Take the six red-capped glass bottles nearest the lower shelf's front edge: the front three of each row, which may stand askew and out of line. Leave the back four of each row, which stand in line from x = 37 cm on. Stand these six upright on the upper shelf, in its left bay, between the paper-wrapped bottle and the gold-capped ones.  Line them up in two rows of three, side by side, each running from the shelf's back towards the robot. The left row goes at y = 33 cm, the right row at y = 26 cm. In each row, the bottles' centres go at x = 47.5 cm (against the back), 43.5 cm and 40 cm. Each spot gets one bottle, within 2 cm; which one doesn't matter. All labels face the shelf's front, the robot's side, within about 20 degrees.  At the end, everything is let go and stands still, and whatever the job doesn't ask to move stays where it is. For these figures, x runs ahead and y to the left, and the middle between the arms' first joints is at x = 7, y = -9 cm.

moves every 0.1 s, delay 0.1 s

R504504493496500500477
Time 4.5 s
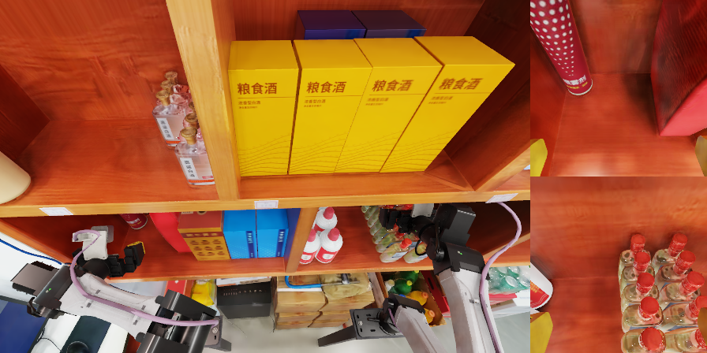C551 R606657342498555583600497504094 L397662316499556583600498503094

R507507487493500499477
R513512472486499499466
R514514461481498499478
R514514450476496500488
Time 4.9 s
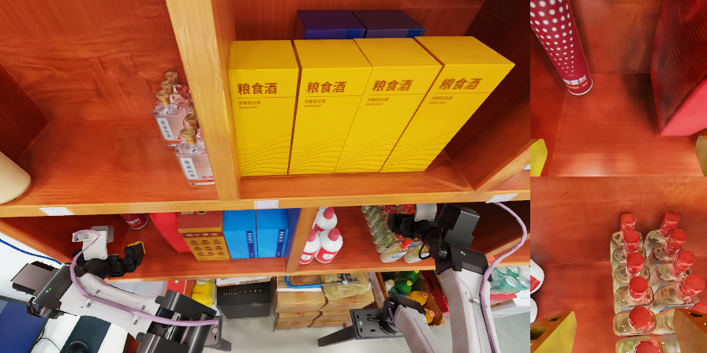C551 R610660337502563578600497500057 L397662316499556583600498503094

R510517444473494502500
R504522449475493504500
R498525456478492505500
R491522474486491505500
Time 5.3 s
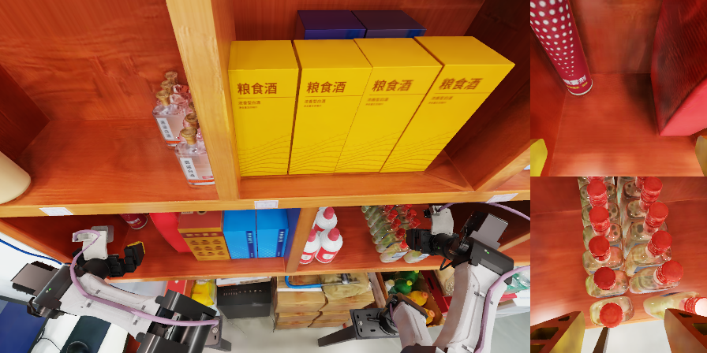C551 R618665322505580559600496497051 L397662316499556583600498503094

R489516488493492504500
R490509497497494503500
R492506499499496503500
R494502499500497502500
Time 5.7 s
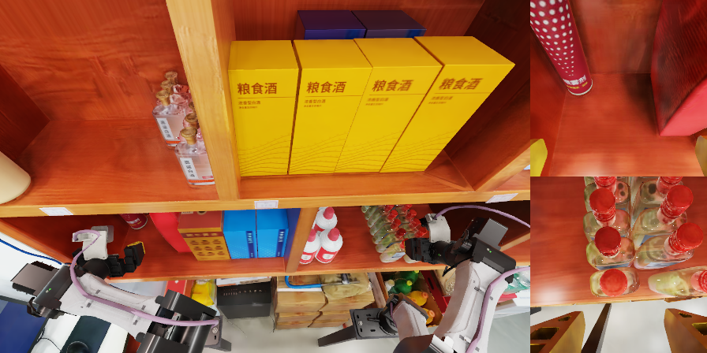C551 R618670318501585552600498502051 L397662316499556583600498503094

R494502500500497502500
R494502500500498503500
R494502500500498503500
R494502500500498503500
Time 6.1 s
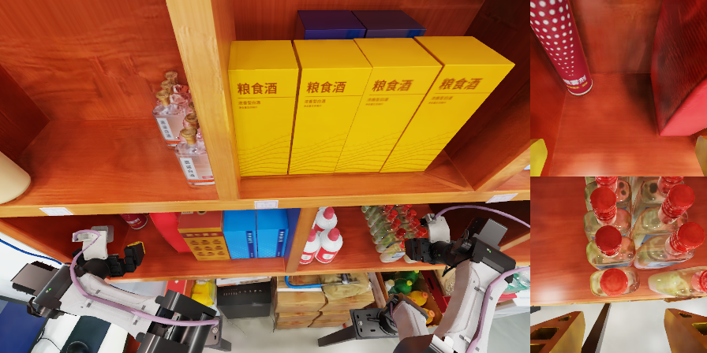C551 R618670318501586552600497503051 L397662316499556583600498503094

R494501500500498503500
R494501500500498503500
R494501500500498503500
R494501500500498503500
R494502500500498503500
R495501500500498503500
R496501500
R496501500
R497501500
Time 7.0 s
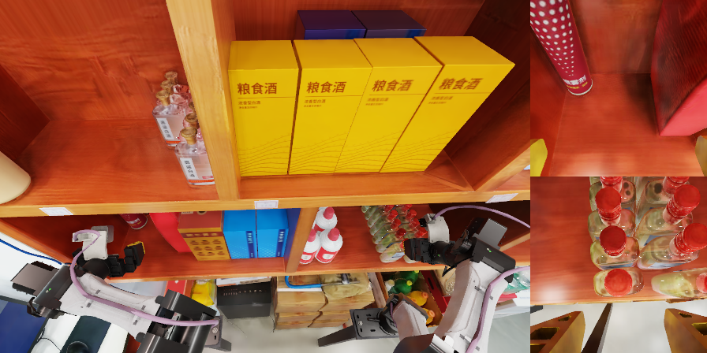C551 R617670318499585552600499504051 L397662316499556583600498503094

R497501499
R497501499
R497501499
R497501499
R498501499
R498501499
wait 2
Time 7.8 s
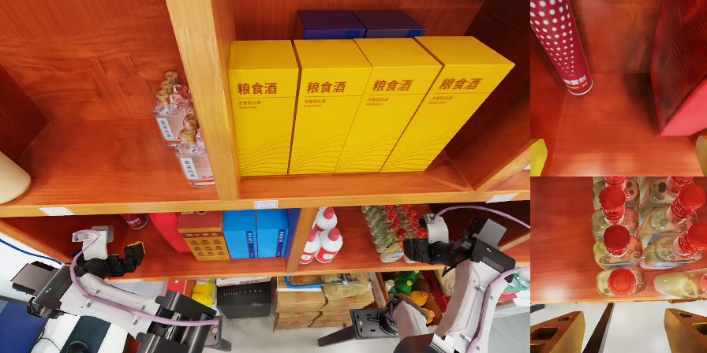C551 R616671318498586552600500505051 L397662316499556583600498503094

hold
R501507504500500499500
R504513509499501499500
R505517513
R507517516500502498500
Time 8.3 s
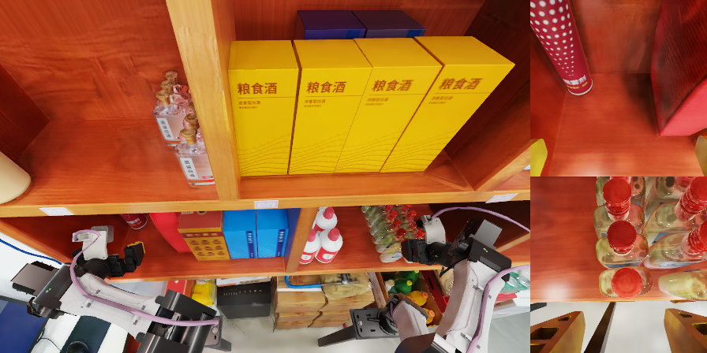C551 R616673318496586551600501506051 L397662316499556583600498503094

R509516516501503497500
R509515516502504496500
R509512515502504496500
R508509513502504496500
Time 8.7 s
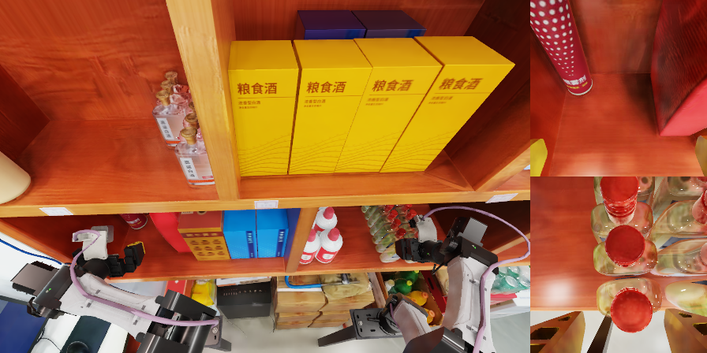C551 R615679321494587550600503507051 L397662316499556583600498503094

R509503510502504496460
R508500507502503496460
R508498505501503497468
R506498504501503497480
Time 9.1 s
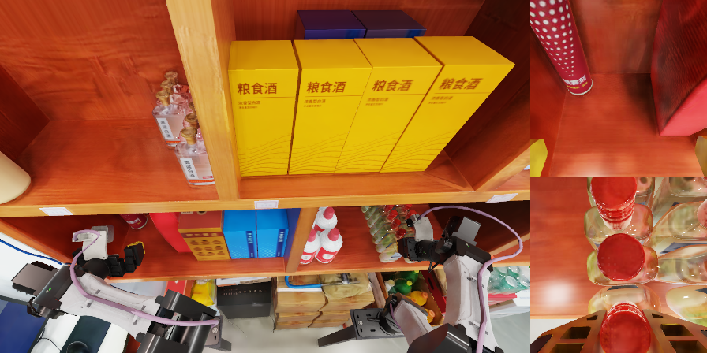C551 R615683324495587550600502506021 L397662316499556583600498503094

R506498504501503497480
R506498504501503497480
R506498504501502497490
R506498504501502497490
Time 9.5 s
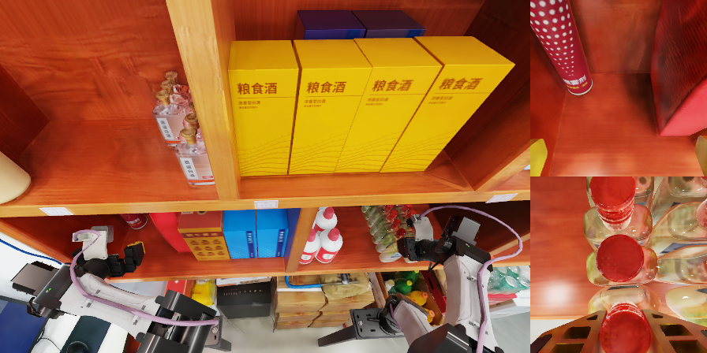C551 R616683324495587550600502506021 L397662316499556583600498503094

R506498504501502497490
R506498504501502498490
R505485503503501498490
R505472502505500498490
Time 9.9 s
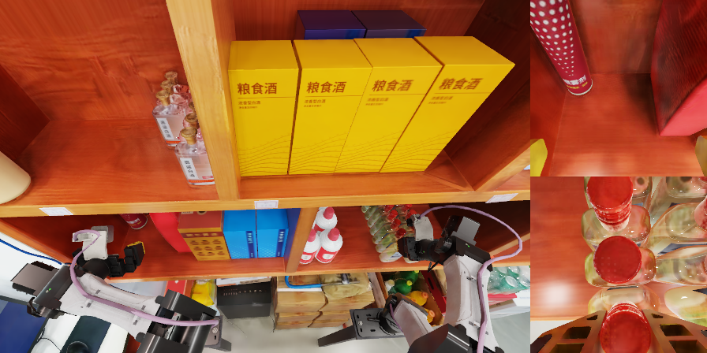C551 R616683324496587550600502505021 L397662316499556583600498503094

R501464499505504497490
R498457499506507496490
R492462500506514496490
R487470501504521497490
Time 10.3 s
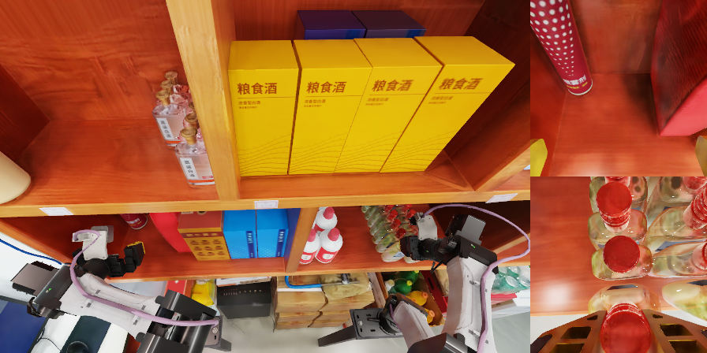C551 R615677322498586551600501502021 L397662316499556583600498503094

R486478504504527500490 L504498493496499503477
R489480507504533501490 L507496486491497506477
R494481510506537500490 L527491477485498510466
R495480513507540499490 L543486472481499513478
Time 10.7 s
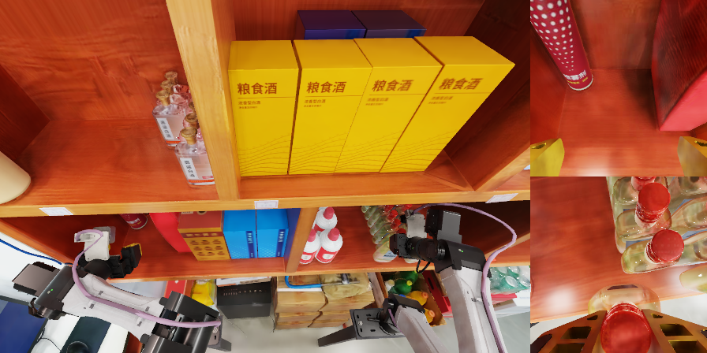C551 R605675322505588548599501489021 L399662314496560580600501504067

R496481514509541499490 L565488477483507511488
R496482515509542498490 L580495483485513506500
R495485514510541497490 L581505486487518498500
R495485513511539497490 L574509487488519494500
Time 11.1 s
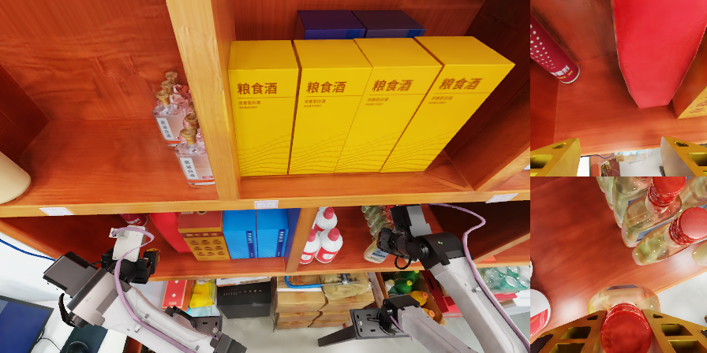C551 R597675323517589542593500463021 L420656309496568573598517490050

R497488512512535496490 L562510486490518493500
R500491510513530496490 L556508487492519494500
R505496510512522496490 L549508487493518493500
R508502510512516496490 L546509488494518493500
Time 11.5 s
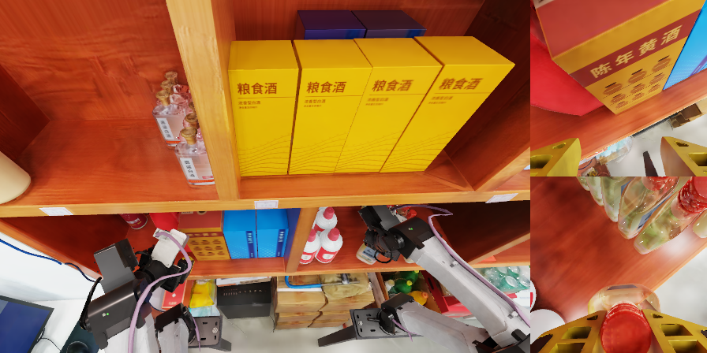C551 R592678324528589535580498440021 L445659306522574564590510457050

R510503509510511495490 L545508491495517492500
R509504507507507495490 L546504494498518492500
R507500507506504496490 L552500499499517490500
R506499506505503496490 L557498503500516488500
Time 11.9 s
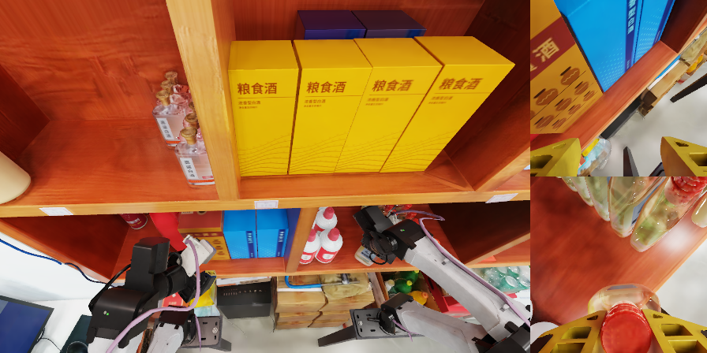C551 R592682323531589534575499434021 L461662301544576548574500433050

R506497506505502496530 L569497505501515486500
R506497505504502496530 L577498508501512485500
R506496505504502496525 L584497508503507484500
R507495503503502495500 L588495508505503482500
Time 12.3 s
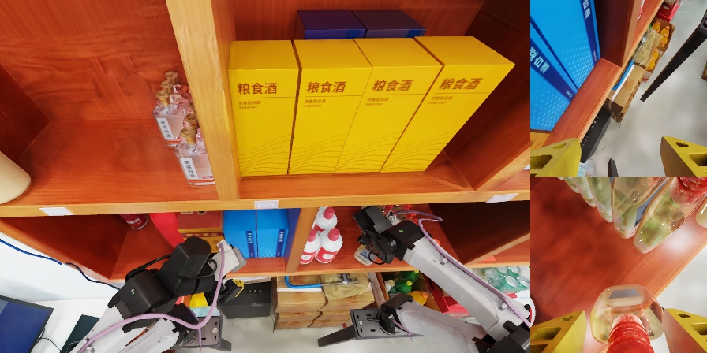C551 R592683324531588536575501433049 L485666296563573527548490413050

R504484500503502495500 L591493507508498481500
R501472497503502495500 L592490507511495479500
R508462495499498497500 L594487508516490477500
R519456495496494498500 L594484511520487475500
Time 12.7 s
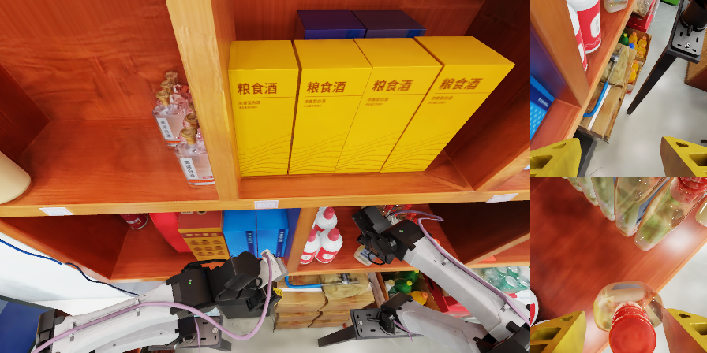C551 R590680324530588537575502434049 L513672292571567521538489408050

R533466494492488499500 L592480516522484472500
R538477492489481499500 L589473520523482469500
R537487493489474499500 L584471526522481467500
R533489496490469500500 L582467528521481465500
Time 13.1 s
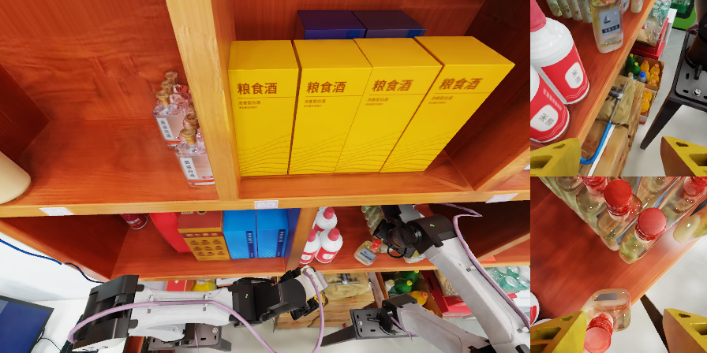C551 R601671323527590533578500437049 L539680293575555537543501410050

R531488499494466501500 L580465531521481463500
R530486502497464501500 L577465530521482462500
R530487503501462501500 L569472530520483463500
R531488504503460500500 L561477531519484464500
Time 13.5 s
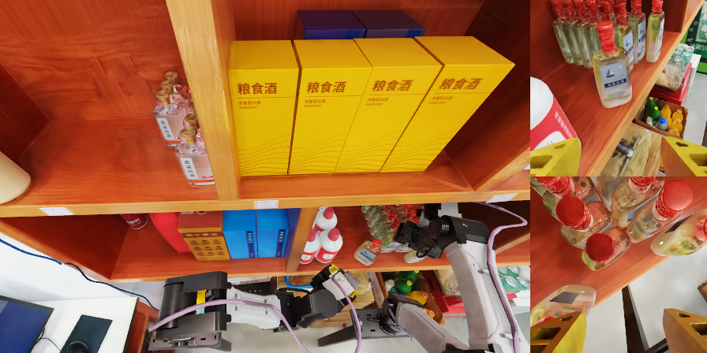C551 R614670320516594530589499454049 L564683301578529555556508417050

R533489503506460500500 L547479532516486468500
R533489503509459499500 L534480533515487471500
R533490502512459498500 L519477530511489477500
R532491501514460498500 L509479528509490481500
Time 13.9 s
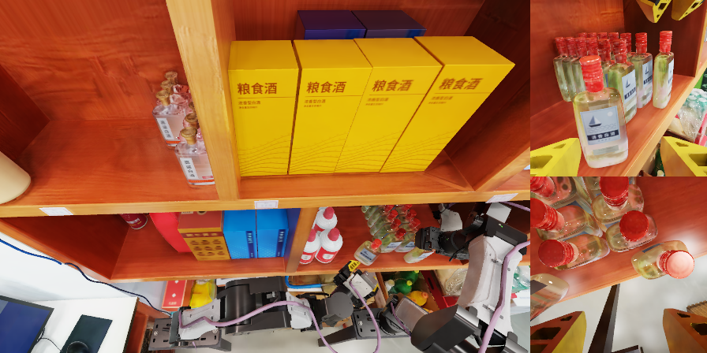C551 R627669319504594535598504480049 L582686308576503565564506424050

R527493500515464497500 L501482519506493487500
R523495500516468496500 L499485511504495491500
R511500504513475496500 L498490507503496494500
R504504508510482497500 L498493506502497495500
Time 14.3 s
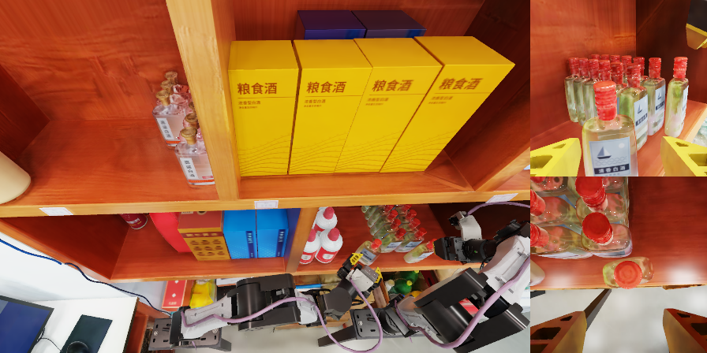C551 R638670317494590543600505504049 L583683313573492568568504427050

R499502509507488498500 L499495506501497496500
R498502507505493499500 L499497506501497497500
R498501504503496500500 L499498506501497497500
R497500503502498501500 L499498506501497497500
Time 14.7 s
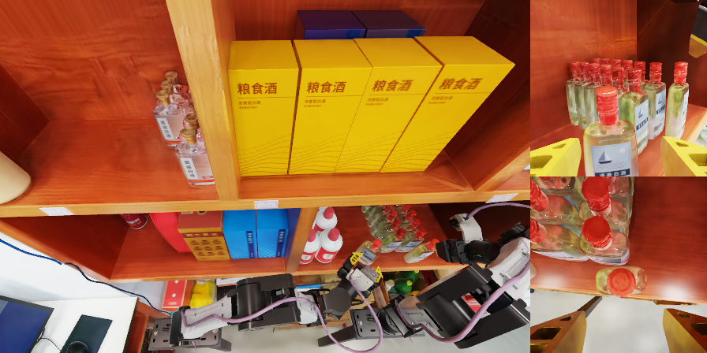C551 R640671318491587549598500517049 L583681313573490568569503427050

R497500502 L499498506501497497500
R497500502 L499498506501497498500
R496500502501498502500 L499498506501497498500
R496500501501498502500 L499498505501498498500
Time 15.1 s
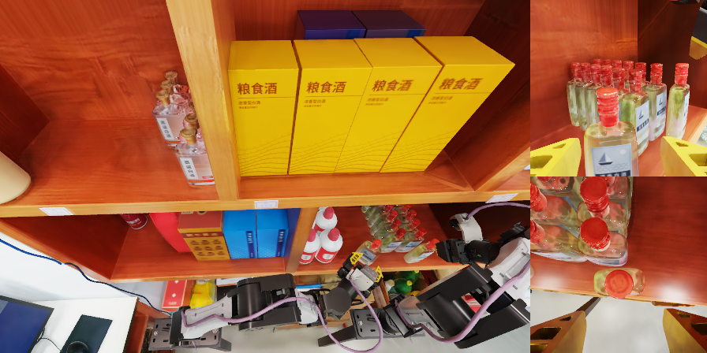C551 R640671318491587549598499518049 L583681313572490569569503428050

R496500501501499502500 L499498504
R496500501501499502500 L499499505
R496500501501499503500 L499499505
R496500501501499503500 L499499505
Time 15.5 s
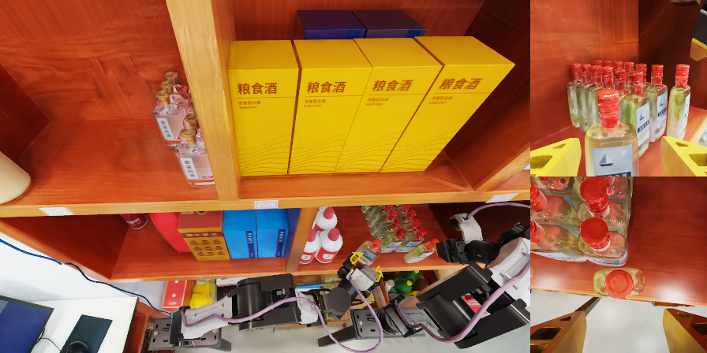C551 R640671318491587549598499518049 L583681313572489569569503428050

R496500501501499503500 L499499505
R496500501 L499499505
R496500501 L499499505
R496500501 L499499505
R497500500 L499500504
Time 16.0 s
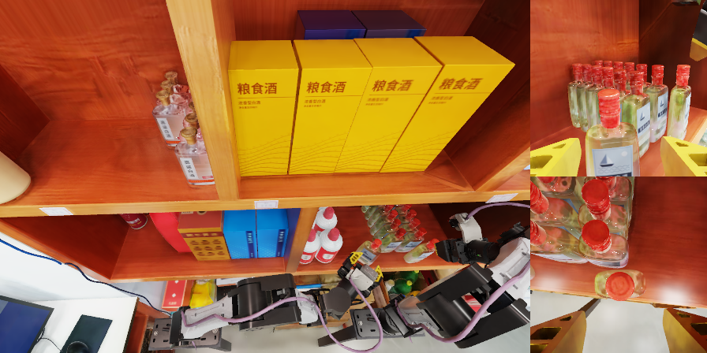C551 R640671319490586550598500519049 L583681314572489569569503428050

L500500502
hold
hold
hold
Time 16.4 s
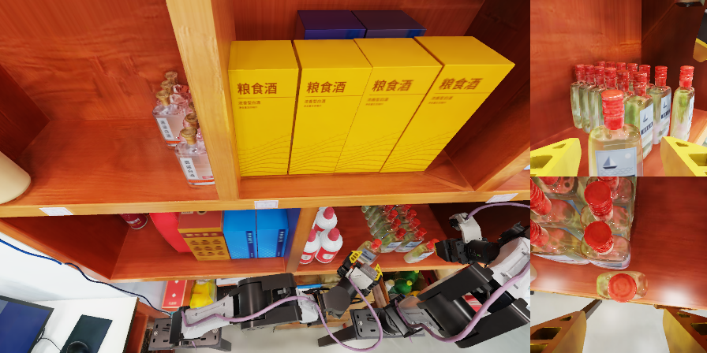C551 R639671319490586550598501519049 L583681314571488570570502429050

hold
hold
hold
hold
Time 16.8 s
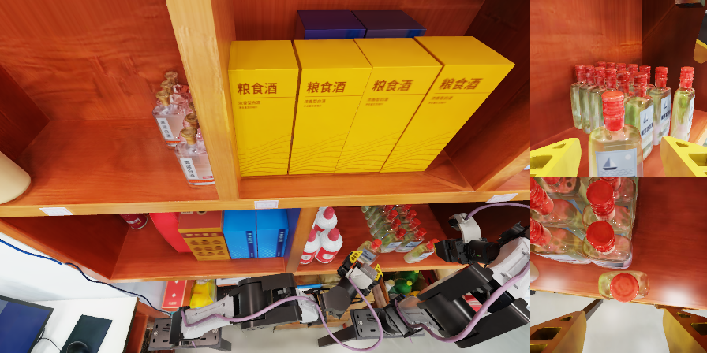C551 R639671319489586550598501519049 L583681314571488570570502429050

hold
R502506504 L506499506501499499500
R503513507500500499500 L512498513502497498500
R503518510 L517497520503496497500
R502521512 L517498525504495497500
R503519513 L516499526505494498500
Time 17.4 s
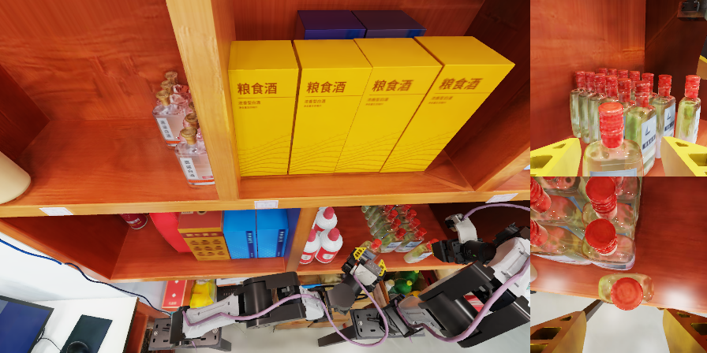C551 R638675320487586550598502521049 L587679318568484571573501431050

R503519513500502498500 L515501526505494498500
R503516511500503497500 L512501522504495499500
R504513509500503497500 L509501519504496499500
R506508506500503497500 L505501511502498500500
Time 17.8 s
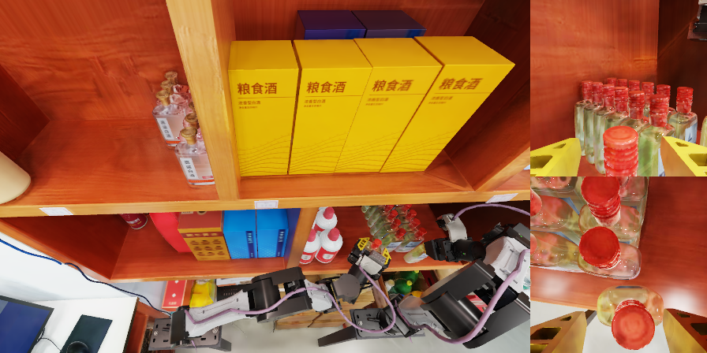C551 R637680323486585550598503522049 L592679327563477575577501436050

R506504503499503497500 L502501505
R505502502499502498460 L501502501501500501460
R504503500498502498460 L501502500500500501460
R503503500498502498469 L501502500500500501468
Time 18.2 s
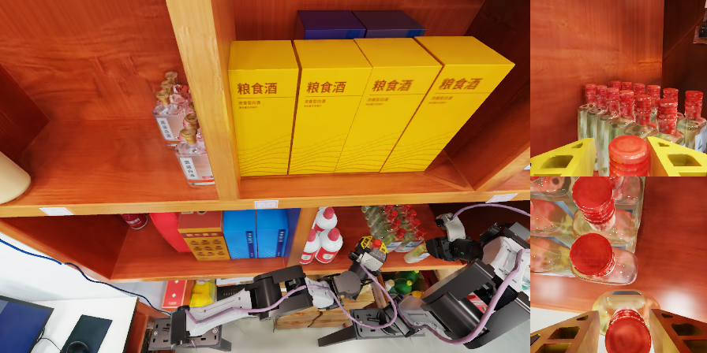C551 R638681325488585551598502521026 L592679329561476575578501437026

R503503500498502498480 L501502500500500501480
R503503500498502498480 L501502500500500501480
R503503500498502498480 L501502499500500501480
R503492499499501498490 L499487497501501498490
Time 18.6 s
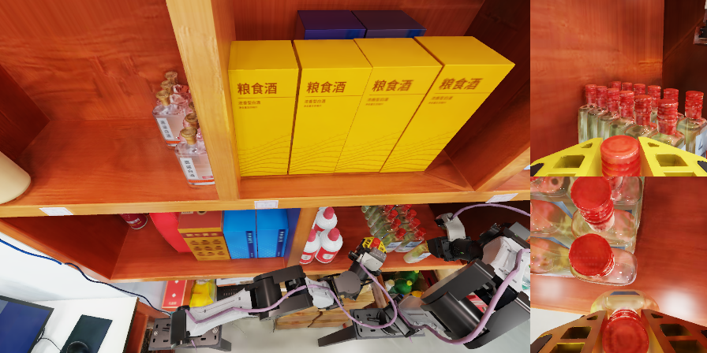C551 R638681325488585551598502520021 L592679329561476575578501437021

R503480497501501498490 L497471495501501495490
R498471496501504498490 L494453492501503494490
R495462497502507496490 L490436488501505492490
R485463499502513495490 L482415480500509493490
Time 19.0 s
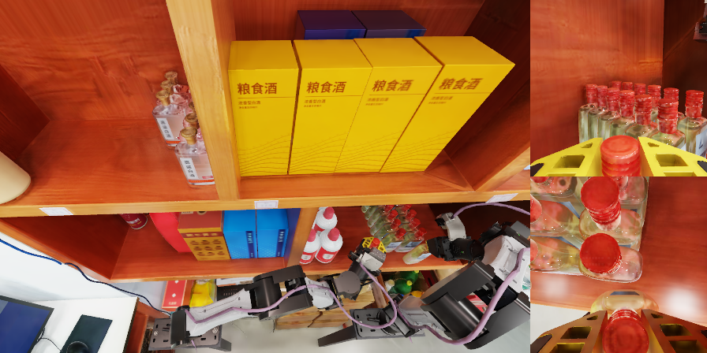C551 R637679324487586550598504519021 L592679329562477575578503437021

R476468500501519495490 L477394474500513492490
R466475501501524497490 L467380467499517491490
R463484498501528499490 L461377463498520490490
R466491496502531501490 L454388460497522492490
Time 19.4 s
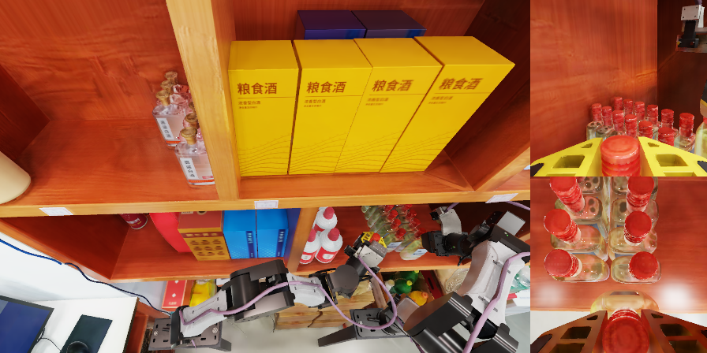C551 R626670324497586551600498508021 L584659325567481571573504432021

R472493497503533501490 L453403459497524494490
R479493501504534501490 L450416460497524497490
R483493505504534501490 L449424461497525498490
R487493509504535500490 L444428463498524498490
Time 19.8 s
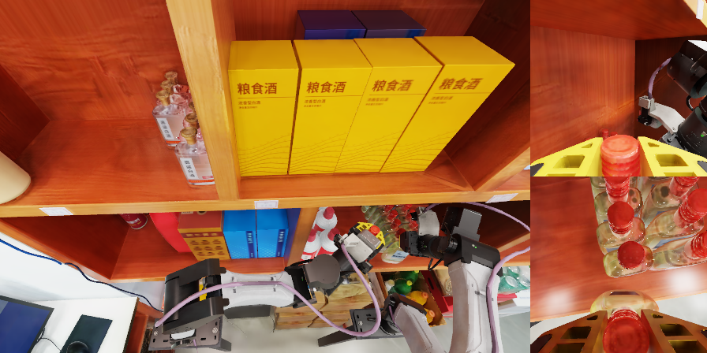C551 R610670322505587549599501489021 L569630314579480558560500420021

R489493512505535499490 L440429466498524497490
R489493513506535498490 L434432472499522497490
R489493514508535497490 L432436475499521498490
R490491514510534496490 L430442476500520498490
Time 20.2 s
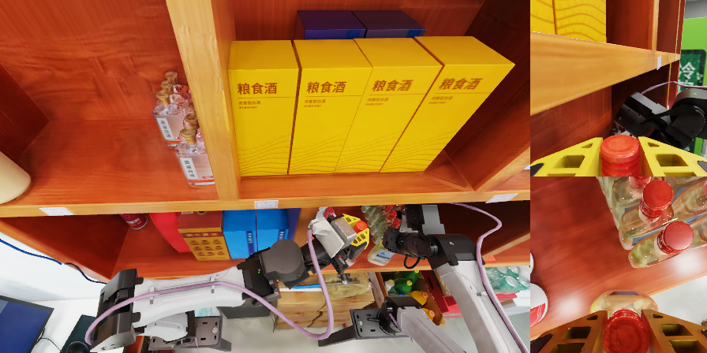C551 R600673322513590542595501470021 L551609307588479543543499410021

R491488515513532496490 L429446477500519499490
R496490515515528496490 L428444478500517498490
R499492515517524496490 L425439477500516496490
R504497514516519496490 L422437476500514495490
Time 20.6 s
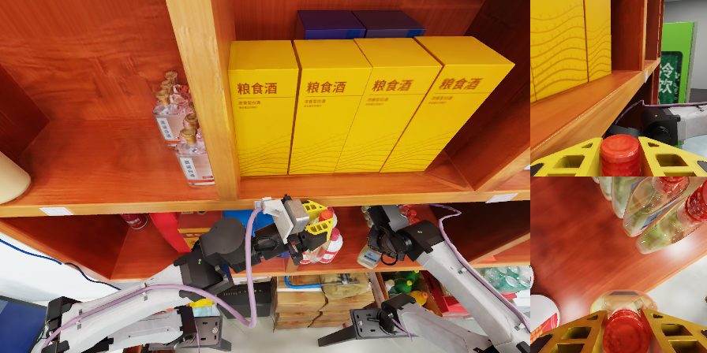C551 R592677323523590536587497452021 L530595305593482532533499405021

R508504514514514496490 L422440475500512496490
R510505512511510496490 L424444474500509498490
R508501511510506496490 L428449472499506499490
R506498511508504497490 L435454472498501501490
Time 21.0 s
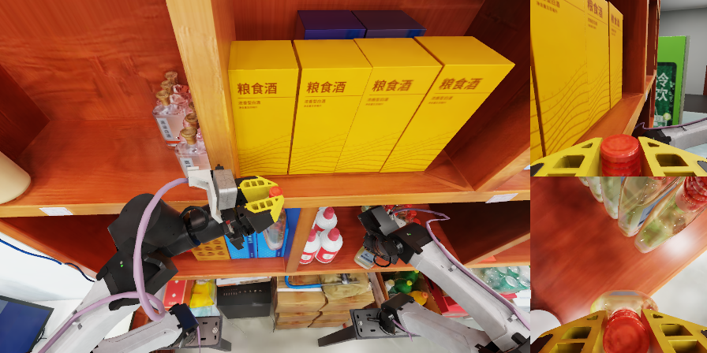C551 R592681323527589538582499443021 L506576305593478531532499405021

R506501507506503497490 L441457472498498502490
R506501505504503497530 L450460476497493503490
R506500504504503497530 L458465483496490503490
R506500503503503497525 L467473495494486504490
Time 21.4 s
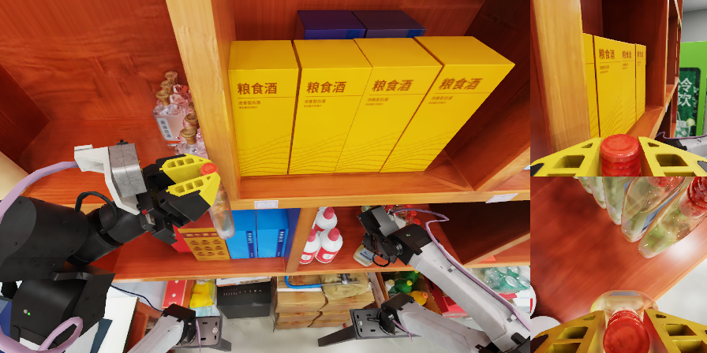C551 R592681324528588539582500442037 L483559302586477545547502412021

R505497504504503498500 L468479507493481504490
R503488503504503498500 L463479516494476503490
R500479500504502498500 L457479522496471502490
R502466497502499498500 L449479525499469501490
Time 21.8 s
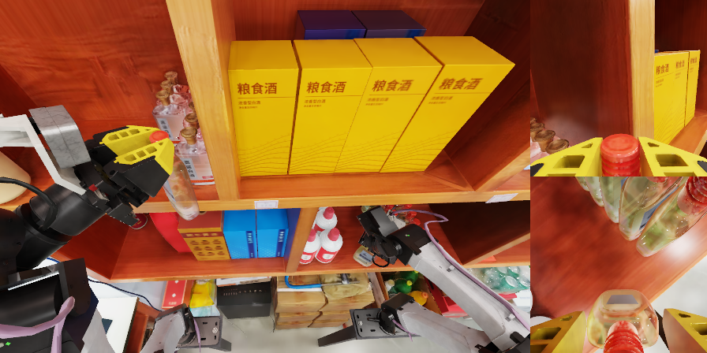C551 R592682324528588539581500442049 L470550307572482567569504428021

R505455497502496499500 L444478527503468501490
R515462499500490499500 L439485533505470499490
R523474500498484499500 L437487537507472498490
R528486501496479499500 L434492546508474497490
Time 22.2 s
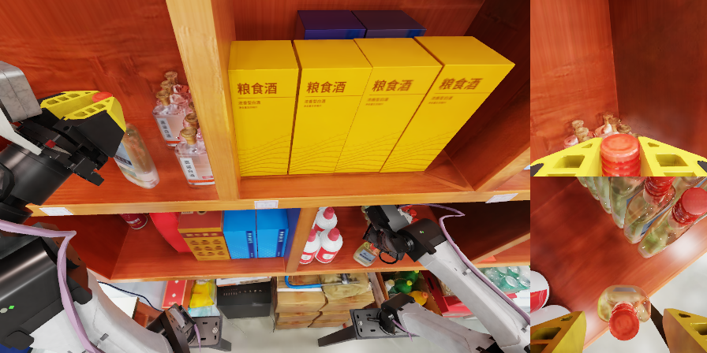C551 R593672323524588540584502445049 L448543319543482589590507458021

R524488505497474499500 L434493550509474498490
R520487509500470499500 L439494554511475499490
R518485512503467499500 L445494555512475500490
R519483514507465498500 L451495554512476501490
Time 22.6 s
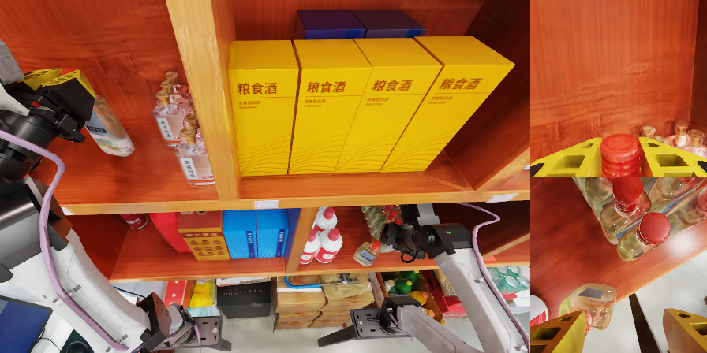C551 R603671322516592536591500459049 L426546340523479595597501477021

R519483515509465497500 L459490547513476503490
R518483515511465496500 L471488538512480504490
R517484515512466496500 L480488532510484504490
R516488517512470495500 L488488520509488504490
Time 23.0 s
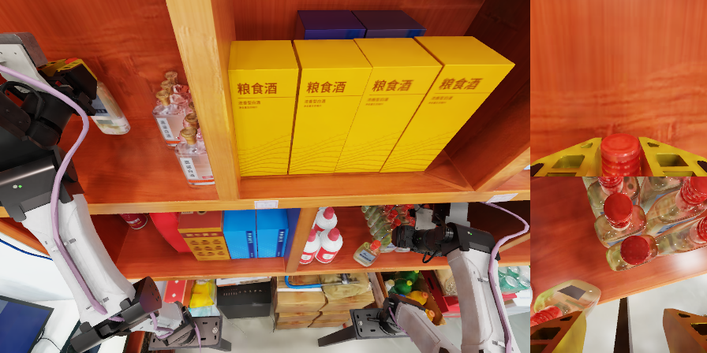C551 R611670322504591540598504482049 L412552361505479598600499495021

R514491517513473495500 L495486510508491504490
R509496517512480495500 L502477494510494505490
R506501516510486495500 L507472485510497505490
R502500513508491495500 L508472483510498505490
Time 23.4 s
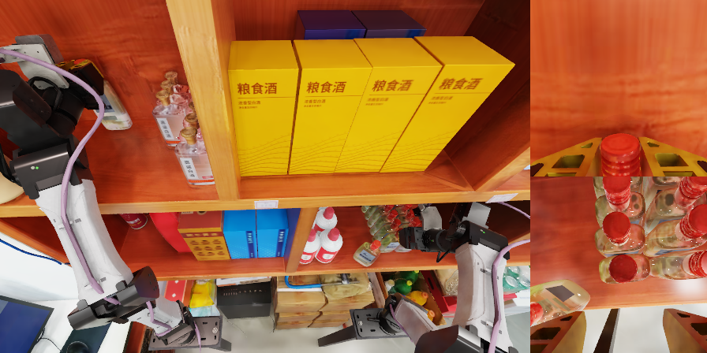C551 R615671325495589546600504503049 L407557370497481598600498502021

R503499509506495496500 L509472483510499505490
R504496508505497497500 L509473483510499504490
R503496506504498497500 L510473483510499504490
R503496505503498497500 L510473483510500504490
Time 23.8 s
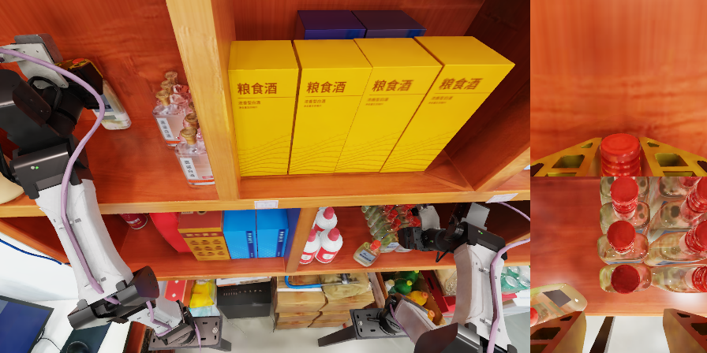C551 R615672326494587548600503508049 L406556370496481598600499503021

R503497505503499498500 L510473483510500504490
R503497505503499498500 L511473483509500504490
R503497505503499498500 L511473483510500505490
R504497505503499498500 L511473483510500505490
R504497505503499498500 L511474483509500504490
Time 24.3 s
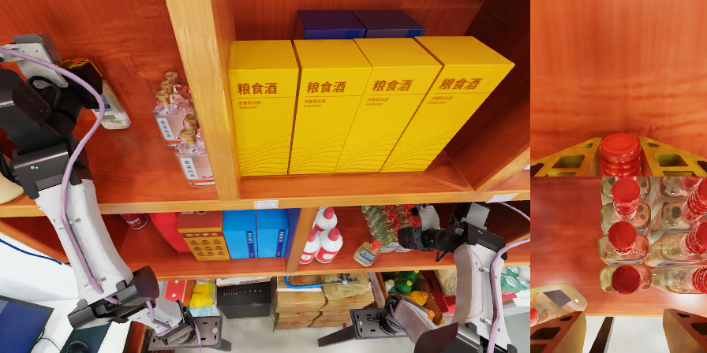C551 R615672327493587548600503508049 L406556370496481598600499504021

R504496505503499497500 L511474483509500504490
R503496504503499497500 L511474483509500504490
R504496504503500497500 L511474483509500504490
R504496504503500497500 L511474483509500504490
R504496504503500497500 L511474483509500504490
R504496504503500497500 L510475484509500504490
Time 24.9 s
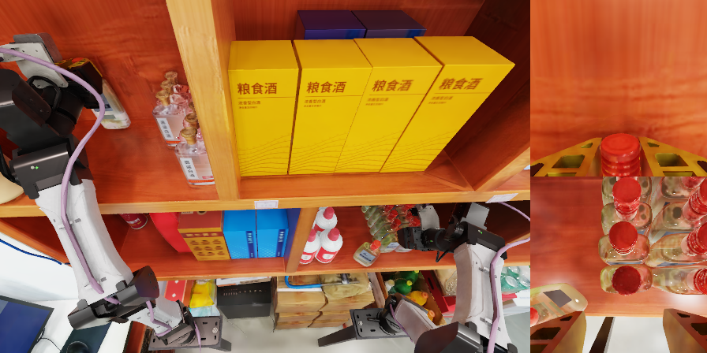C551 R615672327493587548600503509049 L407555369496480598600499504021

R504496504503500497500 L509478485508500504490
R503496504503500498500 L507483486506500503490
R503497502 L506487488505500502490
R502498501 L505489490504500501490
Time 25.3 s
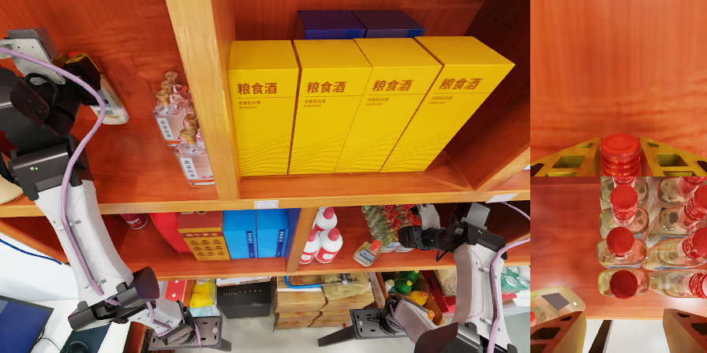C551 R615671328494587550600502509049 L408552368497476597600501504021

L505491491503500501490
L504493492
L504494493
L504494492
L504494492
L503498496
L503501499
L503506502501500500490
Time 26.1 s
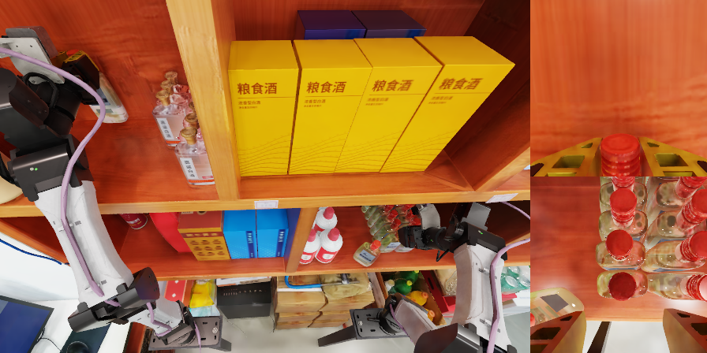C551 R615671328494586551600501509049 L408551368497474597600502504021

L503509504
L502509504500500500490
L502507502
L501508501500500500490
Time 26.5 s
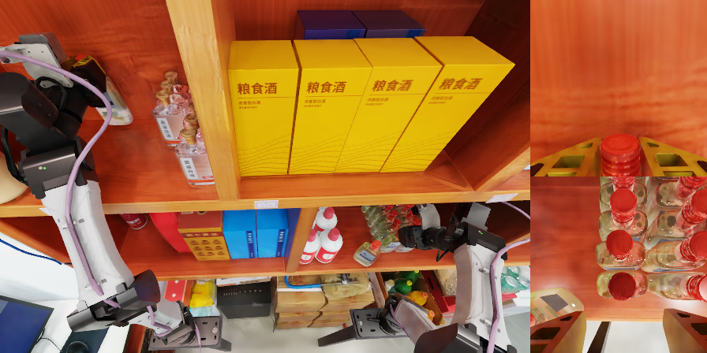C551 R615671328495586551600501509049 L408555370497476597600501503021

L501509500
L501506499
L500507500499500500490
L499507502498500499522
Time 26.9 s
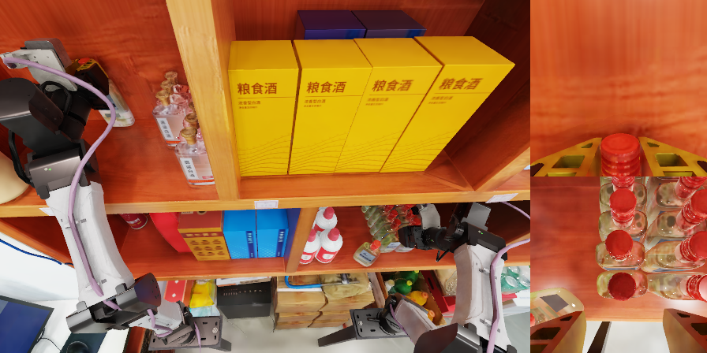C551 R615671328494586551600501509049 L408556371497475597600501503021

L500507502498500499522
L499507502498500499518
L499511503496500498500
L499515504494500497500
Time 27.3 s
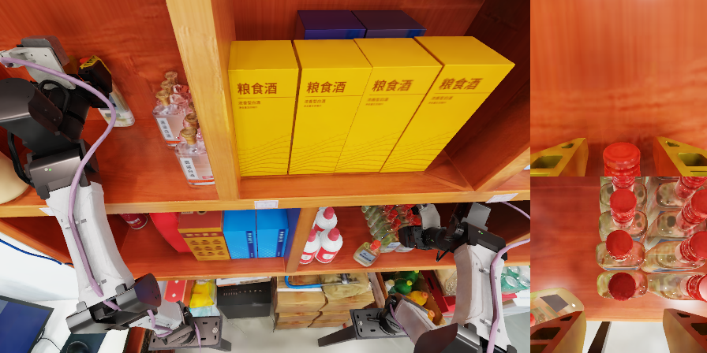C551 R615671328494586551600501509049 L409554370497471596600503504041

L498517505493500497500
L499513496493500497500
L499509486493500497500
L507508466489504494500
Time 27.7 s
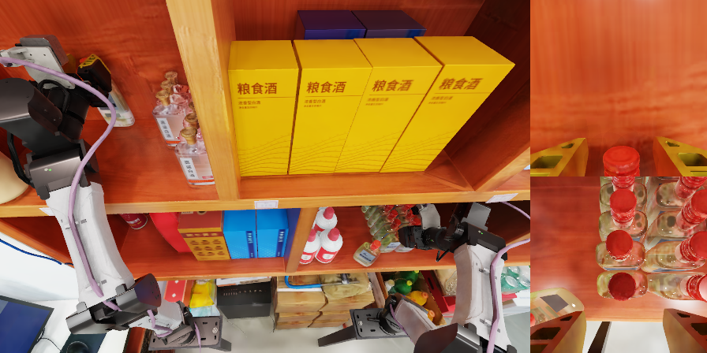C551 R615671328494586551600501509049 L409553370497470595600503504041

L515509449484508491500
L528518436478513485508
L540530432473518480508
L548547436468522474505
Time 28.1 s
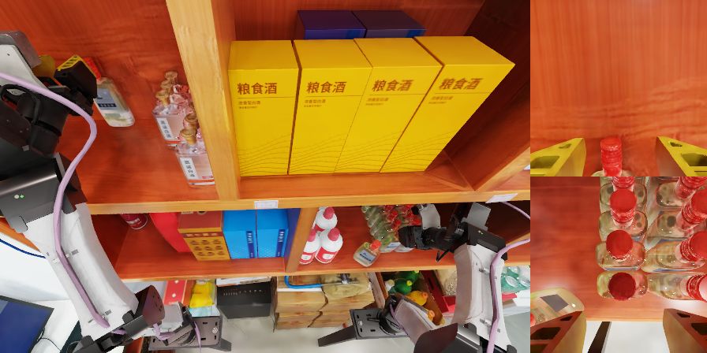C551 R615671328494586551600501509049 L414546351500473596600503501046

L548559443465523470500
L551569452463524466500
L554573456462525462500
L561574461463529461500
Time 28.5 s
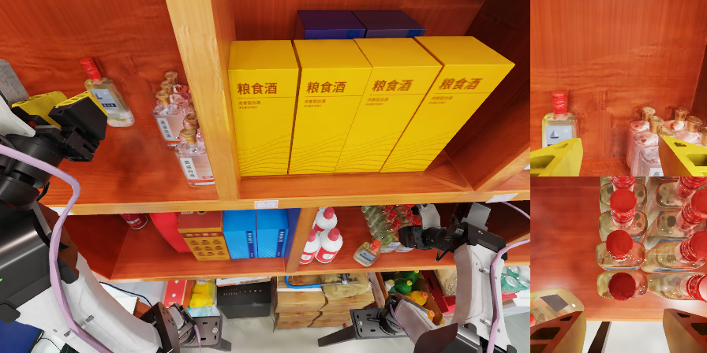C551 R615671328494586551600501509049 L432551327514489598598489485048

L569569461464532461500
L575566464465539465500
L575562465465543470500
L570559464469545481500
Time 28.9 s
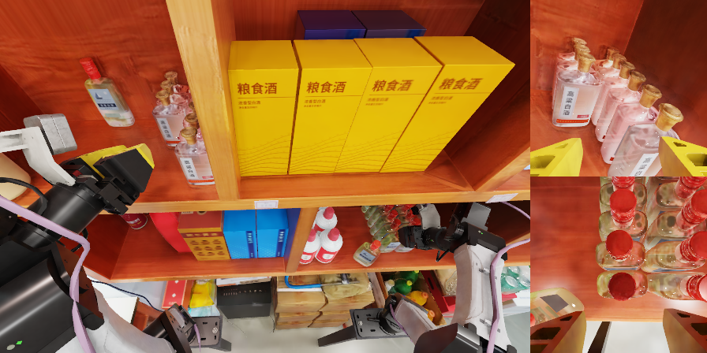C551 R615671328494586551600501509049 L455566314542507590585462463048

L562555463473542491500
L549551468481536500500
L540550474486531506500
L533549484494524509500
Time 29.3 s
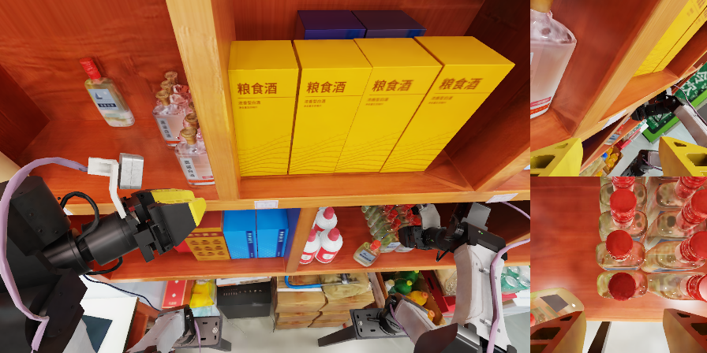C551 R615671328494586551600501509049 L476578301579516559557448437048

L532548491499520510500
L537552500504515510500
L542553507508511509500
L552557515510505507500
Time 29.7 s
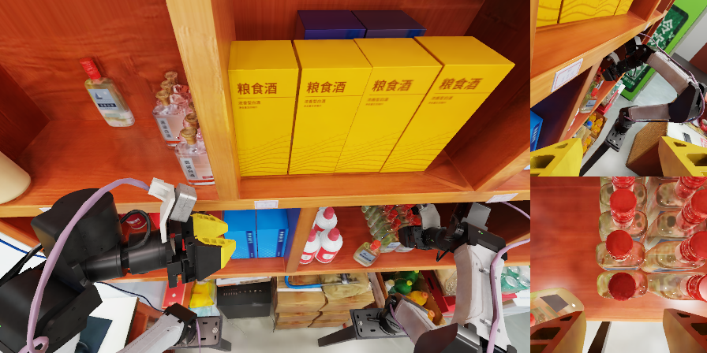C551 R615671328494586551600501509049 L490594290593525526535454418048

L560558521512500505500
L566558523513495504500
L568555524513491502500
L568554524514488501500
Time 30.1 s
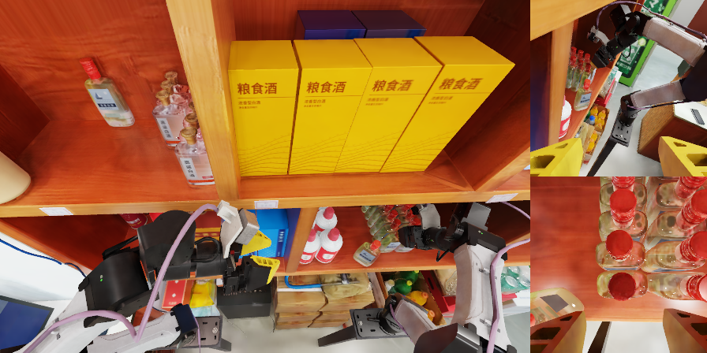C551 R615671328494586551600501509049 L509612291594528517527467410048

L568556524514486501500
L568558522514485501500
L567558520515484500500
L565559520515483499500
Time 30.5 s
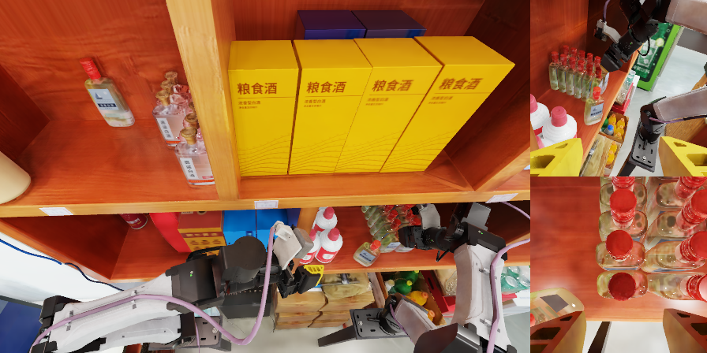C551 R615671328494586551600501509049 L533631295592528528534479408048

L561557520516482497500
L558559520515482496500
L554562520515481495500
L550565519515482494500
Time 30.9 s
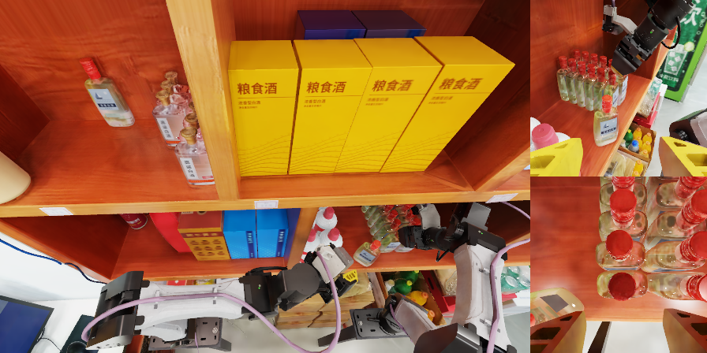C551 R615671328494586551600501509049 L553647299588523542545491411048

L546566519515482493500
L540562519514483492500
L538553519514484489500
L531536523513486488500
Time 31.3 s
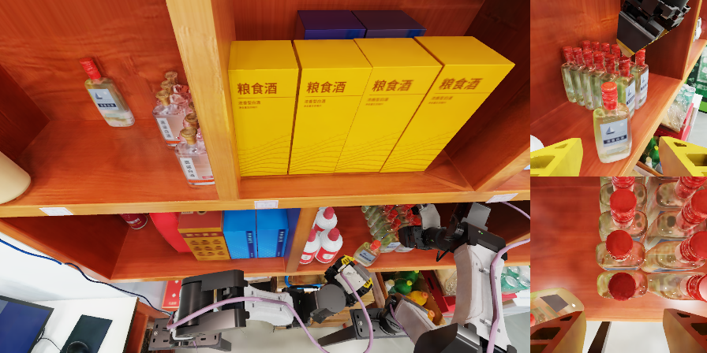C551 R615671328494586551600501509049 L573674305579511560560502420048

L525526526512488488500
L514518524509491492500
L508515521507494496500
L500517517504496501500
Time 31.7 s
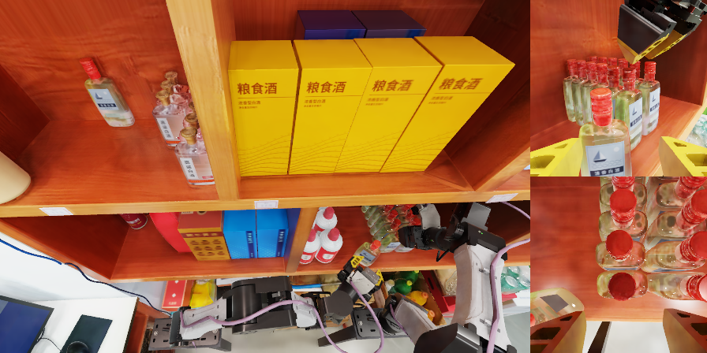C551 R615671328494586551600501509049 L582680310573493568568502426048

L498520512502498505500
L498524507500499508500
L499528504500500510500
L499530504499500511500
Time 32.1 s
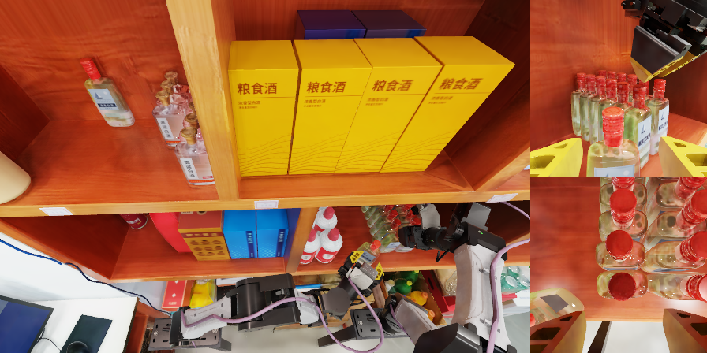C551 R615671328494586551600501509049 L582677314570485570571499429048

L500530504499500511500
L500530504499500511500
L500531504499500511500
L500530504499500511500
L500530504499500511500
L500530504499500511500
L500530504499500511500
L500530504499500511500
L500530504499500511500
L500527503499500510500
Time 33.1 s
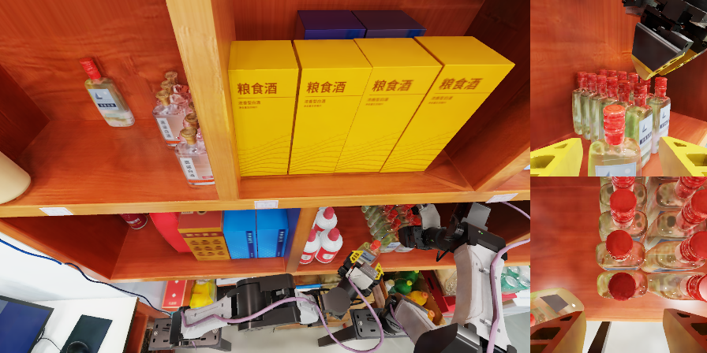C551 R615671328494586551600501509049 L582678314570486570571500430048

L500519501500501507500
L499511499500501504500
L499506498
L499505498
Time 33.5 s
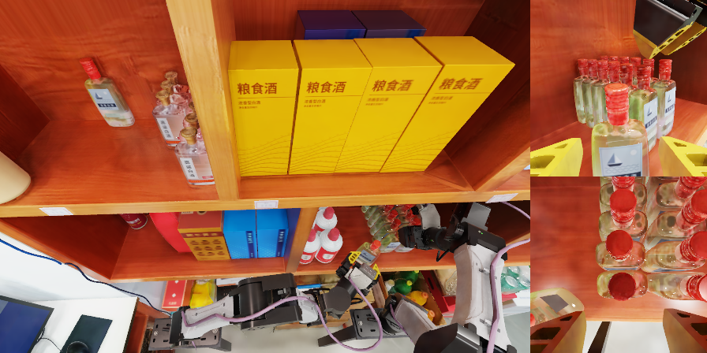C551 R615671328494586551600501509049 L582683315570491571571503430048

L499505498
L499505498
L499504498
L500502499
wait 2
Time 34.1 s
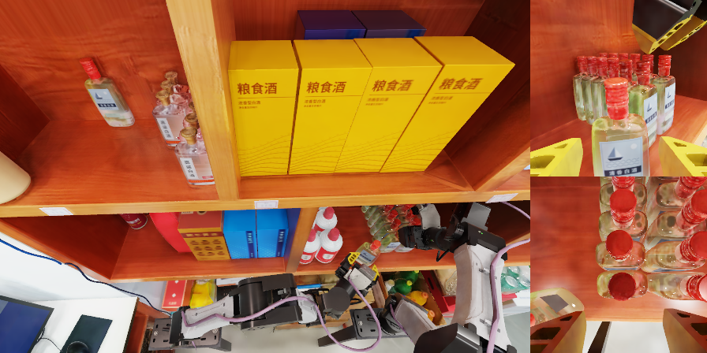C551 R615671328494586551600501509049 L582684315570492571571504430048

hold
R501507504 L506498506501499499500
R503513509500501499500 L512495512502498497500
R503519512 L522491523504496494500
R502522513 L528486530505494491500
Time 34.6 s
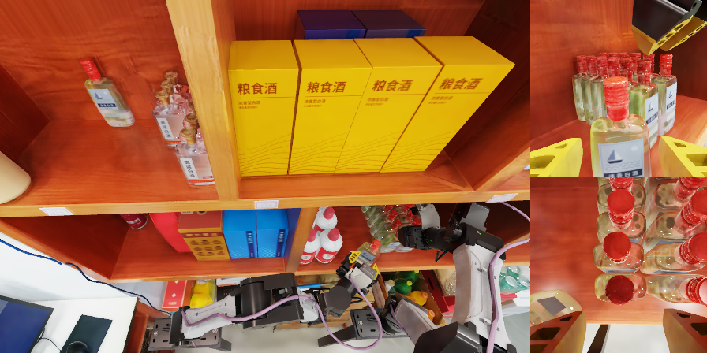C551 R616672329495586551600501509049 L584685317570490571572505430048

R501521514 L527486531506494491500
R502520514 L522489527506494493500
R502517512 L515493519505496496500
R503514510 L511494513504497497500
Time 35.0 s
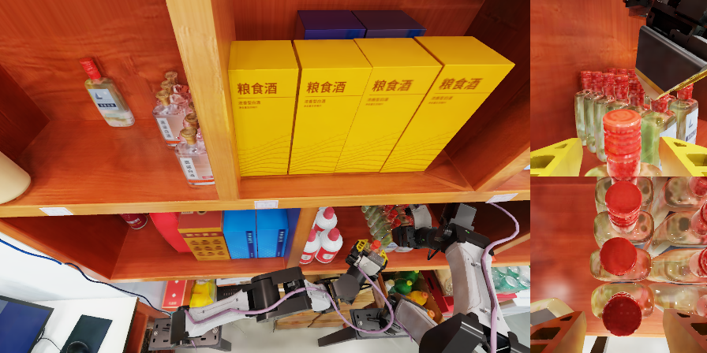C551 R615679332494586551600502510049 L592683327564481575576503435048

R502509507 L506494506502499498500
R502505505 L504493503
R501504503499501498460 L502494501501500498460
R501504501498501499460 L502494501501500498460
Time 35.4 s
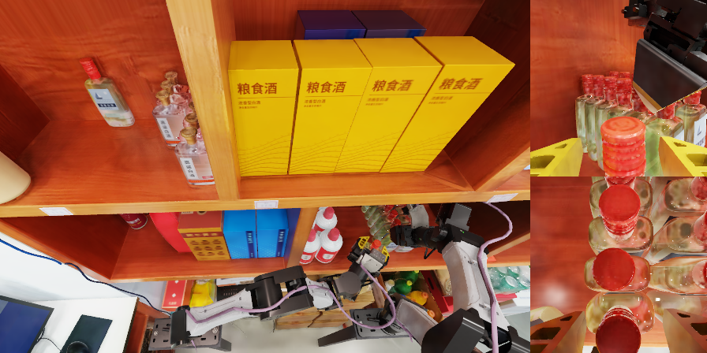C551 R616681334495585552600501509041 L593683329563479575577503436039

R501505500498501499469 L502495502500499499470
R501505500498500499480 L502496502500499499480
R501505500498500499480 L502496502500499499480
R501505500498500499480 L502496502500499499480
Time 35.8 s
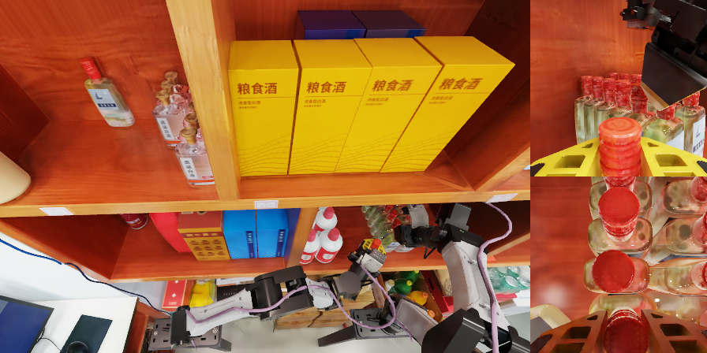C551 R616681334495585552600500509021 L593682329563479575577503436020

R500505500 L500479500501499496490
R501505500 L498462498502500493490
R500492499500500499490 L494443493502502491490
R500480499501499499490 L490424490502503490490
R497471496502502499490 L481402481500508491490
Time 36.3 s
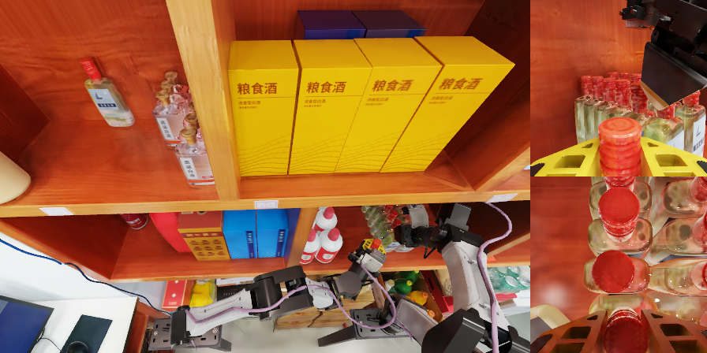C551 R616681334495586552600501509021 L593682329563480575577505436020

R494462494503505498490 L475381474499513489490
R489464494505513497490 L464369467498517487490
R483470493505519498490 L457367464497519486490
R480479495504526500490 L451379462497520487490
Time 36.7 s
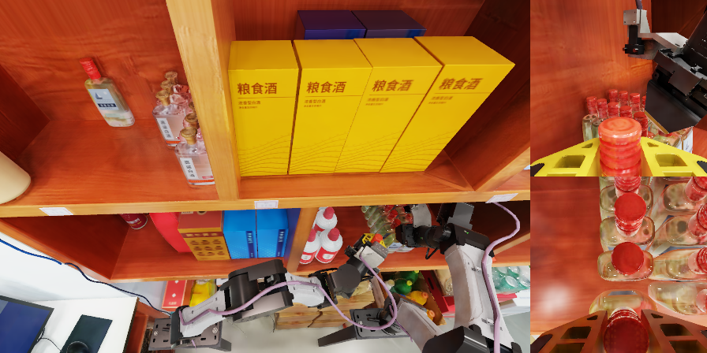C551 R612674331498586552600500505021 L585661324570486570571506430020

R482484497503531501490 L448394461497521490490
R486489498503535502490 L446406462497521492490
R489491499504538501490 L443413463497522494490
R492491498505539500490 L439415465498522493490
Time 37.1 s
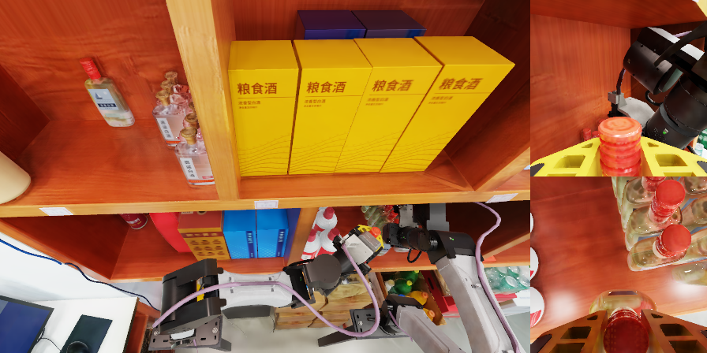C551 R601673328506587549599501486021 L569633314581486557557502418020

R493491498506539499490 L434416469499521493490
R496490499506537498490 L429419474499520493490
R498488500508535498490 L428424475500519493490
R501491503510530497490 L426429477500518494490
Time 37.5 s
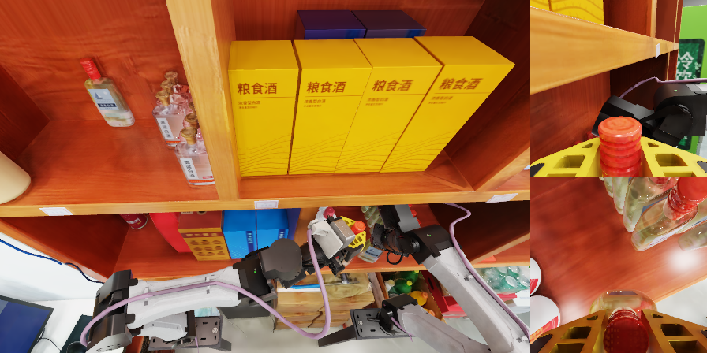C551 R594675326517589543593500464021 L553614307589485543544500410020

R503496503510524497490 L425432478500518494490
R506502505510518496490 L423429480500516494490
R508508505508512496490 L420425478501515492490
R509509504506508496490 L419425475501512492490
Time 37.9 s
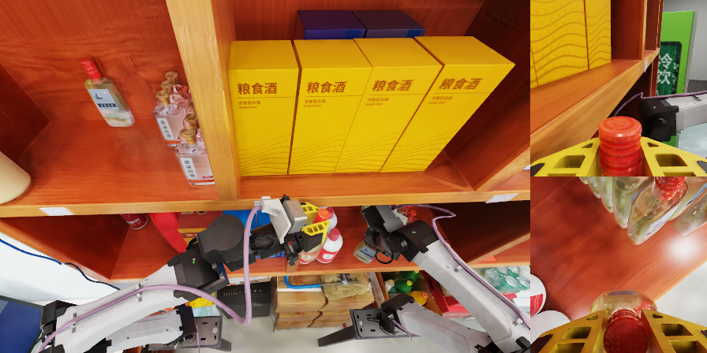C551 R592678325526588540583501444021 L529597305594488532532498405020

R508505504505505496490 L420429472501511493490
R506500505505503496490 L423433472501507494490
R505502503503503496490 L425437472500503496490
R505502502502502497530 L433442472499498497490
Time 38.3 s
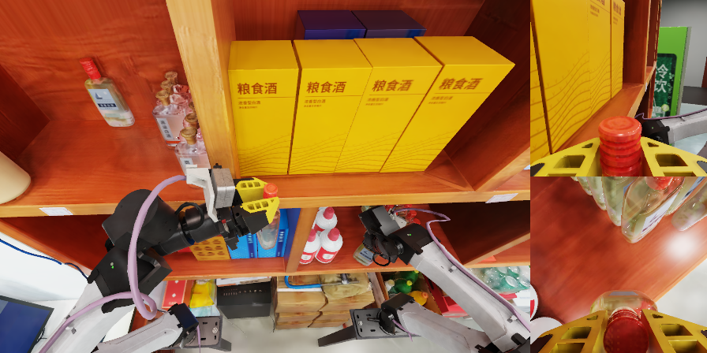C551 R592681325528587540581501441021 L504578305594484532532497405021

R505502501502502497530 L441445472499494499490
R505502501502502496525 L450450476499489499490
R505500500501502496500 L459458486497486501490
R503489498501502496500 L464468500496481502490
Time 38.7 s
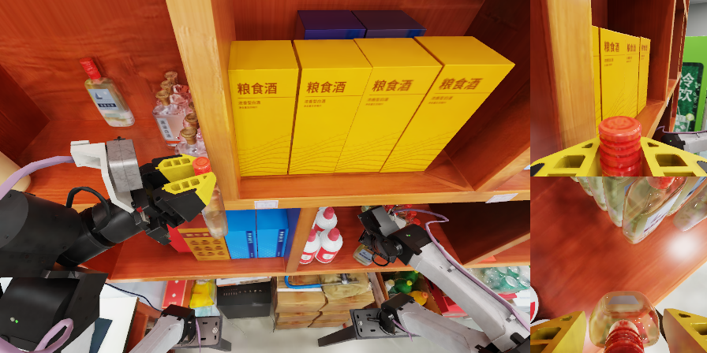C551 R592681325527587541581502441049 L482560302586483548549498413021

R500478495501502496500 L465472510496477502490
R506466493498498497500 L459475516498472502490
R514457494496495497500 L452475520501467503490
R527467495493490498500 L445477524506465504490
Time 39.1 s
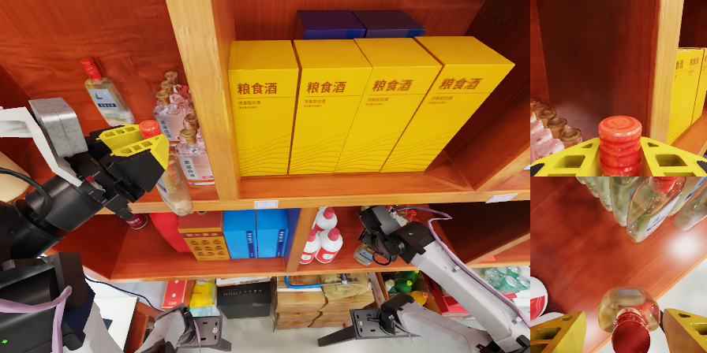C551 R590678325526587541581503442049 L468551309568487572572497431021

R535480496491485498500 L443476527511466505490
R537491497490479498500 L442482539513468504490
R533493501491473499500 L440481548516467504490
R530490505495468499500 L448483559517468502490
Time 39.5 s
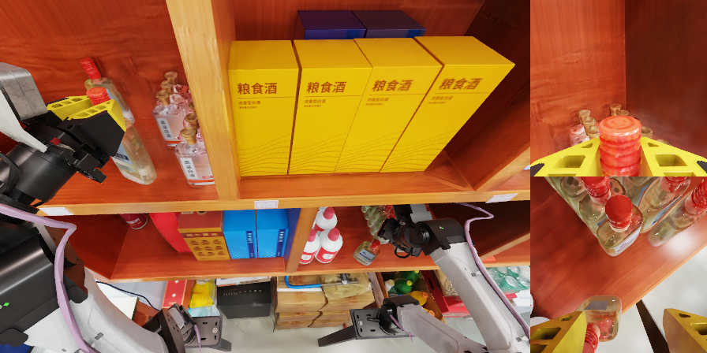C551 R604670324524590536583500445049 L446546323539485591592501461021

R530488509500466500500 L454483565517468502490
R531489510503464499500 L468482564518470501490
R532490511505463499500 L476479560519470501490
R532490512508463498500 L482478545517474501490
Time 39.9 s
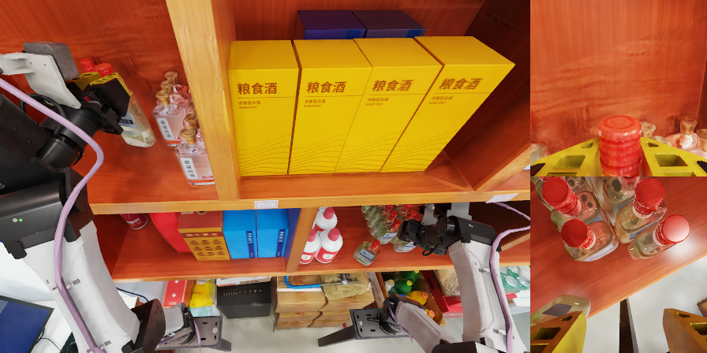C551 R616669324515592536592500460049 L435551347522484596597499477021

R531489512510463497500 L483472530517479502490
R527492512512466496500 L483469513517483502490
R523494511513469496500 L486468502516488502490
R513500513511476496500 L494463488516492503490
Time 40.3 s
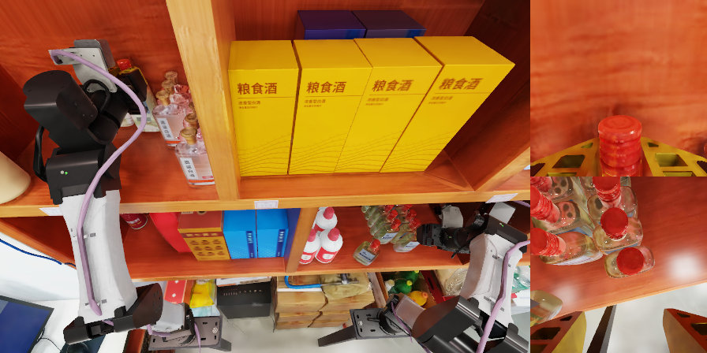C551 R629669324504591542599503483049 L430560369505487599600499495021

R505503514509483496500 L501459481517496503490
R499501513506488497500 L503459479516498503490
R497502508504493499500 L504459479516499502490
R496501505502495500500 L505460479516499502490
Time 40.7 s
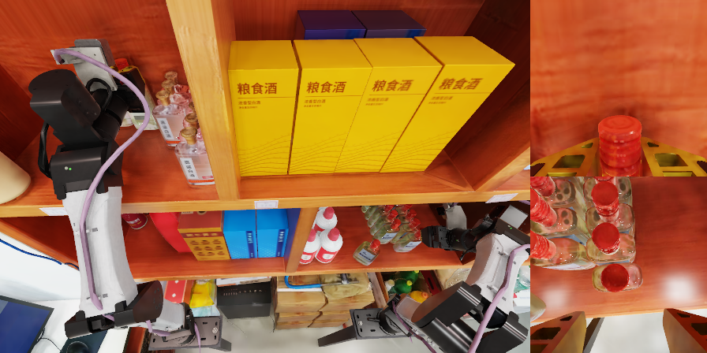C551 R633670327499587550600501500049 L427560371499487599600499500021

R496502503501496501500 L505459478516499502490
R495502502501497501500 L505459478516499502490
R495502502500497501500 L505460478516499502490
R495502502500497502500 L505459478516499502490
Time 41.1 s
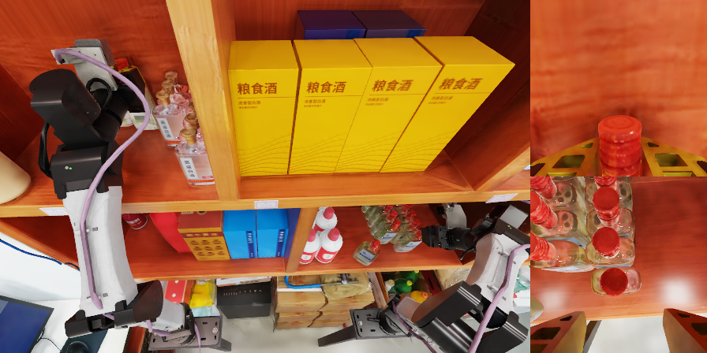C551 R634670327499586551600500502049 L427560372499487599600499501021

R495502502500497502500 L505459478516499502490
R495502502500497502500 L505459478516499502490
R495501502 L505459478516499502490
R495501502 L505459478516499502490
R495501502 L505461478516499502490
R495501502 L504466480514500502490
R495501502 L503473483511500502490
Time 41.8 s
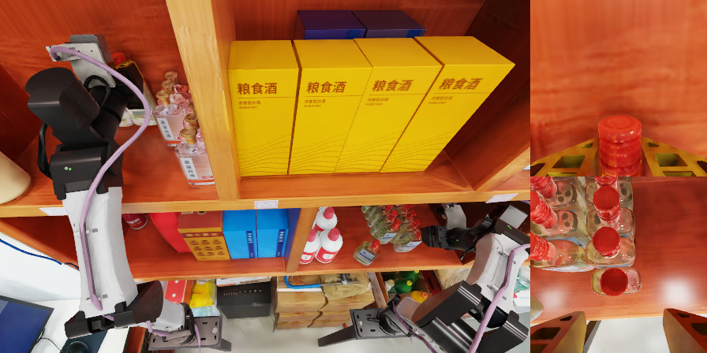C551 R634671327499586551600500502049 L427556370499482598600500501021

R496501501 L503480486508500501490
R496500501 L502483488507500501490
R497500500 L502484489506500501490
R498500500 L502484489506500501490
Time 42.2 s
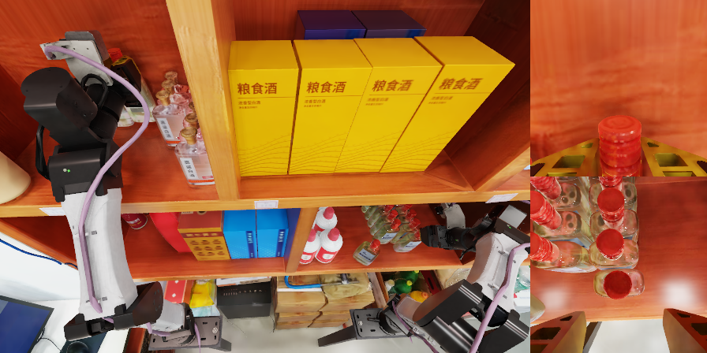C551 R633671328498586551600501504049 L427554369499479598600501502021

L502484489506500501490
L502486490506500501490
L502488491505500501490
L502489491505500501490
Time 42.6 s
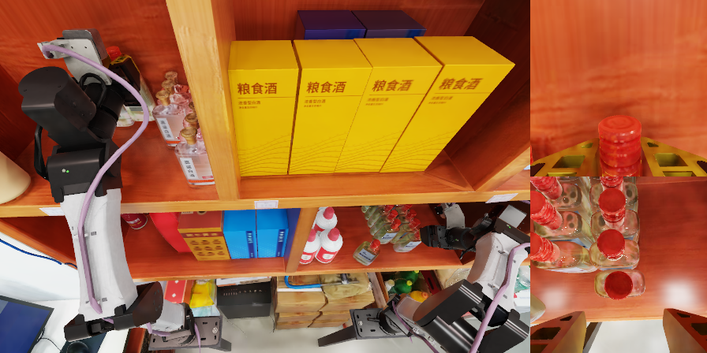C551 R633671328497586551600501504049 L427553369499478597600501502021

L502490492504500501490
L502490492504500501490
L502490492504500501490
L502490492504500501490
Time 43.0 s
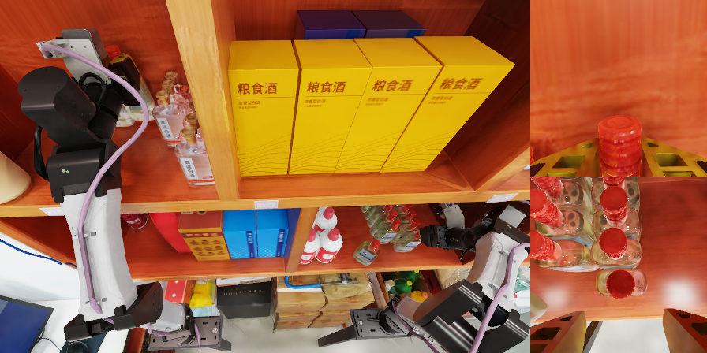C551 R633671328497586551600501504049 L427552368499477597600501502021

L502490492504500501490
L502491492504500501490
L501492493503500500490
L501496496
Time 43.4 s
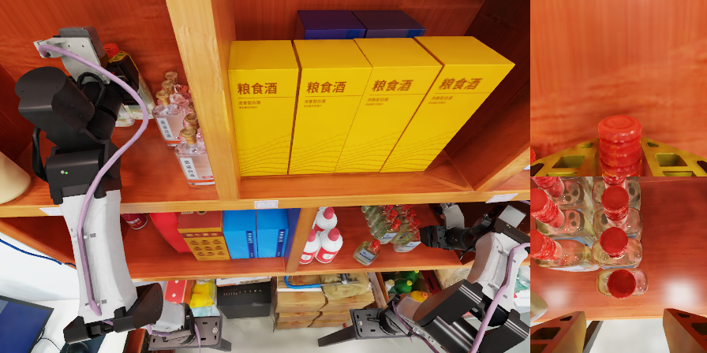C551 R632671328496586550600502504049 L428550367499475597600502502021

hold
L499503503
L499503503
L499503504
L498509508
L497514512498500500490
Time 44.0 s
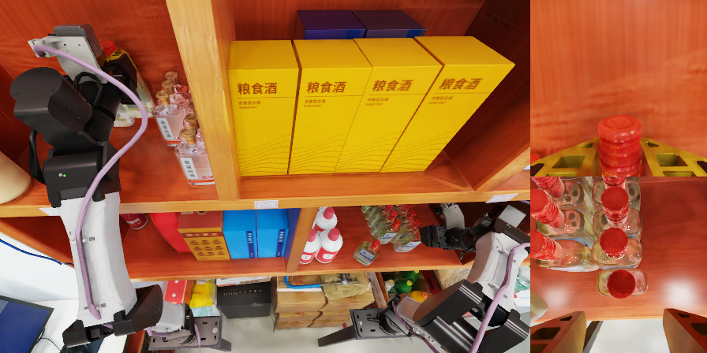C551 R633671328496586551600501504049 L428549366499473596600502502021

L497521516497500499490
L496525519496500499490
L496527519495500499490
L496525517496500499490
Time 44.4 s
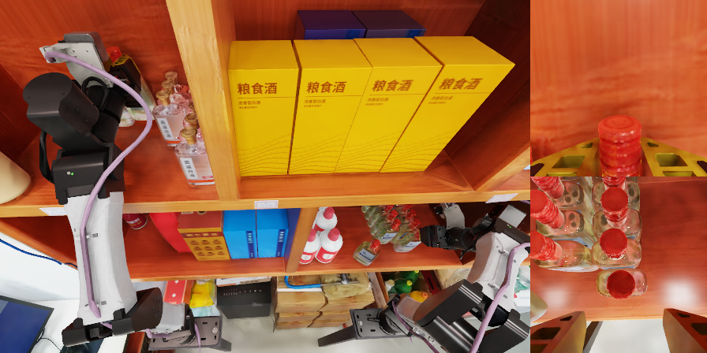C551 R633671328497586551600501504049 L428553368499474597600502502021

L497522513
L498519510498500499490
L499514505
L499512502500500500490
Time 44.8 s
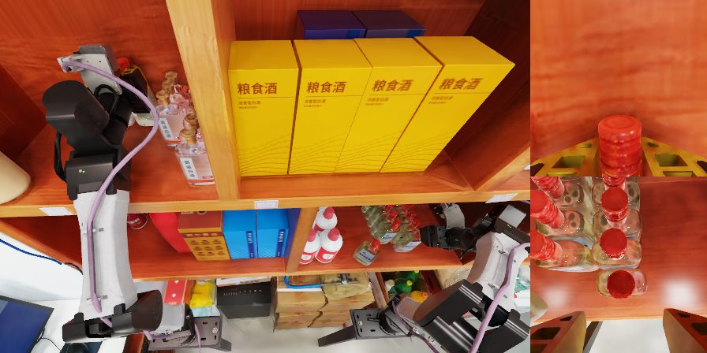C551 R633671328497586551600501504049 L427560373499477597600501502021

L499511502
L499511503
L499511505497500499522
L499511506497500499522
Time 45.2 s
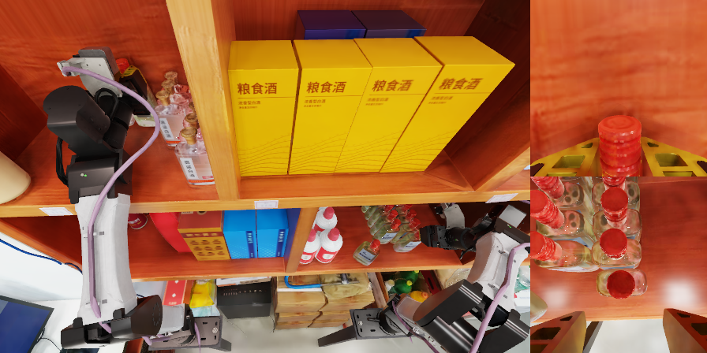C551 R633671328497586551600501504049 L427560372499475597600502502021

L499511505497500499519
L498519509494500499500
L498527515490501498500
L497532519488501498500
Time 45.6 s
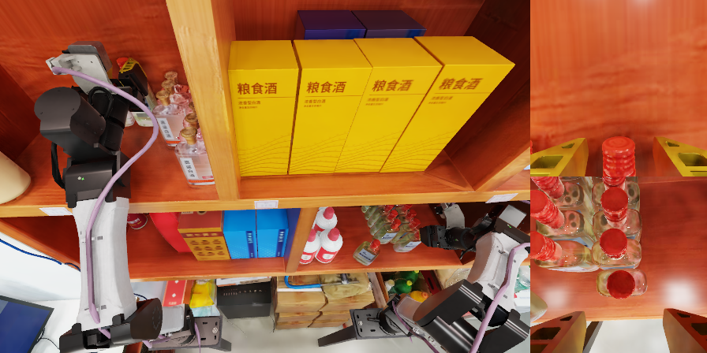C551 R633671328497586551600501504049 L428554368499467595600503502041

L497531512487501498500
L497527503487501498500
L498520482489500497500
L500515463492500496500
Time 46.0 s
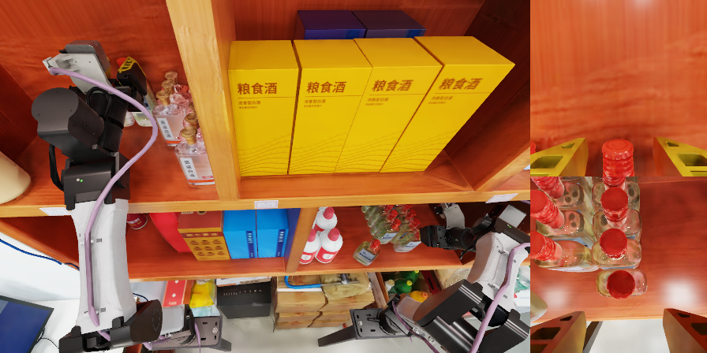C551 R633671328497586551600501504049 L428552366499466594600503502041

L504514446496500495507
L508518440498501494507
L519526446499506494505
L528530454500509494500
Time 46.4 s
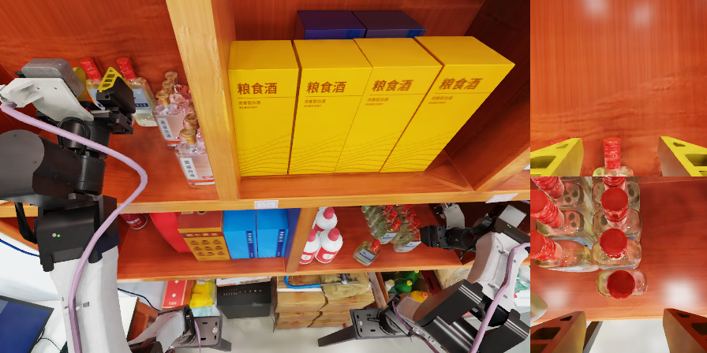C551 R633671328497586551600501504049 L432546339499455589600503503047

L538538464500516496500
L544540468500519498500
L547548477499523502500
L552551480499526505500
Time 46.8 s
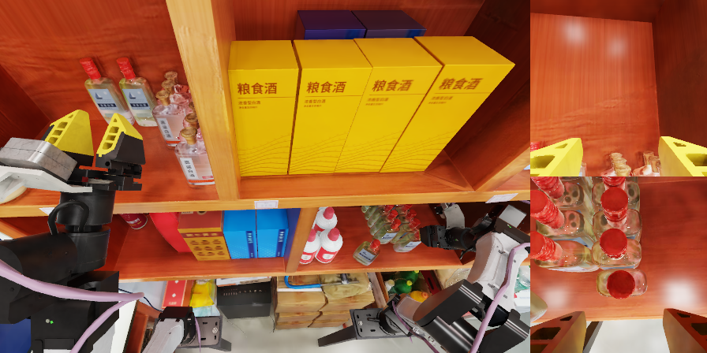C551 R633671328497586551600501504049 L448548314516441579598502482048

L556557486499527509500
L561560489498527513500
L566567495497524516500
L572571497496522518500
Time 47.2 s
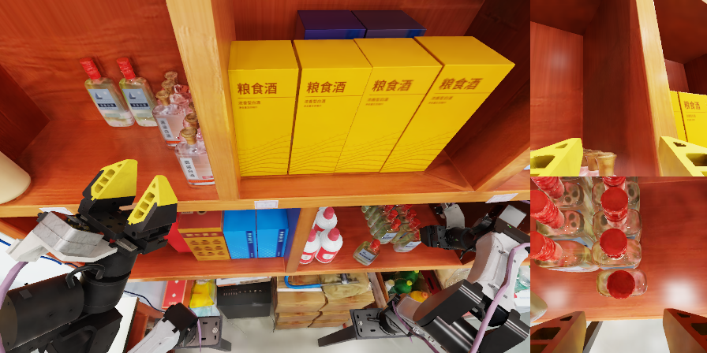C551 R633671328497586551600501504049 L464559300545434561584508446048

L577577501494517520500
L580579503493513522500
L582580505492509522500
L584581507490506523500
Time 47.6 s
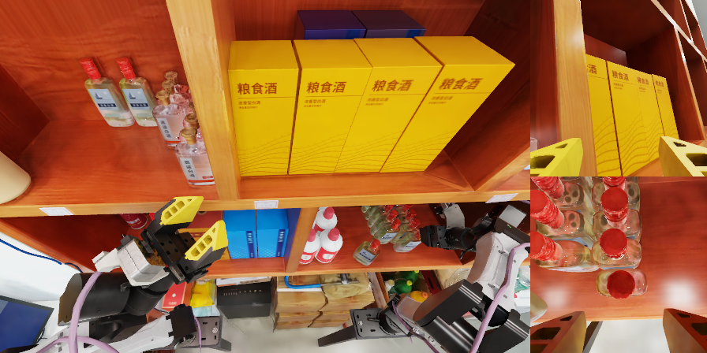C551 R633671328497586551600501504049 L482573295564439547567514427048

L588585510488503523500
L589589511487501524500
L584590511487498523500
L579588511486497521500
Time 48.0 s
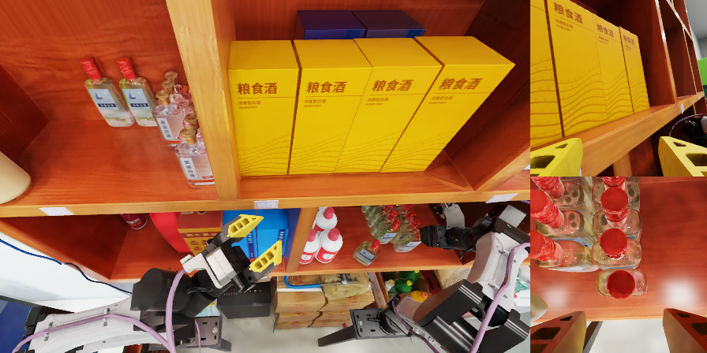C551 R633671328497586551600501504049 L508594296576454547558516420048

L574588510486496518500
L570588511486496516500
L566590511486495515500
L562590510486495515500
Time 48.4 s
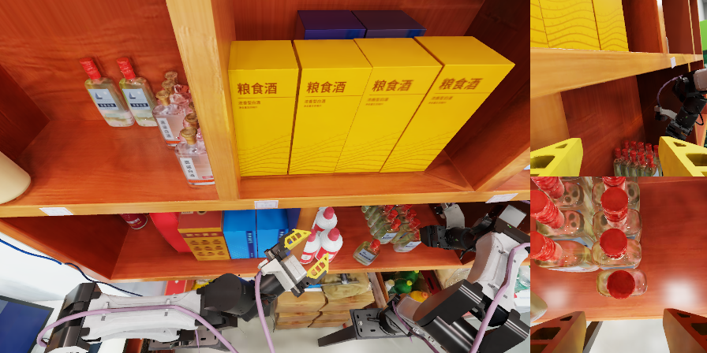C551 R633671328497586551600501504049 L532616299580472553559515420048

L558587510486495512500
L557585510487495511500
L556582512488495509500
L554582511488495508500
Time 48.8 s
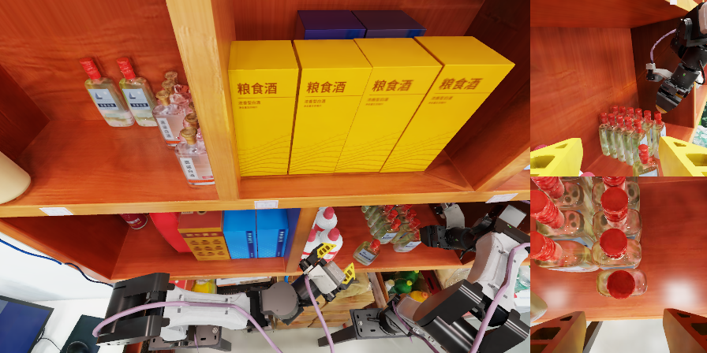C551 R633671328497586551600501504049 L549638302580485559560513421048

L551585512489495507500
L549589512489495507500
L545590513491495506500
L541588514492495506500
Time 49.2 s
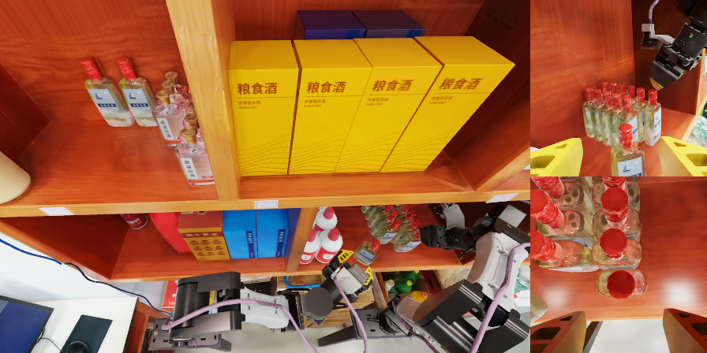C551 R633671328497586551600501504049 L568661306576493564565506424048

L534575519496495504500
L528563524500494502500
L518549523502495502500
L510543524502495504500
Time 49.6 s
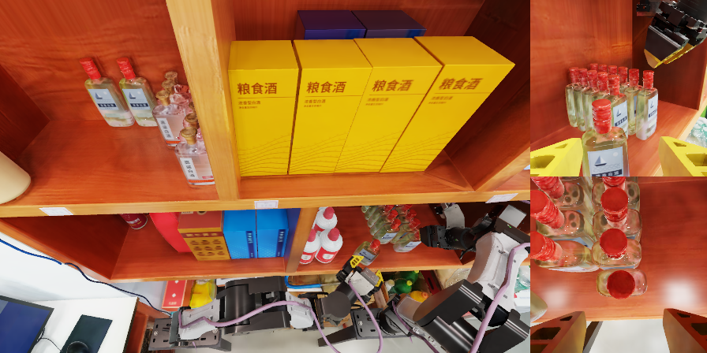C551 R633671328497586551600501504049 L581676309573491567568501426048

L502537518501496507500
L501535511500498509500
L500537506500499512500
L500540505499499513500
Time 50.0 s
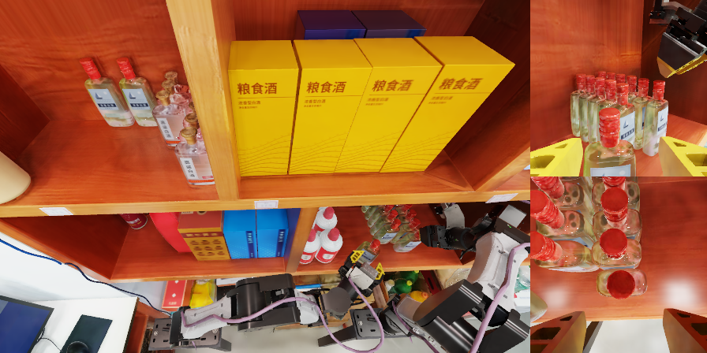C551 R633671328497586551600501504049 L583676313570484570570498429048

L500542505499499514500
L500543505499500514500
L501543505499500514500
L501544505499500515500
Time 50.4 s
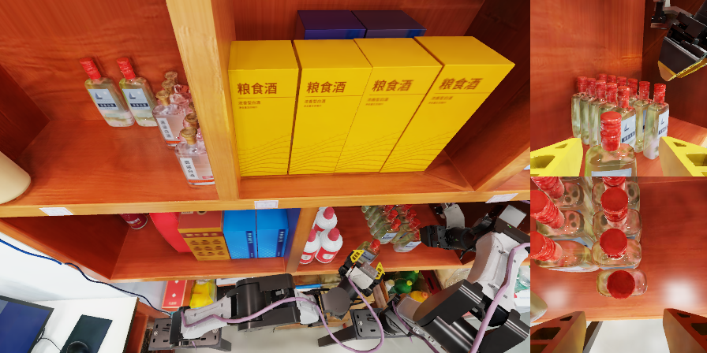C551 R633671328497586551600501504049 L582675314569483570571497429048

L501545505499500515500
L501545505499500515500
L501545505498500515500
L501545505498500515500
L501545505498500515500
L501545505498500515500
L501545505498500515500
L501543505498500514500
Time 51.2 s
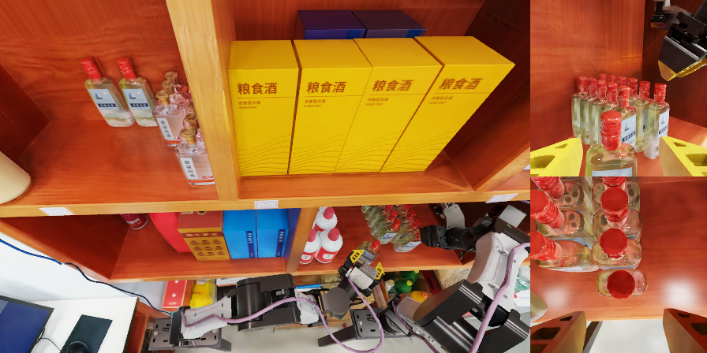C551 R633671328497586551600501504049 L582677314569484570571498430048

L501534504499500512500
L500522501499501509500
L500513499499501506500
L500511499499501505500
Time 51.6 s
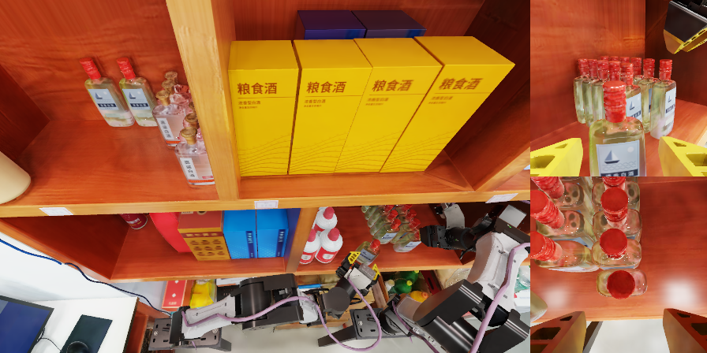C551 R633671328497586551600501504049 L582684315570489571572503430048

L500511499499501505500
L500510499500501505500
L500510499500501505500
L500510499499501505500
L500510499499501505500
R501507504500501499500 L506507504500500503500
R503514508 L511504510502499502500
R503520510 L519499520504497499500
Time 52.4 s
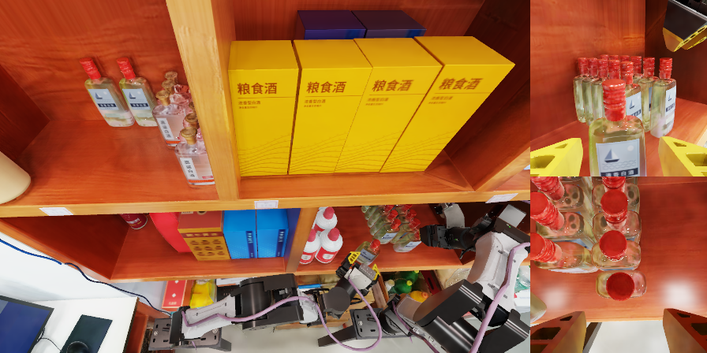C551 R633671329497586552600500505049 L583684316569489571572503430048

R502527509498502501500 L523496527505495498500
R501527509498503501500 L523498527506495499500
R502526509498503500500 L520502524505496500500
R502522507498504499500 L515506517504497502500
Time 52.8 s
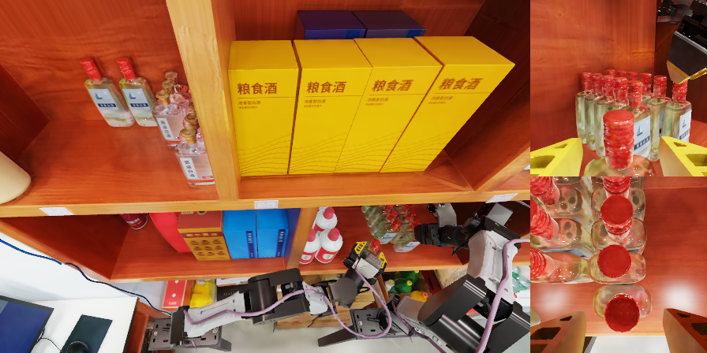C551 R632676333496585552600501507049 L589680324564481574576501435048

R503520505498504499500 L512509512503498503500
R503515501498504499500 L508509506502499504500
R503511499498503499500 L505508502501500505500
R502509497497503500460 L503507500501501505460
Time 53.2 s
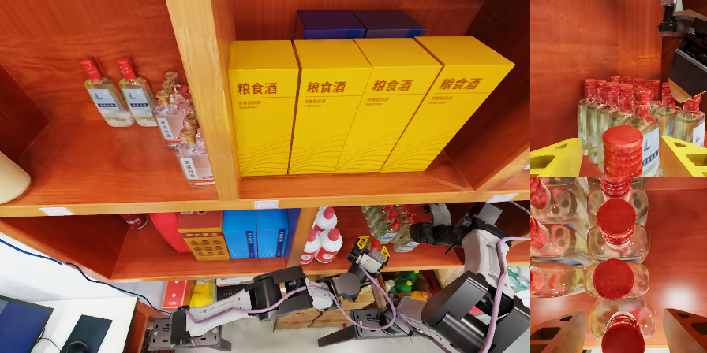C551 R632680335497585553600500506049 L592681328562478575578501437048

R501509496497503500460 L503507500500501505460
R501510495497503501469 L503507500500501505470
R501510495497503501481 L503507500500501504480
R501510495497503501481 L503507500500501505480
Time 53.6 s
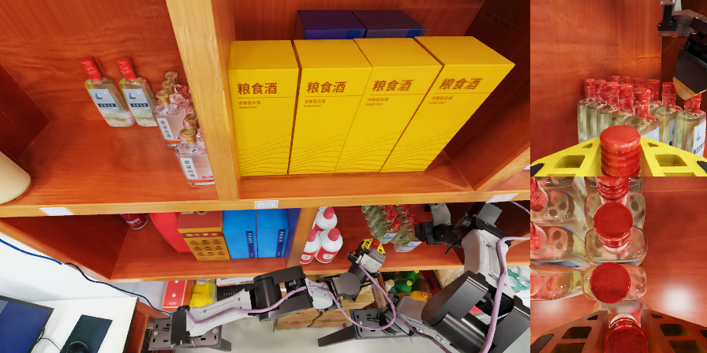C551 R632680336497585553600499506021 L592681328562478575578501437021

R501510495497503501481 L503507500500501504480
R501496494498502500490 L501491498501501501490
R501483494500501500490 L500474496502501498490
R494474490500505499490 L496455492502503497490
R487465488501509498490 L493436488502505495490
R477465489503517497490 L484414480500509496490
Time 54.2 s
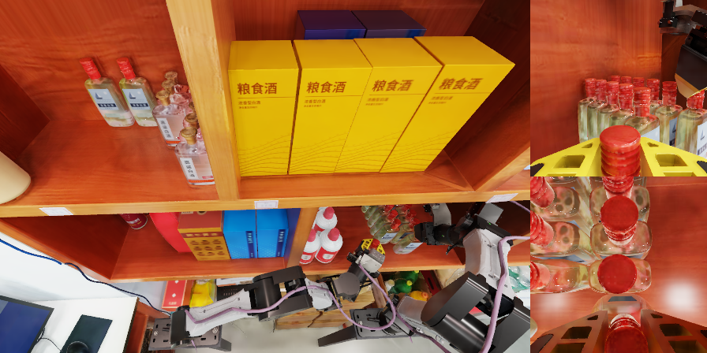C551 R631678334497586551600501504021 L591680328562479575577503437021

R467469491503523498490 L478394472500514494490
R463479493503528500490 L467382466498518492490
R465490492502533502490 L461381462498520491490
R470499491500536504490 L455392460497522493490
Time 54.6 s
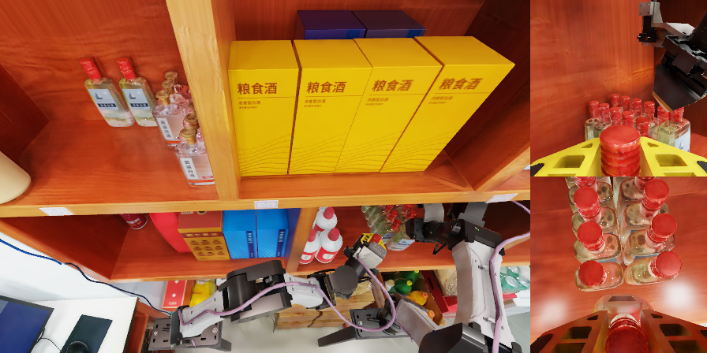C551 R620669333505584554600498494021 L585663324568484572573505432021

R475500491501538503490 L453406460497523496490
R479500491502538501490 L450418461497524498490
R481501490504538500490 L447424463498523499490
R485502489504537499490 L443429465498523499490
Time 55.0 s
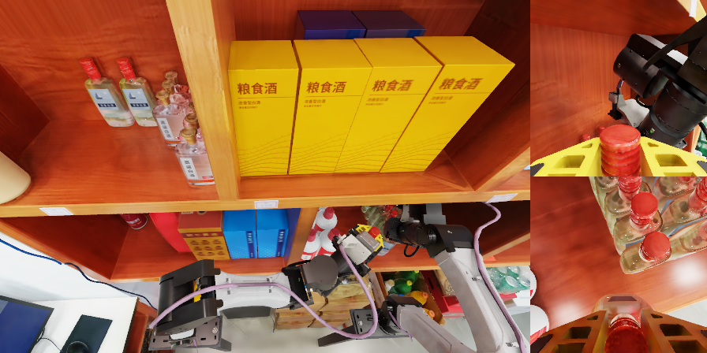C551 R602670330513587548596502471021 L568630313581482556557500418021

R488503490504535498490 L438431470499522498490
R494505492505531496490 L433435476499520498490
R498504495507527495490 L430439477500519499490
R506507499509522495490 L429444479500518499490
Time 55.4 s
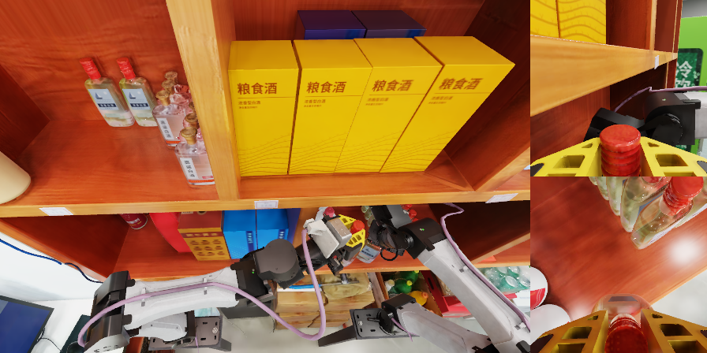C551 R592674326522589541587501451021 L549608306589480541542498409021

R511512501508516495490 L428446480499517499490
R514513501506511495490 L427444481499515498490
R512508502506507495490 L424440479499514497490
R509503504506505496490 L422439477499512496490
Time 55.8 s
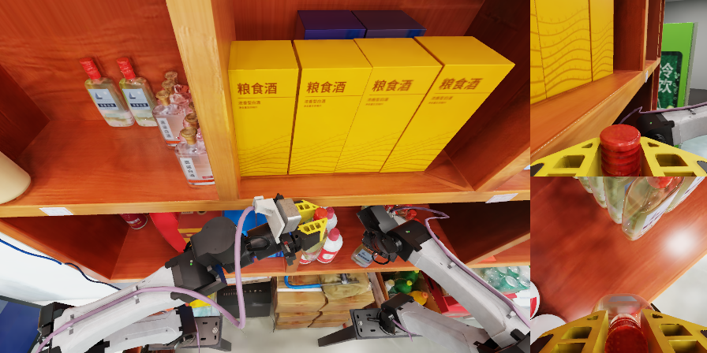C551 R591680324528588538581500441021 L530597305593482533533498406021

R508506500503504496490 L423441476499510496490
R508506499502503496531 L427445475498507498490
R507506499501503496531 L431449474497504499490
R508505498501503496525 L439454475495500501490
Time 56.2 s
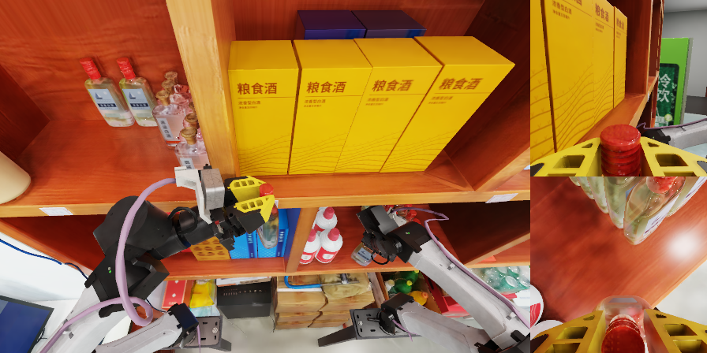C551 R591680325528587541580502440024 L505578304592478532532497405021

R507502499501503496500 L446458476494497502490
R505491496501502496500 L456463479493493503490
R502481493500502496500 L466470489492489503490
R506469493499497496500 L469478502490484503490
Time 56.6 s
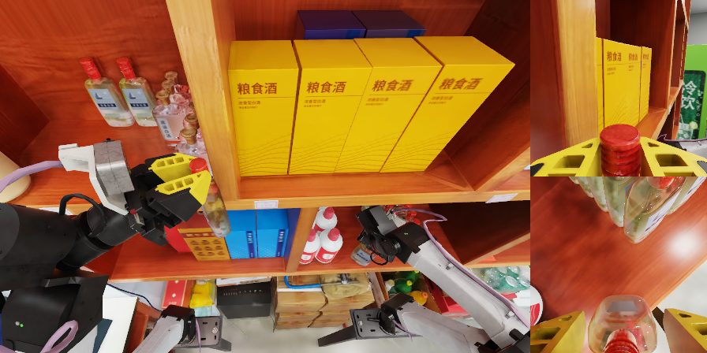C551 R591681325528587540579503439050 L481558302584478549550498413021

R511459495498493497500 L466481514490478502490
R521469499495487497500 L456481522493471501490
R528480502493481497500 L451480526496468500490
R529491505493474496500 L442483529500467500490
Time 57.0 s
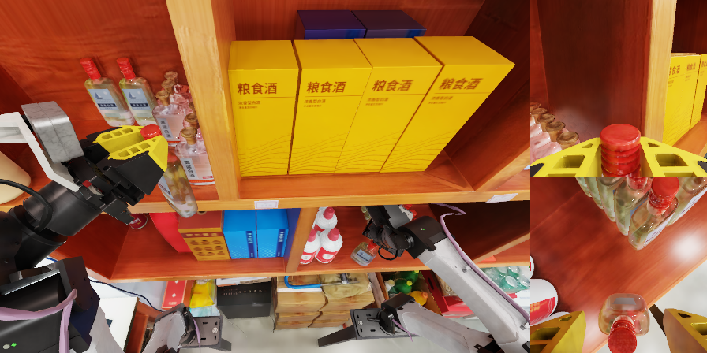C551 R592671326525587543582505442050 L468550308568483572572497431021

R525493509495468497500 L439482531504469501490
R522491515499463498500 L432490537506471501490
R522489518502461498500 L429491541509472502490
R520488519505460498500 L427494547510473502490
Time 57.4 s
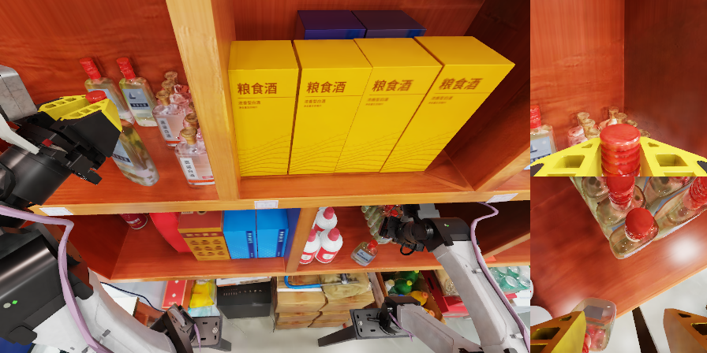C551 R604670328516591539592501461050 L445545321539483591592499460021

R519489520507460497500 L428494550512473504490
R516493519508463497500 L436494551513474505490
R514496518509466497500 L444494550513475505490
R507500517509474497500 L459495544511478505490
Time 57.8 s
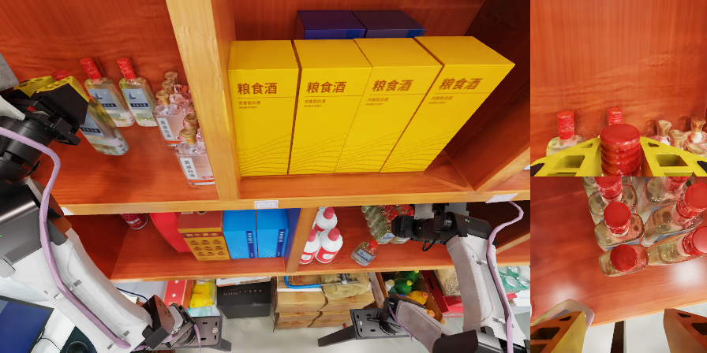C551 R613670332502590544599503489050 L420549341518480596598497481021

R502504516508482497500 L474491534510482507490
R499503511506488497500 L488489521509487507490
R499505506503493498500 L494489512507490506490
R500503502502496499500 L499485500507492505490
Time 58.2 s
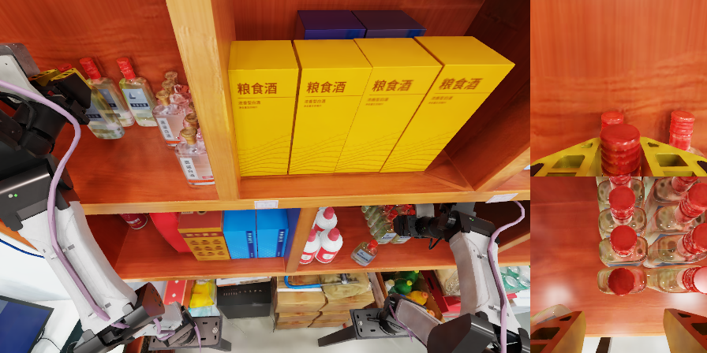C551 R614670336496587550600501506050 L410554357506480598600498494021

R500503501 L502482493508495505490
R500504499 L505481489508496505490
R500504499 L506481488508497505490
R500503499 L507481489507498505490
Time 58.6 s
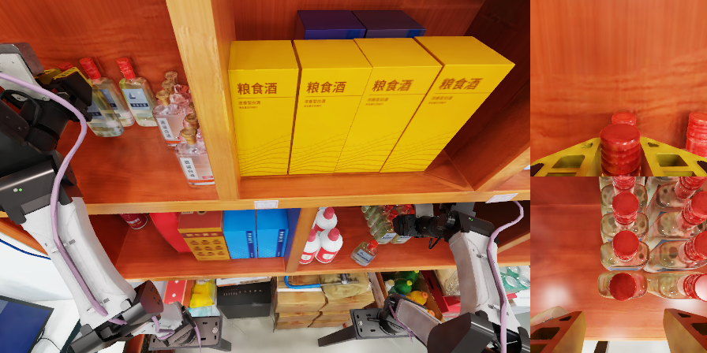C551 R614670336495586551600501508050 L408555359502480598600498498021

R500503499 L508482489507499505490
R500503499 L508481488507499504490
R500503498 L509481488507499504490
R500503498 L509481488507499504490
R500503498 L509481488507499504490
R500503498 L508481488507499504490
R500503498 L509481488507499504490
R500502499 L508482488507499504490
L508482488506499504490
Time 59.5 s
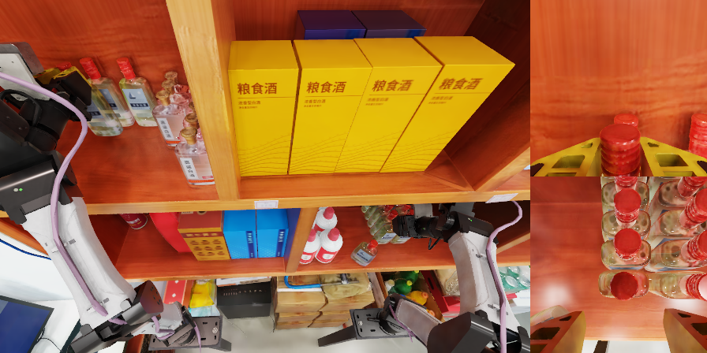C551 R614671336495586550600501509050 L408554359501479598600499499021

L508483488506499504490
L508483488506499504490
L508483489506499504490
L508483489506499504490
L508483489506499504490
L509483488506499504490
L509483488506499504490
L508484488506500504490
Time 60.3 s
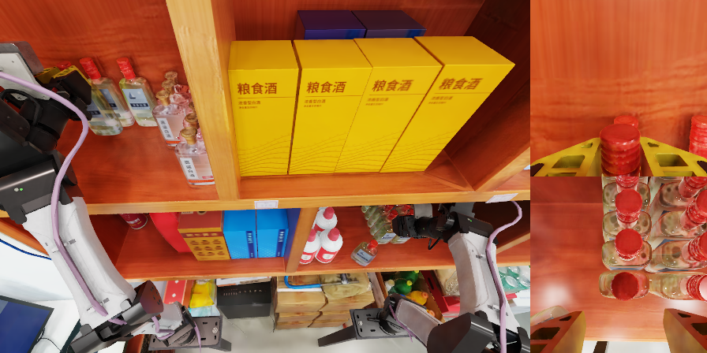C551 R614671336495586551600501509050 L408554359501479598600499499021

L508485488505500504490
L507485488505500503490
L508486489505500503490
L507486489505500503490
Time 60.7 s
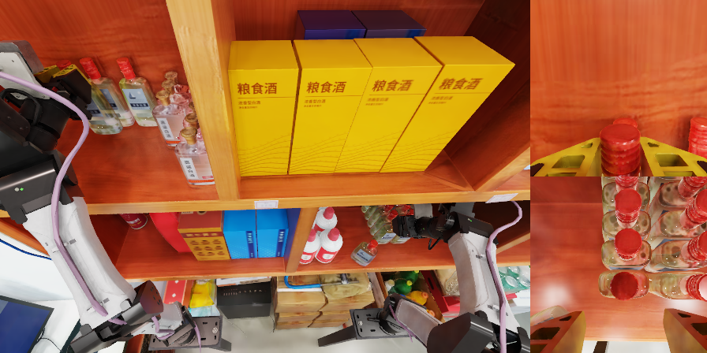C551 R614671336495586551600501509050 L408554359501478598600500499021

L508490491505500503490
L508494493505499503490
L509499496505499503490
L509501498504499503490
L507499497505499503490
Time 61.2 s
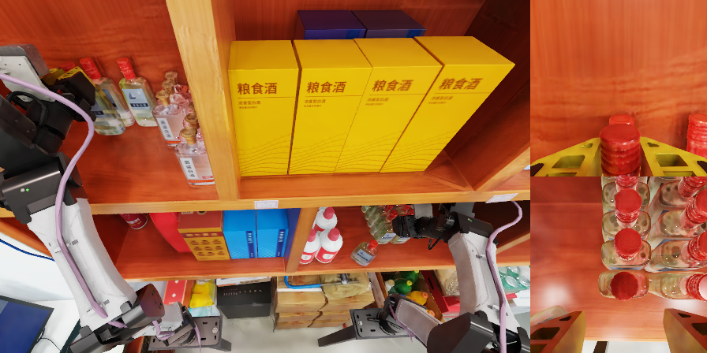C551 R614671336495586551600501509050 L409556360501478597600500499021

L506496495505499503490
L504500495504499503490
L502504497503499502490
L501506498501500501490
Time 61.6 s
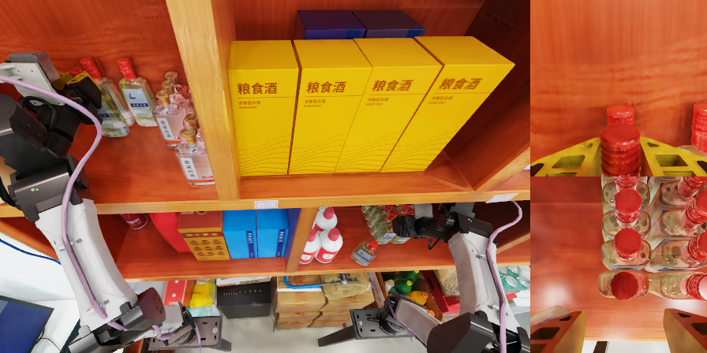C551 R614671336495586551600501509050 L409558361501477597600501499021

L499508502499500499490
L498509503498500499522
L498509503498500499522
L499508502498500499519
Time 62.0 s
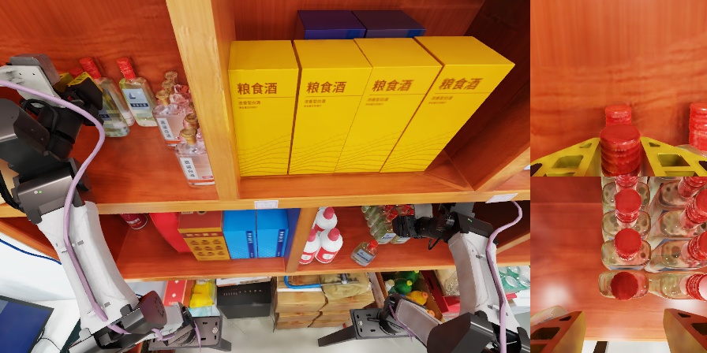C551 R614671336495586551600501509050 L409558361502474597600502499031

L498511503496500498500
L498513503495500497500
L498514504495500497500
L497510495495500497500
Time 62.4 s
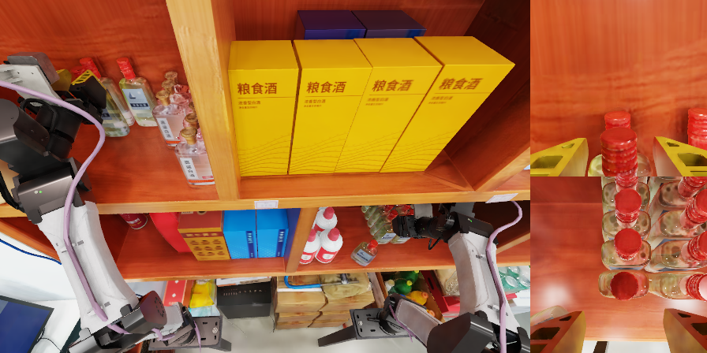C551 R614671336495586551600501509050 L409557361502473596600504499041

L497506485495500497500
L511501469497502496500
L525497456499503495500
L547499446503507492507
L558505444505509490507
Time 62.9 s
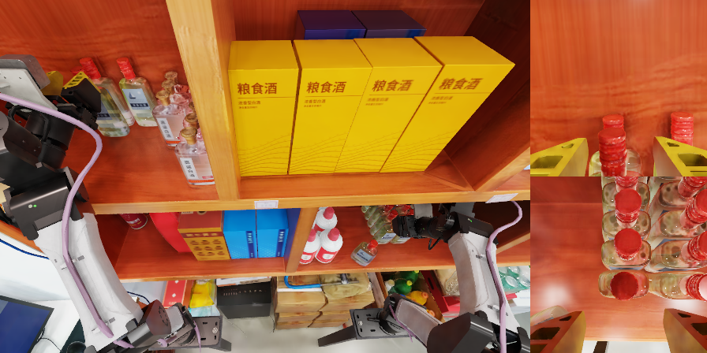C551 R614671336495586551600501509050 L413553351501469595600504500042

L562514447507513489505
L558516452508514489500
L552522456508517490500
L552522456509519492500
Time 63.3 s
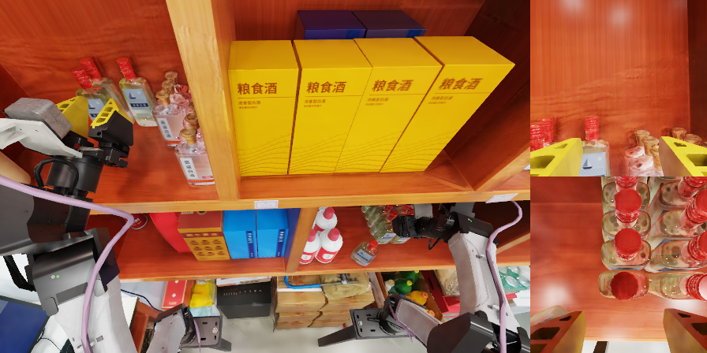C551 R614671336495586551600501509050 L435552331513458590599502487048

L550531460507523494500
L551535460506526496500
L550541461505528500500
L551545463505530504500
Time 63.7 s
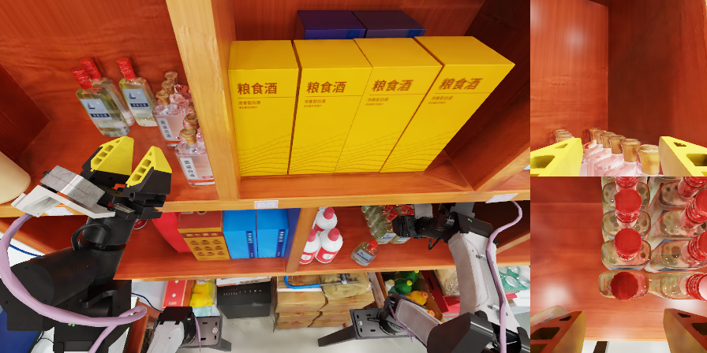C551 R614671336495586551600501509050 L459559311539443573588501453048

L552551470503529507500
L556556476501528510500
L560560484498523514500
L563564491496518517500
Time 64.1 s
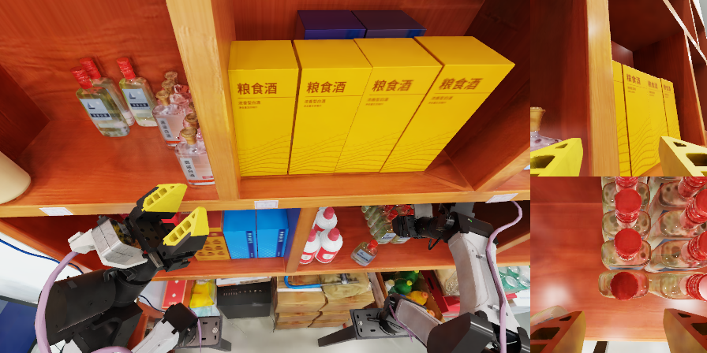C551 R614671336495586551600501509050 L478572297566441546562508422048

L564567498494511519500
L567570504492507521500
L570575510489502523500
L571578511488500524500
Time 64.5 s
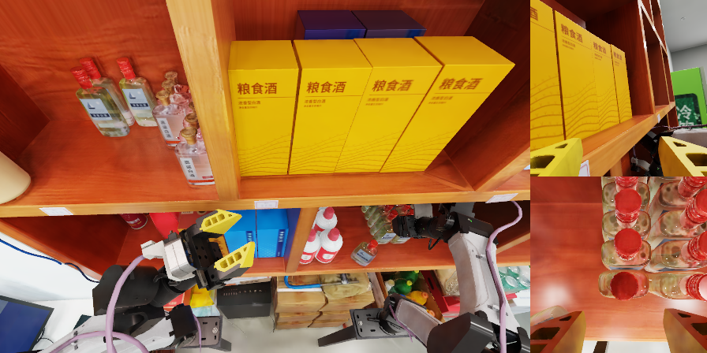C551 R614671336495586551600501509050 L498588293582453534543511411048

L568580511488496523500
L563578511489494520500
L560576511490492517500
L557573511491491515500
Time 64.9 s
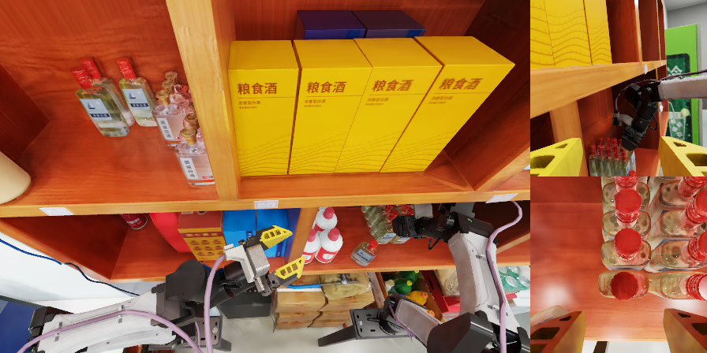C551 R614671336495586551600501509050 L518608295589474536540509409048

L555570512492489511500
L553568512492488508500
L551564513493488505500
L549561513493488502500
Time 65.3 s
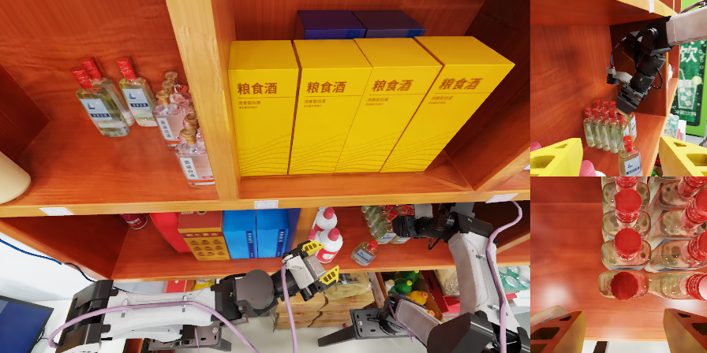C551 R614671336495586551600501509050 L542635299588494547547509412048

L549557514494487500500
L550550514495488497500
L549548514496488494500
L547551514497488494500
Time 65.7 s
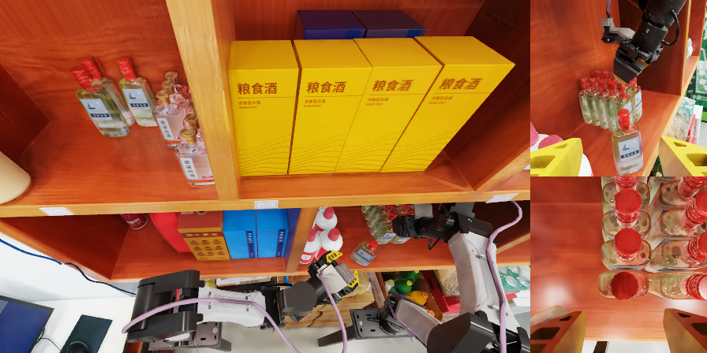C551 R614671336495586551600501509050 L559658303582502557556509418048

L544553513498489495500
L541552513498490495500
L534539517501492493500
L528530522503492492500
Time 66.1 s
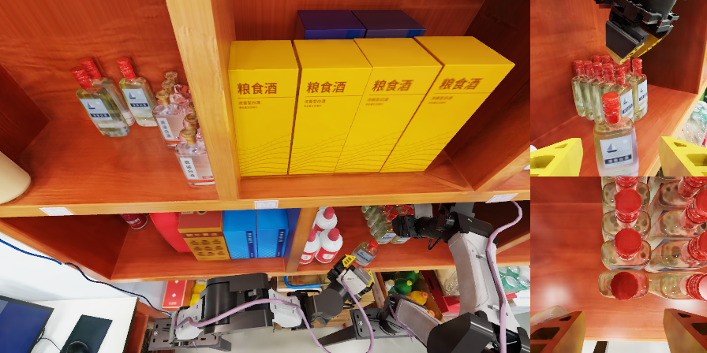C551 R614671336495586551600501509050 L575676308576499565565506425048

L518520521504494494500
L511515519504495496500
L503511515503497500500
L501510509502498502500
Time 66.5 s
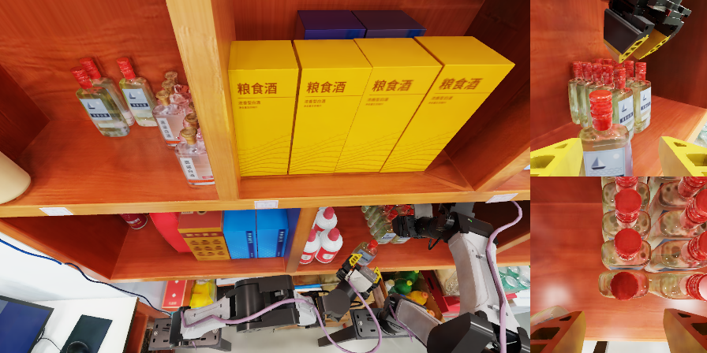C551 R614671336495586551600501509050 L582681313571489569570501428048

L500512505501499504500
L501515503500500505500
L501517503500500506500
L501519503500500507500
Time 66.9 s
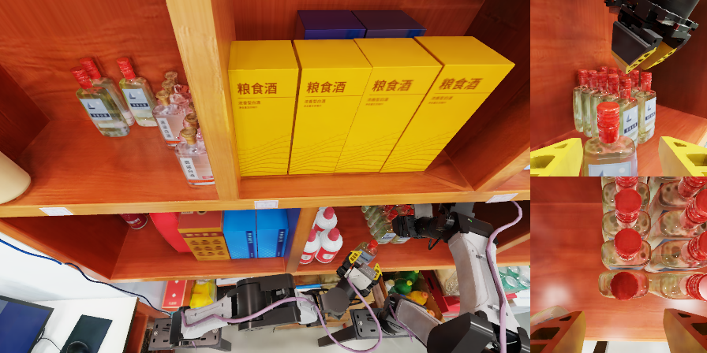C551 R614671336495586551600501509050 L582678314570486570571500429048

L501520503500500507500
L501520503500500508500
L501520503499500508500
L501520503499500508500
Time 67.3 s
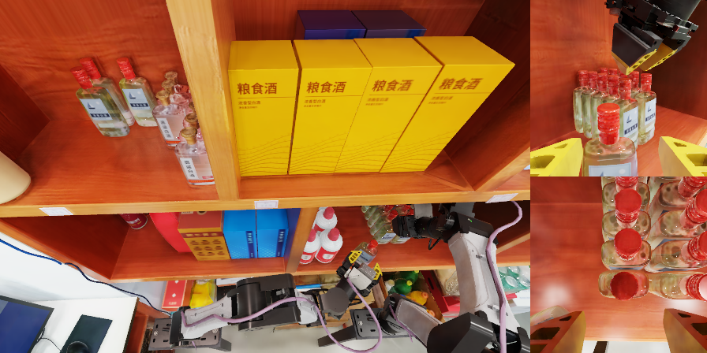C551 R614671336495586551600501509050 L581678314570486570571499430048

L501521503499500508500
L501521503499500508500
L501521502499500508500
L502520502499501508500
L502520502499501508500
L502520502499501508500
L502521502499501508500
L502520502499501508500
L502520502499501507500
L501519502500501507500
L501519502500501507500
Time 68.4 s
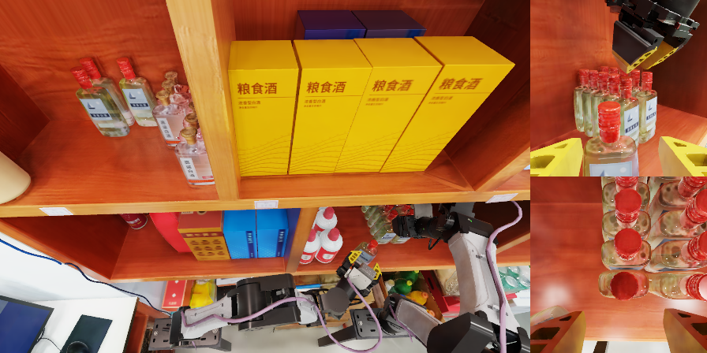C551 R614671336495586551600501509050 L581679314569486571571500430048

L501519502500501507500
L501519502500501507500
L501518502500501507500
L501518502500501507500
L501517502499501506500
L501515501500501506500
L502514500500501506500
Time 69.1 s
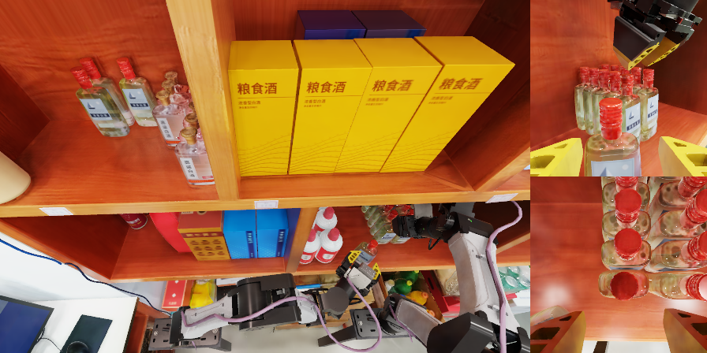C551 R614671336495586551600501509050 L581680315569487571571501430048

L502514500500501506500
R501507504 L507514506500500505500
R503513509500501499500 L512513512501499503500
R503519512 L517513519503497502500
R503520515 L518512523504496502500
R502519515 L517511524504496502500
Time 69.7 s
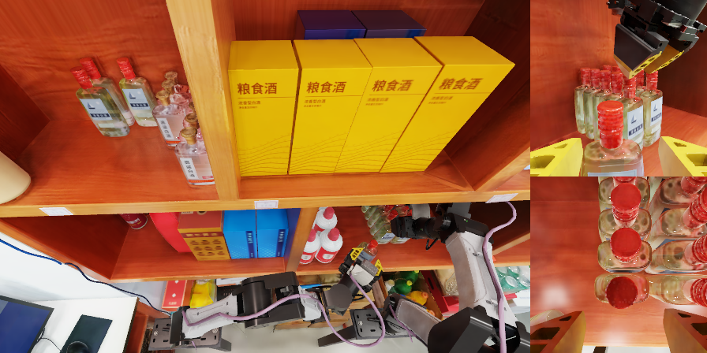C551 R614675337495586550600501509050 L585681318567485572573501432048

R501518516 L516509524504496502500
R501515514 L514508521504497502500
R501512512 L512509517503497503500
R502507509 L507511509502499504500
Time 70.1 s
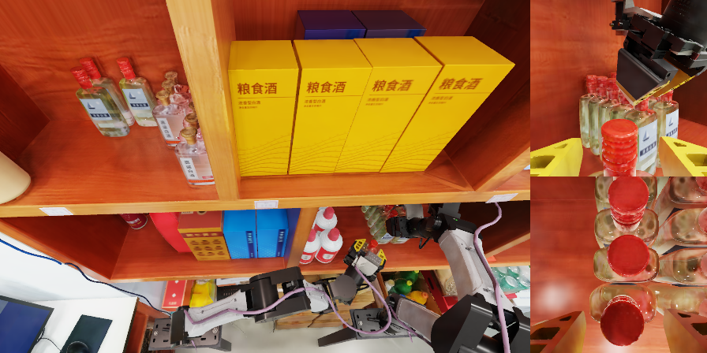C551 R614680340494586550600501509050 L589681326563480575576501436048

R502504506 L505511503501500505500
R501502504500501499460 L503511501500501505460
R501503502499501499460 L503510501500501505460
R500503501498501500468 L503510500500501504470
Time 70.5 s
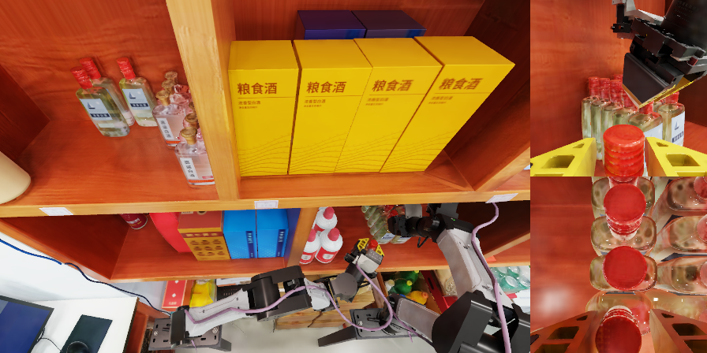C551 R615681342495585552600500509032 L590681328562479576578502437030

R500503501498501500480 L503510500500501504480
R500503501498501500480 L503510501500501504480
R500503501498501500480 L503510501500501504480
R500503501 L502494499501501501490
R500503501 L500477497501501498490
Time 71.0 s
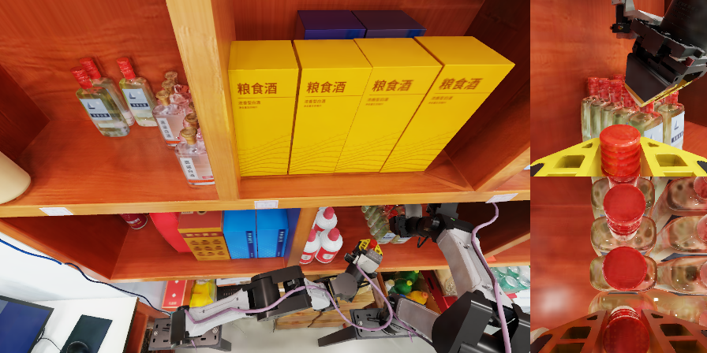C551 R614681342495585552600500509021 L590681328562479575577502437021

R500490500500500499490 L497458493501503497490
R501476499502499499490 L494439489501504495490
R496467494503504499490 L486417481500509495490
R492459492505508498490 L481397474499513492490
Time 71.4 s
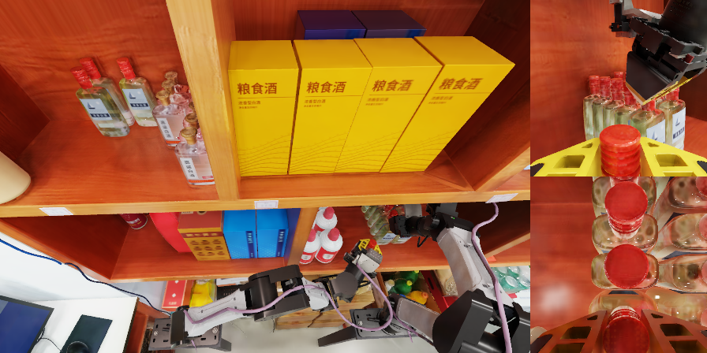C551 R614680341495587549600501508021 L588679327563482575577505436021

R484461490507517498490 L470385468498517491490
R479466487508524499490 L465384464497520491490
R478475486507531500490 L459396461496522493490
R482484485505537501490 L457409460496523495490
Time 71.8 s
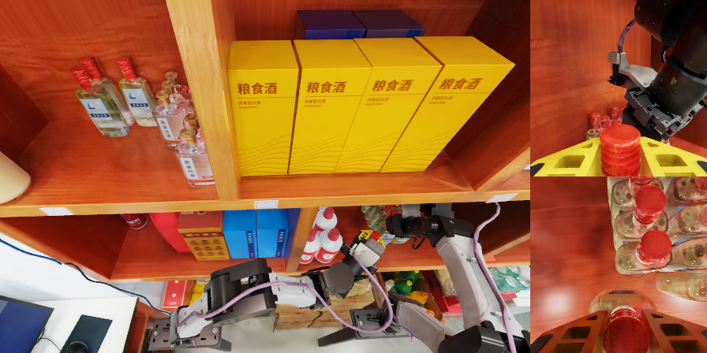C551 R608674338500586550600500500021 L580654322570483570571502429021

R485492483504540501490 L453421462497523498490
R489495481503542501490 L450427463497523499490
R494495481505541500490 L445431467498522499490
R497494482506539499490 L441431470498522499490
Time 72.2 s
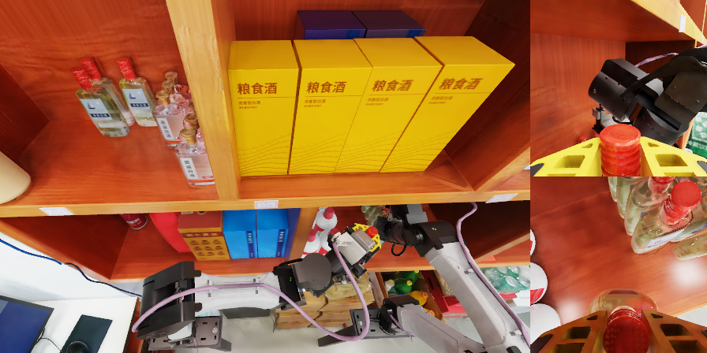C551 R596673332512587547597500474021 L566628312581482555556498417021

R501496487507534498490 L436436477499520499490
R503498491508529497490 L434440479500519499490
R508502497509522497490 L432445480500518499490
R510507501509515497490 L432447481499517499490
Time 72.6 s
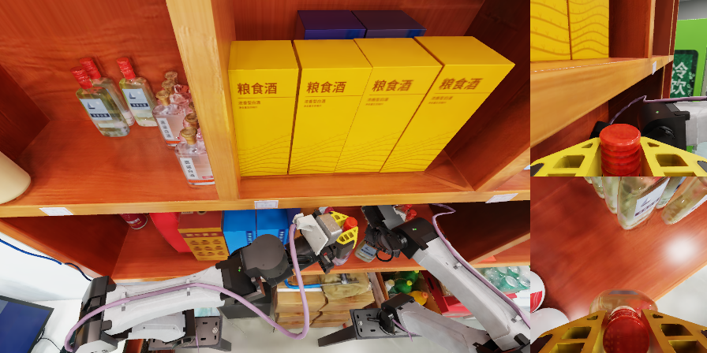C551 R591676326525588540586499449021 L547606305589481541541498409021

R511509501507509497490 L429444482499515498490
R508506502506505497490 L426439481499514497490
R506501504506503498490 L424438479499512496490
R504500503505502498490 L425441477499511497490
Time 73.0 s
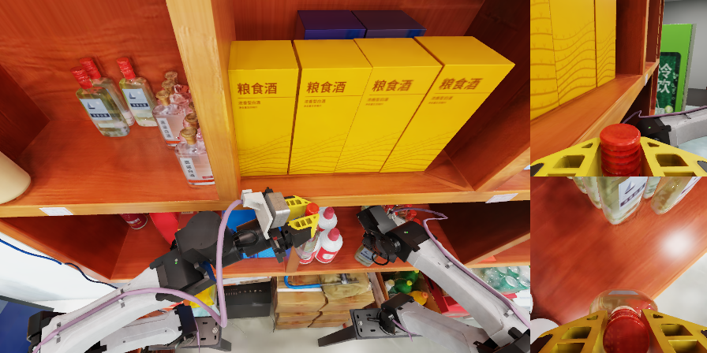C551 R592681325530588538580499440021 L522590305593482532532497405021

R505500501504501498530 L428446475498508498490
R505500500503501498530 L432451475497505500490
R505500500502501498525 L439455476495501501490
R505498500502501498500 L445458477494498502490
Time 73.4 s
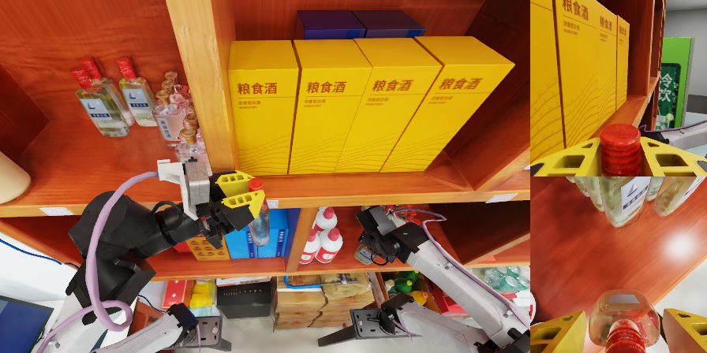C551 R592682325530587540580500440049 L498571303591479535535497406021

R502488497502501498500 L453463481494493502490
R500478494502501498500 L463470490492490503490
R504466494500498498500 L469478502491486504490
R511456497498495498500 L469482512490482504490
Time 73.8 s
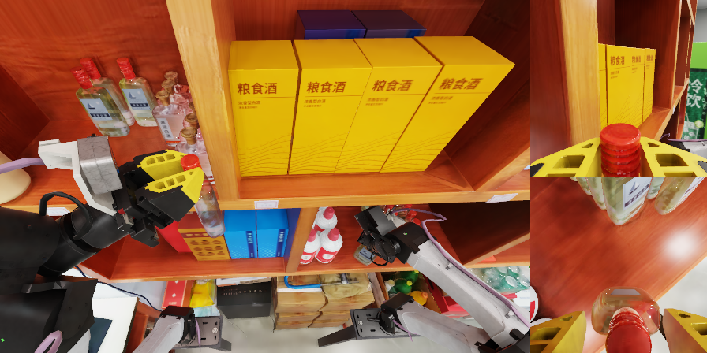C551 R591680325529587540580501440049 L479556301583480553553499416021

R524465502496490497500 L463484520493476503490
R533479505493484497500 L457484523495471503490
R537491505493478496500 L449485527500467502490
R533493509494472497500 L443483529505465503490
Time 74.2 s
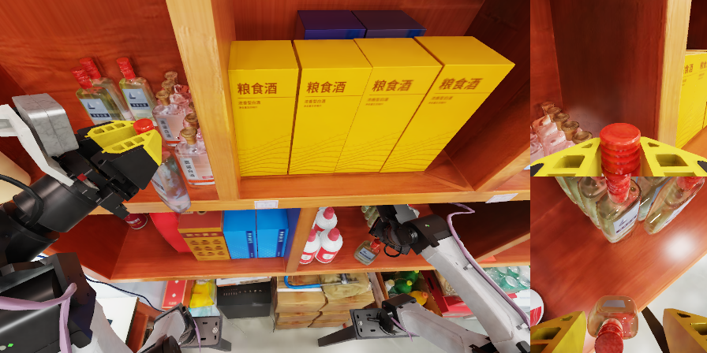C551 R599671327528588538582499442049 L463548310560486579580500439021

R531491513498468498500 L440488538508467501490
R530491515500466499500 L436488546512465500490
R531490516503464499500 L441492556512467498490
R532488518505462499500 L447494560512467498490
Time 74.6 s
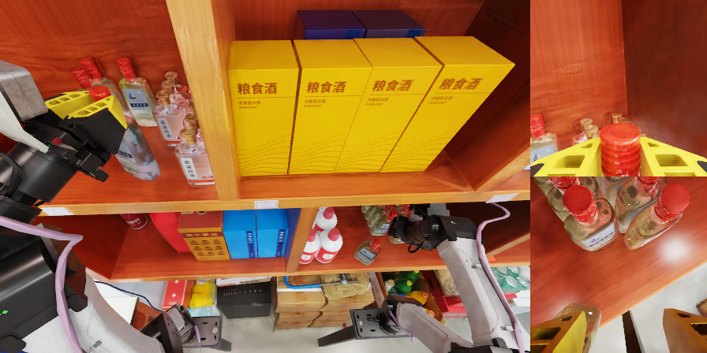C551 R611671328522591536589496455049 L449544320539482590592505461021

R533486520508461500500 L455494560512467498490
R532483521510460500500 L461492557512467499490
R528486522511463500500 L467492548511471500490
R523489521512467499500 L472490537510476501490
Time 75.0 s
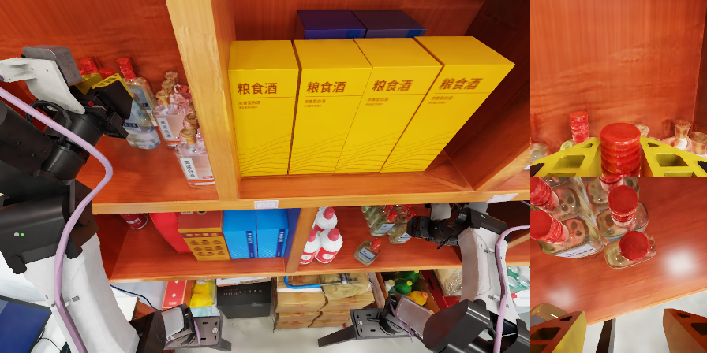C551 R627671331507591541598501482049 L436551347516481597599500484021

R511495518511475498500 L478486520510483502490
R503499515510482498500 L485484510510488502490
R498497512508488498500 L493481498510493502490
R497497508506492499500 L499478492510496502490
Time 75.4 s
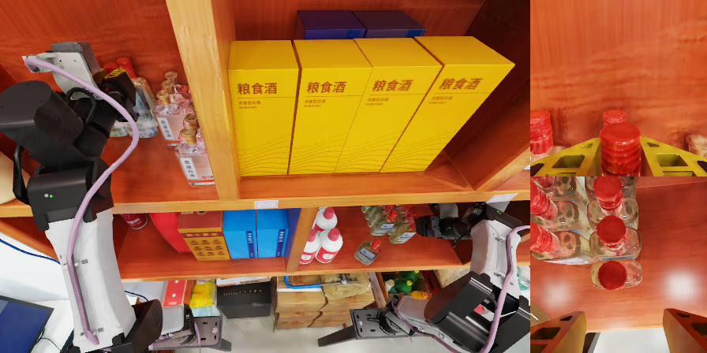C551 R632671335498588547600501502049 L428555359500483599600500500021

R497499504504495500500 L502477488510498502490
R497499502503496500500 L503476487510499502490
R496500501503497501500 L503476487510500502490
R496500501502497501500 L504477487510500502490
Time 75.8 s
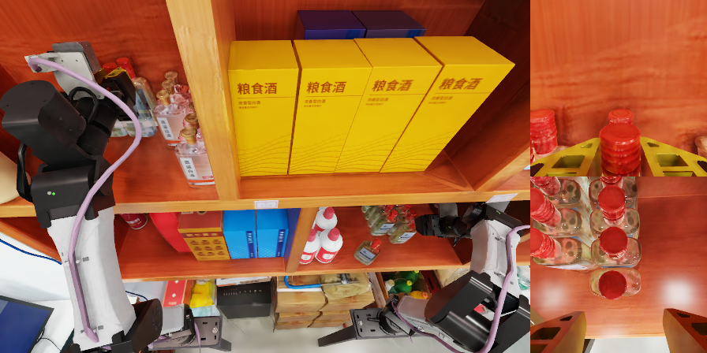C551 R633671337497587549600500505049 L427556360498483599600500503021

R496500500502497501500 L504476487510500502490
R497499500502497501500 L504476487510500502490
R497499500502498501500 L504477487510500502490
R496499500502498501500 L504477487510500502490
R496499501502497501500 L504477487510500502490
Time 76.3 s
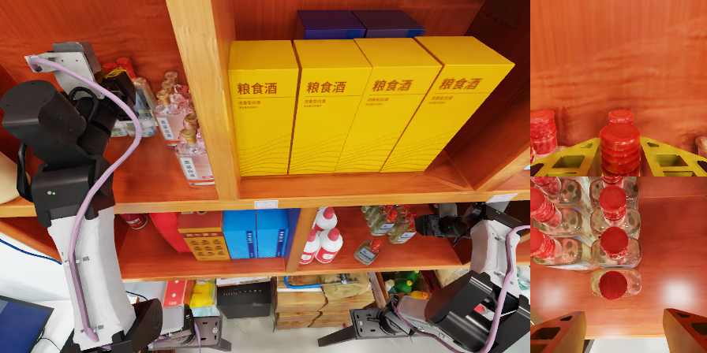C551 R633671337497587549600500506049 L427556360498483598600500503021

R497499500502498501500 L504477487510500502490
R497499500502498501500 L504477487510500502490
R497499500502498501500 L504479487509500502490
R497499500502498501500 L504481488508500502490
R497499500502498501500 L503482488507500501490
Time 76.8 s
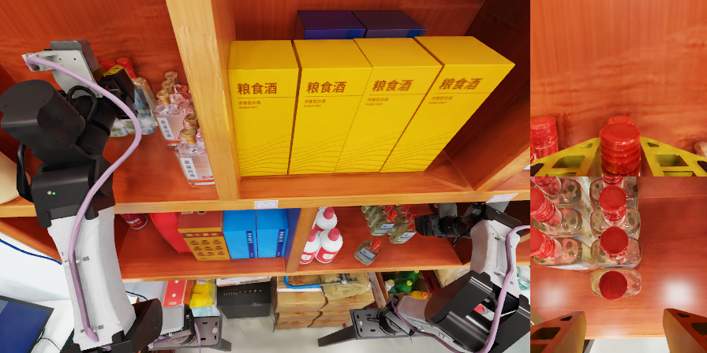C551 R633671337497587549600500506049 L427554359498481598600500503021

R496499500502498501500 L503482488507500501490
R498499500 L504482488507500501490
R499498500 L504482488507500501490
R500497500 L504482488507500501490
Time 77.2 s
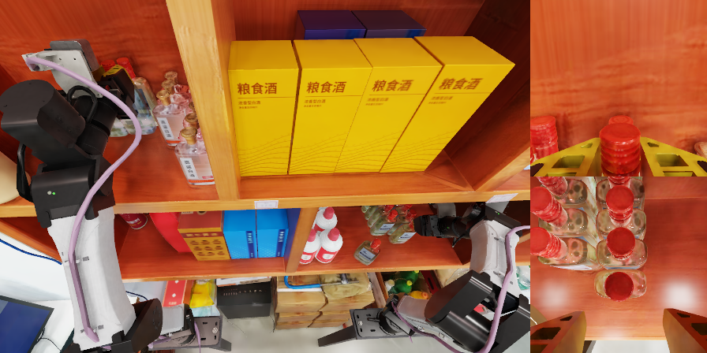C551 R632672337495587550600502507049 L427554359498481598600501503021

R500497500 L503482488507500501490
R500497499 L503482488507500501490
R500498499 L503483488507500501490
R500497499 L503483488507500501490
R500498499 L503483488507500501490
R500497499 L503484488507500501490
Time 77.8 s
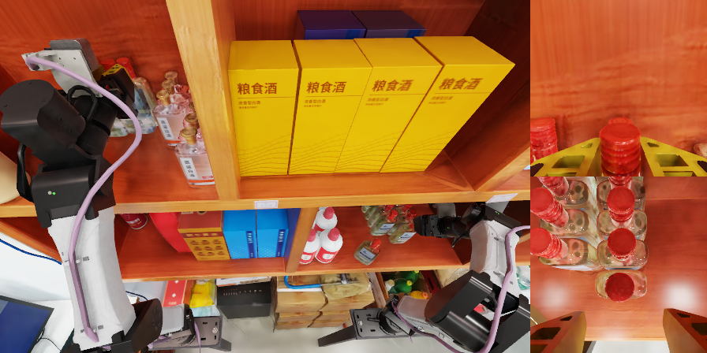C551 R631672337495586550600502508049 L428554359498480598600501502021

R500497499 L503485489506500501490
R500497499 L503485489506500501490
R501497499 L503486489506500501490
R500497499 L503486489506500501490
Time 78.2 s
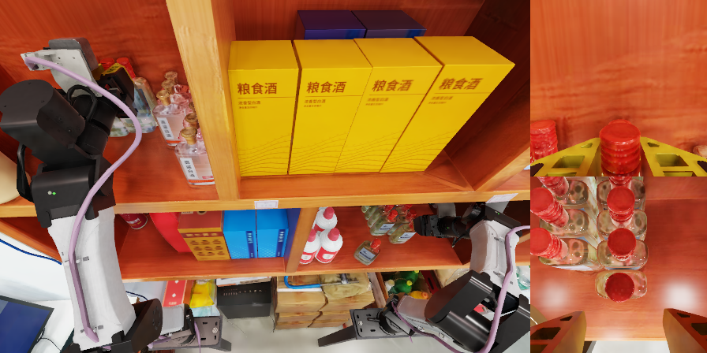C551 R631672337495586550600502508049 L428553359498479598600501502021

R500497500 L502490492506499501490
R500498500 L502494494506499501490
R500498500 L501499497505499501490
R500498500 L501501498505499501490
R500497500 L501498497506499501490
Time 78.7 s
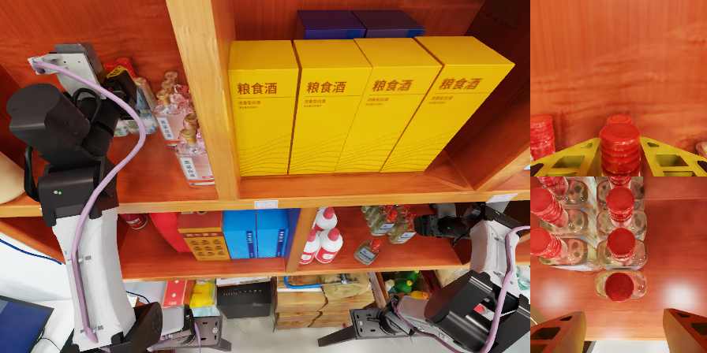C551 R632672337495586550600502508049 L427556361497480598600501503021

R500498499 L502495495507499501490
R500498499 L501497494506500501490
R500498499 L500503496504500501490
R500498499 L500505498501501501490
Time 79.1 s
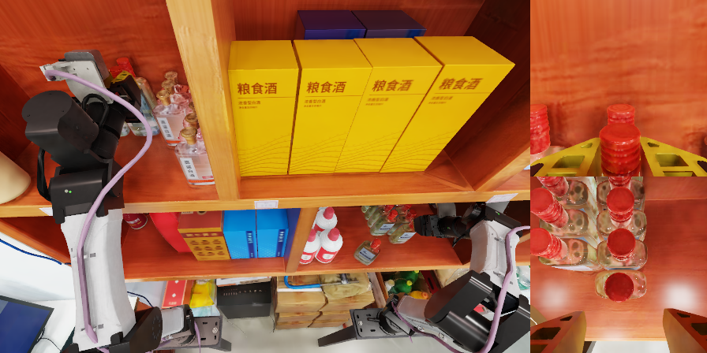C551 R632671337495586550600501508049 L427558362497478597600501503021

L500508501
L500508503498501500522
L500508502498501500522
L500508501497501500518
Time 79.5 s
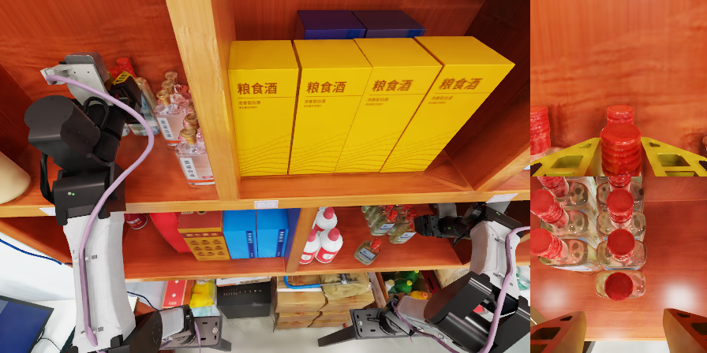C551 R632671337495586551600501508049 L427558362497475597600501503032

L500510502496501499500
L500512503495501499500
L500512503495501499500
L500508494495501499500
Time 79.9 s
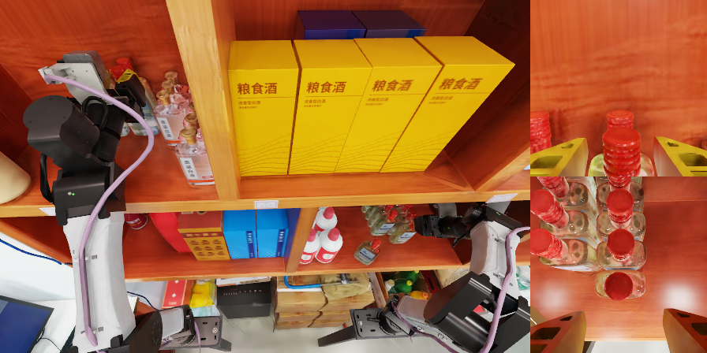C551 R632671337495586551600501508049 L428557362497474596600501503041

L500504484495501499500
L507498464498502499500
L514493446501503498500
L526495430506506497508
L533503426508508495508
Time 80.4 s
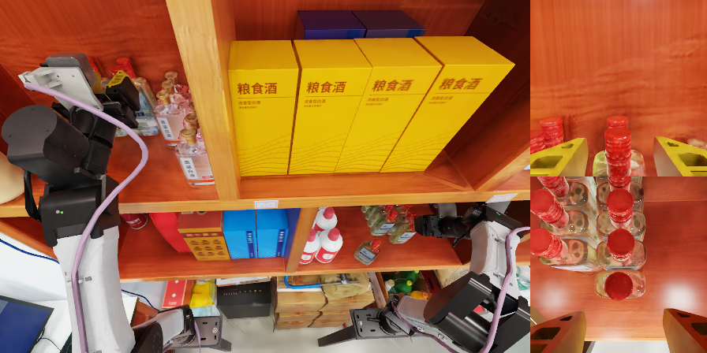C551 R632671337495586551600501508049 L430552350498469595600502503042

L540515432510513494505
L541520440511516494500
L544528447512521496500
L546535455511525499500
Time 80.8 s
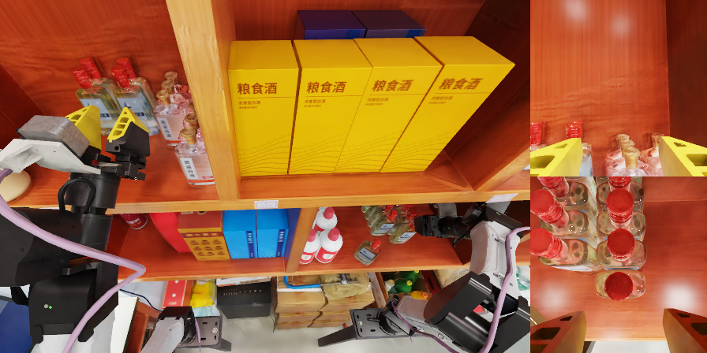C551 R632671337495586551600501508049 L444551324510453588599501489048

L549544461510527503500
L552546463510528506500
L554551468508527508500
L555555474506525510500
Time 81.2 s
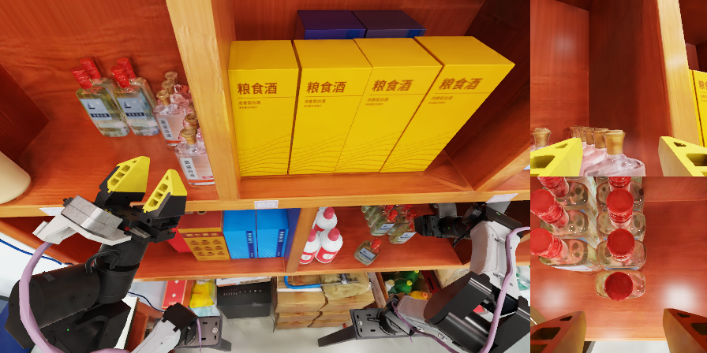C551 R632671337495586551600501508049 L465564305544441567586506449048

L557559483503520512500
L560562488500517514500
L564563493496512515500
L566565496494510515500
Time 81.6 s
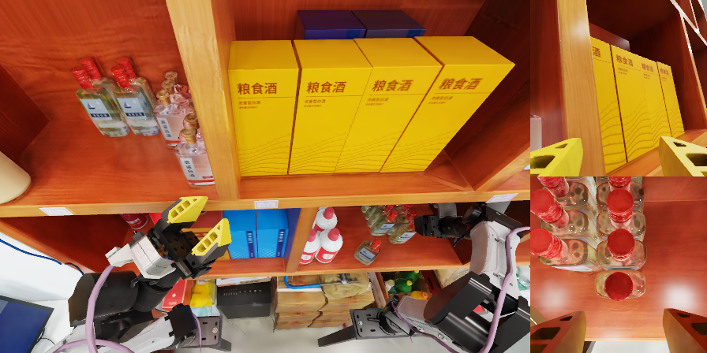C551 R632671337495586551600501508049 L484580297567443548566515426048

L570567503491505516500
L572572507489502517500
L570573508488500517500
L566571506488499515500
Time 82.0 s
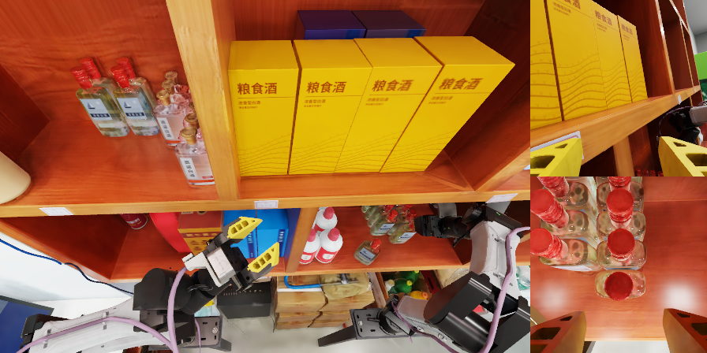C551 R632671337495586551600501508049 L507599297578457545556516419048

L561569507488497513500
L558568507488496511500
L556568508488495509500
L556569508487495509500
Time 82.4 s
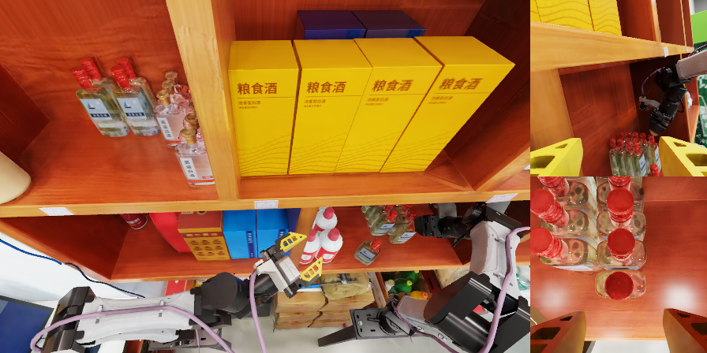C551 R632671337495586551600501508049 L527618298583473549554517417048

L553565509488494506500
L553561509488494504500
L552556510489493501500
L551555511490493499500
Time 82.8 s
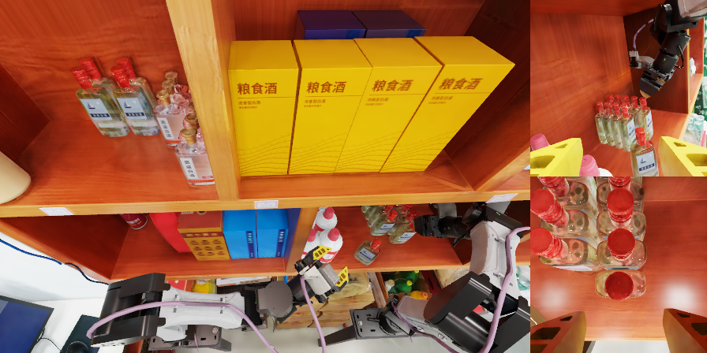C551 R632671337495586551600501508049 L549645302582491556557514419048

L549558511490492499500
L547563511491492499500
L543562511492493498500
L540561512494493498500
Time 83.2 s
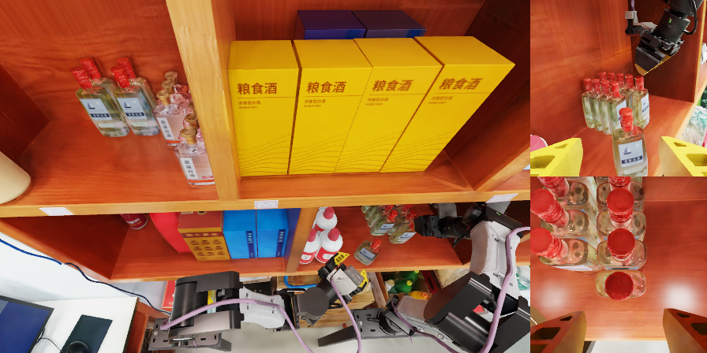C551 R632671337495586551600501508049 L565663305578496562562509422048

L533549517497493496500
L528537523501493494500
L518524522502494494500
L511518521503494496500
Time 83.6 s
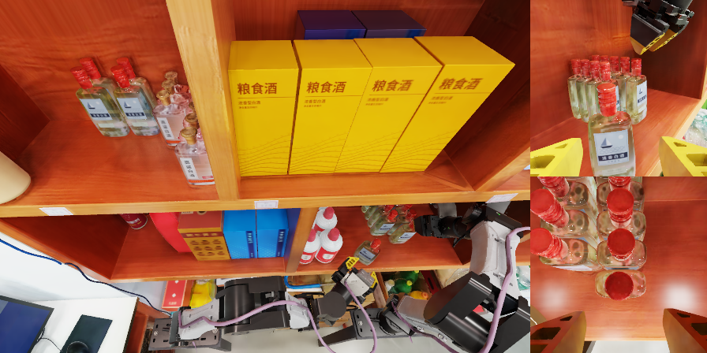C551 R632671337495586551600501508049 L579680309574494567567504426048

L503512516502496500500
L501510509501497502500
L499512505501499504500
L500515504500499505500
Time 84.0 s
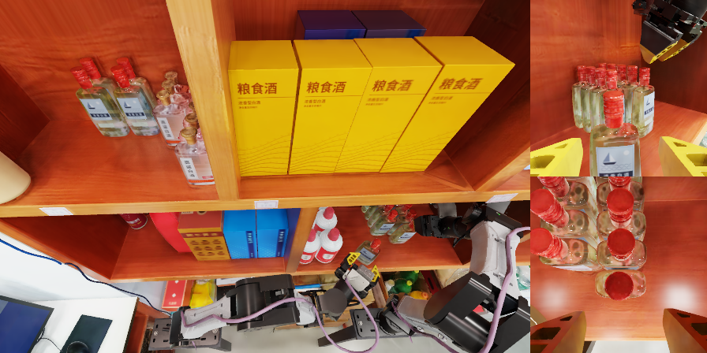C551 R632671337495586551600501508049 L580680313571487569570500429048

L500517504500499506500
L500519504500499507500
L501519504500499507500
L501520504500500508500
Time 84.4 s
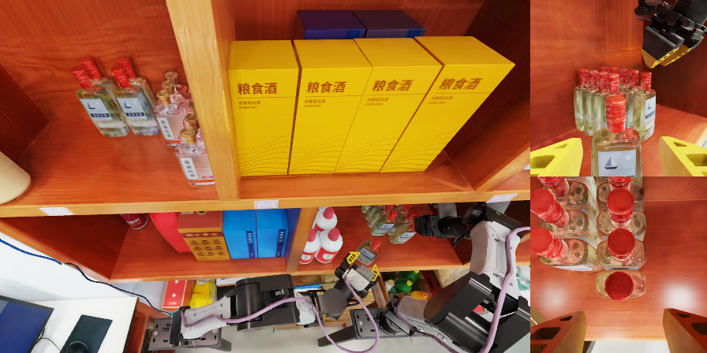C551 R632671337495586551600501508049 L580679313570486570570500429048

L501520504499500508500
L501520504499500508500
L501520504499500508500
L501521504499500508500
L501520504499500508500
L501520503499500507500
L501519503499500507500
L501519503499500507500
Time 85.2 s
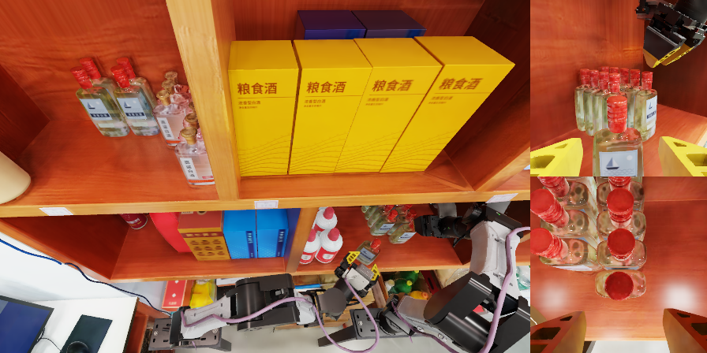C551 R632671337495586551600501508049 L580679314570486570571500429048

L501519502499500507500
L501519502499500507500
L501519503499500507500
L501519503499500507500
L501519502499500507500
L501519502499500507500
L501519503499500507500
L501519503499500507500
L501519502499500507500
R501507505 L507519508500499506500
R502514509499500499500 L513519513501498505500
R502519512 L519520519503497505500
R503520515 L520520522504496505500
R503519516 L520520523504496505500
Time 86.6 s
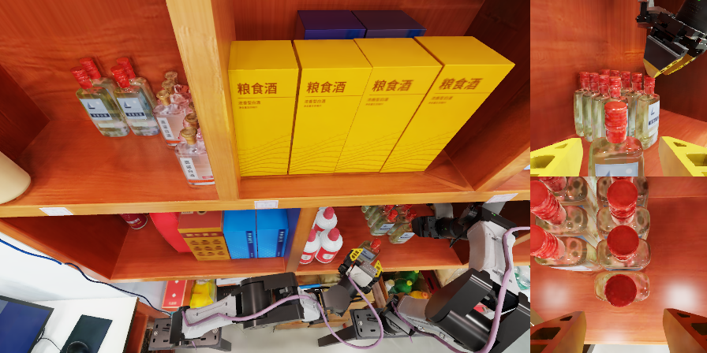C551 R631675338494587550600502508049 L584679317568483571572499431048

R503518516501502497500 L520520522504496505500
R503515514501502497500 L519520523504495505500
R504513513501502497500 L518522523504495505500
R506507510501502497500 L514522521504496506500
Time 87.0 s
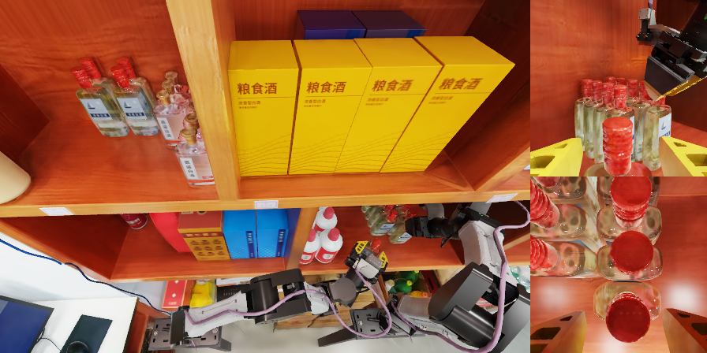C551 R630681341493587550600502509049 L590679324564477574576500435048

R505504508501502498500 L510523518503496507500
R504502506 L506521512502498507500
R503502504 L505519506500499507500
R503502504499502498460 L503518502500500507460
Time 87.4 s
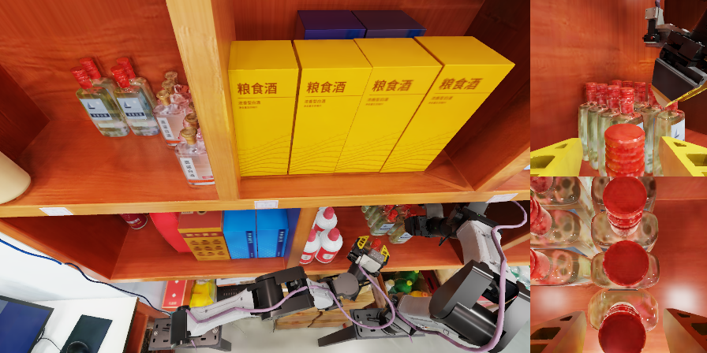C551 R631681342495586551600501508049 L592681329560474575578501438048

R502502503499501499460 L503517502500500507460
R502502503499501498469 L503517502499500507470
R502502503499501499480 L503517502499500507480
R502502503499501499480 L503517502499500506480
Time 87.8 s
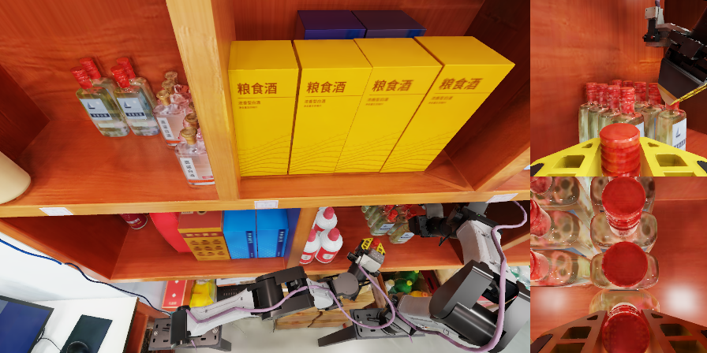C551 R631681342495586551600501508021 L592681329560474575578502438021

R502502503499501499480 L503518502499500507480
R502489502501501498490 L502500500500500504490
R502476502503500498490 L500483498501501501490
R496467498503503498490 L497464494501502499490
R490458496504507497490 L494444491501504497490
R479458495506514495490 L486421483499508497490
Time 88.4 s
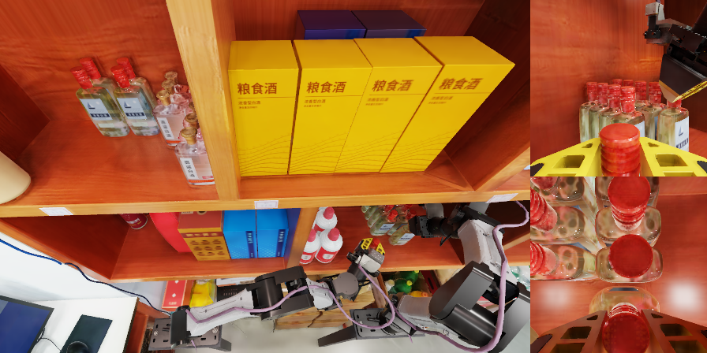C551 R630680340494587549600503507021 L592681329561475575578503438021

R468463494506521496490 L480401477498512495490
R463473493506527498490 L469390471497517493490
R463485489504532501490 L464390466497520493490
R468493486502535502490 L458403462497522495490
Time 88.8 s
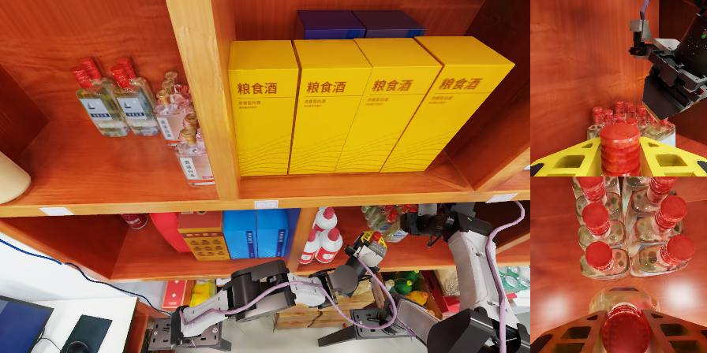C551 R618671338502585553600499498021 L585663326565479573575504434021

R472494486503537501490 L457418461497522498490
R477494486505537500490 L454430461497523500490
R480494485506537499490 L452435462498523500490
R486495485506535498490 L447437465499523500490
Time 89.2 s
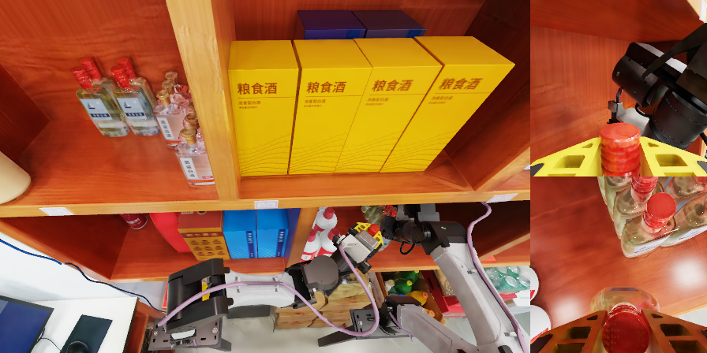C551 R600672332512588547596501474021 L568631315577477559561499420021

R490495486507533498490 L444437467500523499490
R497499491508529497490 L439440472500522499490
R500503495508524496490 L436444476500520500490
R506508500509518496490 L435450479499519501490
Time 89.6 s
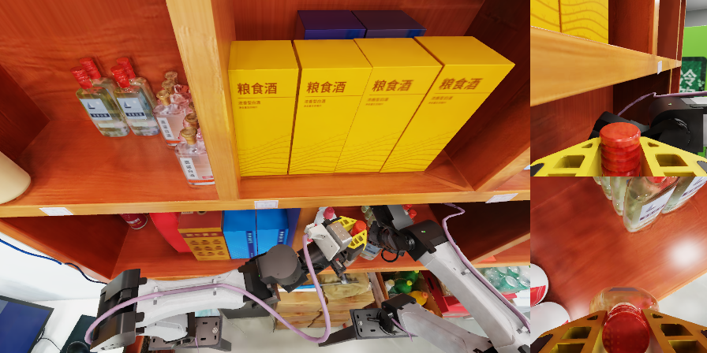C551 R592675326521588542589501454021 L550609306586474543544498410021

R509511503508513496490 L435455480499519502490
R510507506508509496490 L435457482498518503490
R507501509509506496490 L434453483498516502490
R505496510509504497490 L431450481498514500490
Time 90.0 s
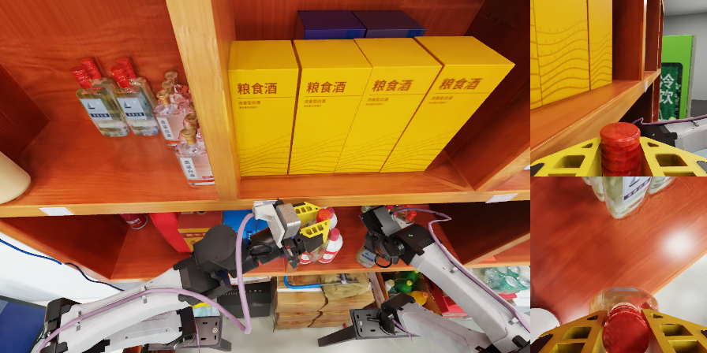C551 R592681323526589538584499445021 L531596304591475534534499406021

R504499507506503497490 L429451480498513500490
R504499505504502497530 L430454479497509501490
R504499504504502497530 L433456478496507503490
R504498504504502497525 L441459478495503504490
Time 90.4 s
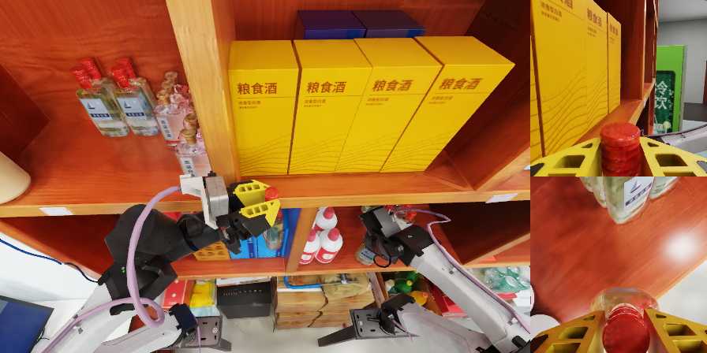C551 R592682324527588540583501444037 L504576303591473530531499405021

R504497504503502497500 L447462480495499505490
R502486501503502497500 L456467484494494505490
R499475498503502497500 L464473493492490506490
R506463495501499498500 L469478506490485505490
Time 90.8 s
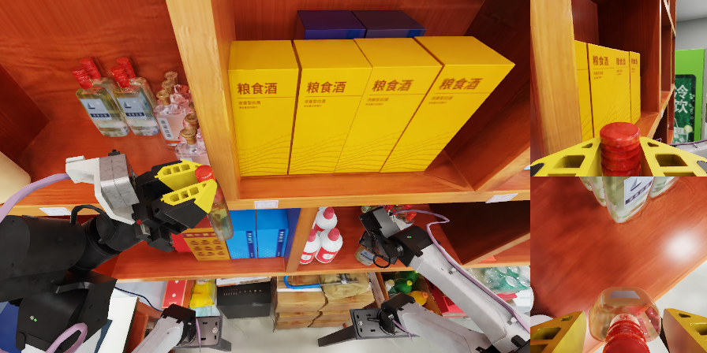C551 R592682324526588540583501444049 L483559299586473543545503411021

R515454494500496499500 L469479517489481504490
R528464493497492499500 L462480527490475502490
R535476493495486500500 L453479532491469500490
R537487494494480499500 L442482535495466498490
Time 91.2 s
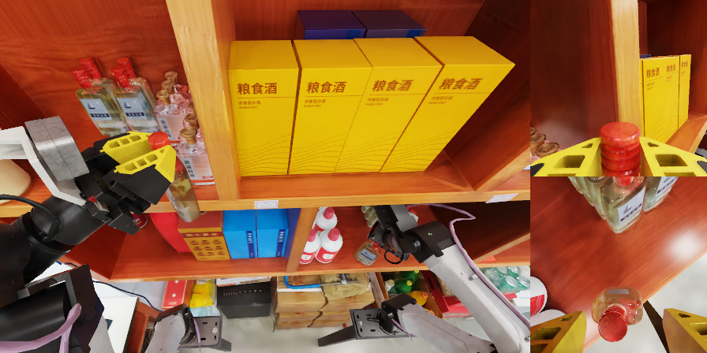C551 R597671323524588541583503444049 L469549305570479569571505430021

R533490498495475499500 L435484536499465496490
R530489501498471499500 L429490537503468495490
R529487505502468498500 L424491538506468496490
R529486506506468497500 L417496540509466496490
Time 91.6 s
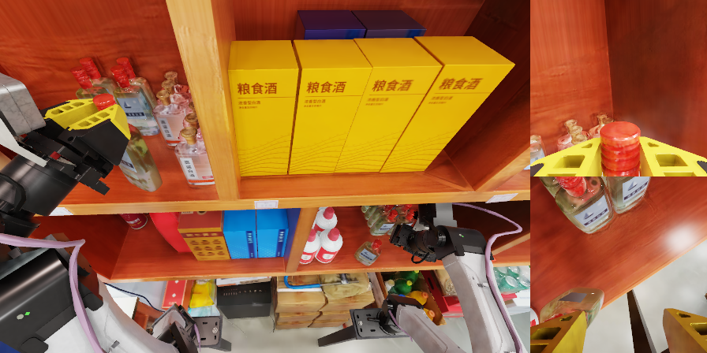C551 R611670320517592536588502453049 L450544316542479588591505458021

R528486507509468496500 L413499542510465498490
R524489508511470494500 L417503544510467498490
R521491510512472493500 L424503544509468500490
R513497513510478493500 L443504542507475500490
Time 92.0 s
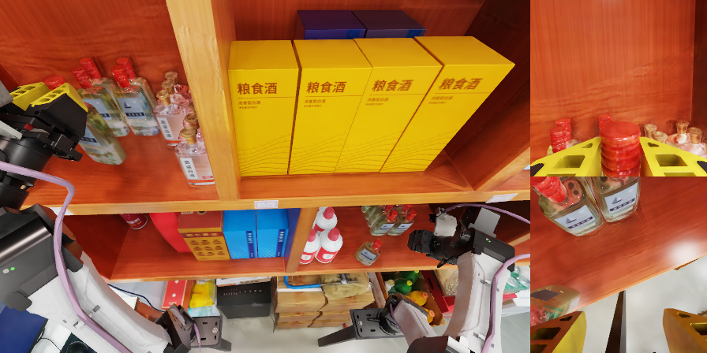C551 R622669318510590542595504470049 L425545330515473595599503485021

R507505515508483494500 L459504538505479501490
R502505512505489496500 L476503527504485502490
R502501509504493497500 L487500516503488503490
R503496508504496497500 L493496504504491503490
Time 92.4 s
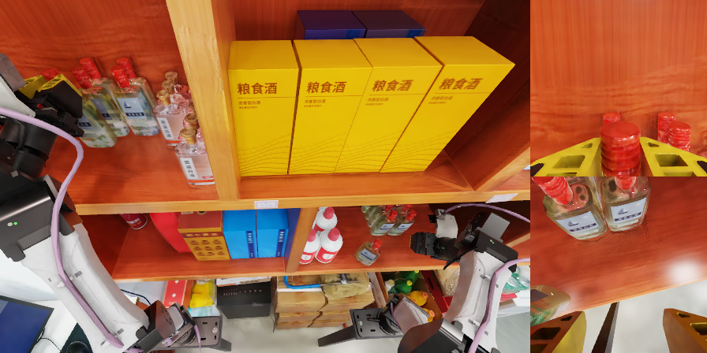C551 R624672320506588547599503483049 L412551345501474597600500499021

R502496506503497498500 L496494499504494503490
R502497505503498498500 L497493497503495502490
R502498504502498498500 L499492495504497502490
R502498504502498498500 L501492495504497502490
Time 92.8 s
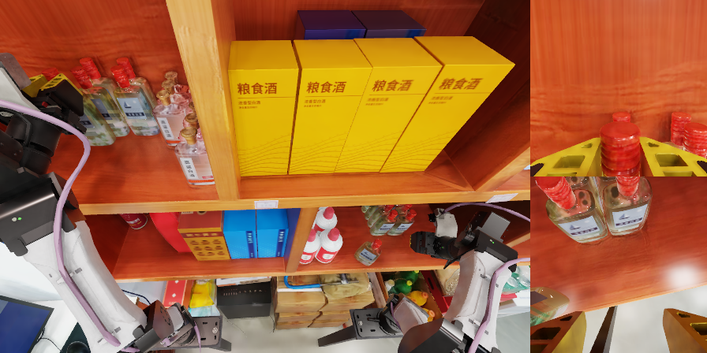C551 R624671321506587549599502486049 L410552347496474596600501505021

R501498503 L502492495503498502490
R501498503 L502492495503498502490
R501498503 L502492495503499502490
R501498503 L502492495503499502490
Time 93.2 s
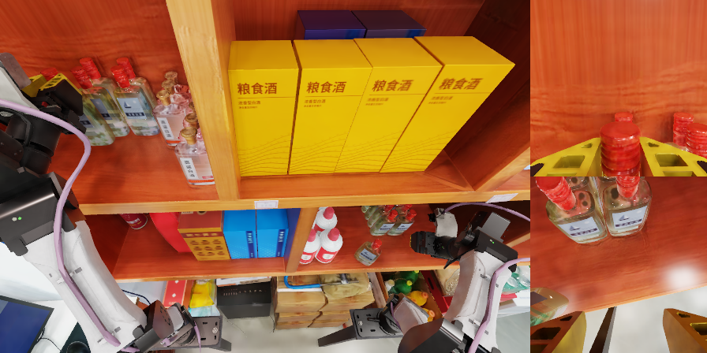C551 R624671321506587549599501486049 L409552347495474596600501505021

R501498503 L503492495503499502490
R501498503 L503492495504499502490
R501498502 L503491494504499502490
R501499502 L503491494504499502490
L503491494504499502490
L503492494503499502490
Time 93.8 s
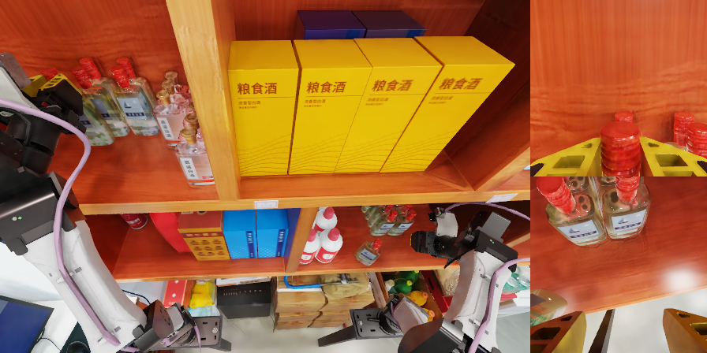C551 R625671322506586550599500487049 L409552347495474596600501505021

L503491494504499502490
L503491494504499502490
L503491494504499502490
L503491494504499502490
L503491494504499502490
L503492494503499502490
L503493495503499502490
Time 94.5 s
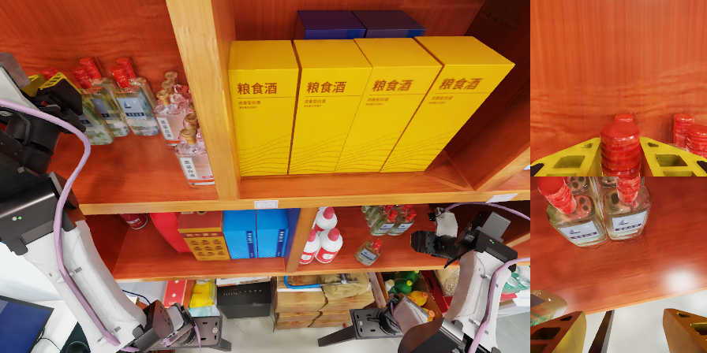C551 R625671322506586550599500487049 L409551347495473596600501506021

L503495495
L503496496
L503497496
L503497496
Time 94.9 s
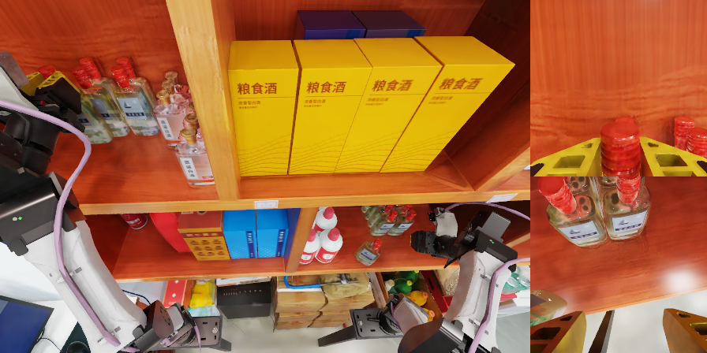C551 R625671322506586550599500487049 L409550347495472596600502506021

L502502500500499500490
L502508504
L502513507
L501516508499499500490
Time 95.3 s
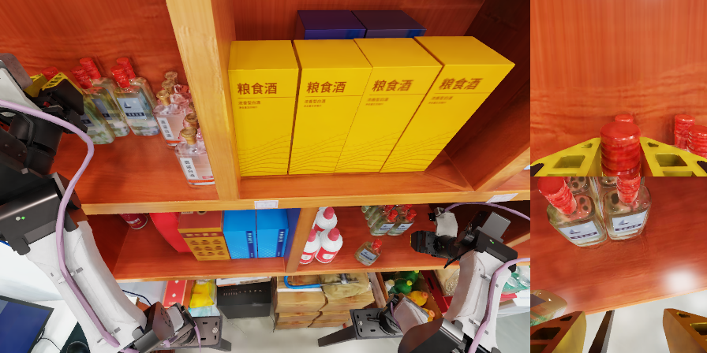C551 R625671322506586550599500487049 L409552348494472596600501506021

L501512506
L502508504
L503505500502499502490
L502507499
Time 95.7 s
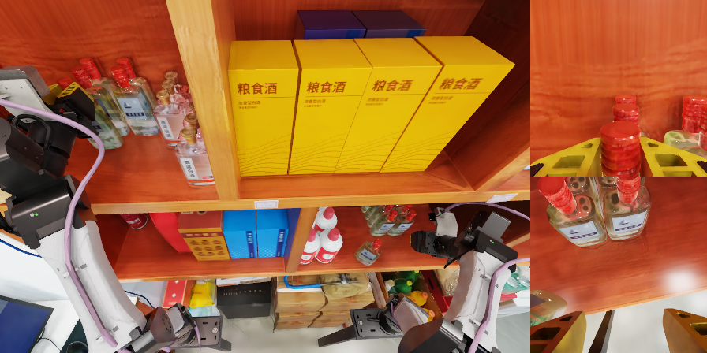C551 R625671322506586550599500487049 L409558351494474596600500507021

L501507500
L499508502499501500490
L498508504497501499522
L499508504497501499522
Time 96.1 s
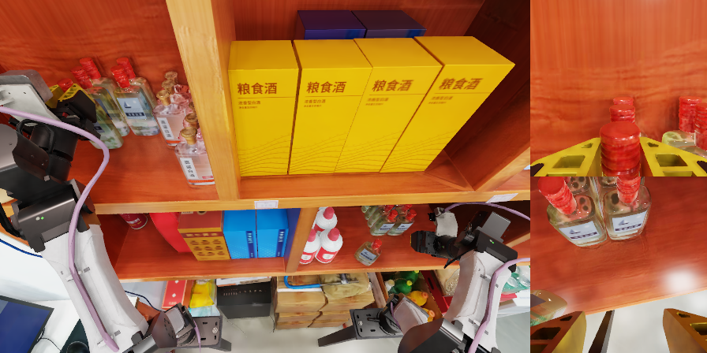C551 R625671322506586550599500487049 L409558351494471596600502507021

L500508504497501498519
L499511505495501498500
L498513505494501497500
L498514506494501497500
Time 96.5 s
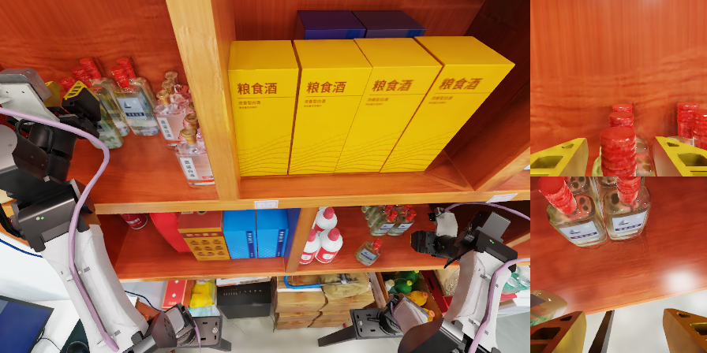C551 R625671322506586550599500487049 L410556350494469595600503507041

L499510496494501497500
L499506487494501497500
L516502472496504497500
L532499461498507496500
L555505455501512496508
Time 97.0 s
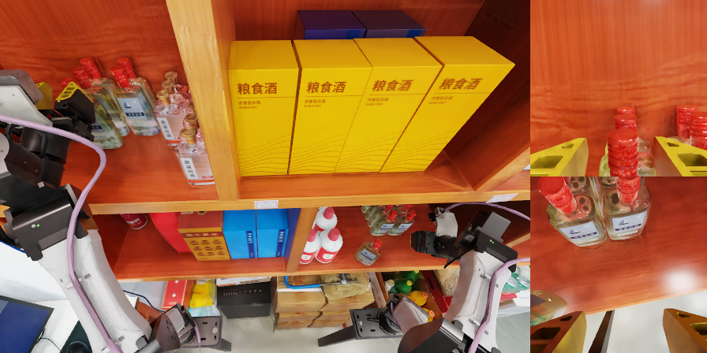C551 R625671322506586550599500487049 L411554344494467594600505508041

L566514456503516495508
L569525462503521495505
L564526466504522495500
L558531469504524496500
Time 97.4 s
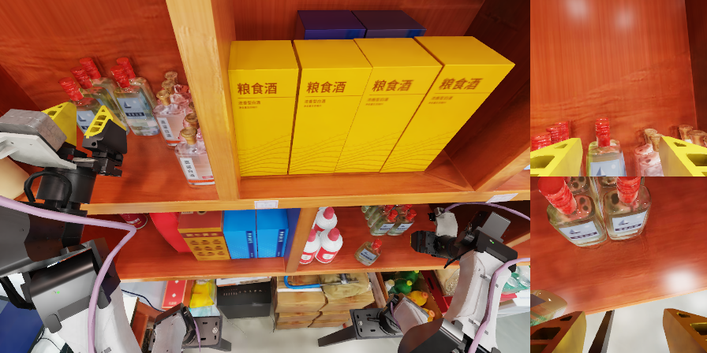C551 R625671322506586550599500487049 L437552324513455588599509490048

L556536471503527498500
L555541470503529501500
L556543469504531504500
L556548471503531506500
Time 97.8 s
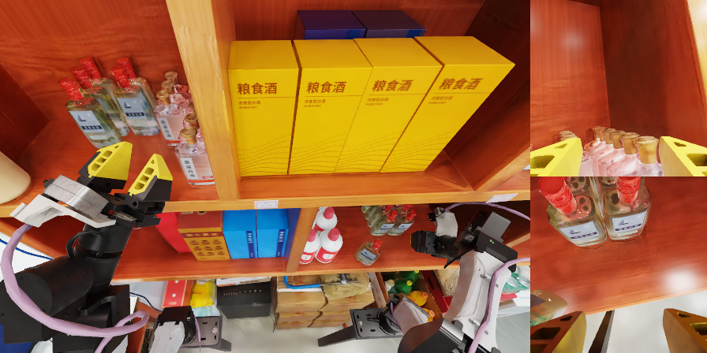C551 R625671322506586550599500487049 L457559311538446575592510461049

L555552475502530509500
L556559483499525511500
L559565489497522513500
L564571497493516515500
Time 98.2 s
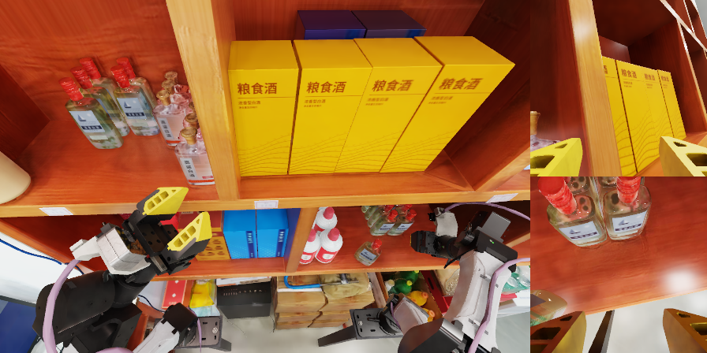C551 R625671322506586550599500487049 L479573296570444545563518425049

L566573503492511517500
L567573508490504518500
L570575512489501519500
L573577513488497519500
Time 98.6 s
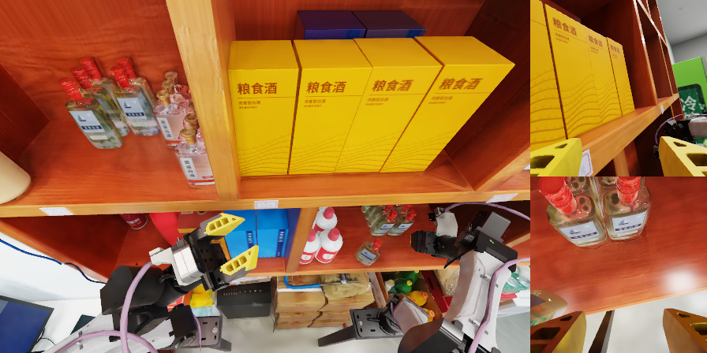C551 R625671322506586550599500487049 L499592293583455533545519413049

L571577513489495519500
L568574512489493517500
L564571512490491515500
L561568511490490512500
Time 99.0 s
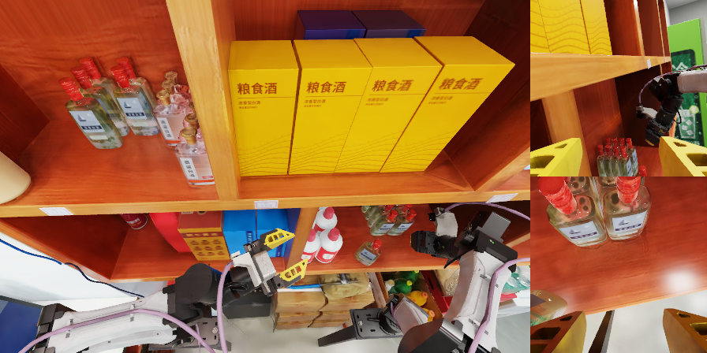C551 R625671322506586550599500487049 L523615296589474538543516411049

L559567511490489510500
L557568512490488508500
L555564513490488505500
L555559514491488502500
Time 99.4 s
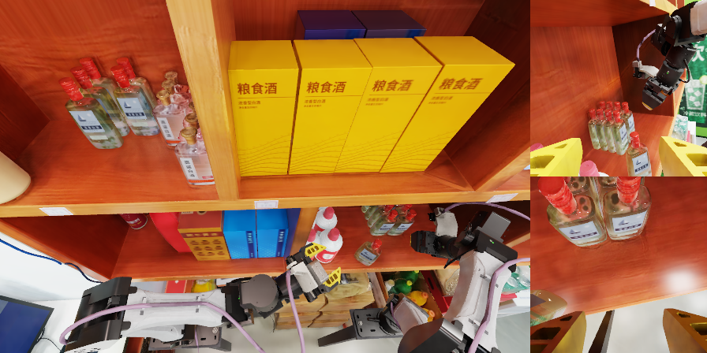C551 R625671322506586550599500487049 L544640299587492549549514414049

L555554514491488499500
L552556513492489498500
L551561512492489498500
L546564513494490499500
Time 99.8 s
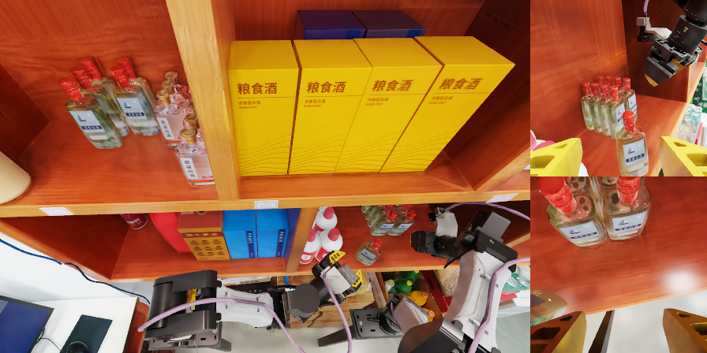C551 R625671322506586550599500487049 L560658304581497558558510419049

L544564513495491499500
L537552518499492497500
L532541522502492496500
L522529521503494496500
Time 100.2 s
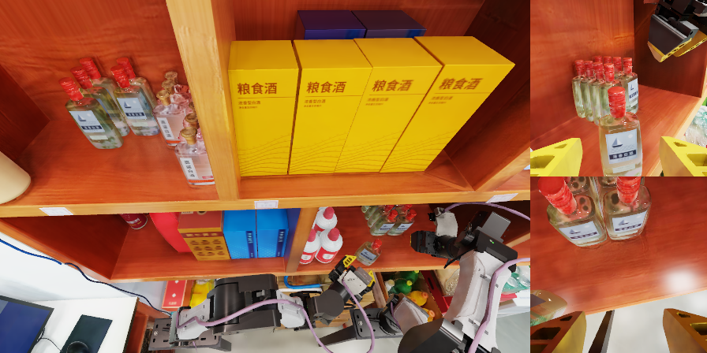C551 R625671322506586550599500487049 L576678309575496567567504426049

L514522520504495498500
L506517515503497502500
L503516509502499504500
L503518504501500507500
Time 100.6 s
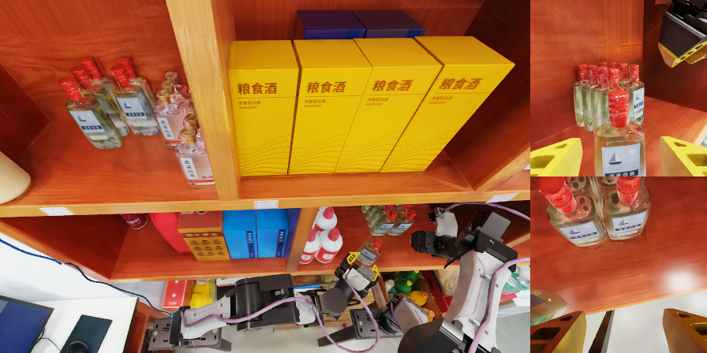C551 R625671322506586550599500487049 L580680314570488570571500429049

L504520502500500508500
L504522502500501509500
L504523502500501509500
L504523502500501509500
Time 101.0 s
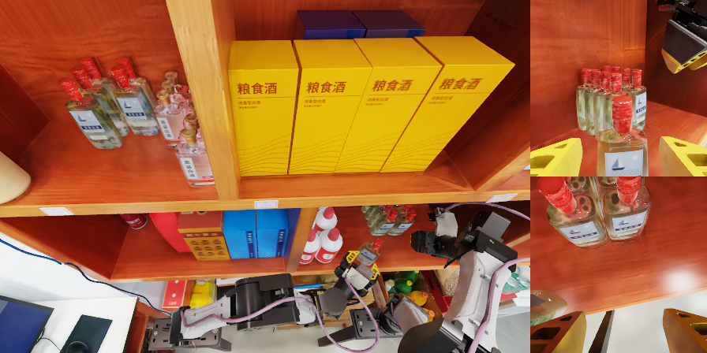C551 R625671322506586550599500487049 L580679314569486571571500430049

L504523502500501509500
L504524502500501509500
L504524502500501509500
L504524502500501509500
L505524502500501510500
L505525502500501510500
L505525502500501510500
L505525502500501510500
L505525502500501510500
L505525502500501510500
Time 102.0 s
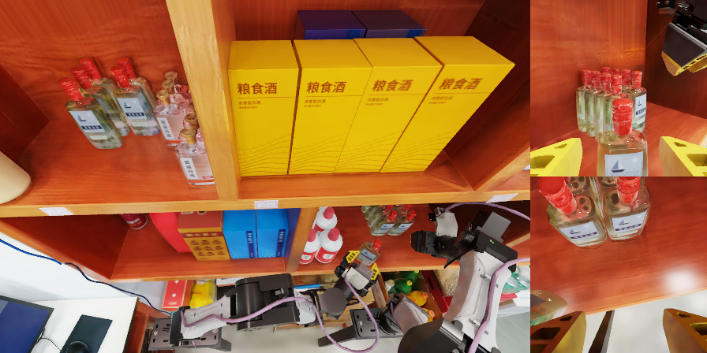C551 R625671322506586550599500487049 L580678314569485571571499430049

L504524502499501510500
L503520501499501508500
L503512500500501505500
L502507499500501503500
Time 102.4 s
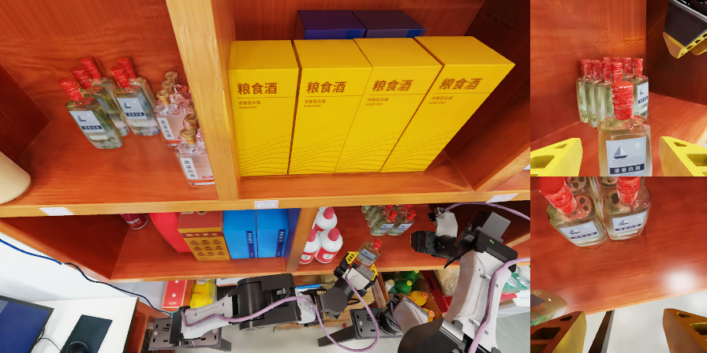C551 R625671322506586550599500487049 L580683315570490571572503430049

L502506499500501503500
L502505499
L502505499
L502505499
L510500504501500500500
L518496509503499498500
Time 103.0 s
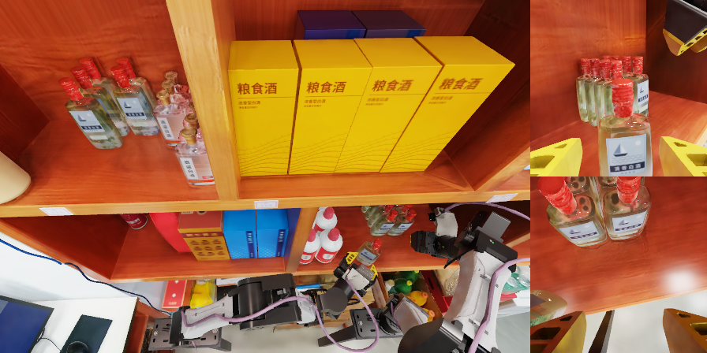C551 R625671322506586550599500487049 L581683315570490571572504430049

L525493518505497496500
L528493524506496496500
L524498526506495497500
L521501525505496498500
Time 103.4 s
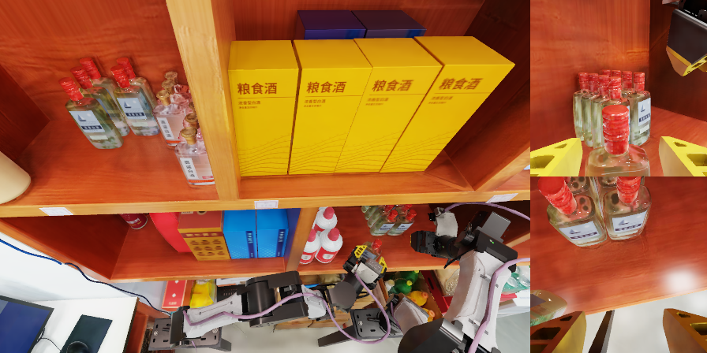C551 R625671322506586550599500487049 L589680321566482573574501433049

L515505519504497500500
L512506514503498501500
L507506507502499502500
L505505502
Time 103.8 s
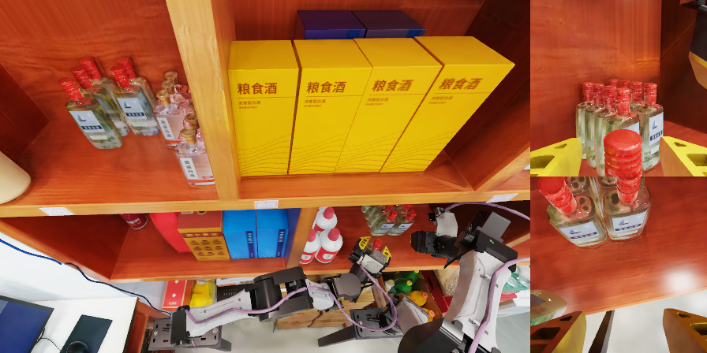C551 R625671322506586550599500487049 L593679328562476575578501437049

L503504499501501503460
L502504499501501502460
L502504499500501502469
L502504499500501502480
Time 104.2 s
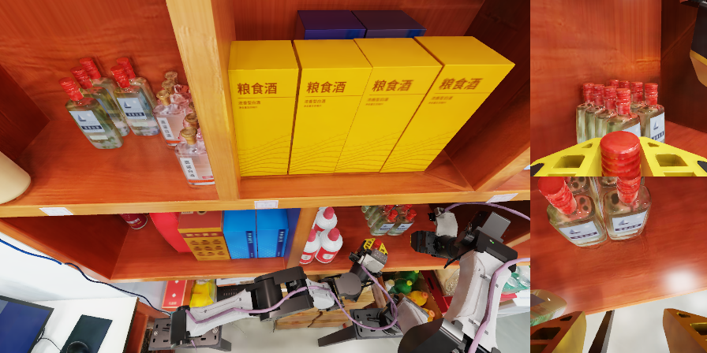C551 R625671322506586550599500487049 L593680328562476575578503437021

L502504499500501502480
L502504500500501502480
L500488497501501498490
L498472495501501495490
L494453491501503494490
L491435488501505493490
L481413480500510494490
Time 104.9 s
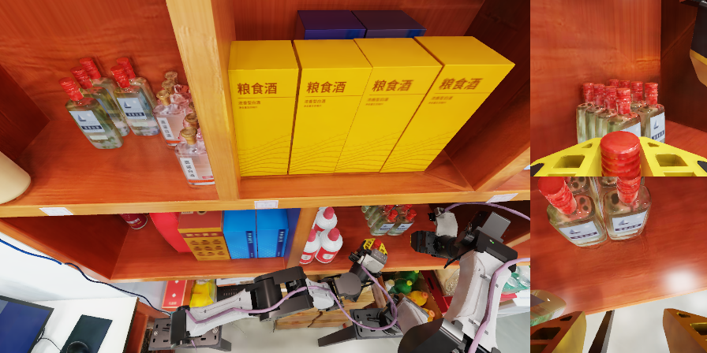C551 R625671322506586550599500487049 L593679328562478575578504437021

L475392474499514492490
L463379467498518490490
L457376463497520488490
L450388461497522490490
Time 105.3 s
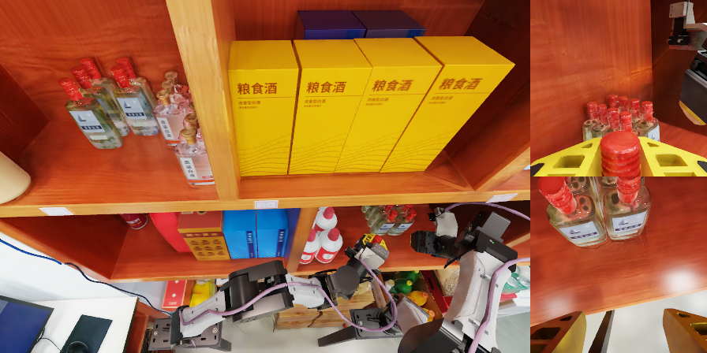C551 R625671322506586550599500487049 L584659323570483570571506430021

L448403461496522492490
L446416462497523495490
L444423462497523496490
L439426465498523496490
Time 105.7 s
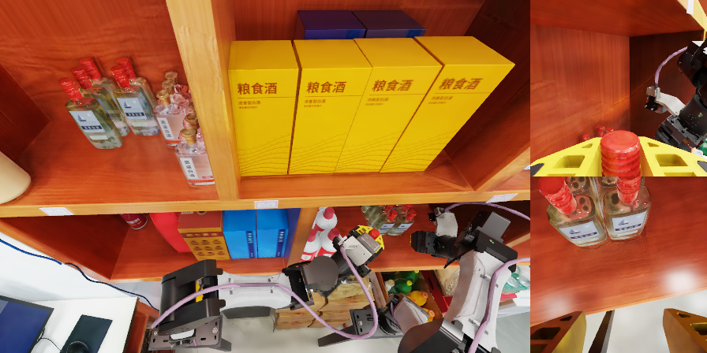C551 R625671322506586550599500487049 L571634314579481558559501419021

L434427470498522496490
L429430476499520496490
L427435478499519497490
L426442479499517498490
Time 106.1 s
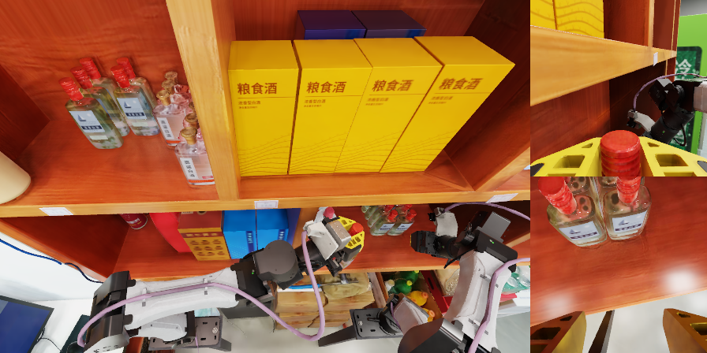C551 R625671322506586550599500487049 L552612306589481542543500410021

L427446481499516499490
L426444482500514498490
L423439481500512496490
L422437478500510496490
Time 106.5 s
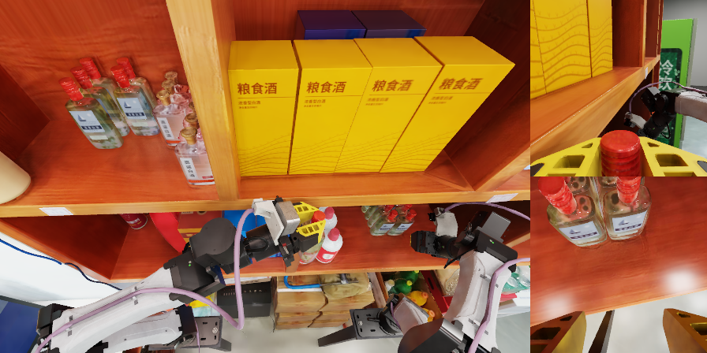C551 R625671322506586550599500487049 L526596305593483532533500406021

L422438474500509496490
L426441473500505497490
L430445472499503499490
L440450474498499501490
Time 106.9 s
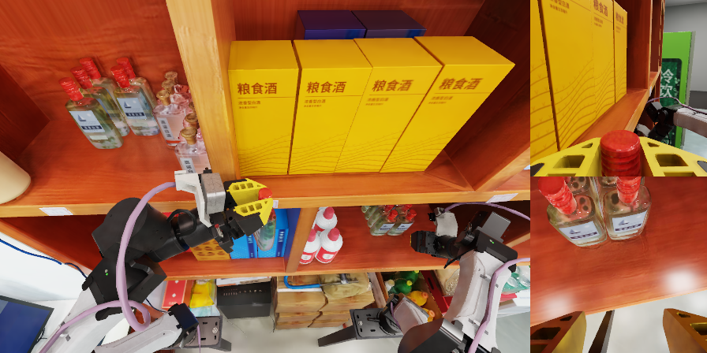C551 R625671322506586550599500487049 L504579304592481533534500406021

L446451475497496501490
L459459483496492502490
L467467493494489503490
L470473505493484503490
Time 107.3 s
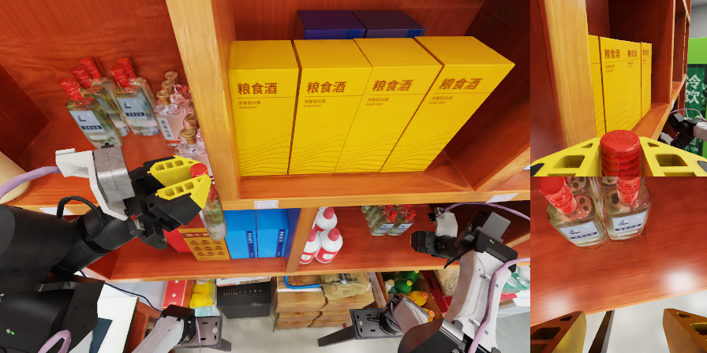C551 R625671322506586550599500487049 L481559301584480550551503414021

L468475513494479503490
L461477518497473502490
L455478522500468502490
L447481525505465501490
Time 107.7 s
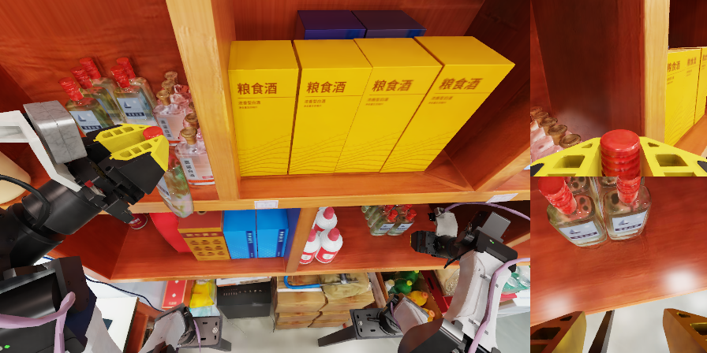C551 R625671322506586550599500487049 L468550308568485572573503431021

L443481528510464501490
L439488538512464498490
L437488545515463497490
L442493552514465495490
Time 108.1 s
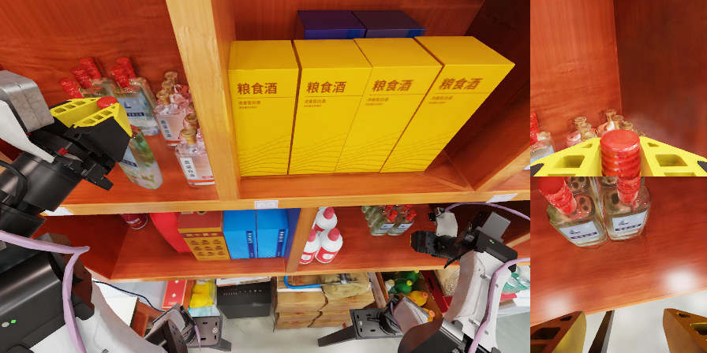C551 R625671322506586550599500487049 L449545319539480590592506462021

L445494553514465495490
L456493547512470498490
L464490538511474500490
L475487523511481502490
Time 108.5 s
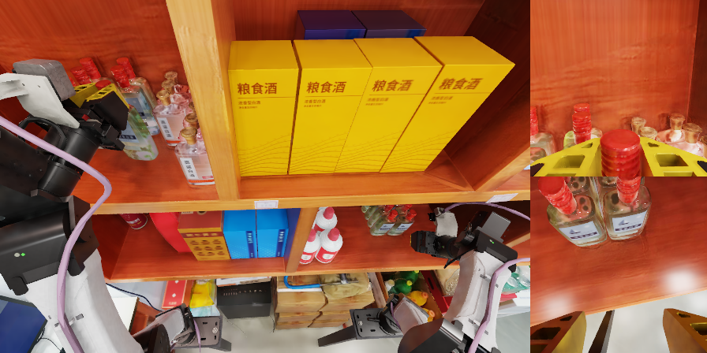C551 R625671322506586550599500487049 L436551339518479596598500482021

L485484509511487502490
L494477493512491503490
L500471485513495503490
L503471483513497503490
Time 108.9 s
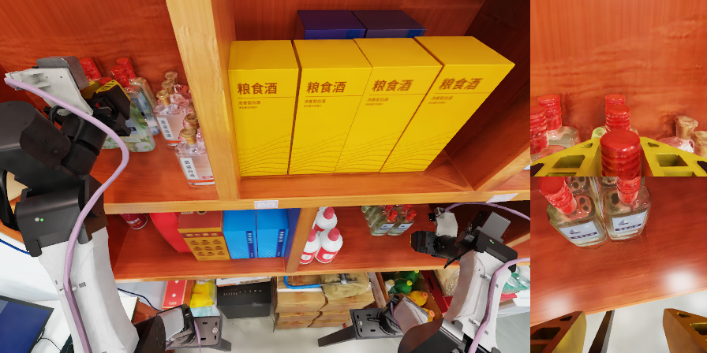C551 R625671322506586550599500487049 L428557351503483598600499497021

L504472483513498503490
L504472483513498503490
L505473483512499503490
L505474483512499503490
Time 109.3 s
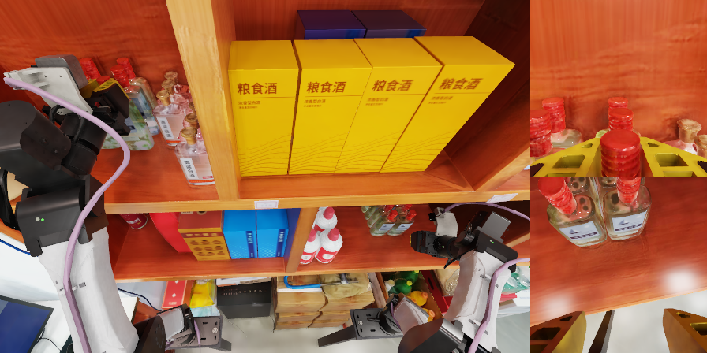C551 R625671322506586550599500487049 L428556351502482598600499498021

L505474483511499503490
L505475483511499503490
L505475483511499503490
L505475483511499503490
L505475483511499502490
L505475483511499502490
L505475483511499502490
L505475483511500502490
L506475483511500502490
L506475483511500502490
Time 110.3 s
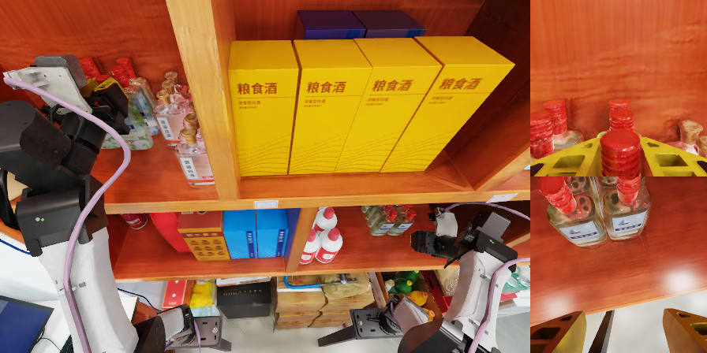C551 R625671322506586550599500487049 L428556351501481598600500499021

L506477484510500502490
L505477484510500502490
L505478484510500502490
L505478484510500502490
L505478484510500502490
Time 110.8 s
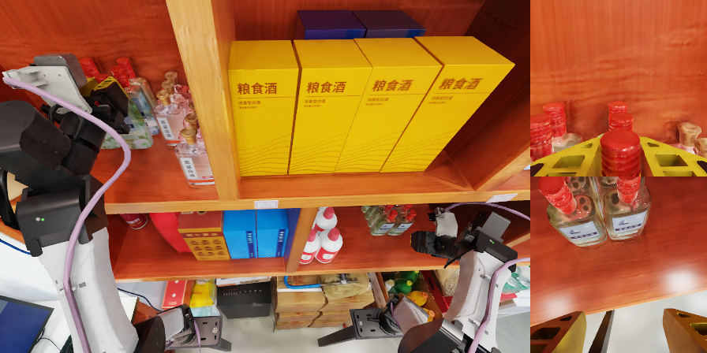C551 R625671322506586550599500487049 L428555351502480598600500498021

L505479484509500502490
L505479484509500502490
L505479484509500502490
L505481486510500502490
L504483487511499502490
L504486489512499502490
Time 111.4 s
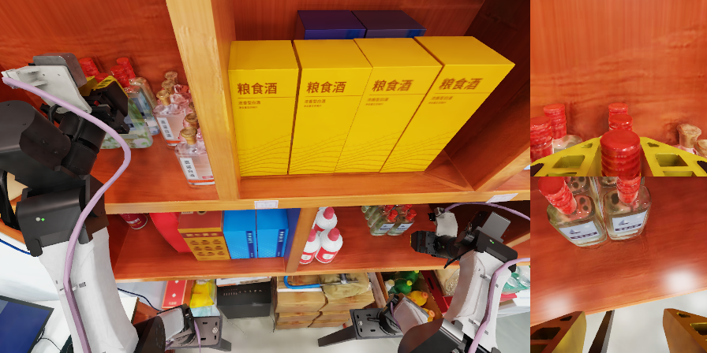C551 R625671322506586550599500487049 L428555351502479598600500498021

L504486490512499502490
L504483489513499502490
L504480487513499503490
L503490491509500502490
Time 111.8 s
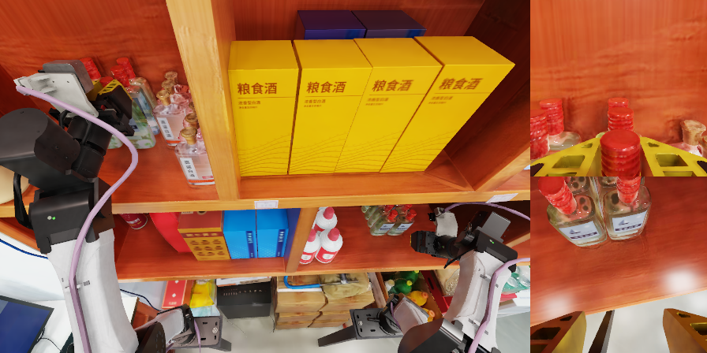C551 R625671322506586550599500487049 L428557352501477597600500499021

L501500496504500501490
L501504498502500500490
L500507501499500500490
L500507502498500500522
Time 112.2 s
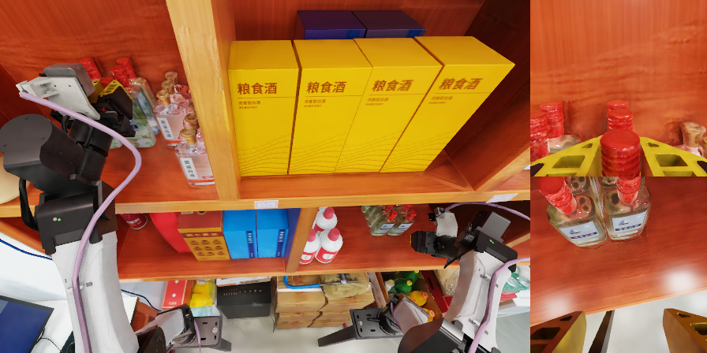C551 R625671322506586550599500487049 L428557352502474596600501499021

L499507502498500499522
L500507502498500499519
L500507502
L500507502
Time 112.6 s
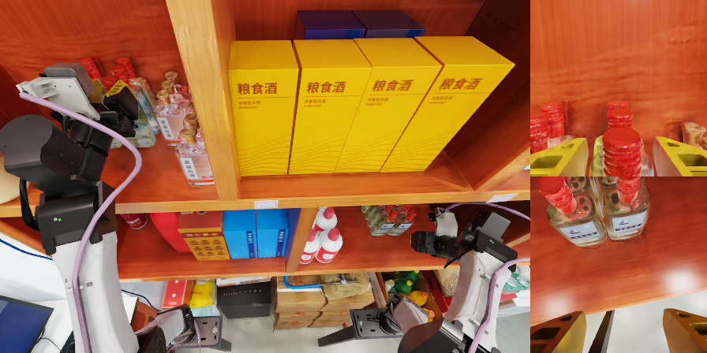C551 R625671322506586550599500487049 L428557352502473596600502499041

L499507502
L499503494
L499500486
L495496471497500499500
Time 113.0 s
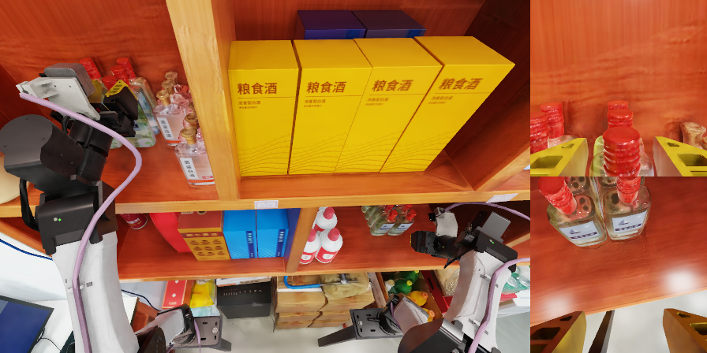C551 R625671322506586550599500487049 L428557352501474596600502499041

L489491456496500500500
L487491448494500499505
L490496448492502498505
L498508461489505496505
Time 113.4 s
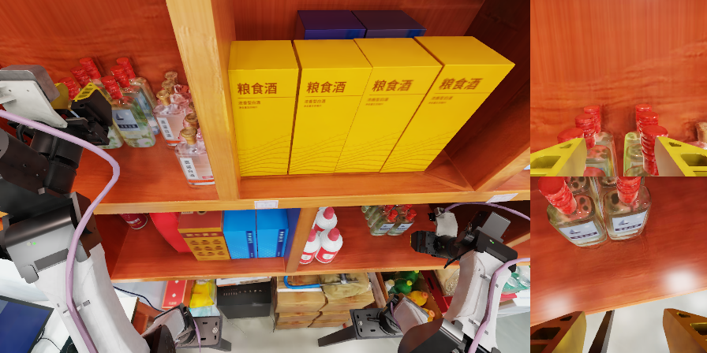C551 R625671322506586550599500487049 L421553342495474596600504506043

L502517473487506494500
L506520485488508492500
L507518489490507492500
L506517496492506492500
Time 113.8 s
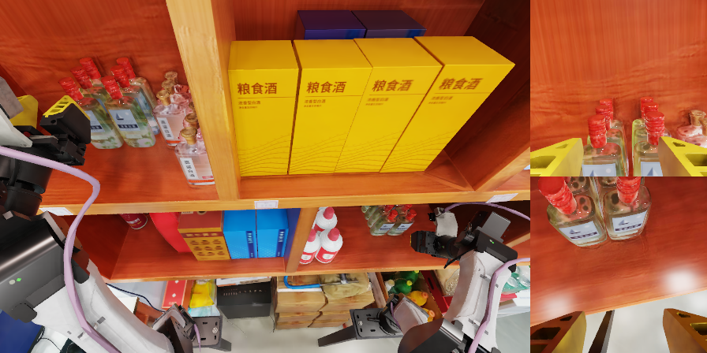C551 R625671322506586550599500487049 L419551328494479598600506507047

L506513498494505493500
L506510499496504494500
L504508499497502495500
L502507499497501495500
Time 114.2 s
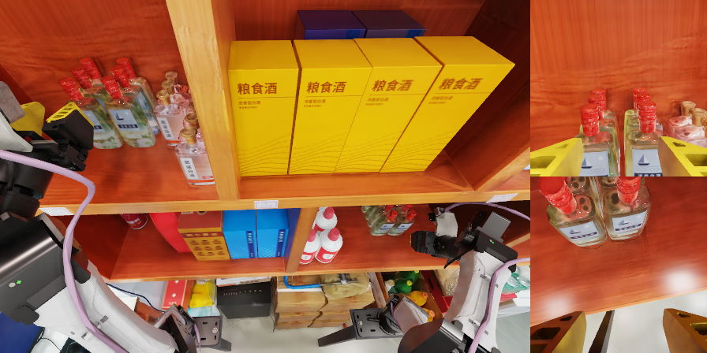C551 R625671322506586550599500487049 L421553327498482598600504503047

L502507499497501496500
L502507499497501496500
L501507500497501496500
L501507500497501496500
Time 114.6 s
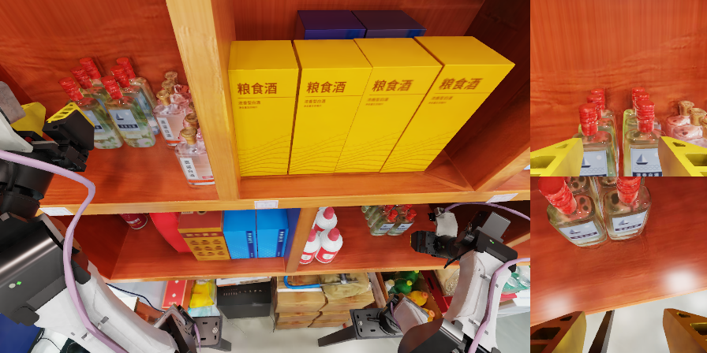C551 R625671322506586550599500487049 L421553327498483598600504503047

L501507500497501496500
L501507500498501496500
L500507500498501496500
L500507500498501496500
L500507500498501496500
L500507500498500496500
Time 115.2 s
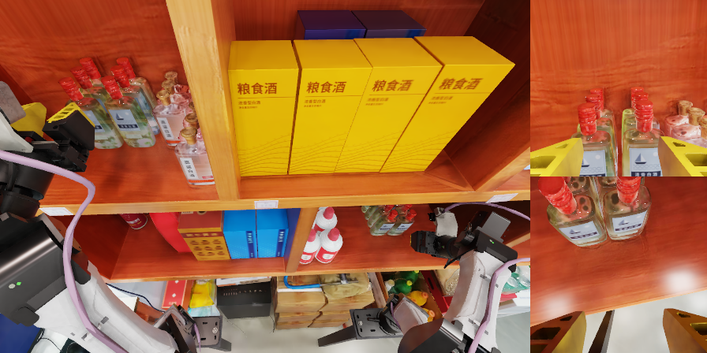C551 R625671322506586550599500487049 L421553327498483598600504502047

L499507500498500496500
L499506500498500496500
L499506501498500497500
L499506501498500497500
L499506501498500497500
L499506501498500497500
L499506501498500497500
L499506500498500497500
L499506501498500497500
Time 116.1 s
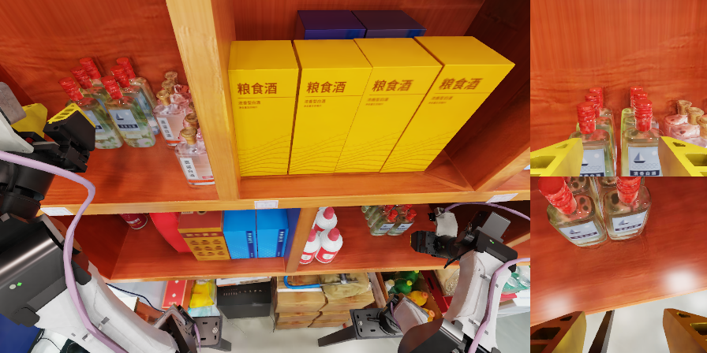C551 R625671322506586550599500487049 L421553327498483599600503502047

L499505500498500497500
L499504500
L500503500
L500502500
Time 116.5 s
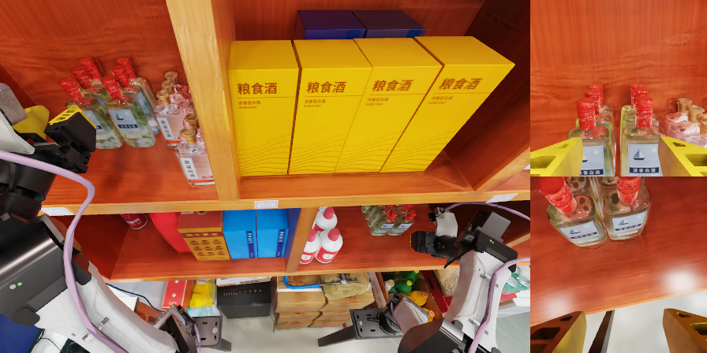C551 R625671322506586550599500487049 L421554327498484599600501502047

hold
hold
hold
hold
hold
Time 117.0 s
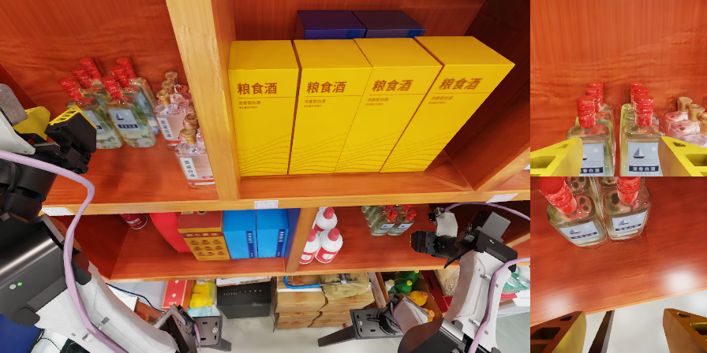C551 R625671322506586550599500487049 L421555327498485599600500502047

hold
hold
hold
hold
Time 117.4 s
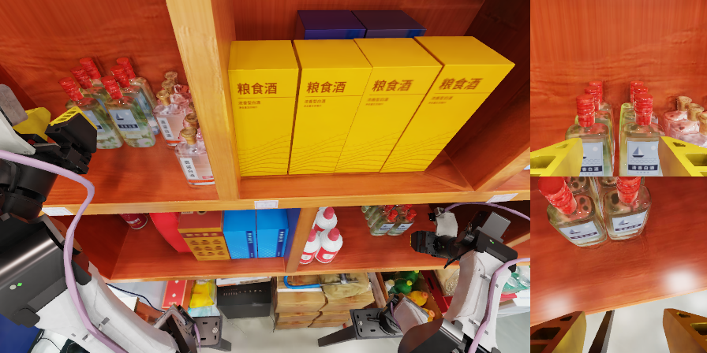C551 R625671322506586550599500487049 L421555327498485599600500502047

hold
hold
hold
hold
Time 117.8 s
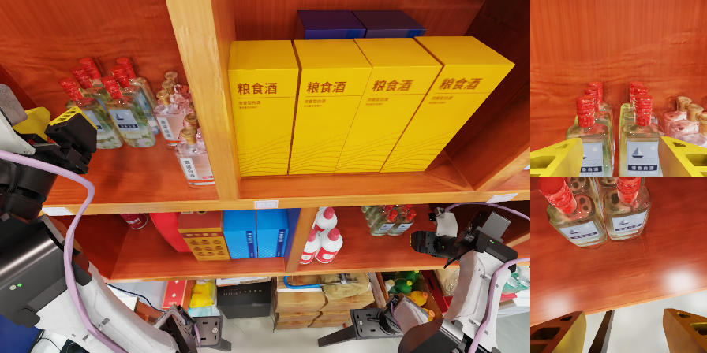C551 R625671322506586550599500487049 L421555327498485599600500502047

done
